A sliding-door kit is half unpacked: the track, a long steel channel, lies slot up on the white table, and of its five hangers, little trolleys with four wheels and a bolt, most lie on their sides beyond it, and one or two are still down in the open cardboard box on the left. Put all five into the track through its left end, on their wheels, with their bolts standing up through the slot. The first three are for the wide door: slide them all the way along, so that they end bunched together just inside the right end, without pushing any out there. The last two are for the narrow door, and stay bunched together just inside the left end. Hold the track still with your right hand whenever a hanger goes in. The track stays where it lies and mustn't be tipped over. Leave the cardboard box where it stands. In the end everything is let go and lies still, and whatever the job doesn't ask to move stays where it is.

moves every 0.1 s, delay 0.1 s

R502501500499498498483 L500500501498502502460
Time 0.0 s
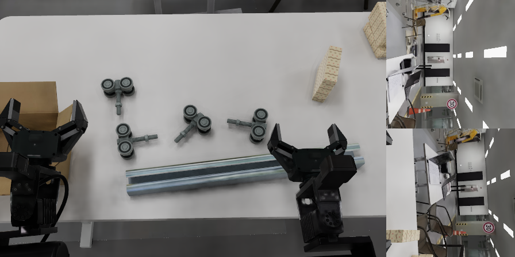C566 R549671335498506600600506502107e555656194 L427647339503479598600500497107e433657200

R504503499497495497483 L501501502496503504460
R508503499495492494488e540494500 L502501503494505506460e464496499
R509503499494491492500e551491502 L504503503492507508468e453493500
R509503500493488490500 L509504501490509511481
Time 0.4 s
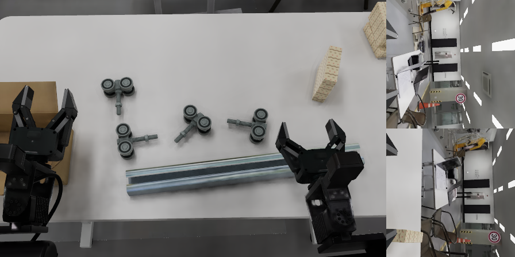C566 R551673334490512599599501510090e563655194 L427649340510487599599506491061e425656200

R507503500492487490500 L512507500489509511491
R512502499492487489500 L513507500489509511500e462489507
R512502499493487490500 L513509500489509511500e462488510
R515504499493487490500 L515510499489510512500
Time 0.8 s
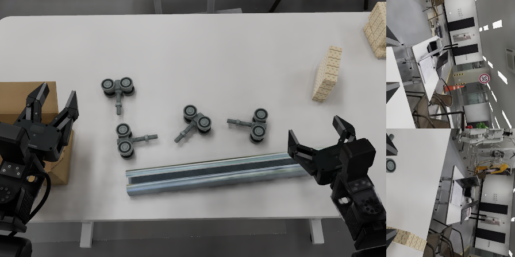C566 R554675334474526593595488530090e580650197 L432653341523507597596518476047e410653201

R515506499492487490500 L516511499489509511500
R518508499492488489500 L516510500490509511500
R518508499492488489500 L516510500490510511500
R519509498492487489500 L515511501489509511500
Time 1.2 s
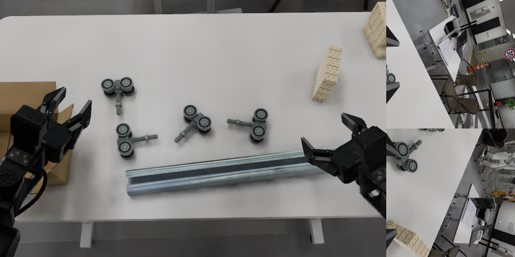C566 R560678333462541583584479549090e592643202 L438660340533529590588526460047e400649207

R518509498492487490500 L516511501489509511500
R519510498491488490500 L518511501490510511500
R519509498491487490500 L517512501490510511500
R520508499492487489500 L517513501489509511500
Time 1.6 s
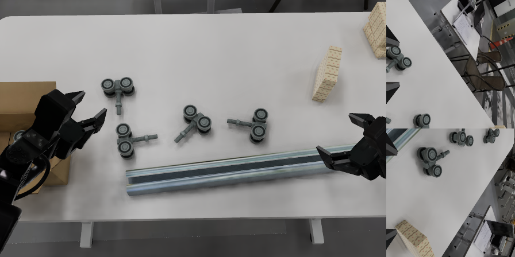C566 R567683331454557568569475568090e602635209 L444666340538550578577530443047e393646220

R520508499493488489500 L516514502489509511500
R518507498492487490500 L517514503490509511500
R518507498491487490500 L516515503490509511500
R518506500492488490500 L517515502489510511500
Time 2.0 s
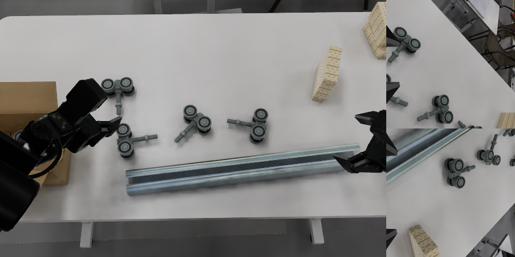C566 R575687330452571551550475583090e607628217 L451673340538568562563529428047e391641235

R516506500492488490500 L515515502489509512500
R515505500492487490500 L515514502490509512500
R515504501492487490500 L515513502489509511500
R513504501492487490500 L513512502489509511500
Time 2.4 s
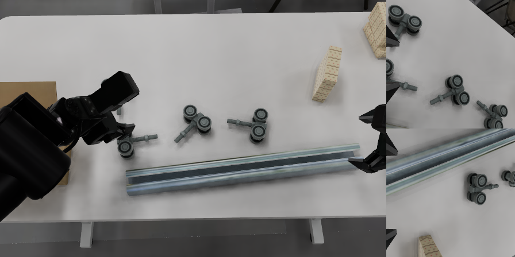C566 R581690329456584532529479593090e608625226 L457680340534584543548524416047e393635252

R510503501493488491500 L512511503490509511500
R505501502496493495500 L507506503494505507500
R505501502496494495500 L505505502495505507500
R505503499494491493500 L504507501493506508500
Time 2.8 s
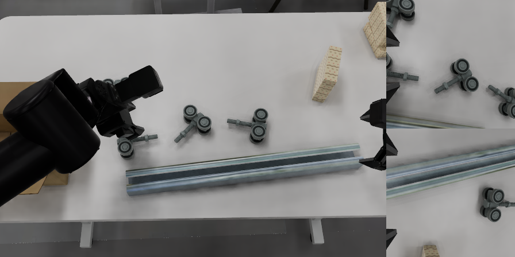C566 R585691329462591519513485598090e607623234 L462685340527592528537517408047e398628264

R503502501495492494500 L505506502494505507500
R503502502496493494500 L503505502494505507500
R503502500495492494500 L503506501492506508500
R502502500494491494500 L503505502493506508500
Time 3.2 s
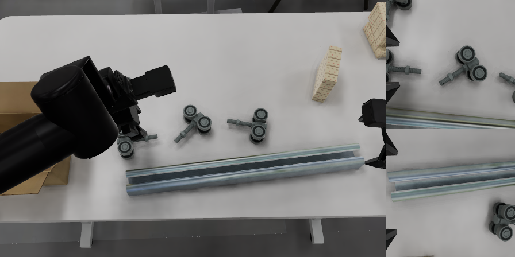C566 R587692328470595507500492600090e605622239 L463688339519597515527509404047e403623272

R502501501495492494500 L501504503493507508500
R500501502495492494500 L500504502492507509500
R500501501497495496500 L499502503496504506500
R499500502 L499500503
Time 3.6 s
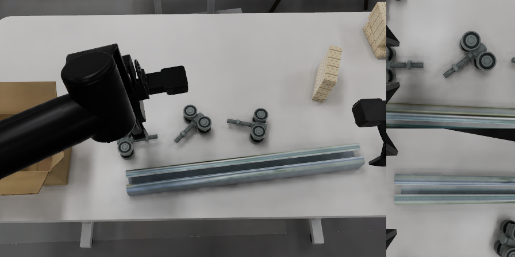C566 R588693328478598497488500599090e602621245 L464690339510599502518500402047e409617279

L498500501
hold
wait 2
R500509497 L501514500
R499518495 L502528499
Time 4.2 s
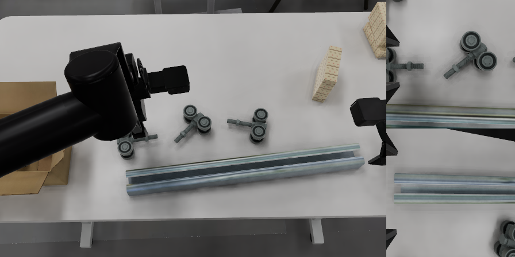C566 R588694329479598497487500599090e602621246 L464690340509600502517501401047e410617279

R498521493 L503532495
R498513495 L502518497
R500511498 L502514499
R500513500 L502515500
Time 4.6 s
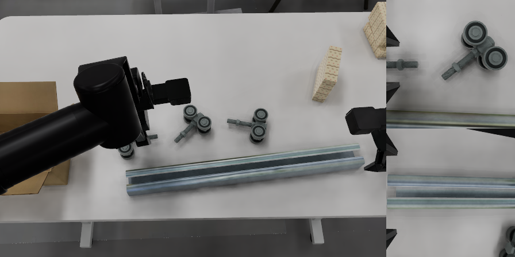C566 R587700327479598497487500599090e601623245 L465700339509600502517500401047e413621278

R499513499 L501516498
R499510500 L502513499
R500508500 L502511500
R500506500 L502509499
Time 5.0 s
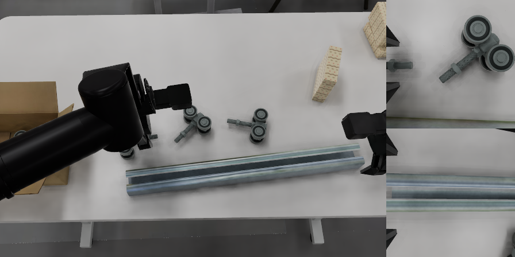C566 R587704327479598497487500599090e599624246 L465705339509600502517500401047e415623277

R500503501 L501505499
R499504501 L501504499
R499506501 L501505500
R499508500 L502506500
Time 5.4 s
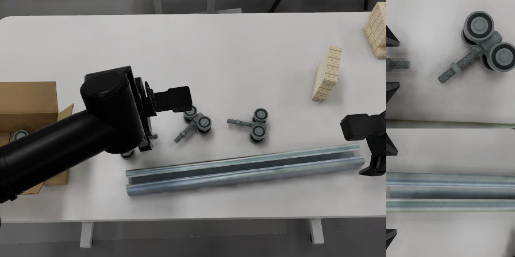C566 R587706327479598497487500599090e598625247 L465708339509600502517500401047e416624277

R500506500 L502505500
R500503500 L501503500
hold
hold
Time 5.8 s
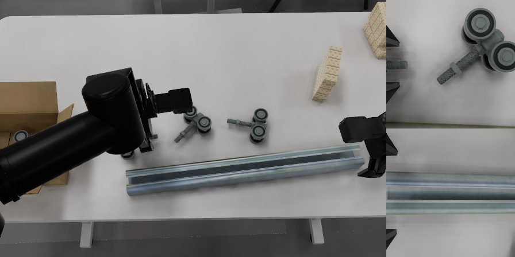C566 R587708326479598497487501599090e598625248 L465709339509600502517500401047e416625277

hold
R500500501500501500495 L501500499500500500495
R500500501500501500495 L501500499500500500495
R500499500500500500490 L501500500500500500490
R500499500500500500490 L501500500500500500490
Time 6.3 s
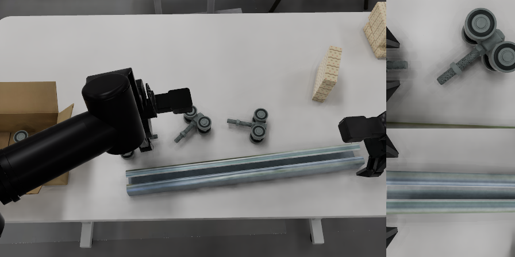C566 R587708327479598497488501599085e597625248 L465709339509600502517500402042e416625277

R500500500500500500490 L500500500500500500490
R500500500500500500490 L500500500500500500490
R500500500500500500490 L500500500500500500490
R500500500500500500490 L499500500500500500490
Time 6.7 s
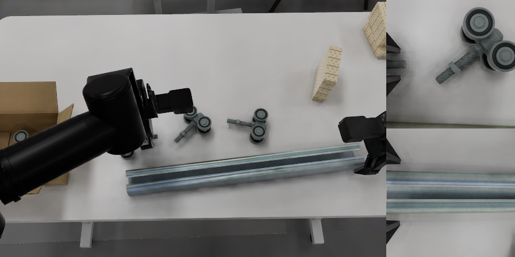C566 R587708327479598497488500599071e597625248 L466709339509600502517500401029e417625277

R500500500500500500490 L500500500500500500490
R500500500500500500490 L500500500500500500490
R500500500500500500490 L500500500500500500490
R500500500500500500490 L500500500500500500492
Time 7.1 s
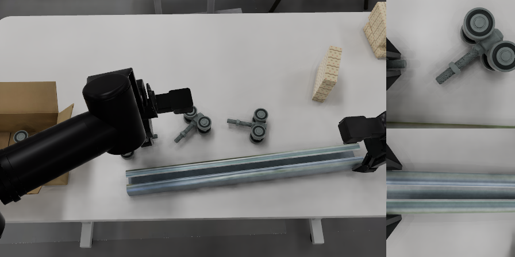C566 R587708327479598497488500599057e597625248 L466709339509600502517500401017e417625277

R500500500500500500490 L500500500500500500495
R500500500500500500490 L500500500500500500495
R500500500500500500495 L500500500500500500505
R500500500500500500495
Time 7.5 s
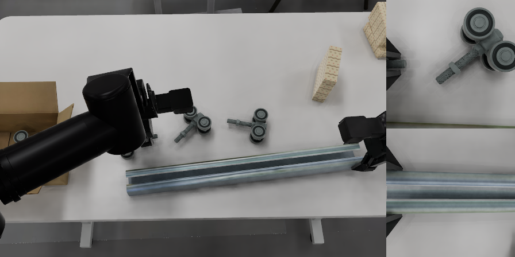C566 R587708327479598497488500599053e597625248 L466709339509600502517500401017e416625277

R500500500500500500495
R500500500500500500505
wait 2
L498494500
L497489499
L494483500
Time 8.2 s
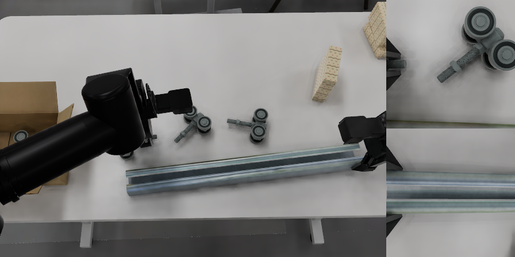C566 R587708327479598497488500599053e597625248 L465708339509600501517500402017e415625277

L492479501
L489479502
L488480501
L488483500
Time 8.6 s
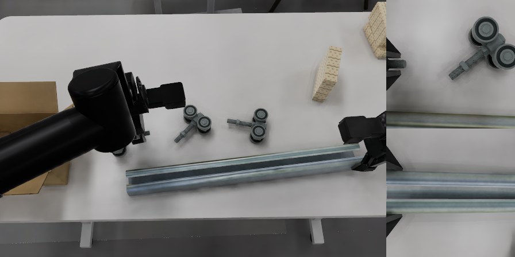C566 R587708327479598497488500599053e597625248 L461701338509600501517500402017e410622277

L488485500
L493491500
L498496501
L501498501
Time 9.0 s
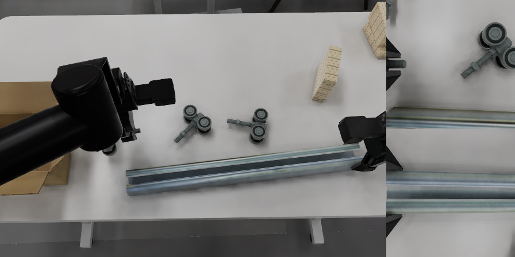C566 R587708327479598497488500599053e597625248 L457697337508600501517500402017e406620276

L501498501
L501498501
L501498502
L501498501
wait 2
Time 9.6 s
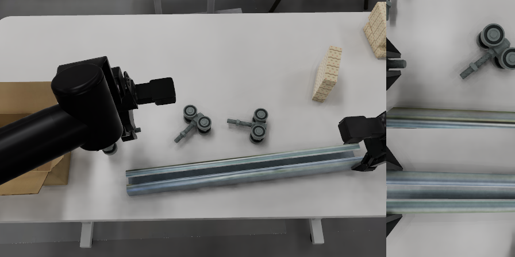C566 R587708327479598497488500599053e597625248 L457697338509600502517500402017e405620276

hold
L500498500501498499490
L500496499503496498490
L498494496505494496490
L498492492506493495490
L496490488507491493490
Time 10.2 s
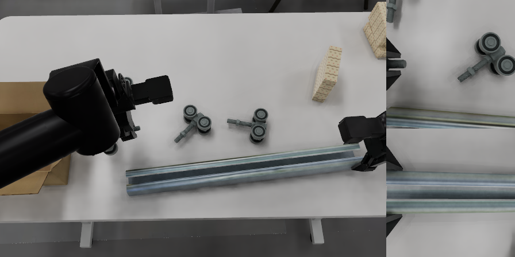C566 R587708327479598497488500599053e597625248 L457694337512599508524505403017e402622272

L496489485508489492490
L494490483509488492490
L496491482510488491490
L494493482510488491490
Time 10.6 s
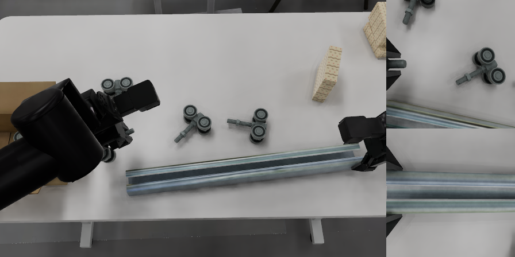C566 R587708327479598497488500599053e597625248 L455689332519595525541516410017e396629261

L493494483510488491490
L493495485510487491490
L494496486509487490490
L494497487509488490490
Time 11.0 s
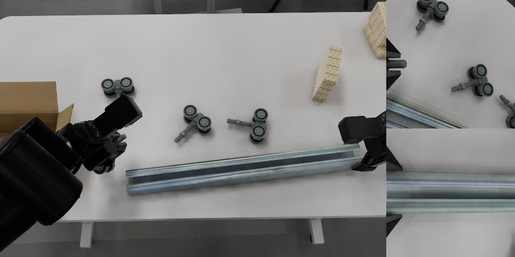C566 R587708327479598497488500599053e597625248 L453686327524586544559523423017e395641243

L492498489510487491490
L492499488510487491490
L492500488509487491490
L490501489509487492490
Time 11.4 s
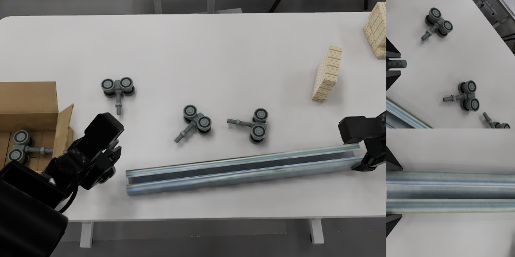C566 R587708327479598497488500599053e597625248 L450684324524575562575526439017e400650222

L489501490510487492490
L489503489510488491490
L488504489510488491490
L486506489509487492490
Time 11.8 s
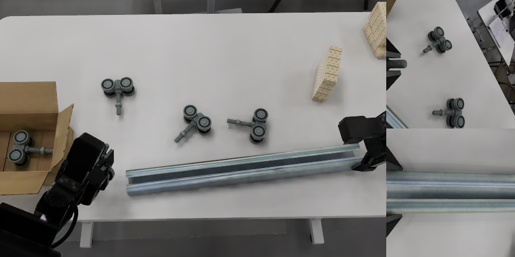C566 R587708327479598497488500599053e597625248 L446683321520560577587525458017e409652202

L487507489509487492490
L491507488509487491490
L493507487509487491490e507490472
L498508487509487491490e502491480
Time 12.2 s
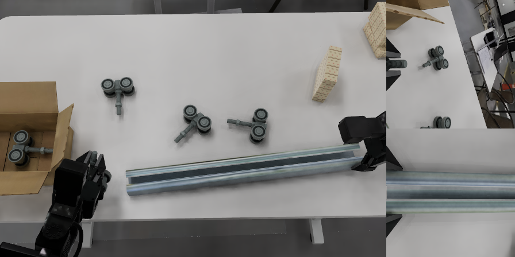C566 R587708327479598497488500599053e597625248 L442684318510545589596518480017e418651186

L502508488509489492490
L507511489508489492490
L505512492508490493490e505500498
L505511494506493494490e492501504
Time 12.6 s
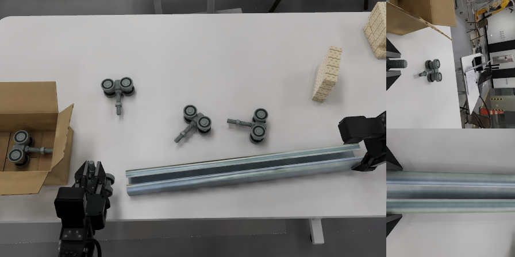C566 R587708327479598497488500599053e597625248 L442686314497530595600509501017e423649180

L504509497504496497490
L504506499503497497490
L503506499503496497490e492503509
L502506499504496497490e487503512
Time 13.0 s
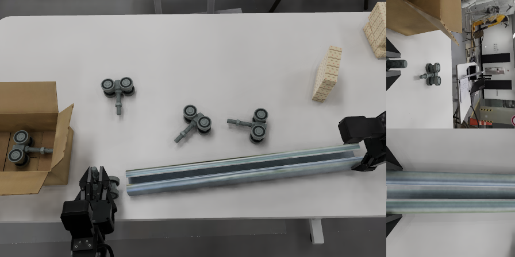C566 R587708327479598497488500599053e597625248 L442690313491525596600503509017e422649181

L504506500504498498490
L503504499
L502501499e496500503
L502499500e495500503
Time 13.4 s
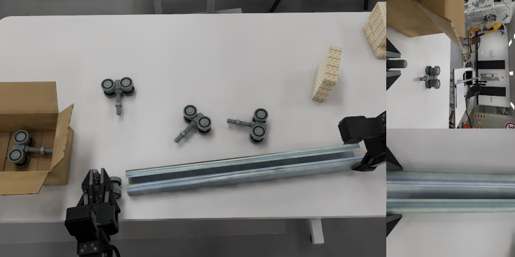C566 R587708327479598497488500599053e597625248 L442692313488522597599500513017e420650184

L502499500
L502498500
L502498500
L501499500
hold
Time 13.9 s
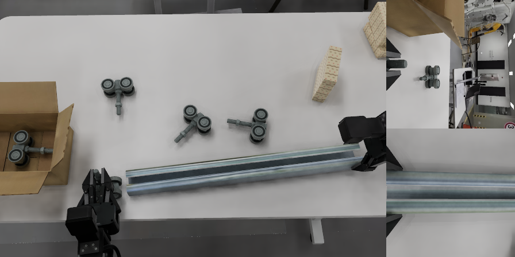C566 R587708327479598497488500599053e597625248 L443692313488521597599500512017e419650185

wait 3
L500500500506500500490
L500500500513500501490
L501505498513501502490e497507520
L501506499513501501490e494508525
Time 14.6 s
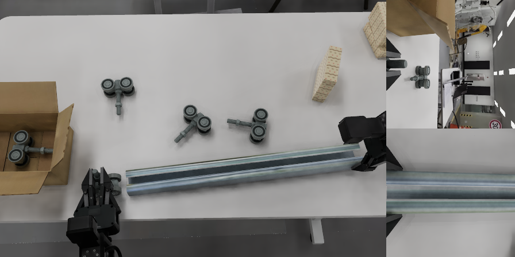C566 R587708327479598497488500599053e597625248 L443691313487508599599500513017e420652187

L504506501507501501490
L506509501
L508504501
L509502501e494501510
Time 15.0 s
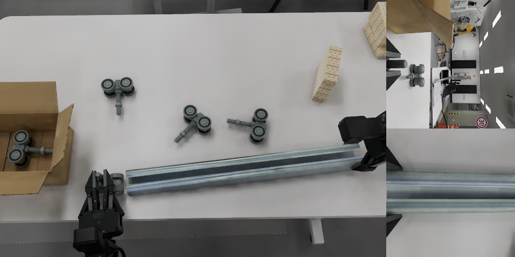C566 R587708327479598497488500599053e597625248 L444692313488500599599500512017e419654194

L516501501e495502512
L522501502
L530501502
L531499503
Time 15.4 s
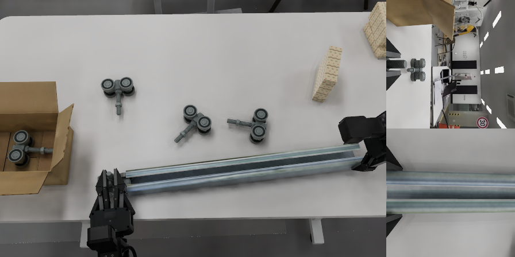C566 R587708327479598497488500599053e597625248 L450693313488500599599500512017e419655197

L521499502e502504513
L516499502e497503515
L519499503
L519499502
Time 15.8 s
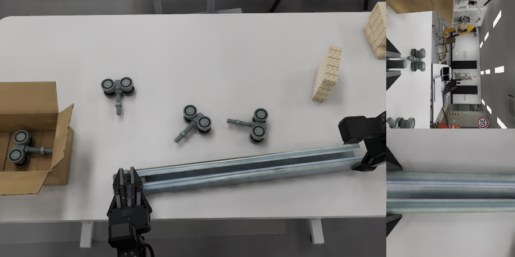C566 R587708327479598497488500599053e597625248 L459693314488500599599500512017e421656201

L514499501
L511499501e498502512
L507499501e493501514
L508498502
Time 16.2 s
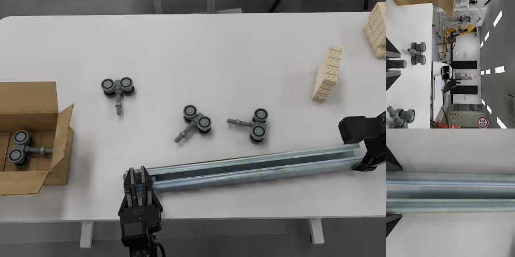C566 R587708327479598497488500599053e597625248 L463693315487500599599500513017e423657204

L509499502
L509499501
L509499501e499501510
L507499501e496501512
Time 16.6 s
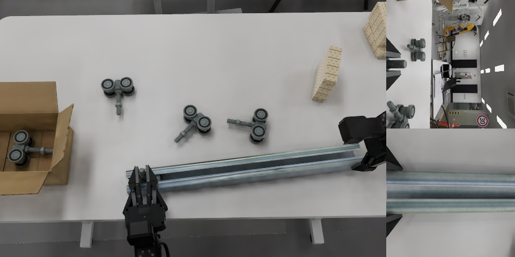C566 R587708327479598497488500599053e597625248 L466693315488500599599500512017e422657206

L505499501
L502499501
hold
hold
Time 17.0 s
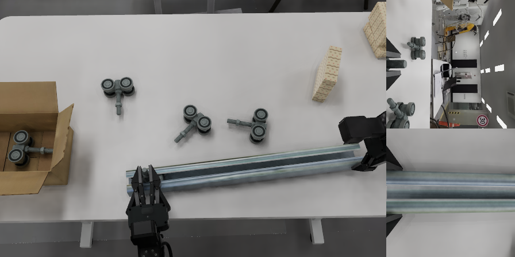C566 R587708327479598497488500599053e597625248 L467693315488500599599500512017e421657208

hold
L501497498500501501530
L501494496500501501530
L501489486497503503523
L500485478495505505507
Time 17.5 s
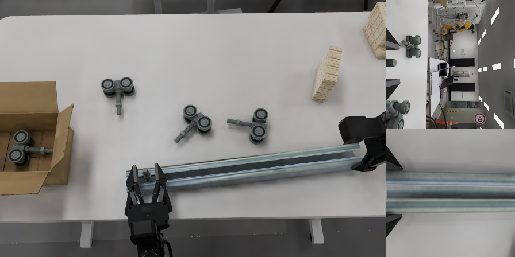C566 R587708327479598497488500599053e597625248 L468690315490499599599501510042e418656207

L499475474493508506500
L499470473490511508500
L495471481489512509500
L492474491490512509500
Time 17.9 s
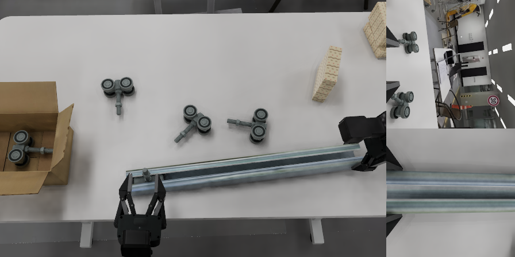C566 R587708327479598497488500599053e597625248 L468679306503510599599512496046e403649200

L487479502490512510500
L484484508490512510500
L479485512491512510500
L476487513491512511500
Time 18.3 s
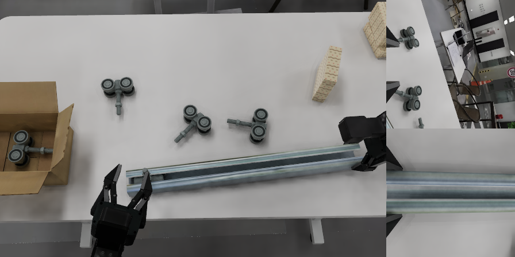C566 R587708327479598497488500599053e597625248 L463671307519527594594523475046e386638204

L472486513491512511500
L470486512491512511500
L466488510492512511500
L464490509492512511500
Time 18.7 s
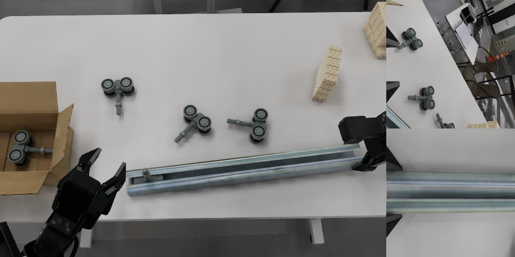C566 R587708327479598497488500599053e597625248 L453665311531543585584530454046e371621213

L477496505495506507500
L476498505495506508500
L468502502490510509500
L474499505494507508500
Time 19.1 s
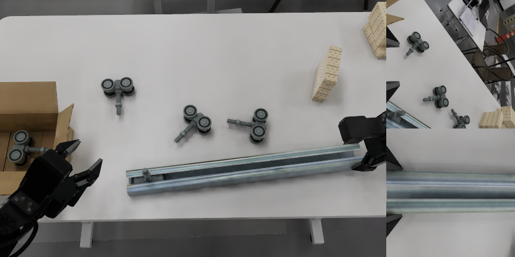C566 R587708327479598497488500599053e597625248 L443662313538555575573532439046e363602218

L470502506494505507500
L467504506491509509500
L471501508495504507500
L474504509495505506500
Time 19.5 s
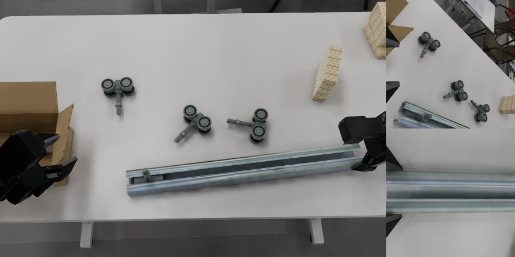C566 R587708327479598497488500599053e597625248 L432661315540566564561533428046e362599215

L468512509491509508500
L473508510494505507500
L476511511494505506500
L473517512492509508500
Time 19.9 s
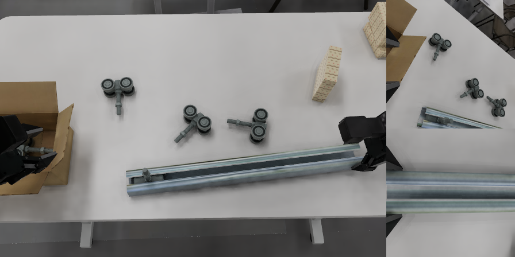C566 R587708327479598497488500599053e597625248 L423664318541574553549531419046e362596217

L475515511494505507500
L478518510493505507500
L476523513491509508500
L479517511494506507500
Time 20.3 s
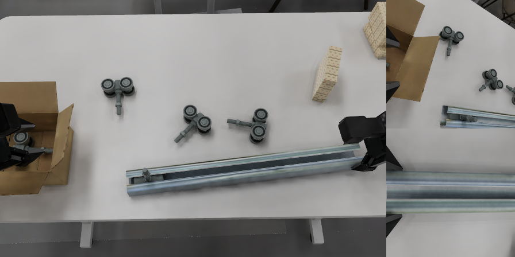C566 R587708327479598497488500599053e597625248 L415669323539583540535527410046e362590227

L480521509493506508500
L480527511490510509500
L483519509493505507500
L486520506493505507500
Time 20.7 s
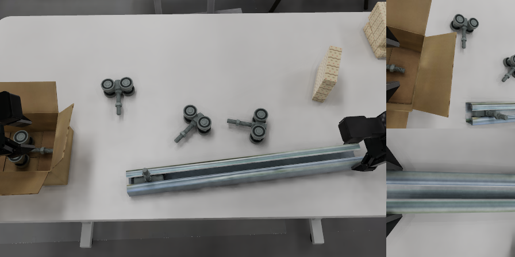C566 R587708327479598497488500599053e597625248 L408676328534590527521521404046e365583242

L487525506491508508500
L488520507494506507500
L490518503494505506500
L492518502493506506500
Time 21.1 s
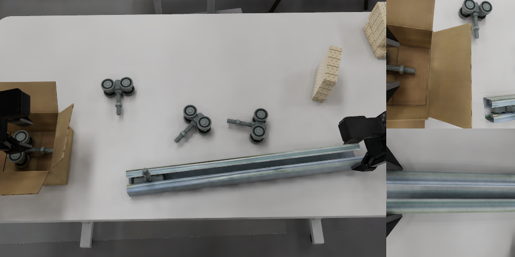C566 R587708327479598497488500599053e597625248 L404683330529595515509513401046e370580254

L493517503494505506500
L494514502496504505500
L496511501497503504500
L497510500497503504500
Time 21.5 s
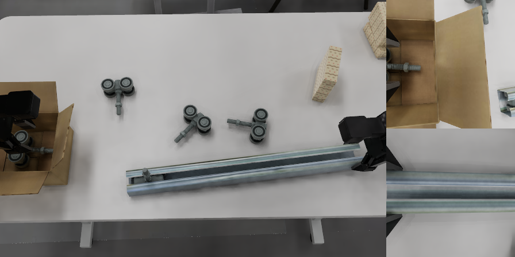C566 R587708327479598497488500599053e597625248 L403689331523597506500507400046e376580262

L498510500496503503500
L498510500496503503500
L497510500497502504500
L498507500498501503500
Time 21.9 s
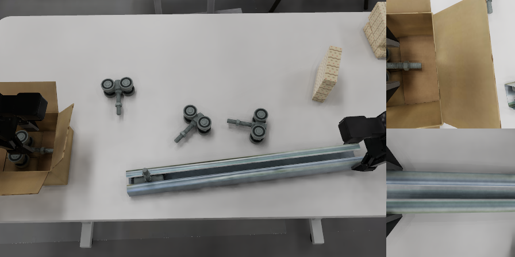C566 R587708327479598497488500599053e597625248 L403692331519598501494502400046e379581266

L497504499
L497503499
L497503499
L497503499
L497502500
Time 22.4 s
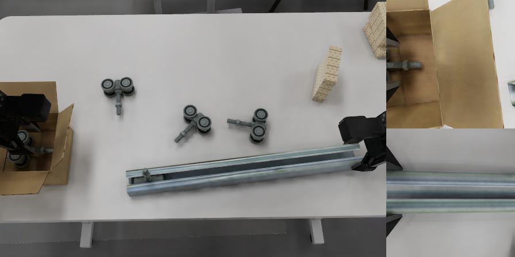C566 R587708327479598497488500599053e597625248 L403693331518598499492501400046e380581267

L498501500
hold
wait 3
L503512500
L505522499
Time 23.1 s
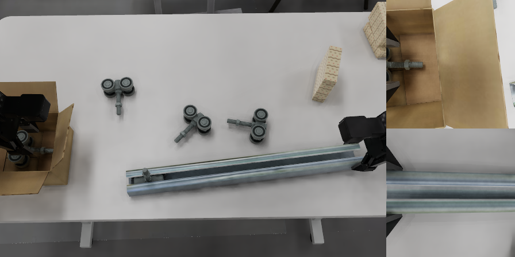C566 R587708327479598497488500599053e597625248 L402694331517598499493500400046e381582268

L506523498
L503513499
L502510500
L503511501
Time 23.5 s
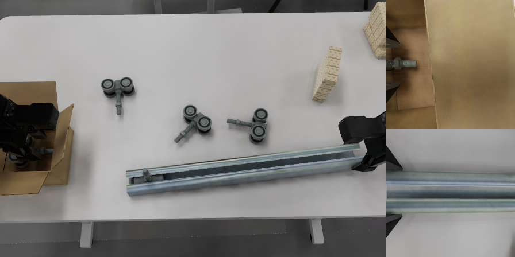C566 R587708327479598497488500599053e597625248 L404701331517599499493500400046e383586271

L503511500
L503509500
L502507500
L502506500
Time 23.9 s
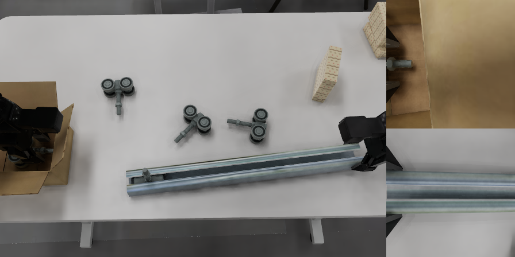C566 R587708327479598497488500599053e597625248 L404705331517599499493500400046e385589272

L502504501
L502504501
L503506501
L502504500
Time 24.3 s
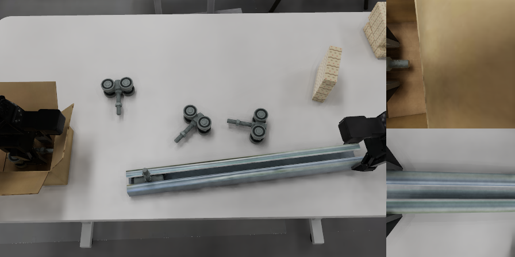C566 R587708327479598497488500599053e597625248 L405708331517599499493500400046e386590273

hold
hold
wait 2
L501500501500501500495
L500500501500500500495
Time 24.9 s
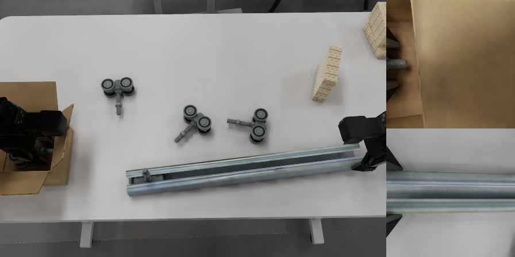C566 R587708327479598497488500599053e597625248 L405708331517599499493500400045e386591273

L500500500500500500490
L500500499500500500490
L500500500500500500490
L500500500500500500490
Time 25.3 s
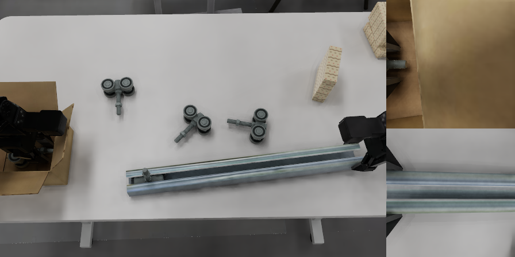C566 R587708327479598497488500599053e597625248 L405708331517599499493500400034e386591273

L500500500500500500490
L500500500500500500490
L500500500500500500490
L500500500500500500490
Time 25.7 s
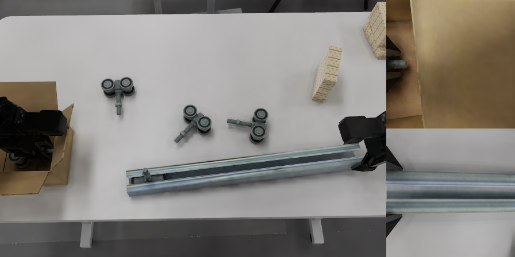C566 R587708327479598497488500599053e597625248 L405708331517599499493500400021e386591273

L500500500500500500491
L500500500500500500492
L500500500500500500495
L500500500500500500495
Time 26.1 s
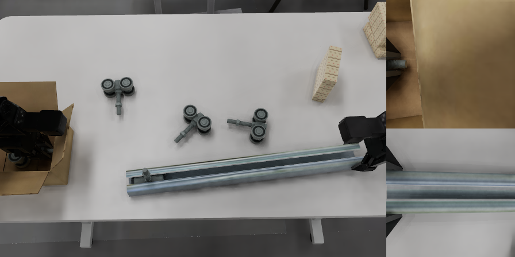C566 R587708327479598497488500599053e597625248 L405708331517599499493500400017e386591273

L500500500500500500505
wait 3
L498494500
L497489500
L494483502
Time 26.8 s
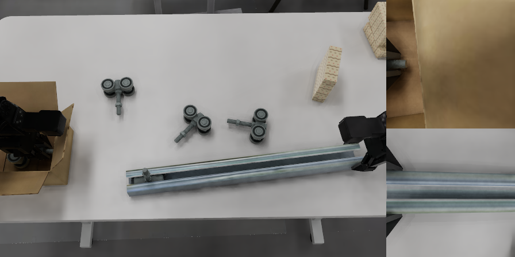C566 R587708327479598497488500599053e597625248 L405707331517599499493500400017e386590273

L492480503
L488480504
L487481503
L487484503
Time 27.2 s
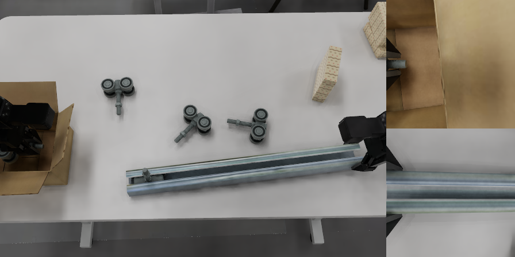C566 R587708327479598497488500599053e597625248 L401700331517599498493500400017e383586270

L488486503
L493491503
L496496503
L499498502
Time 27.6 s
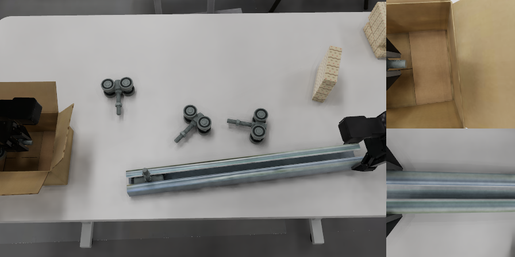C566 R587708327479598497488500599053e597625248 L397696331517598499493500400017e381584268

L499499501
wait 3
L501494501501499499490
L501489501502497498490
L504480498504494496490
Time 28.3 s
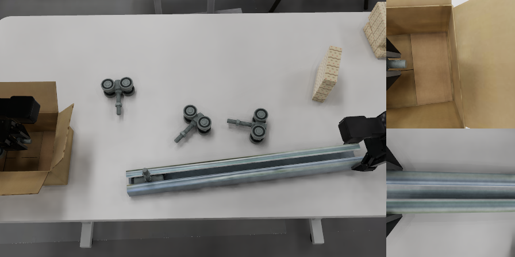C566 R587708327479598497488500599053e597625248 L397694331518598500494501400017e379583266

L507474496505493494490
L513467493506491493490
L516463492507490492490
L522462488508490491490
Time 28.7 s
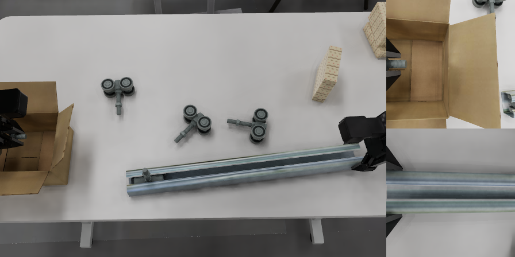C566 R587708327479598497488500599053e597625248 L399684329524596510507509401017e372579255

L525462486509488491490
L528464484509489491490
L530466485510489490490
L530470484510488490490
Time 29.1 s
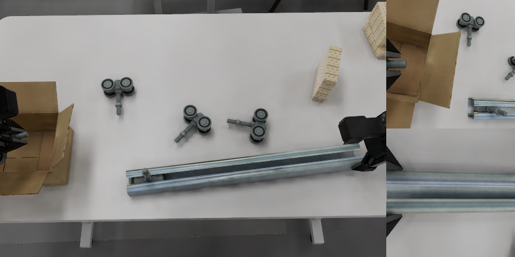C566 R587708327479598497488500599053e597625248 L408670323532591527527519405017e363584236

L530473483509489490490
L530477484510489490490
L529482484510488491490
L529488481509488491490e507529471
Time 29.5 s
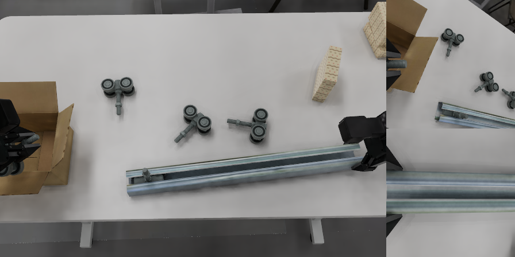C566 R587708327479598497488500599053e597625248 L419661317536582545547526416017e363601218

L529490481510489491490e509528471
L529497479508489491490
L530502479508488490490
L530506481508488490490
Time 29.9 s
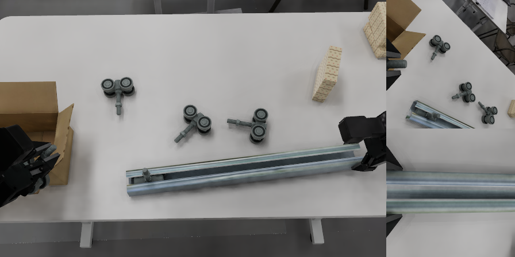C566 R587708327479598497488500599053e597625248 L430658310534569563565531431017e368614206

L530509481508489490490
L528513485508489490490
L526516488507488490490
L519517494507488490490
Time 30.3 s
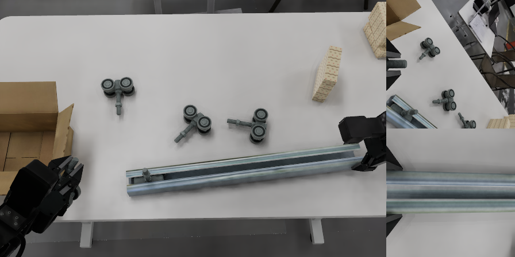C566 R587708327479598497488500599053e597625248 L440662306529555579581531449017e376625195

L514516500507489490490
L507518505507488490490e519517488
L504517508507488490490
L502519508508488491490
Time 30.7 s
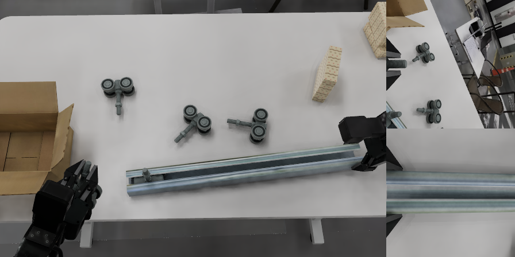C566 R587708327479598497488500599053e597625248 L444668307520541589592524469017e386633188

L501520508508487491490
L501525506507487490490
L500526506508487490490
L500526504507489492490
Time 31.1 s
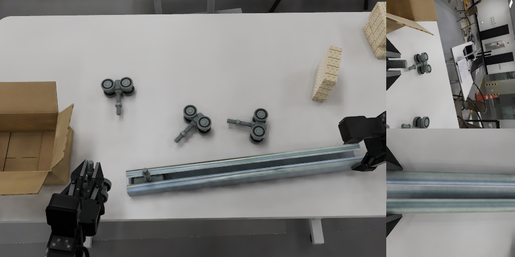C566 R587708327479598497488500599053e597625248 L443677311506527596598514490017e398641185

L501522502506491494490
L500517502505493495490
L501511501503496496490
L500508501503496497490
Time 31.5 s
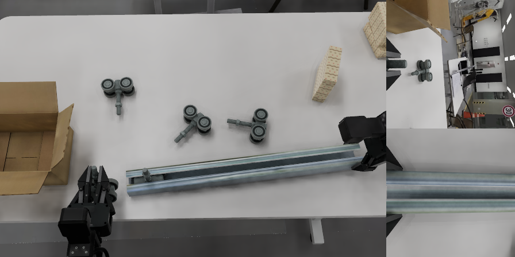C566 R587708327479598497488500599053e597625248 L443685312496519598600506503017e409647185

L500506501503496497490
L501507501502497498490
L501505501502497498490
L501505500502497498490
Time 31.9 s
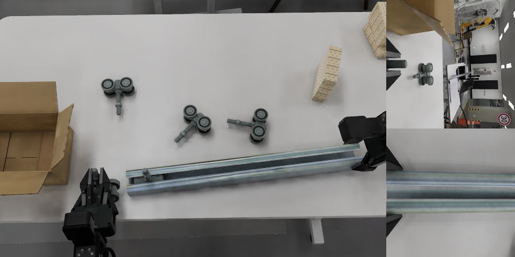C566 R587708327479598497488500599053e597625248 L443689312491516598600503508017e413649186

L501505500502498498490e499503509
L501505501502498498490e496503511
L501502501
L502499500
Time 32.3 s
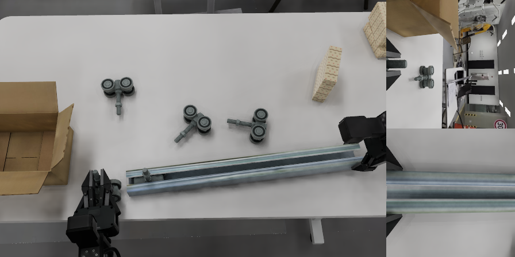C566 R587708327479598497488500599053e597625248 L443692312488514598599501512017e413650189

L501498500
L500498500
L500498500
L501497500
L501498500
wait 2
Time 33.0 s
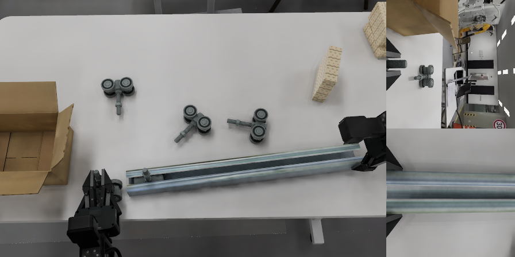C566 R587708327479598497488500599053e597625248 L443691312488513598599500512017e414651189

hold
L500498500506500500490
L500497500511499501490
L501502500511499502490
L501501501511500501490e505508519
L500500501511500501490e503508523
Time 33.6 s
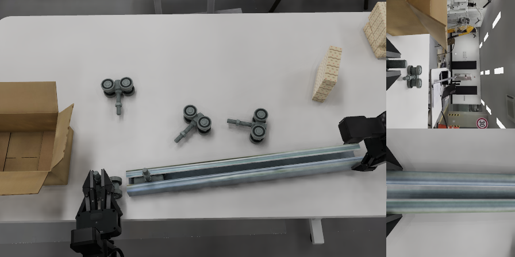C566 R587708327479598497488500599053e597625248 L443690312487498599599500513017e417653193

L501500501511500502490
L501502501506500501490
L501503502
hold
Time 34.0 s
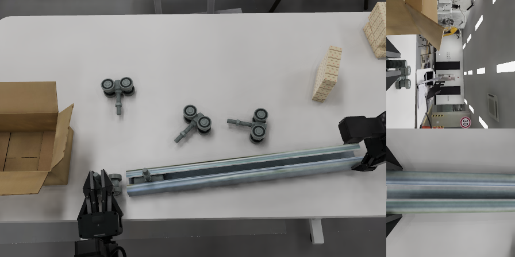C566 R587708327479598497488500599053e597625248 L443689312487486598599500513017e418655199

hold
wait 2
L503504500502501500490
L505508500504503501490
L507507501502502501490
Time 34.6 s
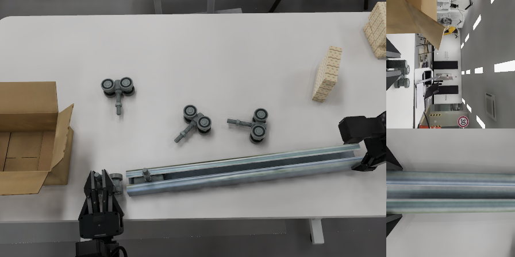C566 R587708327479598497488500599053e597625248 L444690312489483598599500511017e419656201

L508503502
L507500501e494500509
L505501501e492500510
L507500501
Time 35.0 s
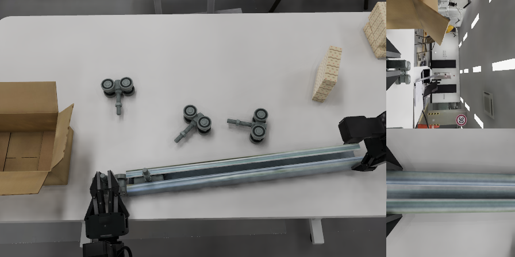C566 R587708327479598497488500599053e597625248 L446691312489482598599500511017e420657204

L508500500
L509500501
L510499501e499501508
L508498501e496500509
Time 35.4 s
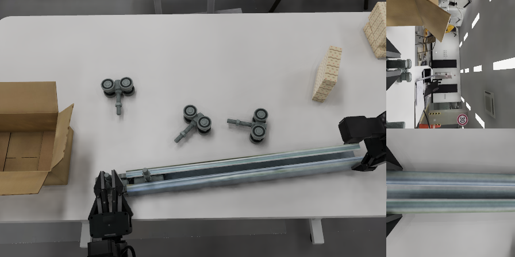C566 R587708327479598497488500599053e597625248 L448692313489483598599501512017e420657206

L506497501
L504497500
L504497500
L504497500
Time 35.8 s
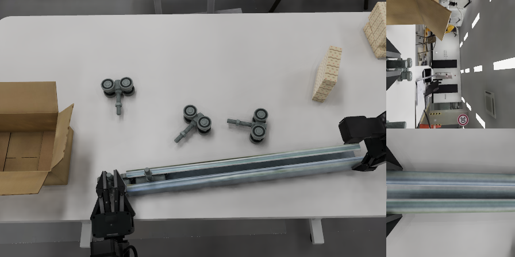C566 R588708327479598497488500599053e598625248 L449692313489483598599501511017e418657207

L504497500
L503497500
L503497500
L503498500
L502498500
L502498500
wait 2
L514499502
L525499503
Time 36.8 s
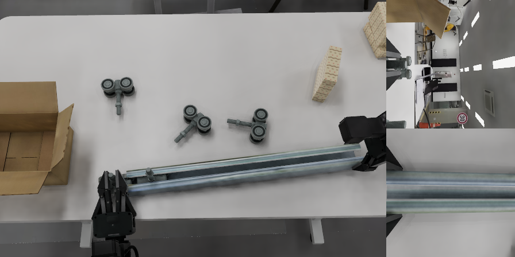C566 R588708327479598497488500599053e598625248 L451692313490483598599501511017e419657207

L524500502
L517502502
L515502502e504502512
L514502502e501501514
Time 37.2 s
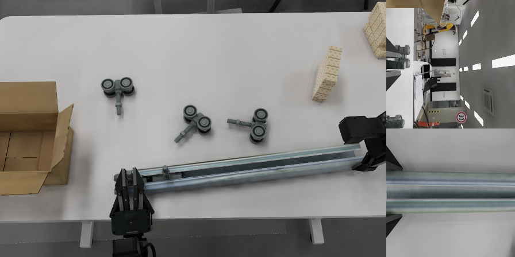C566 R588708327479598497488500599053e598625248 L460691314489483598599500511017e424658209

L514501502
L514501501
L509502500
R498500500 L511502499e499500509
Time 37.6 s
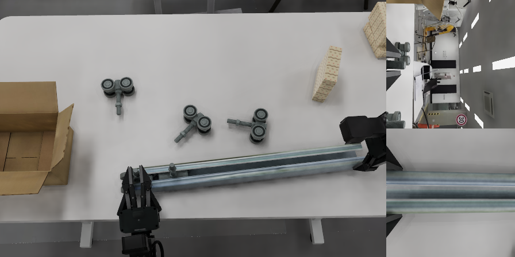C566 R588708327480598497488501599053e598625248 L463691315488483598599500512017e425658213

R497500500 L512502499e498500511
R497500500 L514501500
R497500500 L513501499
L504502501
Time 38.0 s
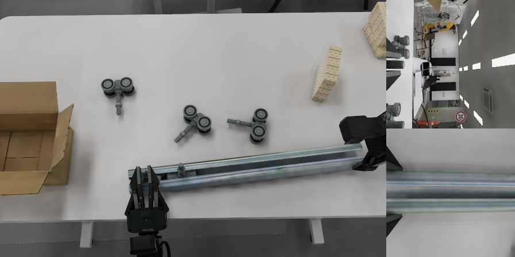C566 R588708327479598497488500599053e598625248 L467691315490482598599500510017e425659215

L501502501
L499503500e498500506
L499503500e498500506
L499502501
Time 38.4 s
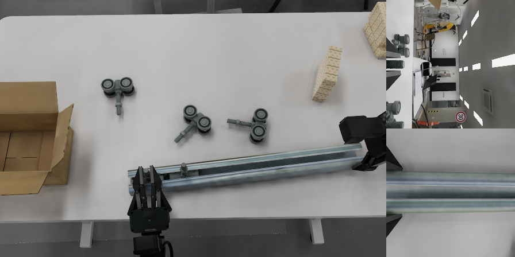C566 R588708327479598497488500599053e598625248 L468691315490482598599500510017e425659216

L498502501
L498501500
L498501500
L498501500
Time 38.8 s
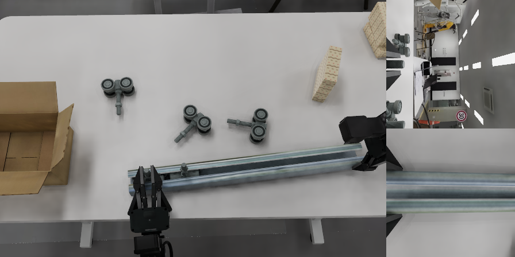C566 R588708327479598497488500599053e598625248 L468691315490483598599501510017e425659216

hold
hold
hold
L499498499499500500531
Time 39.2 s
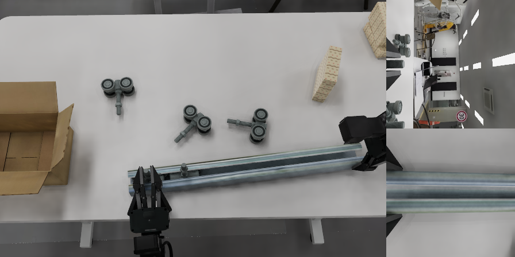C566 R588708327479598497488500599053e598625248 L468692315490483598599501510017e424658216

L500495498499500500531
L499488501495500500522
L497482505491500500506
L495472518490499499500
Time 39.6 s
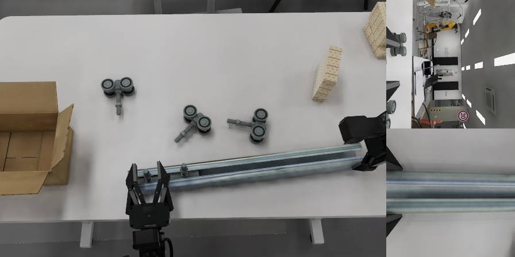C566 R587708327479598497488500599053e598625248 L469686317490486599600500510045e420658215

L493470528488500500500e475493503
L489479532488500500500e480494510
L488491532488500499500
L489499527489500500500
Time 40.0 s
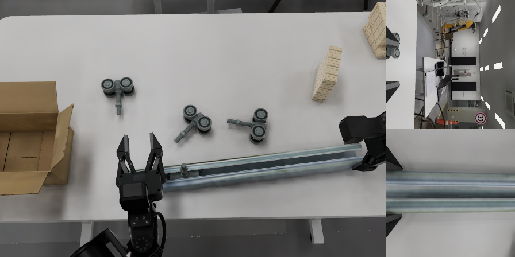C566 R587708327479598497488500599053e598625248 L465676329490503599600500510045e412655215

L486505526491500500500
L484514527490500500500
L483517527490499501500
L483519527490499501500
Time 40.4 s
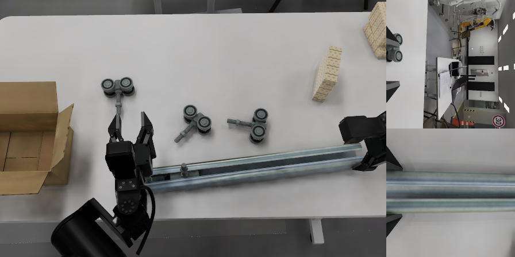C566 R587708327479598497488500599053e598625248 L460677340491516598600499510045e410654221

L483522527489500500500
L483521526489500500500
L483520524489499500500
L485519522490499500500
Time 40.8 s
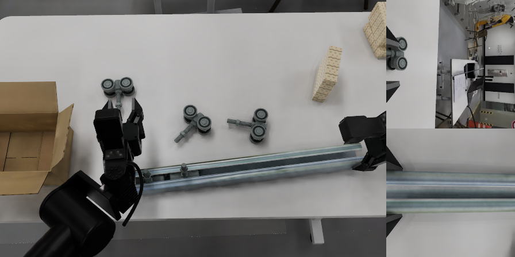C566 R587708327479598497488500599053e598625248 L453683351491530595600499510045e409653229

L488517518491500501500
L490516514492500501500
L493512507495500500500e505501504
L495513504495500500500e505501502
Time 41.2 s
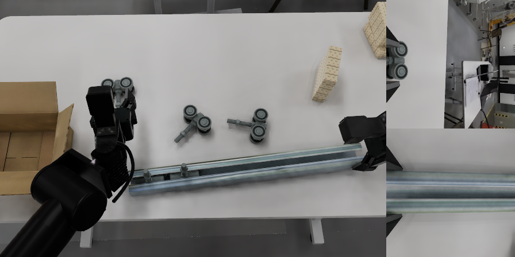C566 R587708327479598497488500599053e598625248 L449687359491538592600500510045e410652235

L495517502493499500500
L496516502493499500500
L497514502494500500500
L497514501495500500500
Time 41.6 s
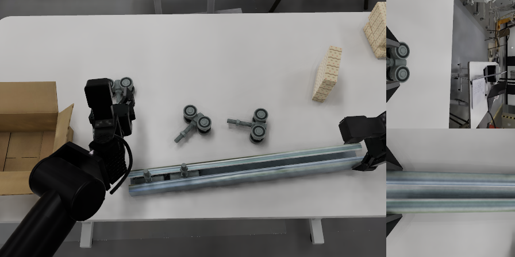C566 R587708327479598497488500599053e598625248 L448690361491544589599500510045e412652238

L496514501495500500500
L497514500495500500500
L497512500495500500500
L499511498496500500500
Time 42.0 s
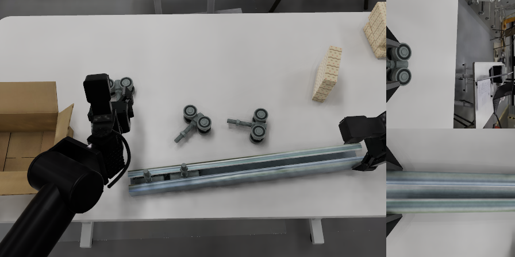C566 R587708327479598497488500599053e598625248 L447692363491548587599500510045e412652240

L499509497
L499509496
L499508496
L499508496
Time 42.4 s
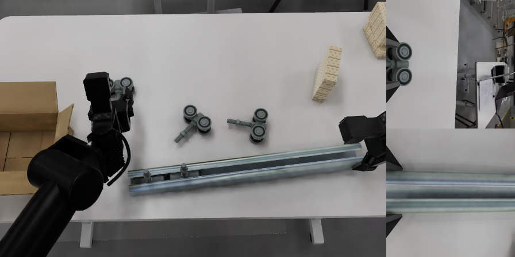C566 R587708327479598497488500599053e598625248 L447693363491549587599500510045e412652240

L499507497
L500505497
L500503498
hold
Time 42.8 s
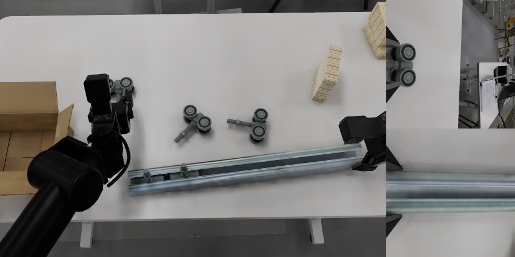C566 R587708327479598497488500599053e598625248 L446694363491550586599500510045e413652240

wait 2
L500510500
L500518501
L501520500
L500511500
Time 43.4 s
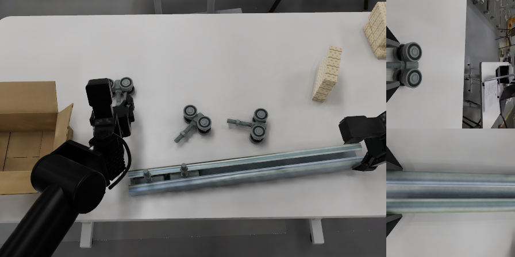C566 R587708327479598497488500599053e598625248 L446699363491550586599500510045e414652240

L500507502
L500508503
L500509502
L500507502
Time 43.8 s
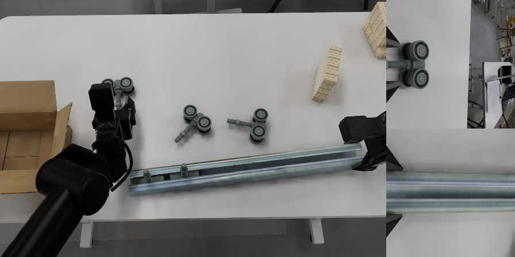C566 R587708327479598497488500599053e598625248 L447703363491550586599500510045e416653240

L500506503
L500505502
L500504502
L500504502
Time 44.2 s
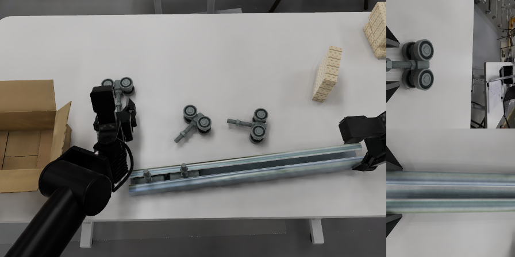C566 R587708327479598497488500599053e598625248 L446706363491550586599500510045e417653241

L500502502
hold
L500498502
L500498501
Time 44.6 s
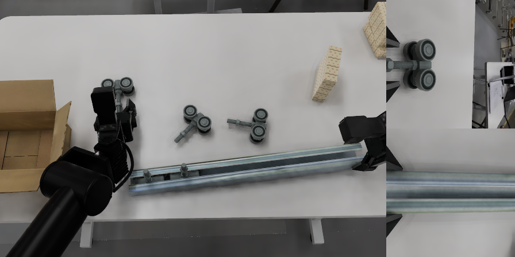C566 R587708327479598497488500599053e598625248 L446707364491551586599500510045e417653241

hold
L500499501501501500495
L500500501501501500495
L499501500500500501490
L500500500500500500490
L500499500500500500490
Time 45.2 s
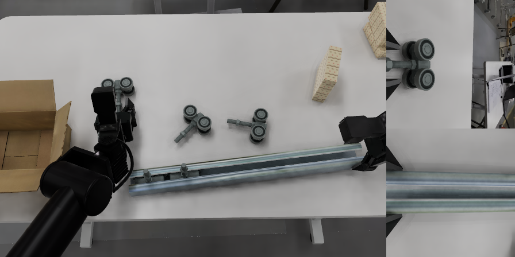C566 R587708327479598497488500599053e598625248 L446707364492550586600500510037e417653241

L500500500500500500490
L500500500500500500490
L500500500500500500490
L500500500500500500490
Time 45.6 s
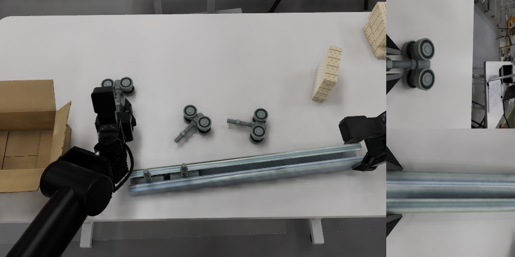C566 R587708327479598497488500599053e598625248 L446707364492550586600500510024e417653241

L500500500500500500490
L500500500500500500491
L500500500500500500492
L500500500500500500495
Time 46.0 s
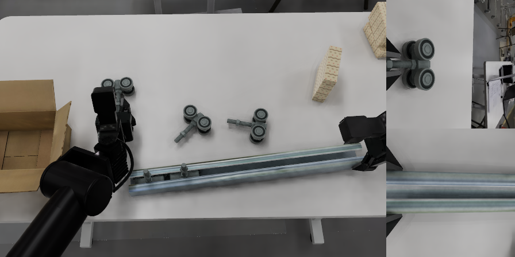C566 R587708327479598497488500599053e598625248 L446707364492550586600500510017e417653241

L500500500500500500495
L500500500500500500505
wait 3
L500494502
L500489503
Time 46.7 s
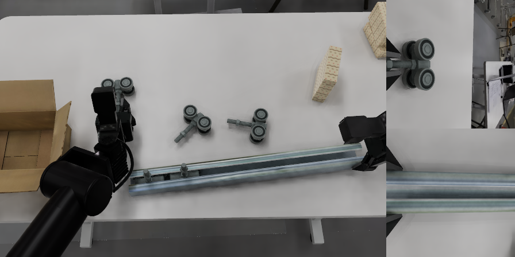C566 R587708327479598497488500599053e598625248 L447707364492550586600500510017e417653242

L499482507
L499476512
L499474516
L499476517
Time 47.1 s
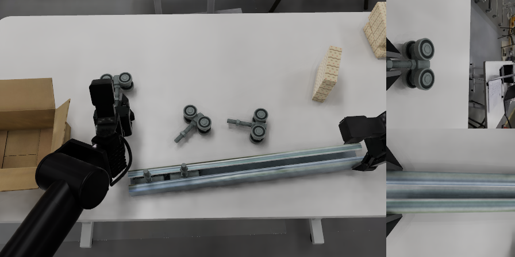C566 R587708327479598497488500599053e598625248 L446702366492551585600501509017e416652243

L499479517
L499481517
L499487511
L499493505
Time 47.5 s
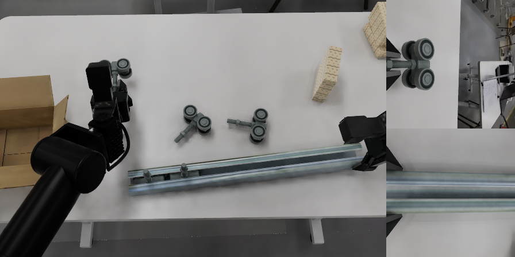C566 R587708327479598497488500599053e598625248 L446696371492551586600501509017e416650247

L500497502
L500497502
L500497502
L500496502
L500496502
L501497501
L501498501
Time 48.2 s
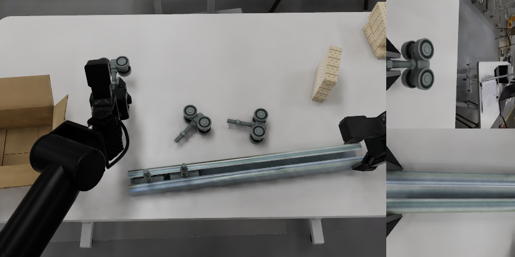C566 R587708327479598497488500599053e598625248 L445695372492550586600500510017e416650248

hold
hold
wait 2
L501495496499500500490
L502490493498500500490
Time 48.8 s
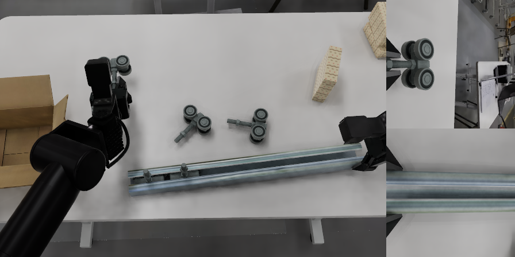C566 R587708327479598497488500599053e598625248 L446694372492550586600500510017e416650247

L503487483496500500490
L504487475495500499490
L505487469494500499490
L503488466493500500490
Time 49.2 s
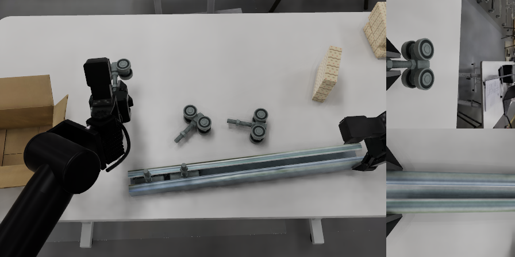C566 R587708327479598497488500599053e598625248 L448689364492556583599500510017e413650244

L502491474494501500490
L499492474493500499490
L497492468491499499490
L497493470492500499490
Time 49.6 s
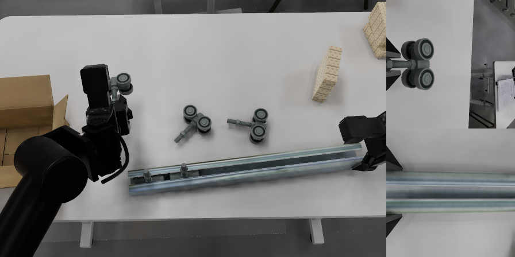C566 R587708327479598497488500599053e598625248 L449685352492565576599500510017e410651239

L495494470491500499490
L492495467489500500490
L493495472492500500490
L493497472491500499490
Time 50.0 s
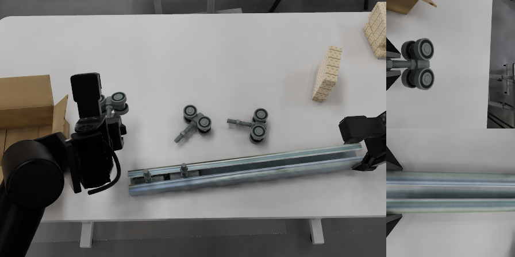C566 R587708327479598497488500599053e598625248 L447682339493574566599500511017e410652235

L492499466489500499490e506505489
L492499473491499499490e505504491
L493502472489499499490
L492505467487500499490
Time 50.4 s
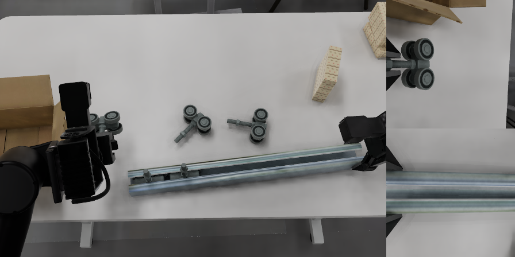C566 R587708327479598497488500599053e598625248 L445681327494583555599500512017e410653232

L494506476491500499490
L496511480491500501490e452475507
L501514478489501500490e451470511
L499514479490502501490
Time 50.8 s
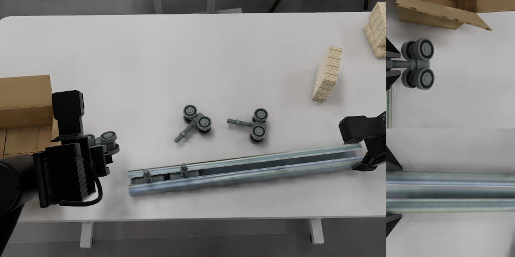C566 R587708327479598497488500599053e598625248 L444683317496591542599498514017e399648232

L500510485494502501490
L500510491495501501490e487489506
L501511493495500500490e487487509
L500510495495501500490
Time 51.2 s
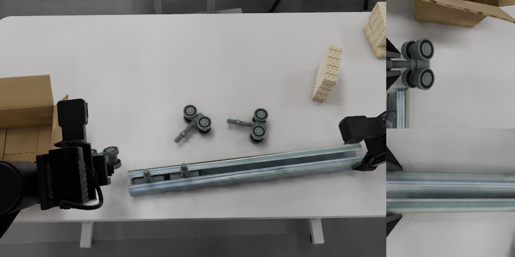C566 R587708327479598497488500599053e598625248 L444687312496594534599499513017e391642235

L500509495495501500490
L500508496496500500490
L500509495497500500490e490488508
L501509495497501500490e487485510
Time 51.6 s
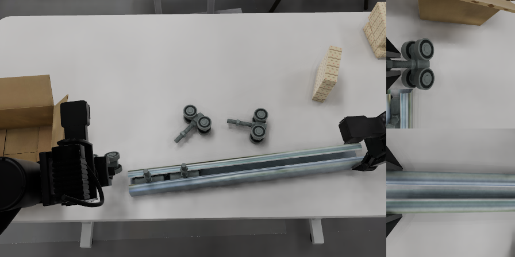C566 R587708327479598497488500599053e598625248 L445690310497596528599499513017e390640237

L498506496497502501490
L500503497
L499502498
L499502498
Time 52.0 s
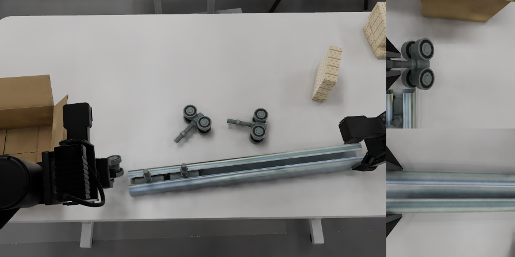C566 R587708327479598497488500599053e598625248 L445692310497597526599499513017e387637239

L499502498
L499502499
hold
hold
hold
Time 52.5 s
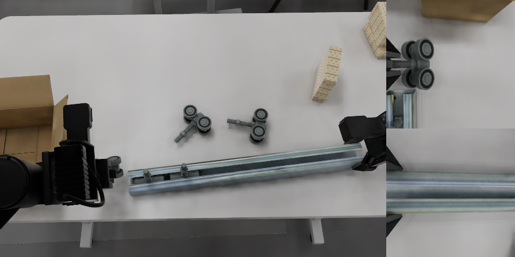C566 R587708327479598497488500599053e598625248 L444692309497597525599500512017e387637239

hold
L500500500495499500490
L500501500491498500490
L500500502490498499490
L500500502489499499490e496483523
L500502503494499501490e495484519
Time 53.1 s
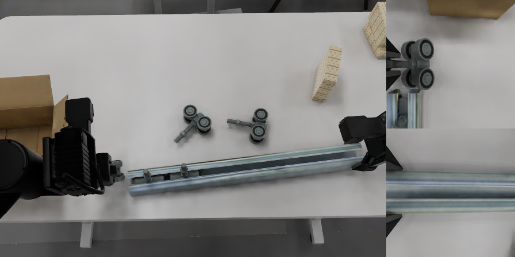C566 R587708327479598497488500599053e598625248 L445693308499599512599499514017e388636244

L501503504
L506503501
L509501501
L506500501e495488509
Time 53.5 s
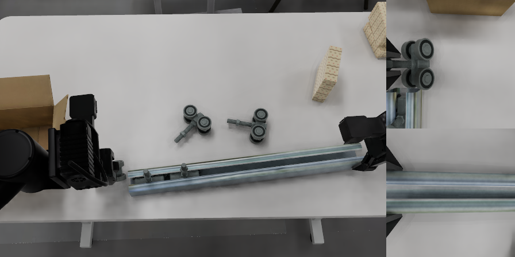C566 R587708327479598497488500599053e598625248 L446694309498600509599501515017e388632249

L505500501e493485511
L504499502
L509499500
L510499500e500493508
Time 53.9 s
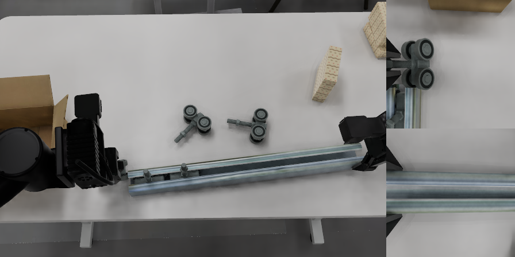C566 R587708327479598497488500599053e598625248 L448694310497600509599502515017e387629252

L510499501e498490510
L507498502
L506498501
L506498501
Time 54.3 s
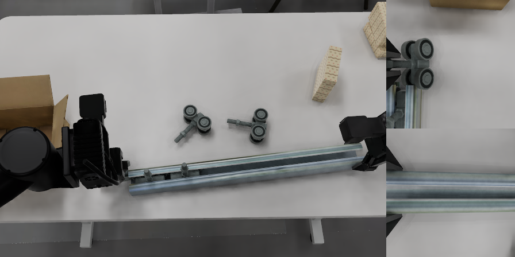C566 R588708327479598497488500599053e598625248 L449694310496600508599503515017e387627254

L506498501
L506498500
L506498500
L506498501
L505498501
L505498500
L505498500
L505498500
L505498500
L505498500
L499498500
L494498499
L491498499
L491499500e490486501
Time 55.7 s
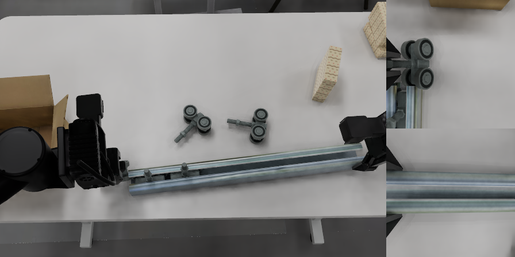C566 R588708327479598497488500599053e598625248 L448694310498600509599500515017e385625254

L491500499e490485503
L490496499
L491492499
L494494500
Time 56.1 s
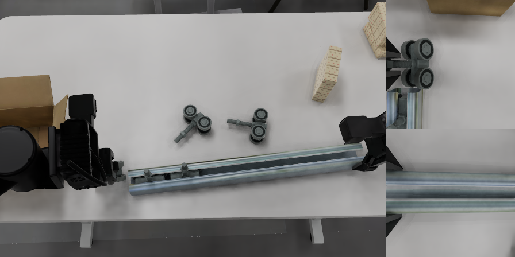C566 R588708327479598497488500599053e598625248 L445693309499600509599500515017e382621254

L496498501
L498500500
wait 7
L500501502505501500490
L500502504509501500490
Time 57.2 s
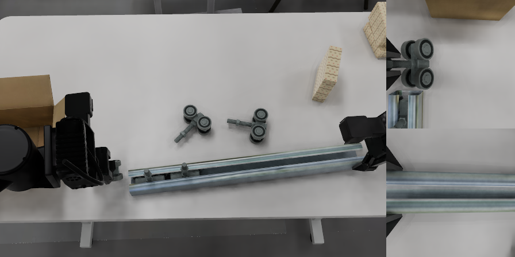C566 R588708327479598497488500599053e598625248 L444692310498599511599501514017e381621253

L501503502510501500490
L501503501510502500490
L503504499505501500490
L504506498
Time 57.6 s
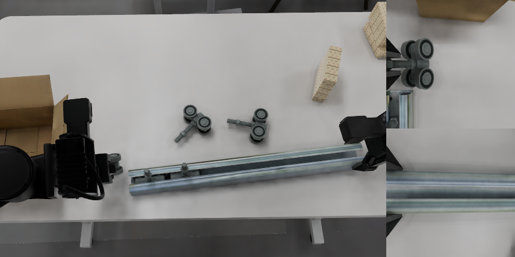C566 R588708327479598497488500599053e598625248 L444693311497597525599500513017e379620250

L508504500e504499507
L509502500e504498508
L506500501
L506500501
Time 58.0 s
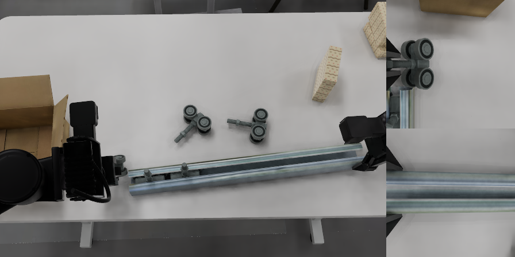C566 R588708327479598497488500599053e598625248 L447694311497597525599500513017e380621252

L507500501
L509500501
L511500501
L513499501
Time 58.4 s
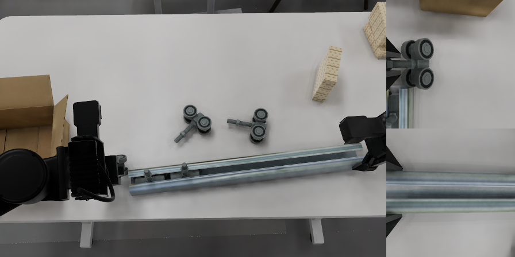C566 R588708327479598497488500599053e598625248 L447694311495597525599502513017e381621253

L512499500e503497507
L510499499e501495506
L508499499
L508499499
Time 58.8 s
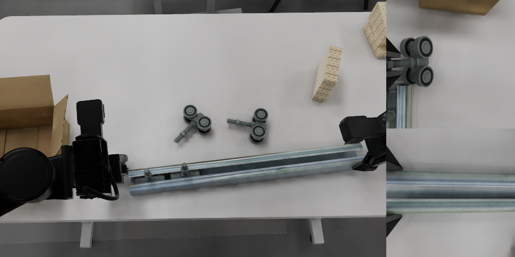C566 R588708327479598497488500599053e598625248 L449694312495597525599502514017e382621254

L508499498
L508499498
L508499499
L508499499
L508499498
L508499498
L508499498
L508499498
L508499499
L508499498
L502499498
L497499498
L494499497
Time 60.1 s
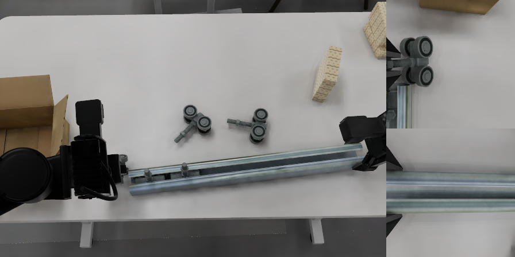C566 R588708327479598497488500599053e598625248 L448694312496597525599501513017e381620254

L492500498
L493500499
L494496500
L493492500
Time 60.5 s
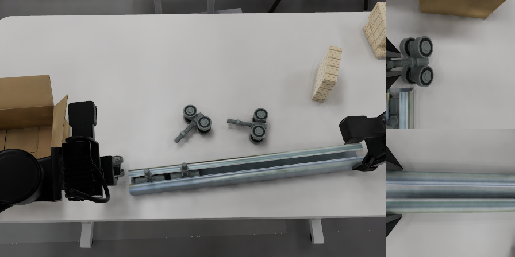C566 R588708327479598497488500599053e598625248 L446694311497597525599500513017e379618252

L496494501
L500497501
hold
Le499496503
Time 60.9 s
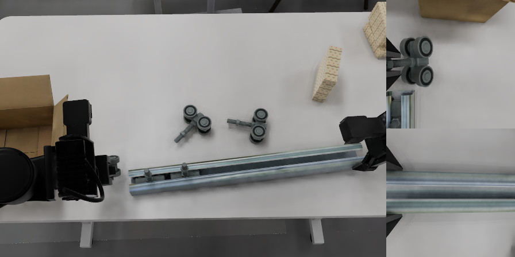C566 R588708327479598497488500599053e598625248 L444692311497597525599500513017e378617252

Le499496503
hold
hold
hold
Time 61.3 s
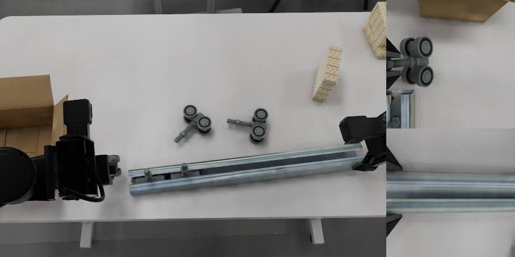C566 R588708327479598497488500599053e598625248 L444692311497597525599500513017e378616252

hold
hold
hold
L500500500494500498490
L501501499488500497490
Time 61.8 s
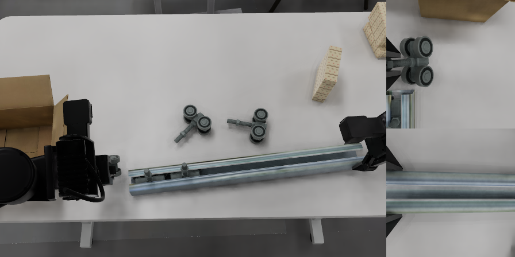C566 R588708327479598497488500599053e598625248 L445692310498597522599499512017e378616253

L499501503486499497490
L500500503485499497490
L500501503484499497490
L501501502483499496490
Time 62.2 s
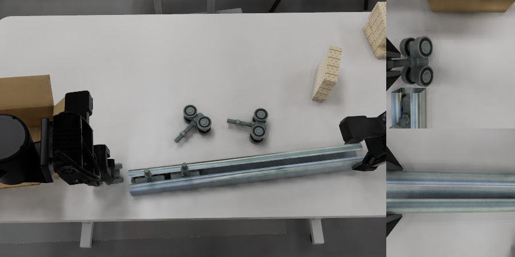C566 R588708327479598497488500599053e598625248 L445693309504600500599496513017e381616258

L500502501484499497490
L499502502484499497490e518494521
L500502501484500497490e520493523
L498502502484500498490
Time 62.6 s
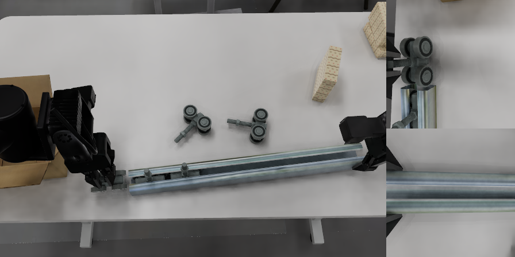C566 R588708327479598497488500599053e598625248 L446693308511596475599492515017e388616266

L499502501486499498490
L499502501489499498490
L499501501494499499490e512496510
Le504494506
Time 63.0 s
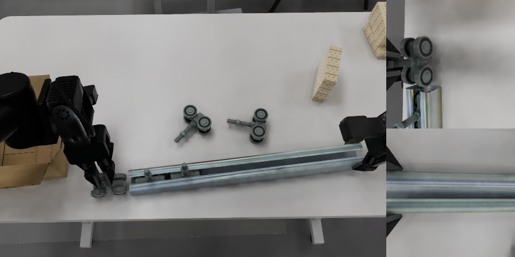C566 R588708327479598497488500599053e598625248 L446693308516590458598491517017e396616272

hold
hold
hold
hold
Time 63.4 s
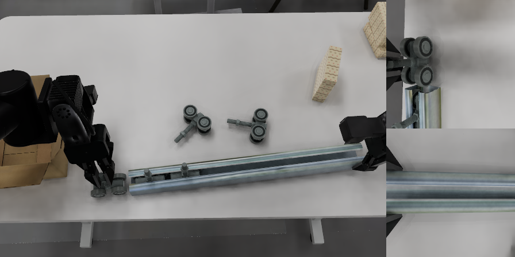C566 R588708327479598497488500599053e598625248 L446693308515589458598492518017e397615274

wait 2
L500504501
L500507502
L503505501
L507502500
L515501501e508494508
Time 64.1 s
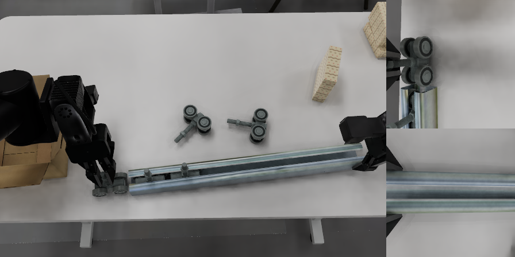C566 R588708327479598497488500599053e598625248 L447695309516589458598491518017e399615274

L521501501e511494510
L527499502
L533499502
L523499500
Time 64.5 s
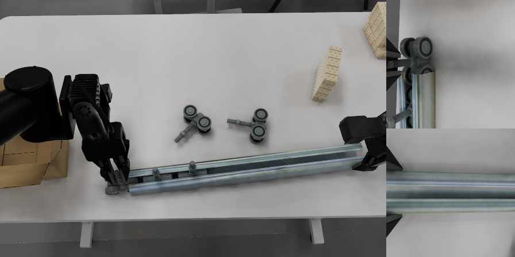C566 R588708327479598497488500599053e598625248 L455695311515589458598492518017e403614277

L518499501
L518500502
L522499501
L518499501
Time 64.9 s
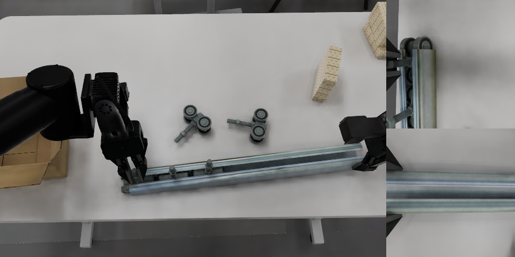C566 R588708327479598497488500599053e598625248 L464695311515589458598492518017e408615279

L510499501
L509499501
L509499501
L510499501
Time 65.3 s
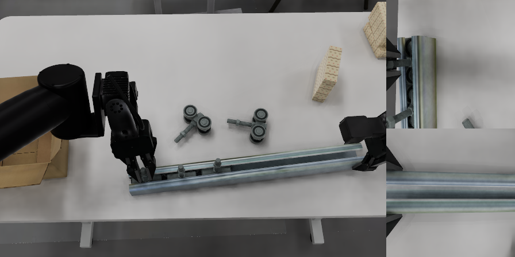C566 R588708327479598497488500599053e598625248 L468695312515589458598492518017e411615281

L510499501
L510499501
L510499500
L507499500
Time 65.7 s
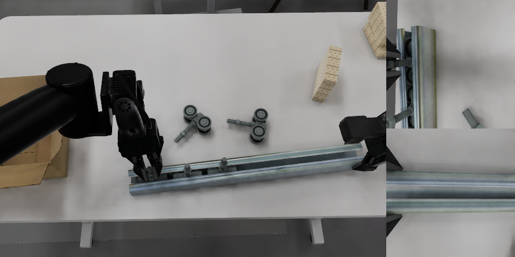C566 R588708327479598497488500599053e598625248 L471695312515589458598492518017e413616281

L504499499
L502500499
hold
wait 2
L501500500505502499514
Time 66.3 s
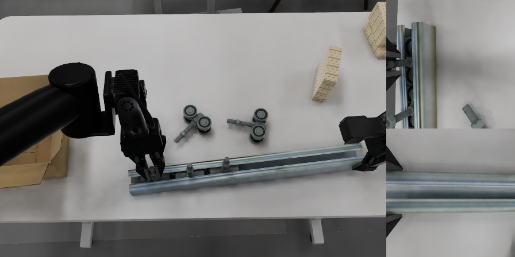C566 R588708327479598497488500599053e598625248 L472695313515589458598492518017e413616281

L501500500510504498510
L500499500514505498507
L498501501516505499500
L499500500516506499500
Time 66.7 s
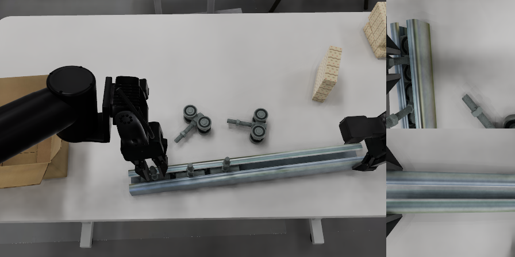C566 R588708327479598497488500599053e598625248 L473695313515595473599487511026e407614279

L500500499516506499500
L499501498516506499500
L499501498516506499500
L499501498516505498500
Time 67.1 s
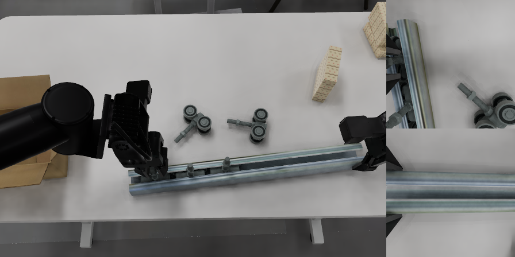C566 R588708327479598497488500599053e598625248 L473695314515599496599485499026e398614275

L499501498516505498500
L499502497516506499500
L500502497516506499500
L499503496515506499500
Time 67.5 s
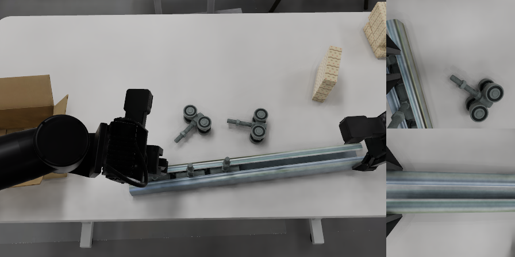C566 R588708327479598497488500599053e598625248 L473695316517596520598485488026e392615269

L499503496515505499500e487510483
L499502497515505499500e488510483
L500502496515505498500
L499502497516505499500
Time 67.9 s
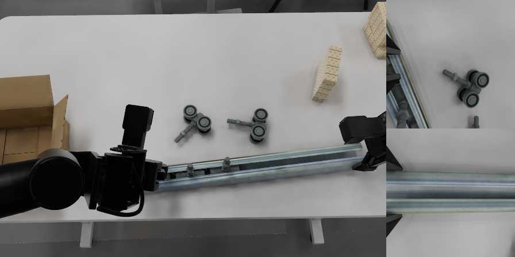C566 R588708327479598497488500599053e598625248 L473694316521589542597488477026e387617263

L498504495515506499500
L499503496515506499500
L498503496515505499500
L499504495515505499500
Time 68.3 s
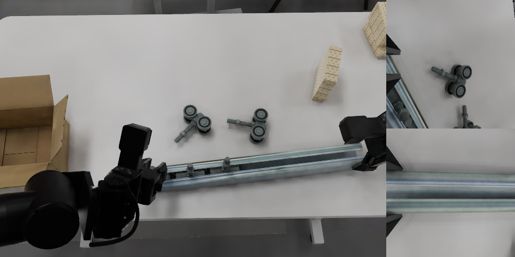C566 R588708327479598497488500599053e598625248 L473694317526575561594495466026e384620258

L498504496515505499500
L498505495508503500500
L496506496
L498502499
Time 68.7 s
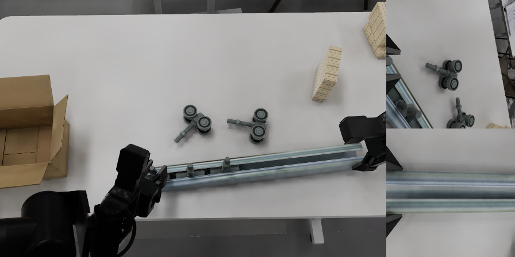C566 R588708327479598497488500599053e598625248 L474694316531564570592500460026e382622254

L498501500
L498501500
L498501500
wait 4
L500500500500500500474
L501500500500500500474
L506499500500500499486
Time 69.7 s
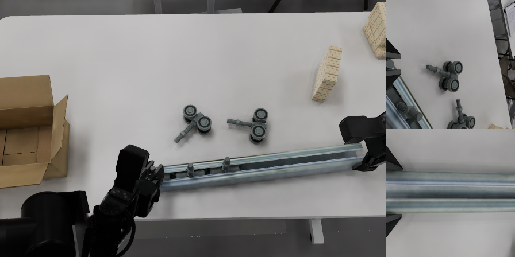C566 R588708327479598497488500599053e598625248 L473694316530564571592500461015e383622254

L510498500500500499487
L517498501499500499487
L523498501
L530497502
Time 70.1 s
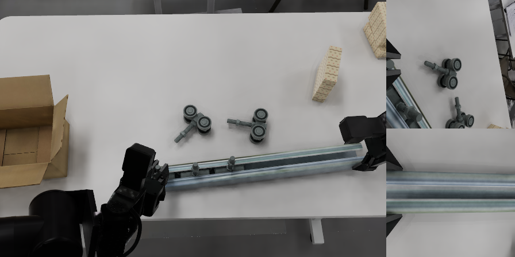C566 R588708327479598497488500599053e598625248 L477694317529564571592500462015e385624256

L532498502501501498490
L533498502
L532498502
L533498502
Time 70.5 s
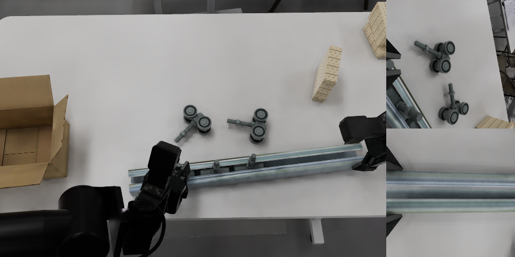C566 R588708327479598497488500599053e598625248 L488694318530563571592499461015e394628260

L532498503
L532497503e525513504
L532497503e525513503
L532498502
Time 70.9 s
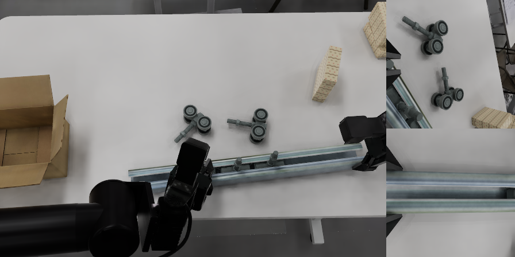C566 R588708327479598497488500599053e598625248 L501694320530564571592500461015e404633264

L532498502
L532498503
L532498503
L531497503
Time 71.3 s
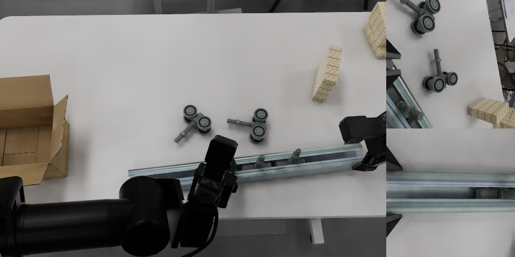C566 R588708327479598497488500599053e598625248 L513695321531563571592499461015e415636266

L532497503
L532497503
L532497503e529506498
L529497503e527506497
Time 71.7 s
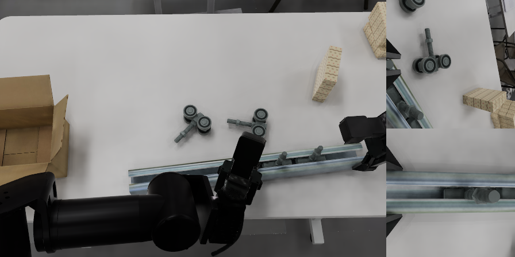C566 R588708327479598497488500599053e598625248 L525695322530564571592500461015e426638268

L525498502
L521498501
L518497501
L515497501
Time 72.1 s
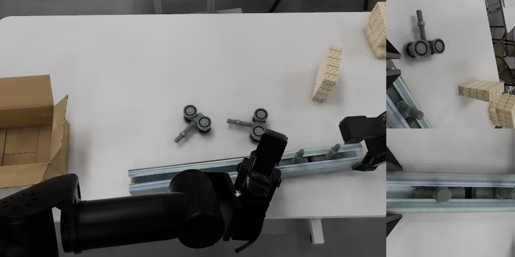C566 R588708327479598497488500599053e598625248 L534695323530563571592499461015e435639268

L512497501
L511498501
L510497501
L510497501
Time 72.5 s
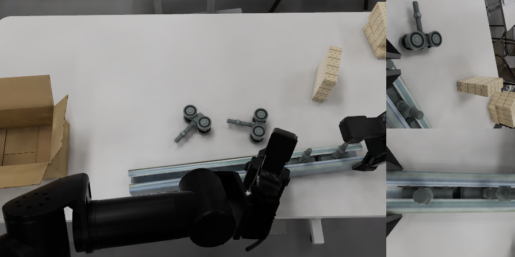C566 R588708327479598497488500599053e598625248 L538695324530563571592499461015e439639268

L510497501
L509497500
L506497500
L504497500
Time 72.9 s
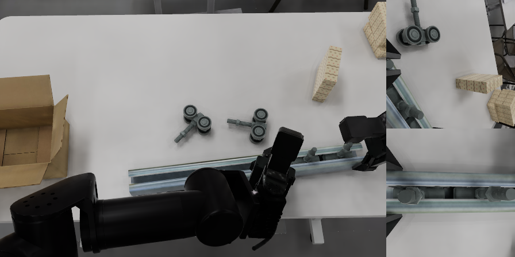C566 R588708327479598497488500599053e598625248 L540695324530563571592499461015e442639268

L503497500
L503497500
L503497500
L503498500
L502498500
L501498500
hold
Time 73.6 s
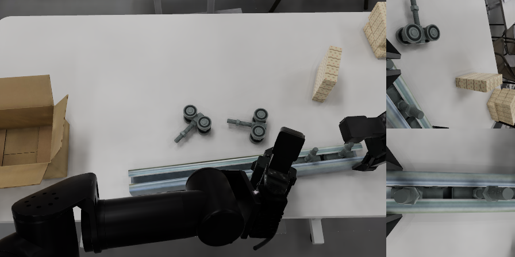C566 R588708327479598497488500599053e598625248 L541694324531564571592499461015e442639268

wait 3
L500496499499499499533
L499494498499499499533
L495485493498497498525
L491479488497495497508
L493479485495491493500
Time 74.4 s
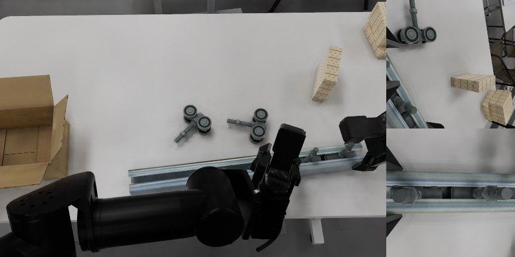C566 R588708327479598497488500599053e598625248 L540688323531563571593495464045e440639268

L492484484492488491500
L492495487491487490500
L492501493492486490500
L491507495491486490500
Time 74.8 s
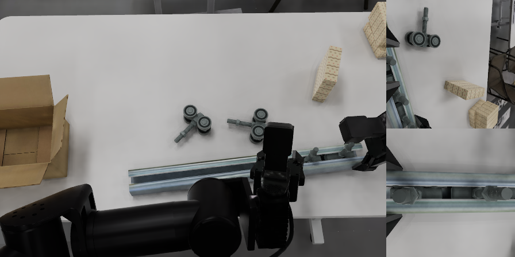C566 R588708327479598497488500599053e598625248 L538681318528565571596478482046e438643264

L493507497491487490500
L491508499491487491500
L491509499491486490500
L490509500491486490500
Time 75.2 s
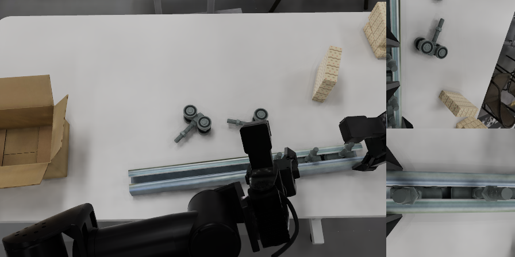C566 R588708327479598497488500599053e598625248 L535681319525568569592462505046e439647257

L490510501491487491500
L488510503491486491500
L487509503491486491500
L485509504491487491500e498503494
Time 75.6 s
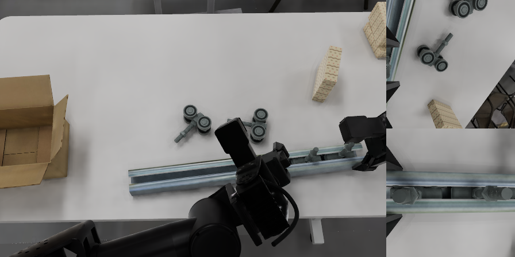C566 R588708327479598497488500599053e598625248 L531682320522572566582449528046e440650252

L484509505491487490500e496502497
L483508508492487491500
L482508508492486491500
L481508508492486490500
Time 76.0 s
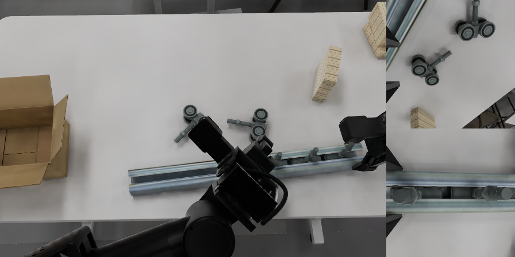C566 R588708327479598497488500599053e598625248 L524684324521576562565442549046e440652250

L480508508491487490500
L478507509491487490500e492500501
L477507511492486490500e491499504
L476506512493487491500
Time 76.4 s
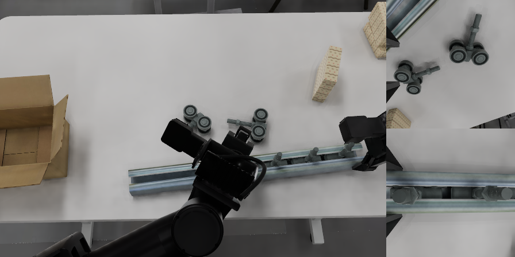C566 R588708327479598497488500599053e598625248 L516686328522579557543439567046e438653247

L476506512492487490500
L474507512492486490500
L475507511492486490500e491499502
L477507509491487490500e491498505
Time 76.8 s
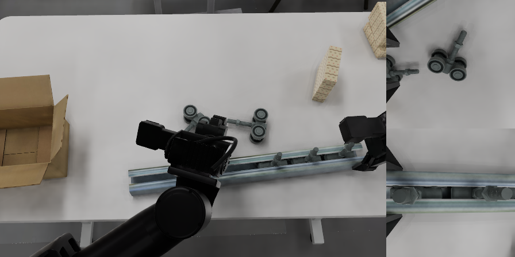C566 R588708327479598497488500599053e598625248 L506687333523581554518442579046e436653247

L478505511492487491500
L481505510492486490500
L482507507492487490500
L484508505492487490500e497499503
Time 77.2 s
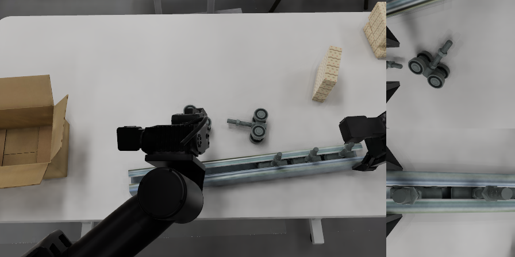C566 R588708327479598497488500599053e598625248 L497688338526582550492450586046e435653247

L485508504491486490500e497498505
L487505506492487491500
L489505505492487490500
L491509503492487490500
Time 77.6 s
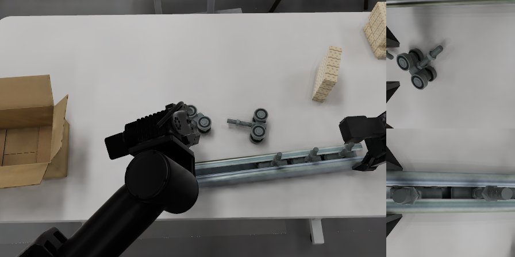C566 R588708327479598497488500599053e598625248 L492689340530583547467463587046e436652248

L492510502492486490500e502499502
L495508499494492494500e494497507
L495504501495493495500
L497506501494490492500
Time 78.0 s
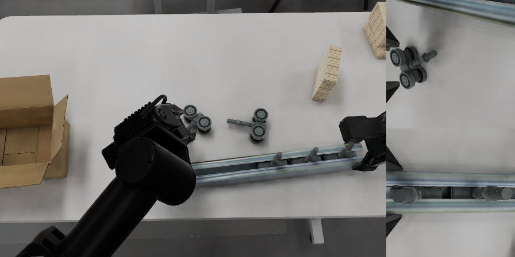C566 R588708327479598497488500599053e598625248 L489692342533583545449476582046e437652249

L498507500495493494500
L497509498494492494500e501499501
L498509498492488491500e504499501
L498507501493488491500
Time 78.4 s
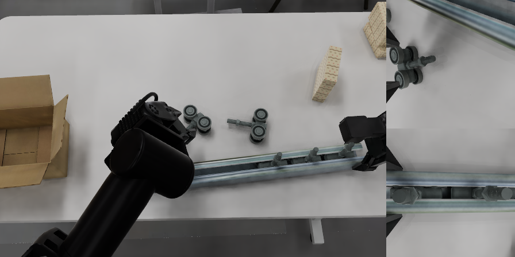C566 R588708327479598497488500599053e598625248 L488693342536583543436488576046e440652249

L500507500493489491500
L500508497495494495500
L499505498
L500504497
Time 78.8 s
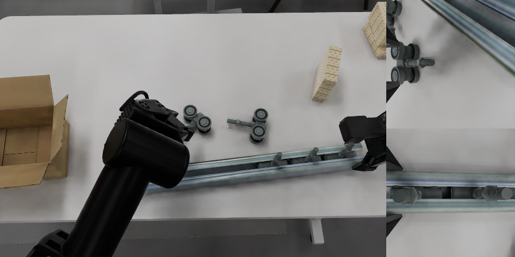C566 R588708327479598497488500599053e598625248 L488694343539582543426500567046e442652249

L501504497
L501504497
L500503498
L500502499
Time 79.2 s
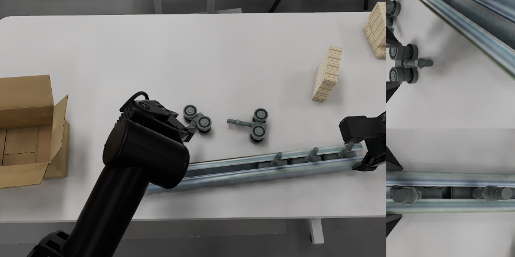C566 R588708327479598497488500599053e598625248 L488695342539582543426500567046e442652248

hold
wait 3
L500511500
L501519500
L499520499
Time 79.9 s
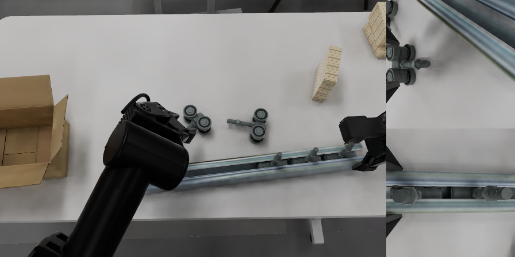C566 R588708327479598497488500599053e598625248 L488698342539582542427500568046e442652248

L499510500
L499508500e490499504
L500509501e489499505
L497508503
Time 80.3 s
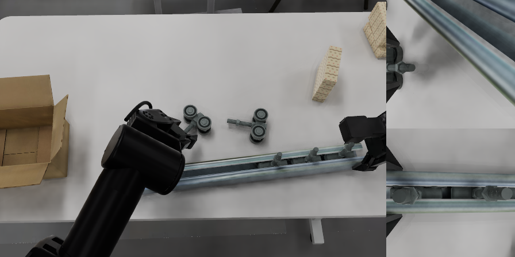C566 R588708327479598497488500599053e598625248 L488703342539582542426501568046e440653247

L500507502
L500506502
L501505501
L501505501
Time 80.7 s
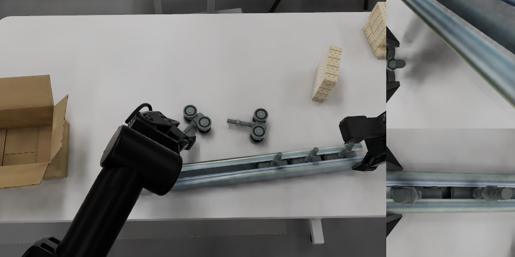C566 R588708327479598497488500599053e598625248 L488706342539582542426500568046e439653248

L501506501
L500504501
Le496499502
Le496499502
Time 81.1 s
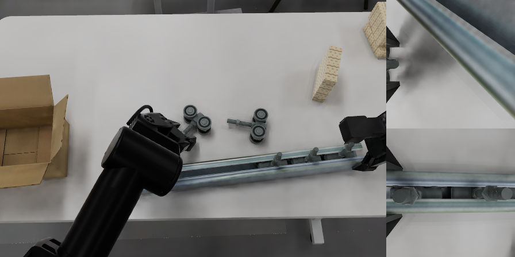C566 R588708327479598497488500599053e598625248 L488709342539582542426501568046e440653248

L499498502
L500498502
L500498502
L501498501
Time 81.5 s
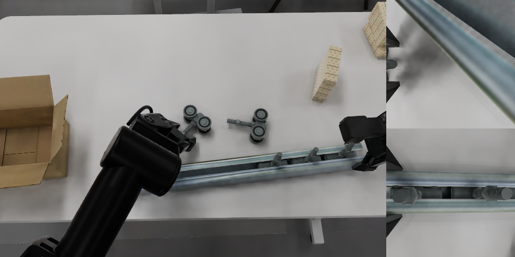C566 R588708327479598497488500599053e598625248 L488709342539582542426500568046e439652248

hold
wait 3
L500500500500500500460
L500500500500500500460
L500500500500500500467
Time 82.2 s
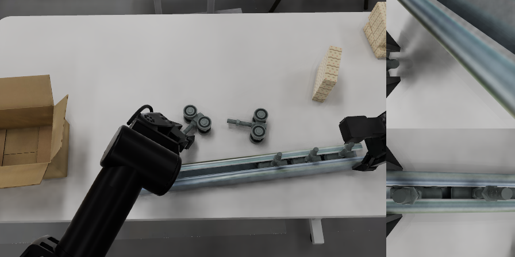C566 R588708327479598497488500599053e598625248 L488708343539582542426500568025e439652248

L500500500500500500485
L500500500500500500485
L500500500500500500484
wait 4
L499497500501502502490
L499493499501503504490
L498487499502506506490
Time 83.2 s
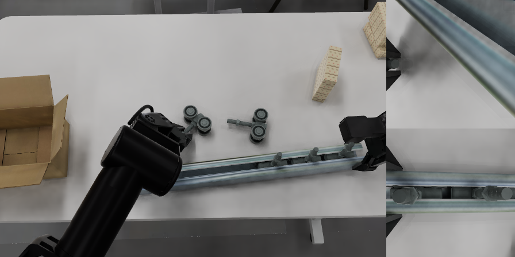C566 R588708327479598497488500599053e598625248 L488708342538583541427499569017e438652249

L499482500504508507490
L496478499505510509490
L494476496505511511490
L490475495506512512490
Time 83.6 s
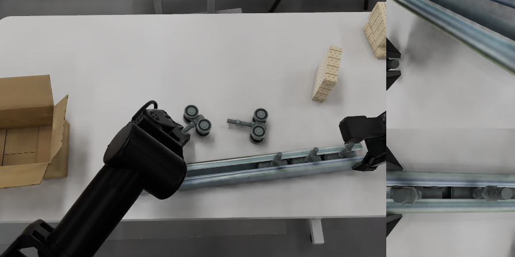C566 R588708327479598497488500599053e598625248 L486702340532586540437489576017e433650252

L489475492506513512490
L486477491506513513490
L486478490506513513490
L484480490506513513490
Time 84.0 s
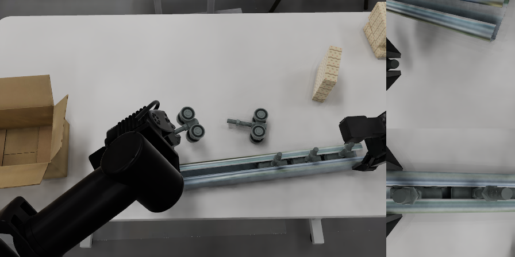C566 R588708327479598497488500599053e598625248 L481693336523589540455474585017e422645258

L483481490506513513490
L481483490506513513490e474484508
L480485489506513512490e475485505
L480489488506513512490
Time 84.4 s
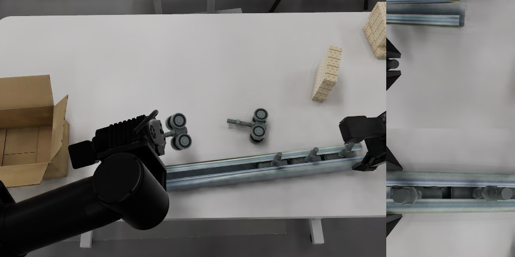C566 R588708327479598497488500599053e598625248 L473686330514589542477461589017e410638262

L480489489506513513490
L480490491506513513490
L478491491505513513490
L477492492505513513490e479487496
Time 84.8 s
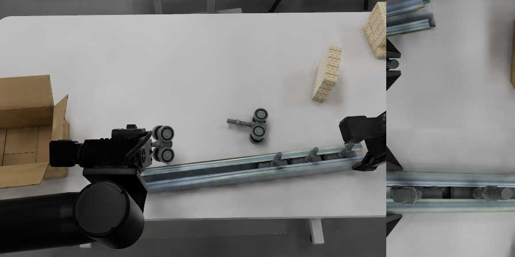C566 R588708327479598497488500599053e598625248 L465683325506589546502454589017e400630264

L478493493506512513490e480491492
L478499490505511513490
L479499490504513513490
L479497493505513512490
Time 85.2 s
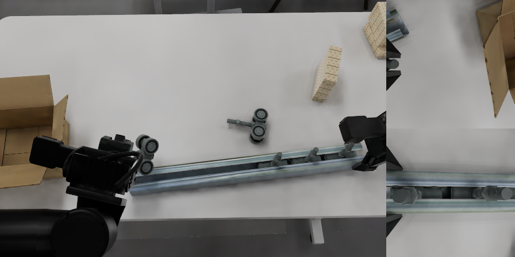C566 R588708327479598497488500599053e598625248 L456681320498586552528451583017e392624262

L479498494505512512490
L480500494505512513490
L481500494505512513490
L483501494505512513490
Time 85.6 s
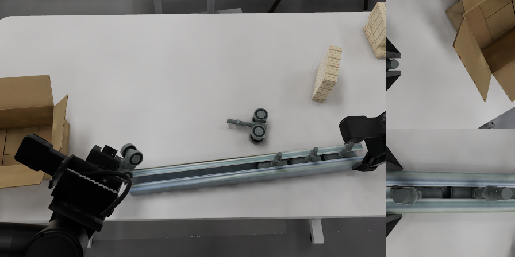C566 R588708327479598497488500599053e598625248 L448681317492581558552454572017e384619259

L484501495505512513490
L486502496505512513490
L487502497505512512490
L489503497505511513490
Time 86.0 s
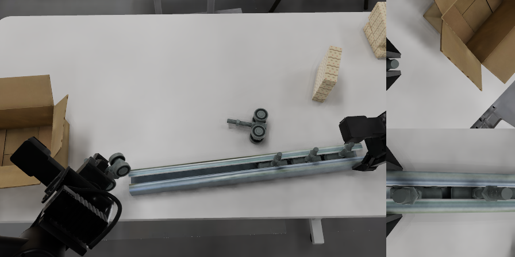C566 R588708327479598497488500599053e598625248 L443682315489575565572461558017e379615256

L489503498505511513490
L493504499504512513490
L494504500505512513490
L499504500506512512490
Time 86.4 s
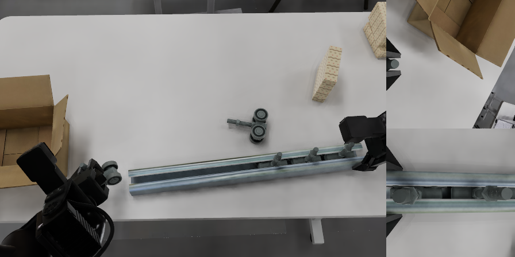C566 R588708327479598497488500599053e598625248 L440684313487569571587474541017e377613254

L500506500505511513490
L504509501505511513490
L508509502504510511490
L506507501503507507490
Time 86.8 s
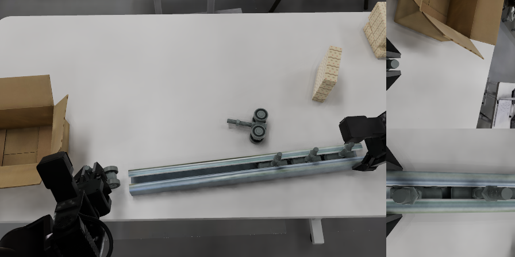C566 R588708327479598497488500599053e598625248 L441687313488562577596489524017e378613255

L504505502503505504490e502507497
L502507502502504504490e501507496
L502507501501502503490
L503505502502502503490
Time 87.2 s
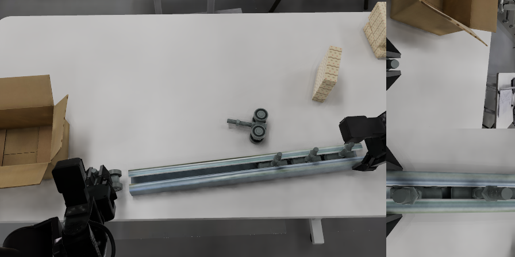C566 R588708327479598497488500599053e598625248 L443690313489560580599496517017e379616255

L503505502502503503490
L502506501501503503490
L501504501501502502490
hold
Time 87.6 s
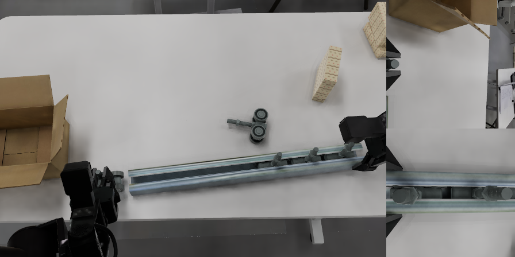C566 R588708327479598497488500599053e598625248 L444692313490558581599500513017e381617256

hold
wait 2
L503503499
L505507497
L507506498
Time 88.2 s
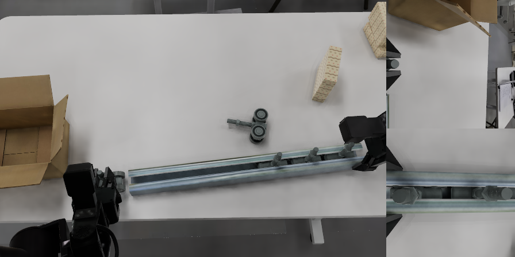C566 R588708327479598497488500599053e598625248 L445694313490558581599500512017e382618256

L508502500
L515499502
L521499503
L528499503e516515504
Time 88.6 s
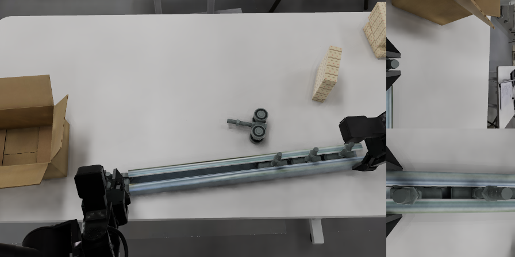C566 R588708327479598497488500599053e598625248 L450695313490558581599500512017e385621258

L529500503e516516502
L520500502
L515500502
L514500502
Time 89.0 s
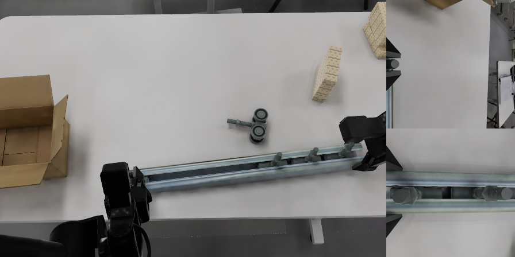C566 R588708327479598497488500599053e598625248 L460695314490558581599500512017e391626260

L515499502
L512499502
L509500502e504508496
L505500501e500507493
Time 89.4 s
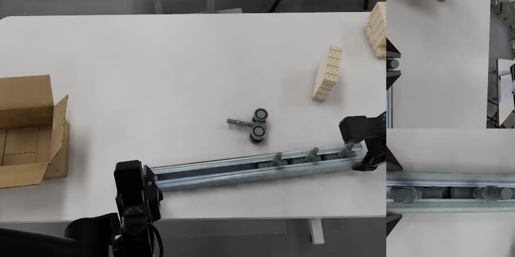C566 R588708327479598497488500599053e598625248 L465695315490557581599500512017e395628262

L504500501
L506499501
L508499501
L507500501
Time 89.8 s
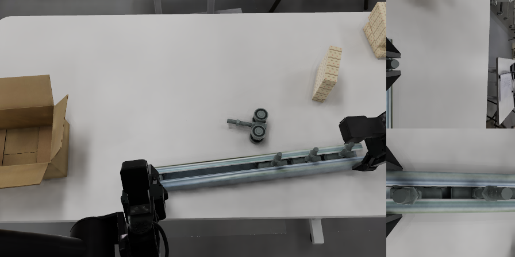C566 R588708327479598497488500599053e598625248 L468695315490557581599500512017e396630261

L505500501e501506495
L502500501e499505494
hold
hold
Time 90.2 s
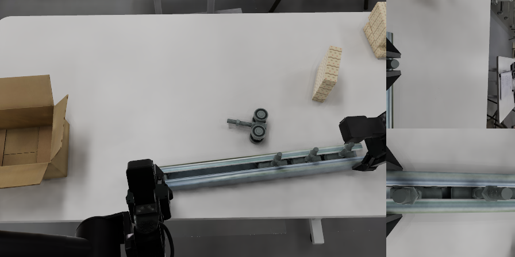C566 R588708327479598497488500599053e598625248 L470695315490558581599500512017e397632260

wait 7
L500497498500501500536
L500494497500502500536
L501485494498505501529
L501477491496507501511
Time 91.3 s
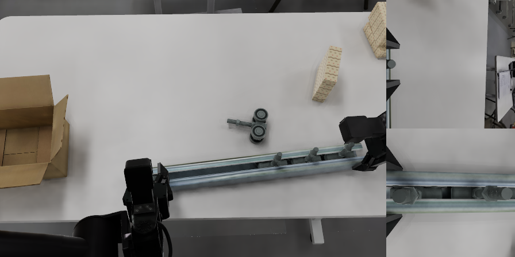C566 R588708327479598497488500599053e598625248 L469692315492557581599500510045e396630260

L503469499494510501500e479478501
L505467506493514502500e478473503
L516474515495513501500
L527485518495512501500
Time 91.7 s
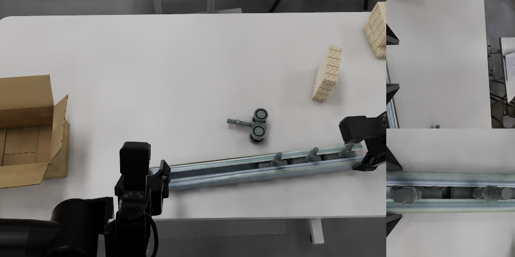C566 R588708327479598497488500599053e598625248 L471682315504565576600503493052e389622262

L522493513496508501500
L522497512498506501500
L530505508496508502500
L531504508497507501500
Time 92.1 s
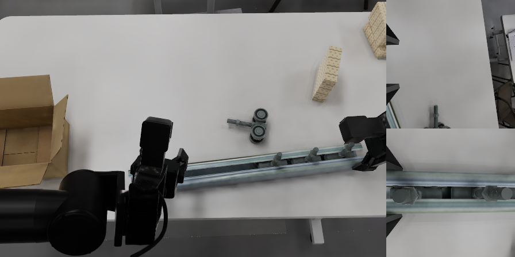C566 R588708327479598497488500599053e598625248 L482679321512569571598503480052e393618268

L531505509497506501500
L533508508496507501500
L531505508497507501500e524505510
L529506509497506502500e525505509
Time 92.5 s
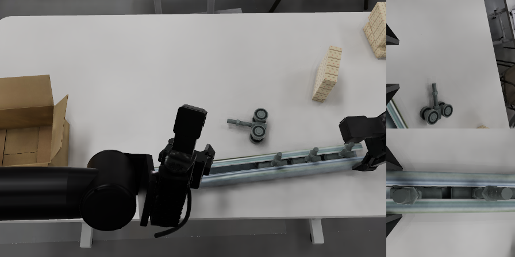C566 R588708327479598497488500599053e598625248 L495681325519573566595503470052e403618275

L532508509496506501500
L531508508497506501500
L530507511497506501500
L532508511496506501500
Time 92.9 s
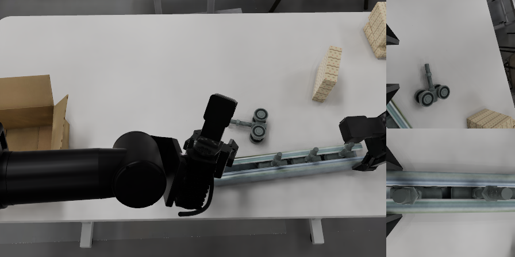C566 R588708327479598497488500599053e598625248 L508684329524576561592502461052e414619279

L529506512497505502500
L528506512498505502500
L526507512498505501500
L522507510497504501500
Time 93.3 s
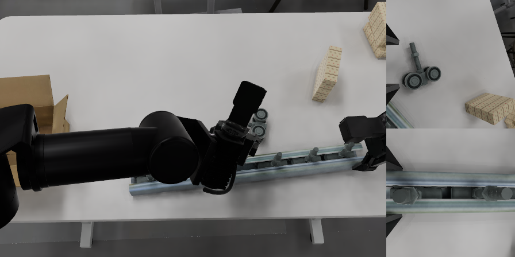C566 R588708327479598497488500599053e598625248 L521687334528578555588502453052e426617283

L516506508498503501500
L513506507498503501500e517502499
L510507505498503501500e515502499
L509506503498502500500
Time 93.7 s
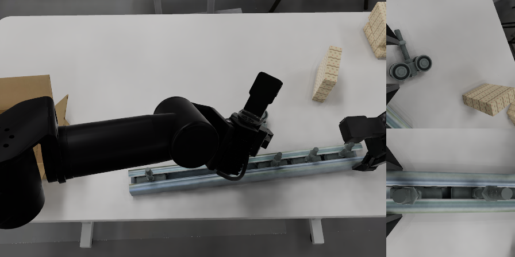C566 R588708327479598497488500599053e598625248 L527689338531580552586501448052e435617285

L507506502499502501500
L505505502499502501500
L505504502499502501500
L505504502499502501500
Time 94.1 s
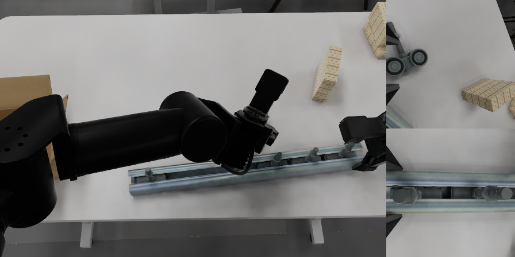C566 R588708327479598497488500599053e598625248 L530690340532581549584500446052e439616285

L506504501499502501500
L503504501
L501502500
L499502499
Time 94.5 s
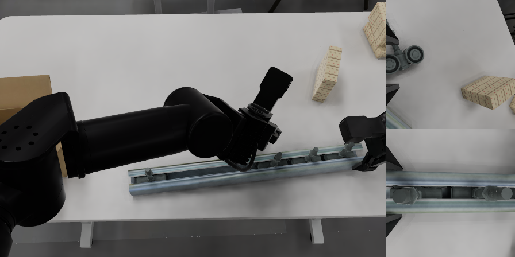C566 R588708327479598497488500599053e598625248 L532691341532581548583500444052e442616285

L500502498
L500502498
L500502498
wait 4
L500510501
L500518501
L499520500
L499512500
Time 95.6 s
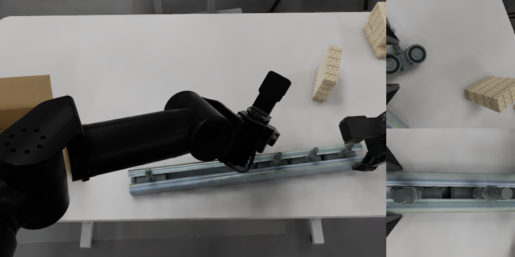C566 R588708327479598497488500599053e598625248 L532696341532582548583500444052e443617284

L500509501
L501510501
L500510500
L500509500
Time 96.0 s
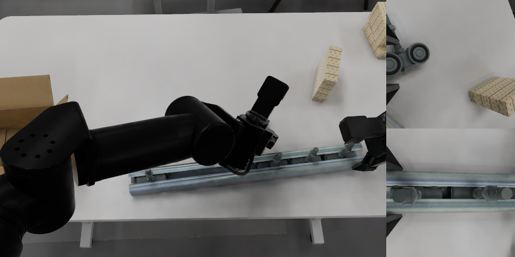C566 R588708327479598497488500599053e598625248 L532700341532582548583500444052e445618283

L501508501
L501507500
L500506500
L500506501
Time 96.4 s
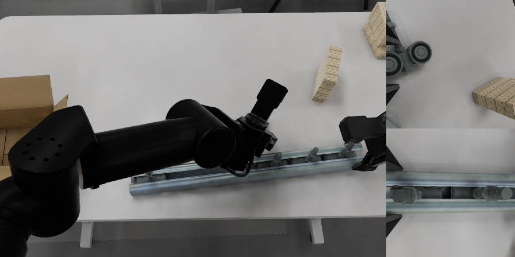C566 R588708327479598497488500599053e598625248 L533703342532582548583500444052e446620282

L500504500
Le500505497
Le500505497
hold
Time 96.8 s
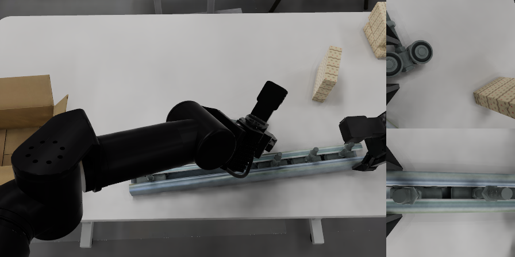C566 R588708327479598497488500599053e598625248 L533704342532582548583501444052e447621282

hold
hold
hold
hold
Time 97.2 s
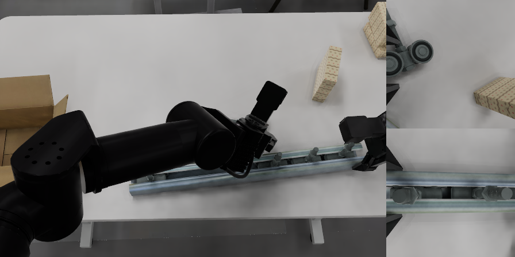C566 R588708327479598497488500599053e598625248 L533704341532582548583500444052e447621281

hold
L500500501500500500460
L500500500500500500460
L500500500500500500460
L500500500500500500467
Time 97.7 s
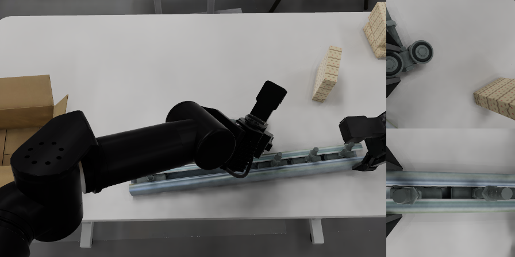C566 R588708327479598497488500599053e598625248 L533704342532582548583500444034e447621281

L500500500500500500467
L500500500500500500467
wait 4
L496497501499499500490
L492493502499498500490
L480493504500495500490
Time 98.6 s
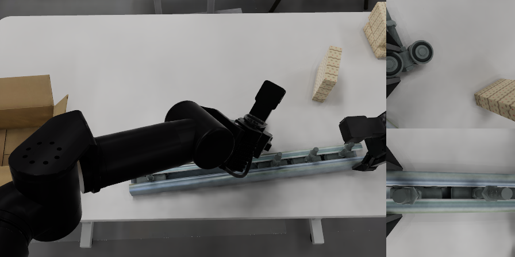C566 R588708327479598497488500599053e598625248 L531704341531582547583500445034e445621281

L473494506501493499490
L469496505501492499490
L472496502500492499490
L478495501500493499490
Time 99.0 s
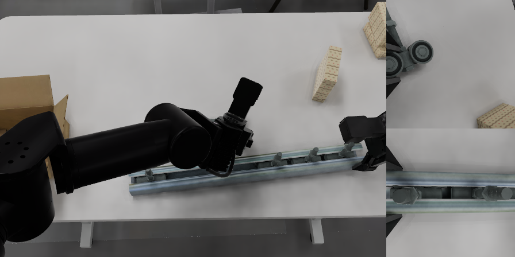C566 R588708327479598497488500599053e598625248 L519703343525582551589501454034e435622282

L487495501500496499490
L490498501500497499490
L489499501500496499490e490507495
L489500501500496499490e491507495
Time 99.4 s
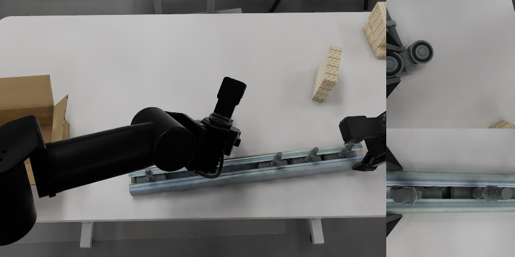C566 R588708327479598497488500599053e598625248 L512702343522582553592501460034e429623281

L493499501
L495498501500498499490
L496498502
L497500501501498499490
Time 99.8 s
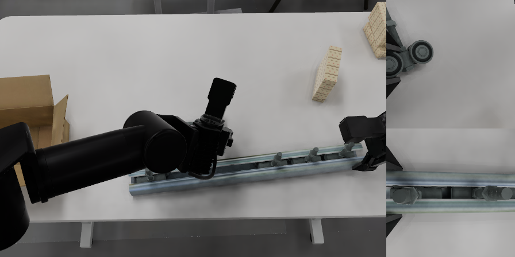C566 R588708327479598497488500599053e598625248 L508703343520582553593500464034e426625279

L497502501501497499490
L498503500500497500490
hold
hold
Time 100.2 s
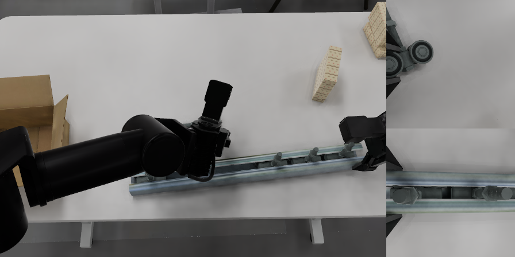C566 R588708327479598497488500599053e598625248 L506704343519582554594500467034e425626278

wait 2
L500495499500499499515
L500491498499498499515
L500487495497495497513
L500485492495492496500
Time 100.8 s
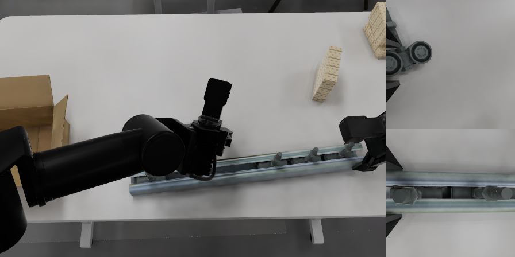C566 R588708327479598497488500599053e598625248 L506702342518583554595499470046e425626278

L500488492492489495500
L501492493491487493500
L499495496491486493500
L498498496491486494500
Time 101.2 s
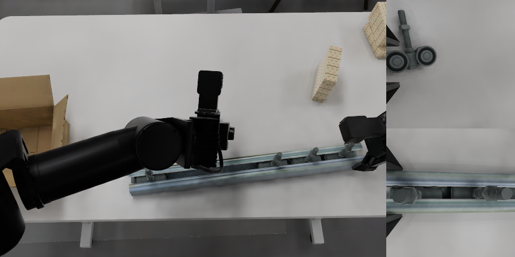C566 R588708327479598497488500599053e598625248 L506697340516587547599488488048e423628277

L497499498491485494500
L498500498491485493500
L497501499491486493500
L497501499491486493500
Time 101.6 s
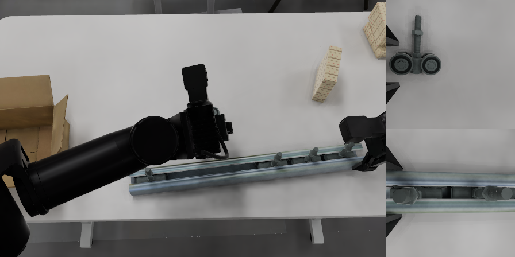C566 R588708327479598497488500599053e598625248 L505696339516591539597478512048e424631275

L495500501491486494500
L495501501490486494500
L494501502490485493500
L494501502491485493500
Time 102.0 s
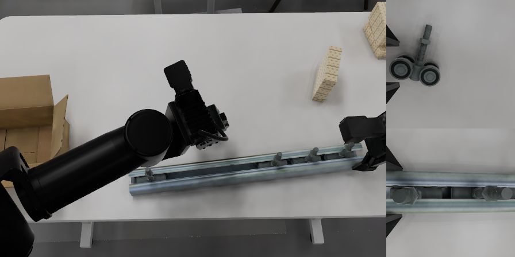C566 R588708327479598497488500599053e598625248 L503696339518594530589472536048e424633273

L493501503491486494500
L493501503491486494500
L491501505491485494500
L491501505491485493500
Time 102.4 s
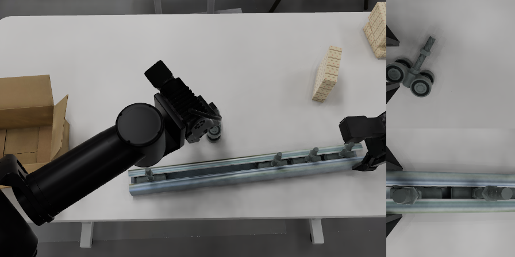C566 R588708327479598497488500599053e598625248 L500696341522595522576470558048e425635271

L491501506491486493500
L491501506490486494500
L492501507491485494500e500497503
L493500507491485494500e499496504
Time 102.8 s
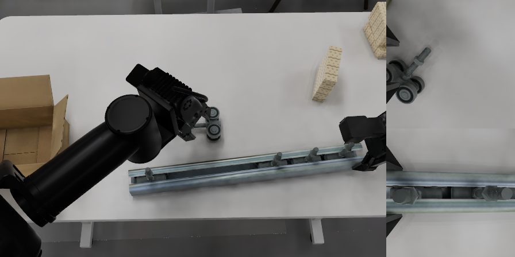C566 R588708327479598497488500599053e598625248 L496697343528595514558472577048e425636270

L492500507491486495500
L495500508491486494500
L498503506491486493500
L498505504491485493500
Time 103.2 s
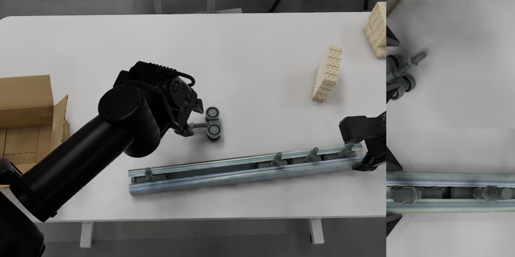C566 R588708327479598497488500599053e598625248 L494697346535594508537479590048e427635271

L499508503491485494500
L501510503491486494500e506497503
L502513502491486494500e506497504
L500513504493488496500
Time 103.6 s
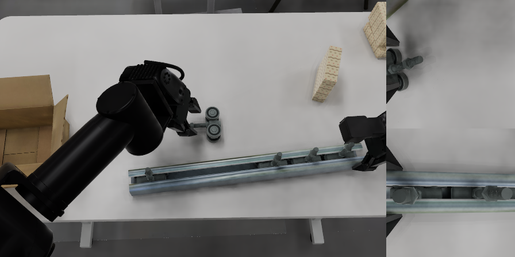C566 R588708327479598497488500599053e598625248 L494701347543590504515489598048e430636271

L501510502495492496500
L501508501496494497500
L501508500497495498500
L502508500497495498500
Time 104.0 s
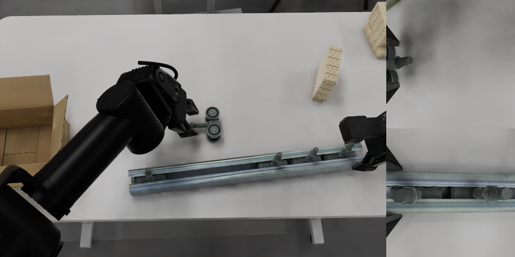C566 R588708327479598497488500599053e598625248 L494705348547588503502495600048e433635272

L501507500497496498500
L500507500498496499500
L501506500498496499500
L501504499
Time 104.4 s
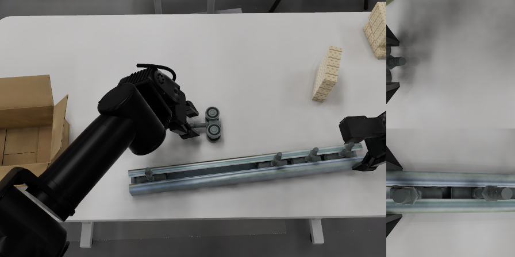C566 R588708327479598497488500599053e598625248 L495707348549587503496499600048e434636272

hold
hold
hold
hold
L500500500500500500460
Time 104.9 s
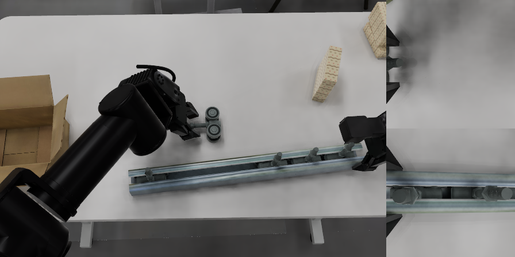C566 R588708327479598497488500599053e598625248 L495708348550587503495500600048e435636272

L500500500500500500460
L500500500500500500465
L500500500500500500483
L500500500500500500484
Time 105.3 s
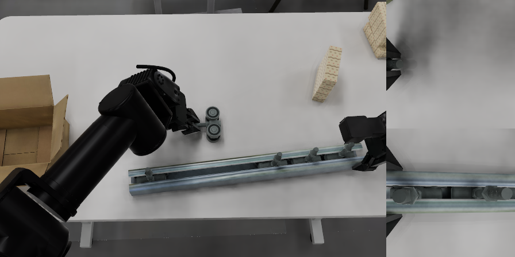C566 R588708327479598497488500599053e598625248 L495708348550587503495500600017e435636272

L500500500500500500484
L500500500500500500484
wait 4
L500497500502502501490
L500494500503503503490
L498489499505505505490
L497485499507507506490
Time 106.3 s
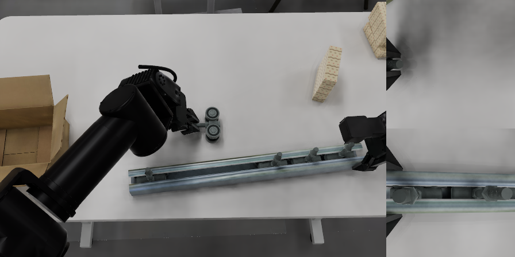C566 R588708327479598497488500599053e598625248 L494707347547588503497497600017e434636271

L494481499508509508490
L492478497509510510490
L489476497511510511490
L487475496511511511490
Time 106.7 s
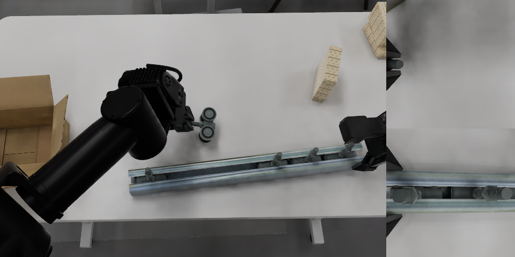C566 R588708327479598497488500599053e598625248 L490700346534594509511487599017e427636271

L483477494511512511490
L480477494512512511490e469488503
L478479493511511511490e468486503
L478480493511511511490
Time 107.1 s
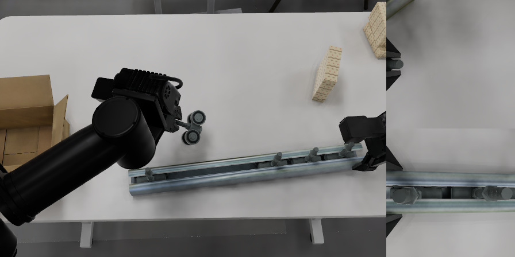C566 R588708327479598497488500599053e598625248 L482692343520596518530476593017e416633270

L478482491511511511490
L477484490511511511490
L477486490511511511490
L476487490511511511490e472482498
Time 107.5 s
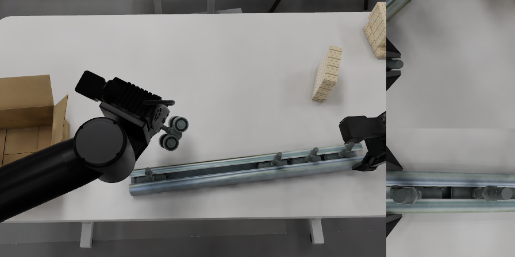C566 R588708327479598497488500599053e598625248 L472686339507595531548470582017e404628268

L477489489511512511490e472481497
L476489490511512512490
L476493487510511511490
L476495486511510511490
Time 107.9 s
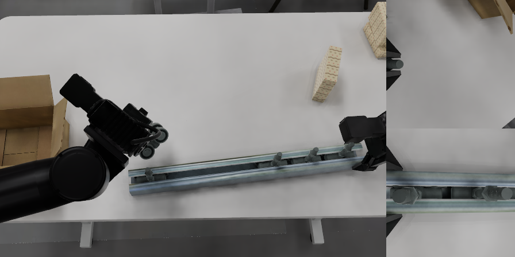C566 R588708327479598497488500599053e598625248 L461682334497590544566469568017e393622265

L475498485511511511490
L475501482510511511490
L475503481509510512490
L477505481509511511490
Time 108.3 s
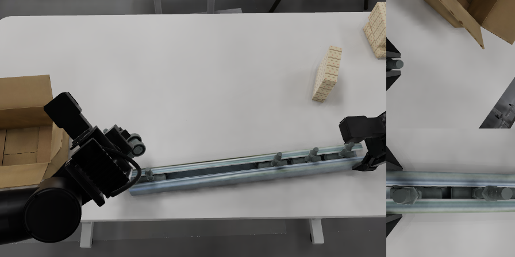C566 R588708327479598497488500599053e598625248 L450681328489580559581473552017e384619258

L477508480510511511490
L478510479510510512490
L484512479509510511490
L489512481509510510490
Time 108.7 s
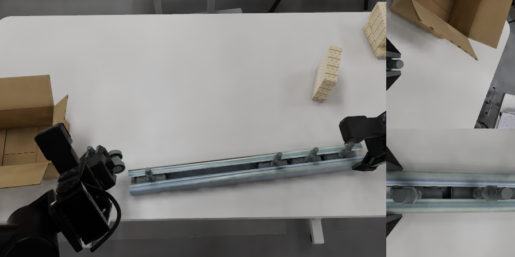C566 R588708327479598497488500599053e598625248 L442684320486568572592482535017e378617251

L493508488505506507490
L499509490504505506490
L505506493507507507490
L505509490506506507490
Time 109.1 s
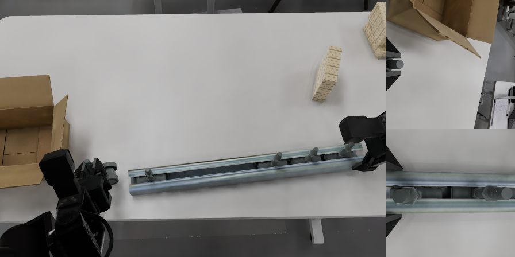C566 R588708327479598497488500599053e598625248 L440688315487559579597490523017e377619248

L503505495504503504490
L504504498502502502490
L505503499503503503490
L505504499503503503490
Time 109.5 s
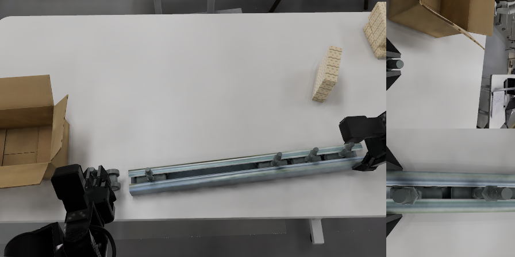C566 R588708327479598497488500599053e598625248 L442691313488555583598496517017e378621248

L505504499503503503490
L505503499504503503490
L505504499503503502490e503508495
L503502499e501506494
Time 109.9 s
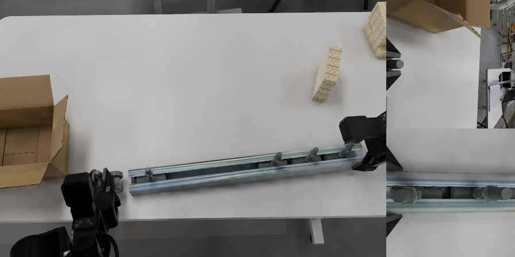C566 R588708327479598497488500599053e598625248 L444693312489551586599500513017e380623248

hold
L501497502
L501497502
L501497502
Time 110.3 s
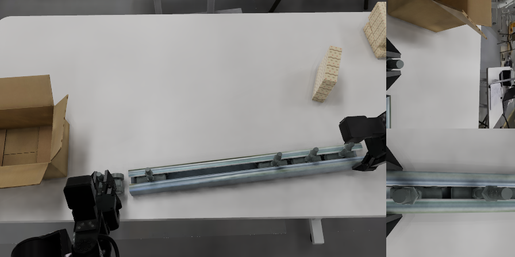C566 R588708327479598497488500599053e598625248 L444693312489550586599500512017e380625247

L500498501
hold
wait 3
L503504500499499500490
L505508500498499499490
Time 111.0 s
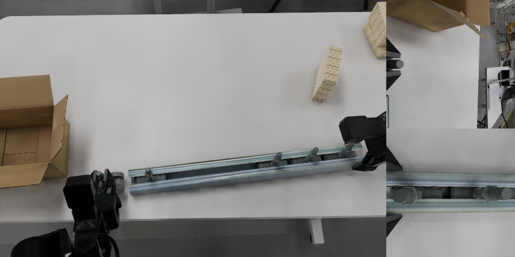C566 R588708327479598497488500599053e598625248 L444693312489550586599500512017e380625247

L508506500
L508503500
L515501501
L520501502
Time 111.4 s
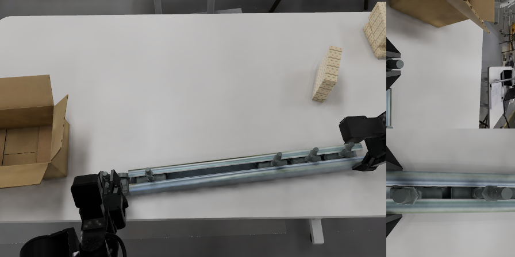C566 R588708327479598497488500599053e598625248 L448695312489551585599499513017e383627248

L527501503e517517501
L530499504e518519500
L521499502
L517500502
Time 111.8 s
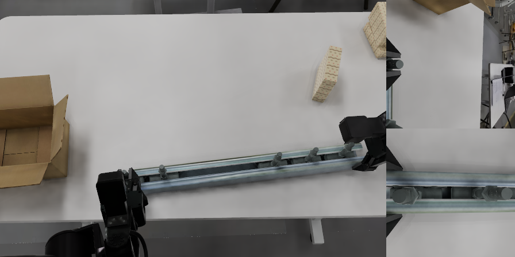C566 R588708327479598497488500599053e598625248 L458695313489552585599500513017e389633249

L517500502
L517499502
L513499502e508510495
L511499502e507510493
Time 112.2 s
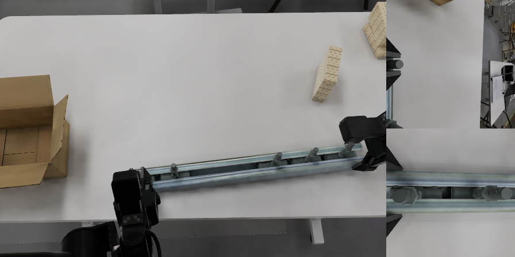C566 R588708327479598497488500599053e598625248 L464695314489552585599500513017e393636251

L507499501
L507499501
L508500501
L509500501
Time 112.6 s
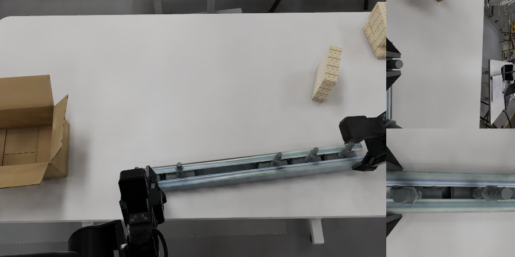C566 R588708327479598497488500599053e598625248 L466695314489552585599499513017e395638249

L508500501e505508493
L506500501e504508491
L503500500
hold
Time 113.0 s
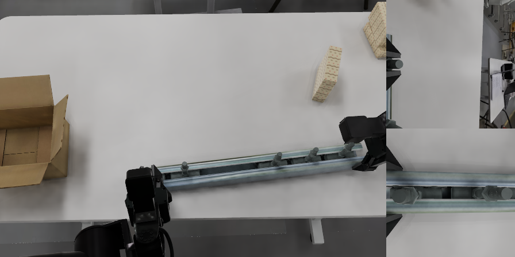C566 R588708327479598497488500599053e598625248 L469695315489551585599500513017e397640248

hold
hold
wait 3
R500499500500500500538 L501498499500500500534
R500499500500500500538 L501496498500500500534
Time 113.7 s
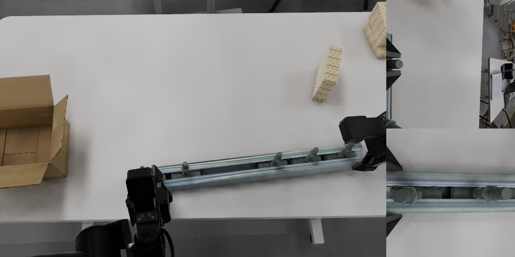C566 R587708327479598497488500599058e598625248 L469695315489551585599499513020e397641247

R502492500500500500527 L500490491500500500527
R503485500500500500508 L499485485500500501510
R505471502 L500477478e491501486
R506461501 L501472475e490503482
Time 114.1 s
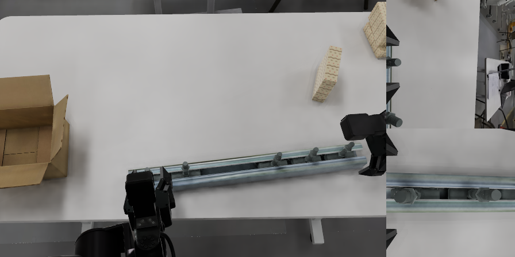C566 R587704326478598496487501599090e599624246 L470689311489550586599499513049e396640246

R506457502 L500472474
R506457502 L501474475
R504474502 L500487485
R503490503 L498499493
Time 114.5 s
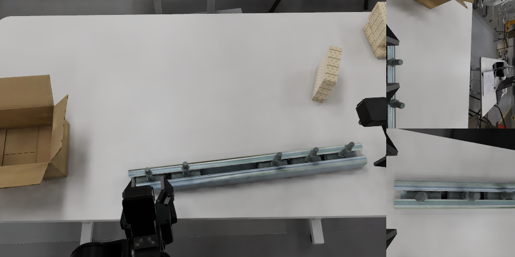C566 R589689326478598496487501599090e604620244 L471677302490550586599499512050e394643237

R502498501 L498503498
R502499501 L499503498
R502499500 L499503498
R502499500 L499503498
L499502498
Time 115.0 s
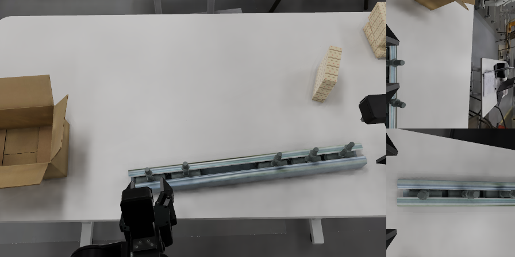C566 R589687327478598497487500599090e605619243 L471676302489550586599499513050e394644235

L499502499
hold
hold
hold
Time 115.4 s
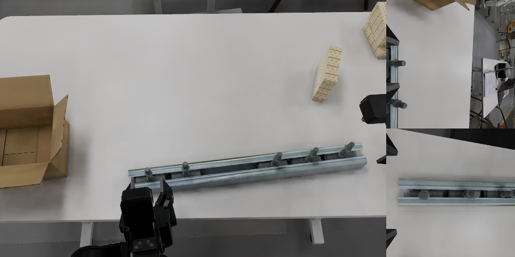C566 R589687327479598497487500599090e605619243 L471677301489551586599499513050e394644235

hold
hold
hold
hold
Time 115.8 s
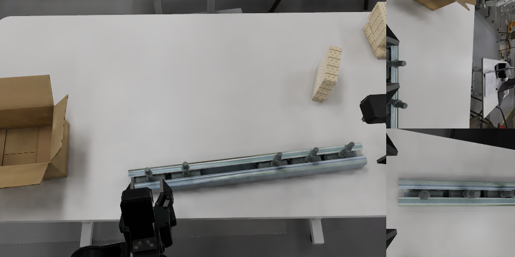C566 R589687327479598497487500599090e605619243 L471677301489551585599499513050e394644235

hold
hold
hold
hold
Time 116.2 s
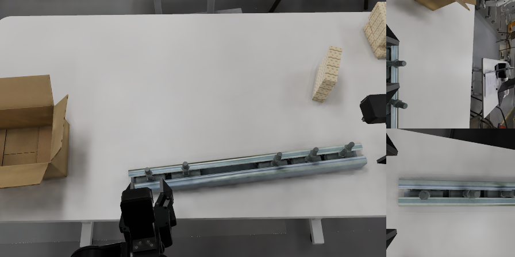C566 R589687327479598497487500599090e605619243 L471677301489551585599499513050e394644235

done
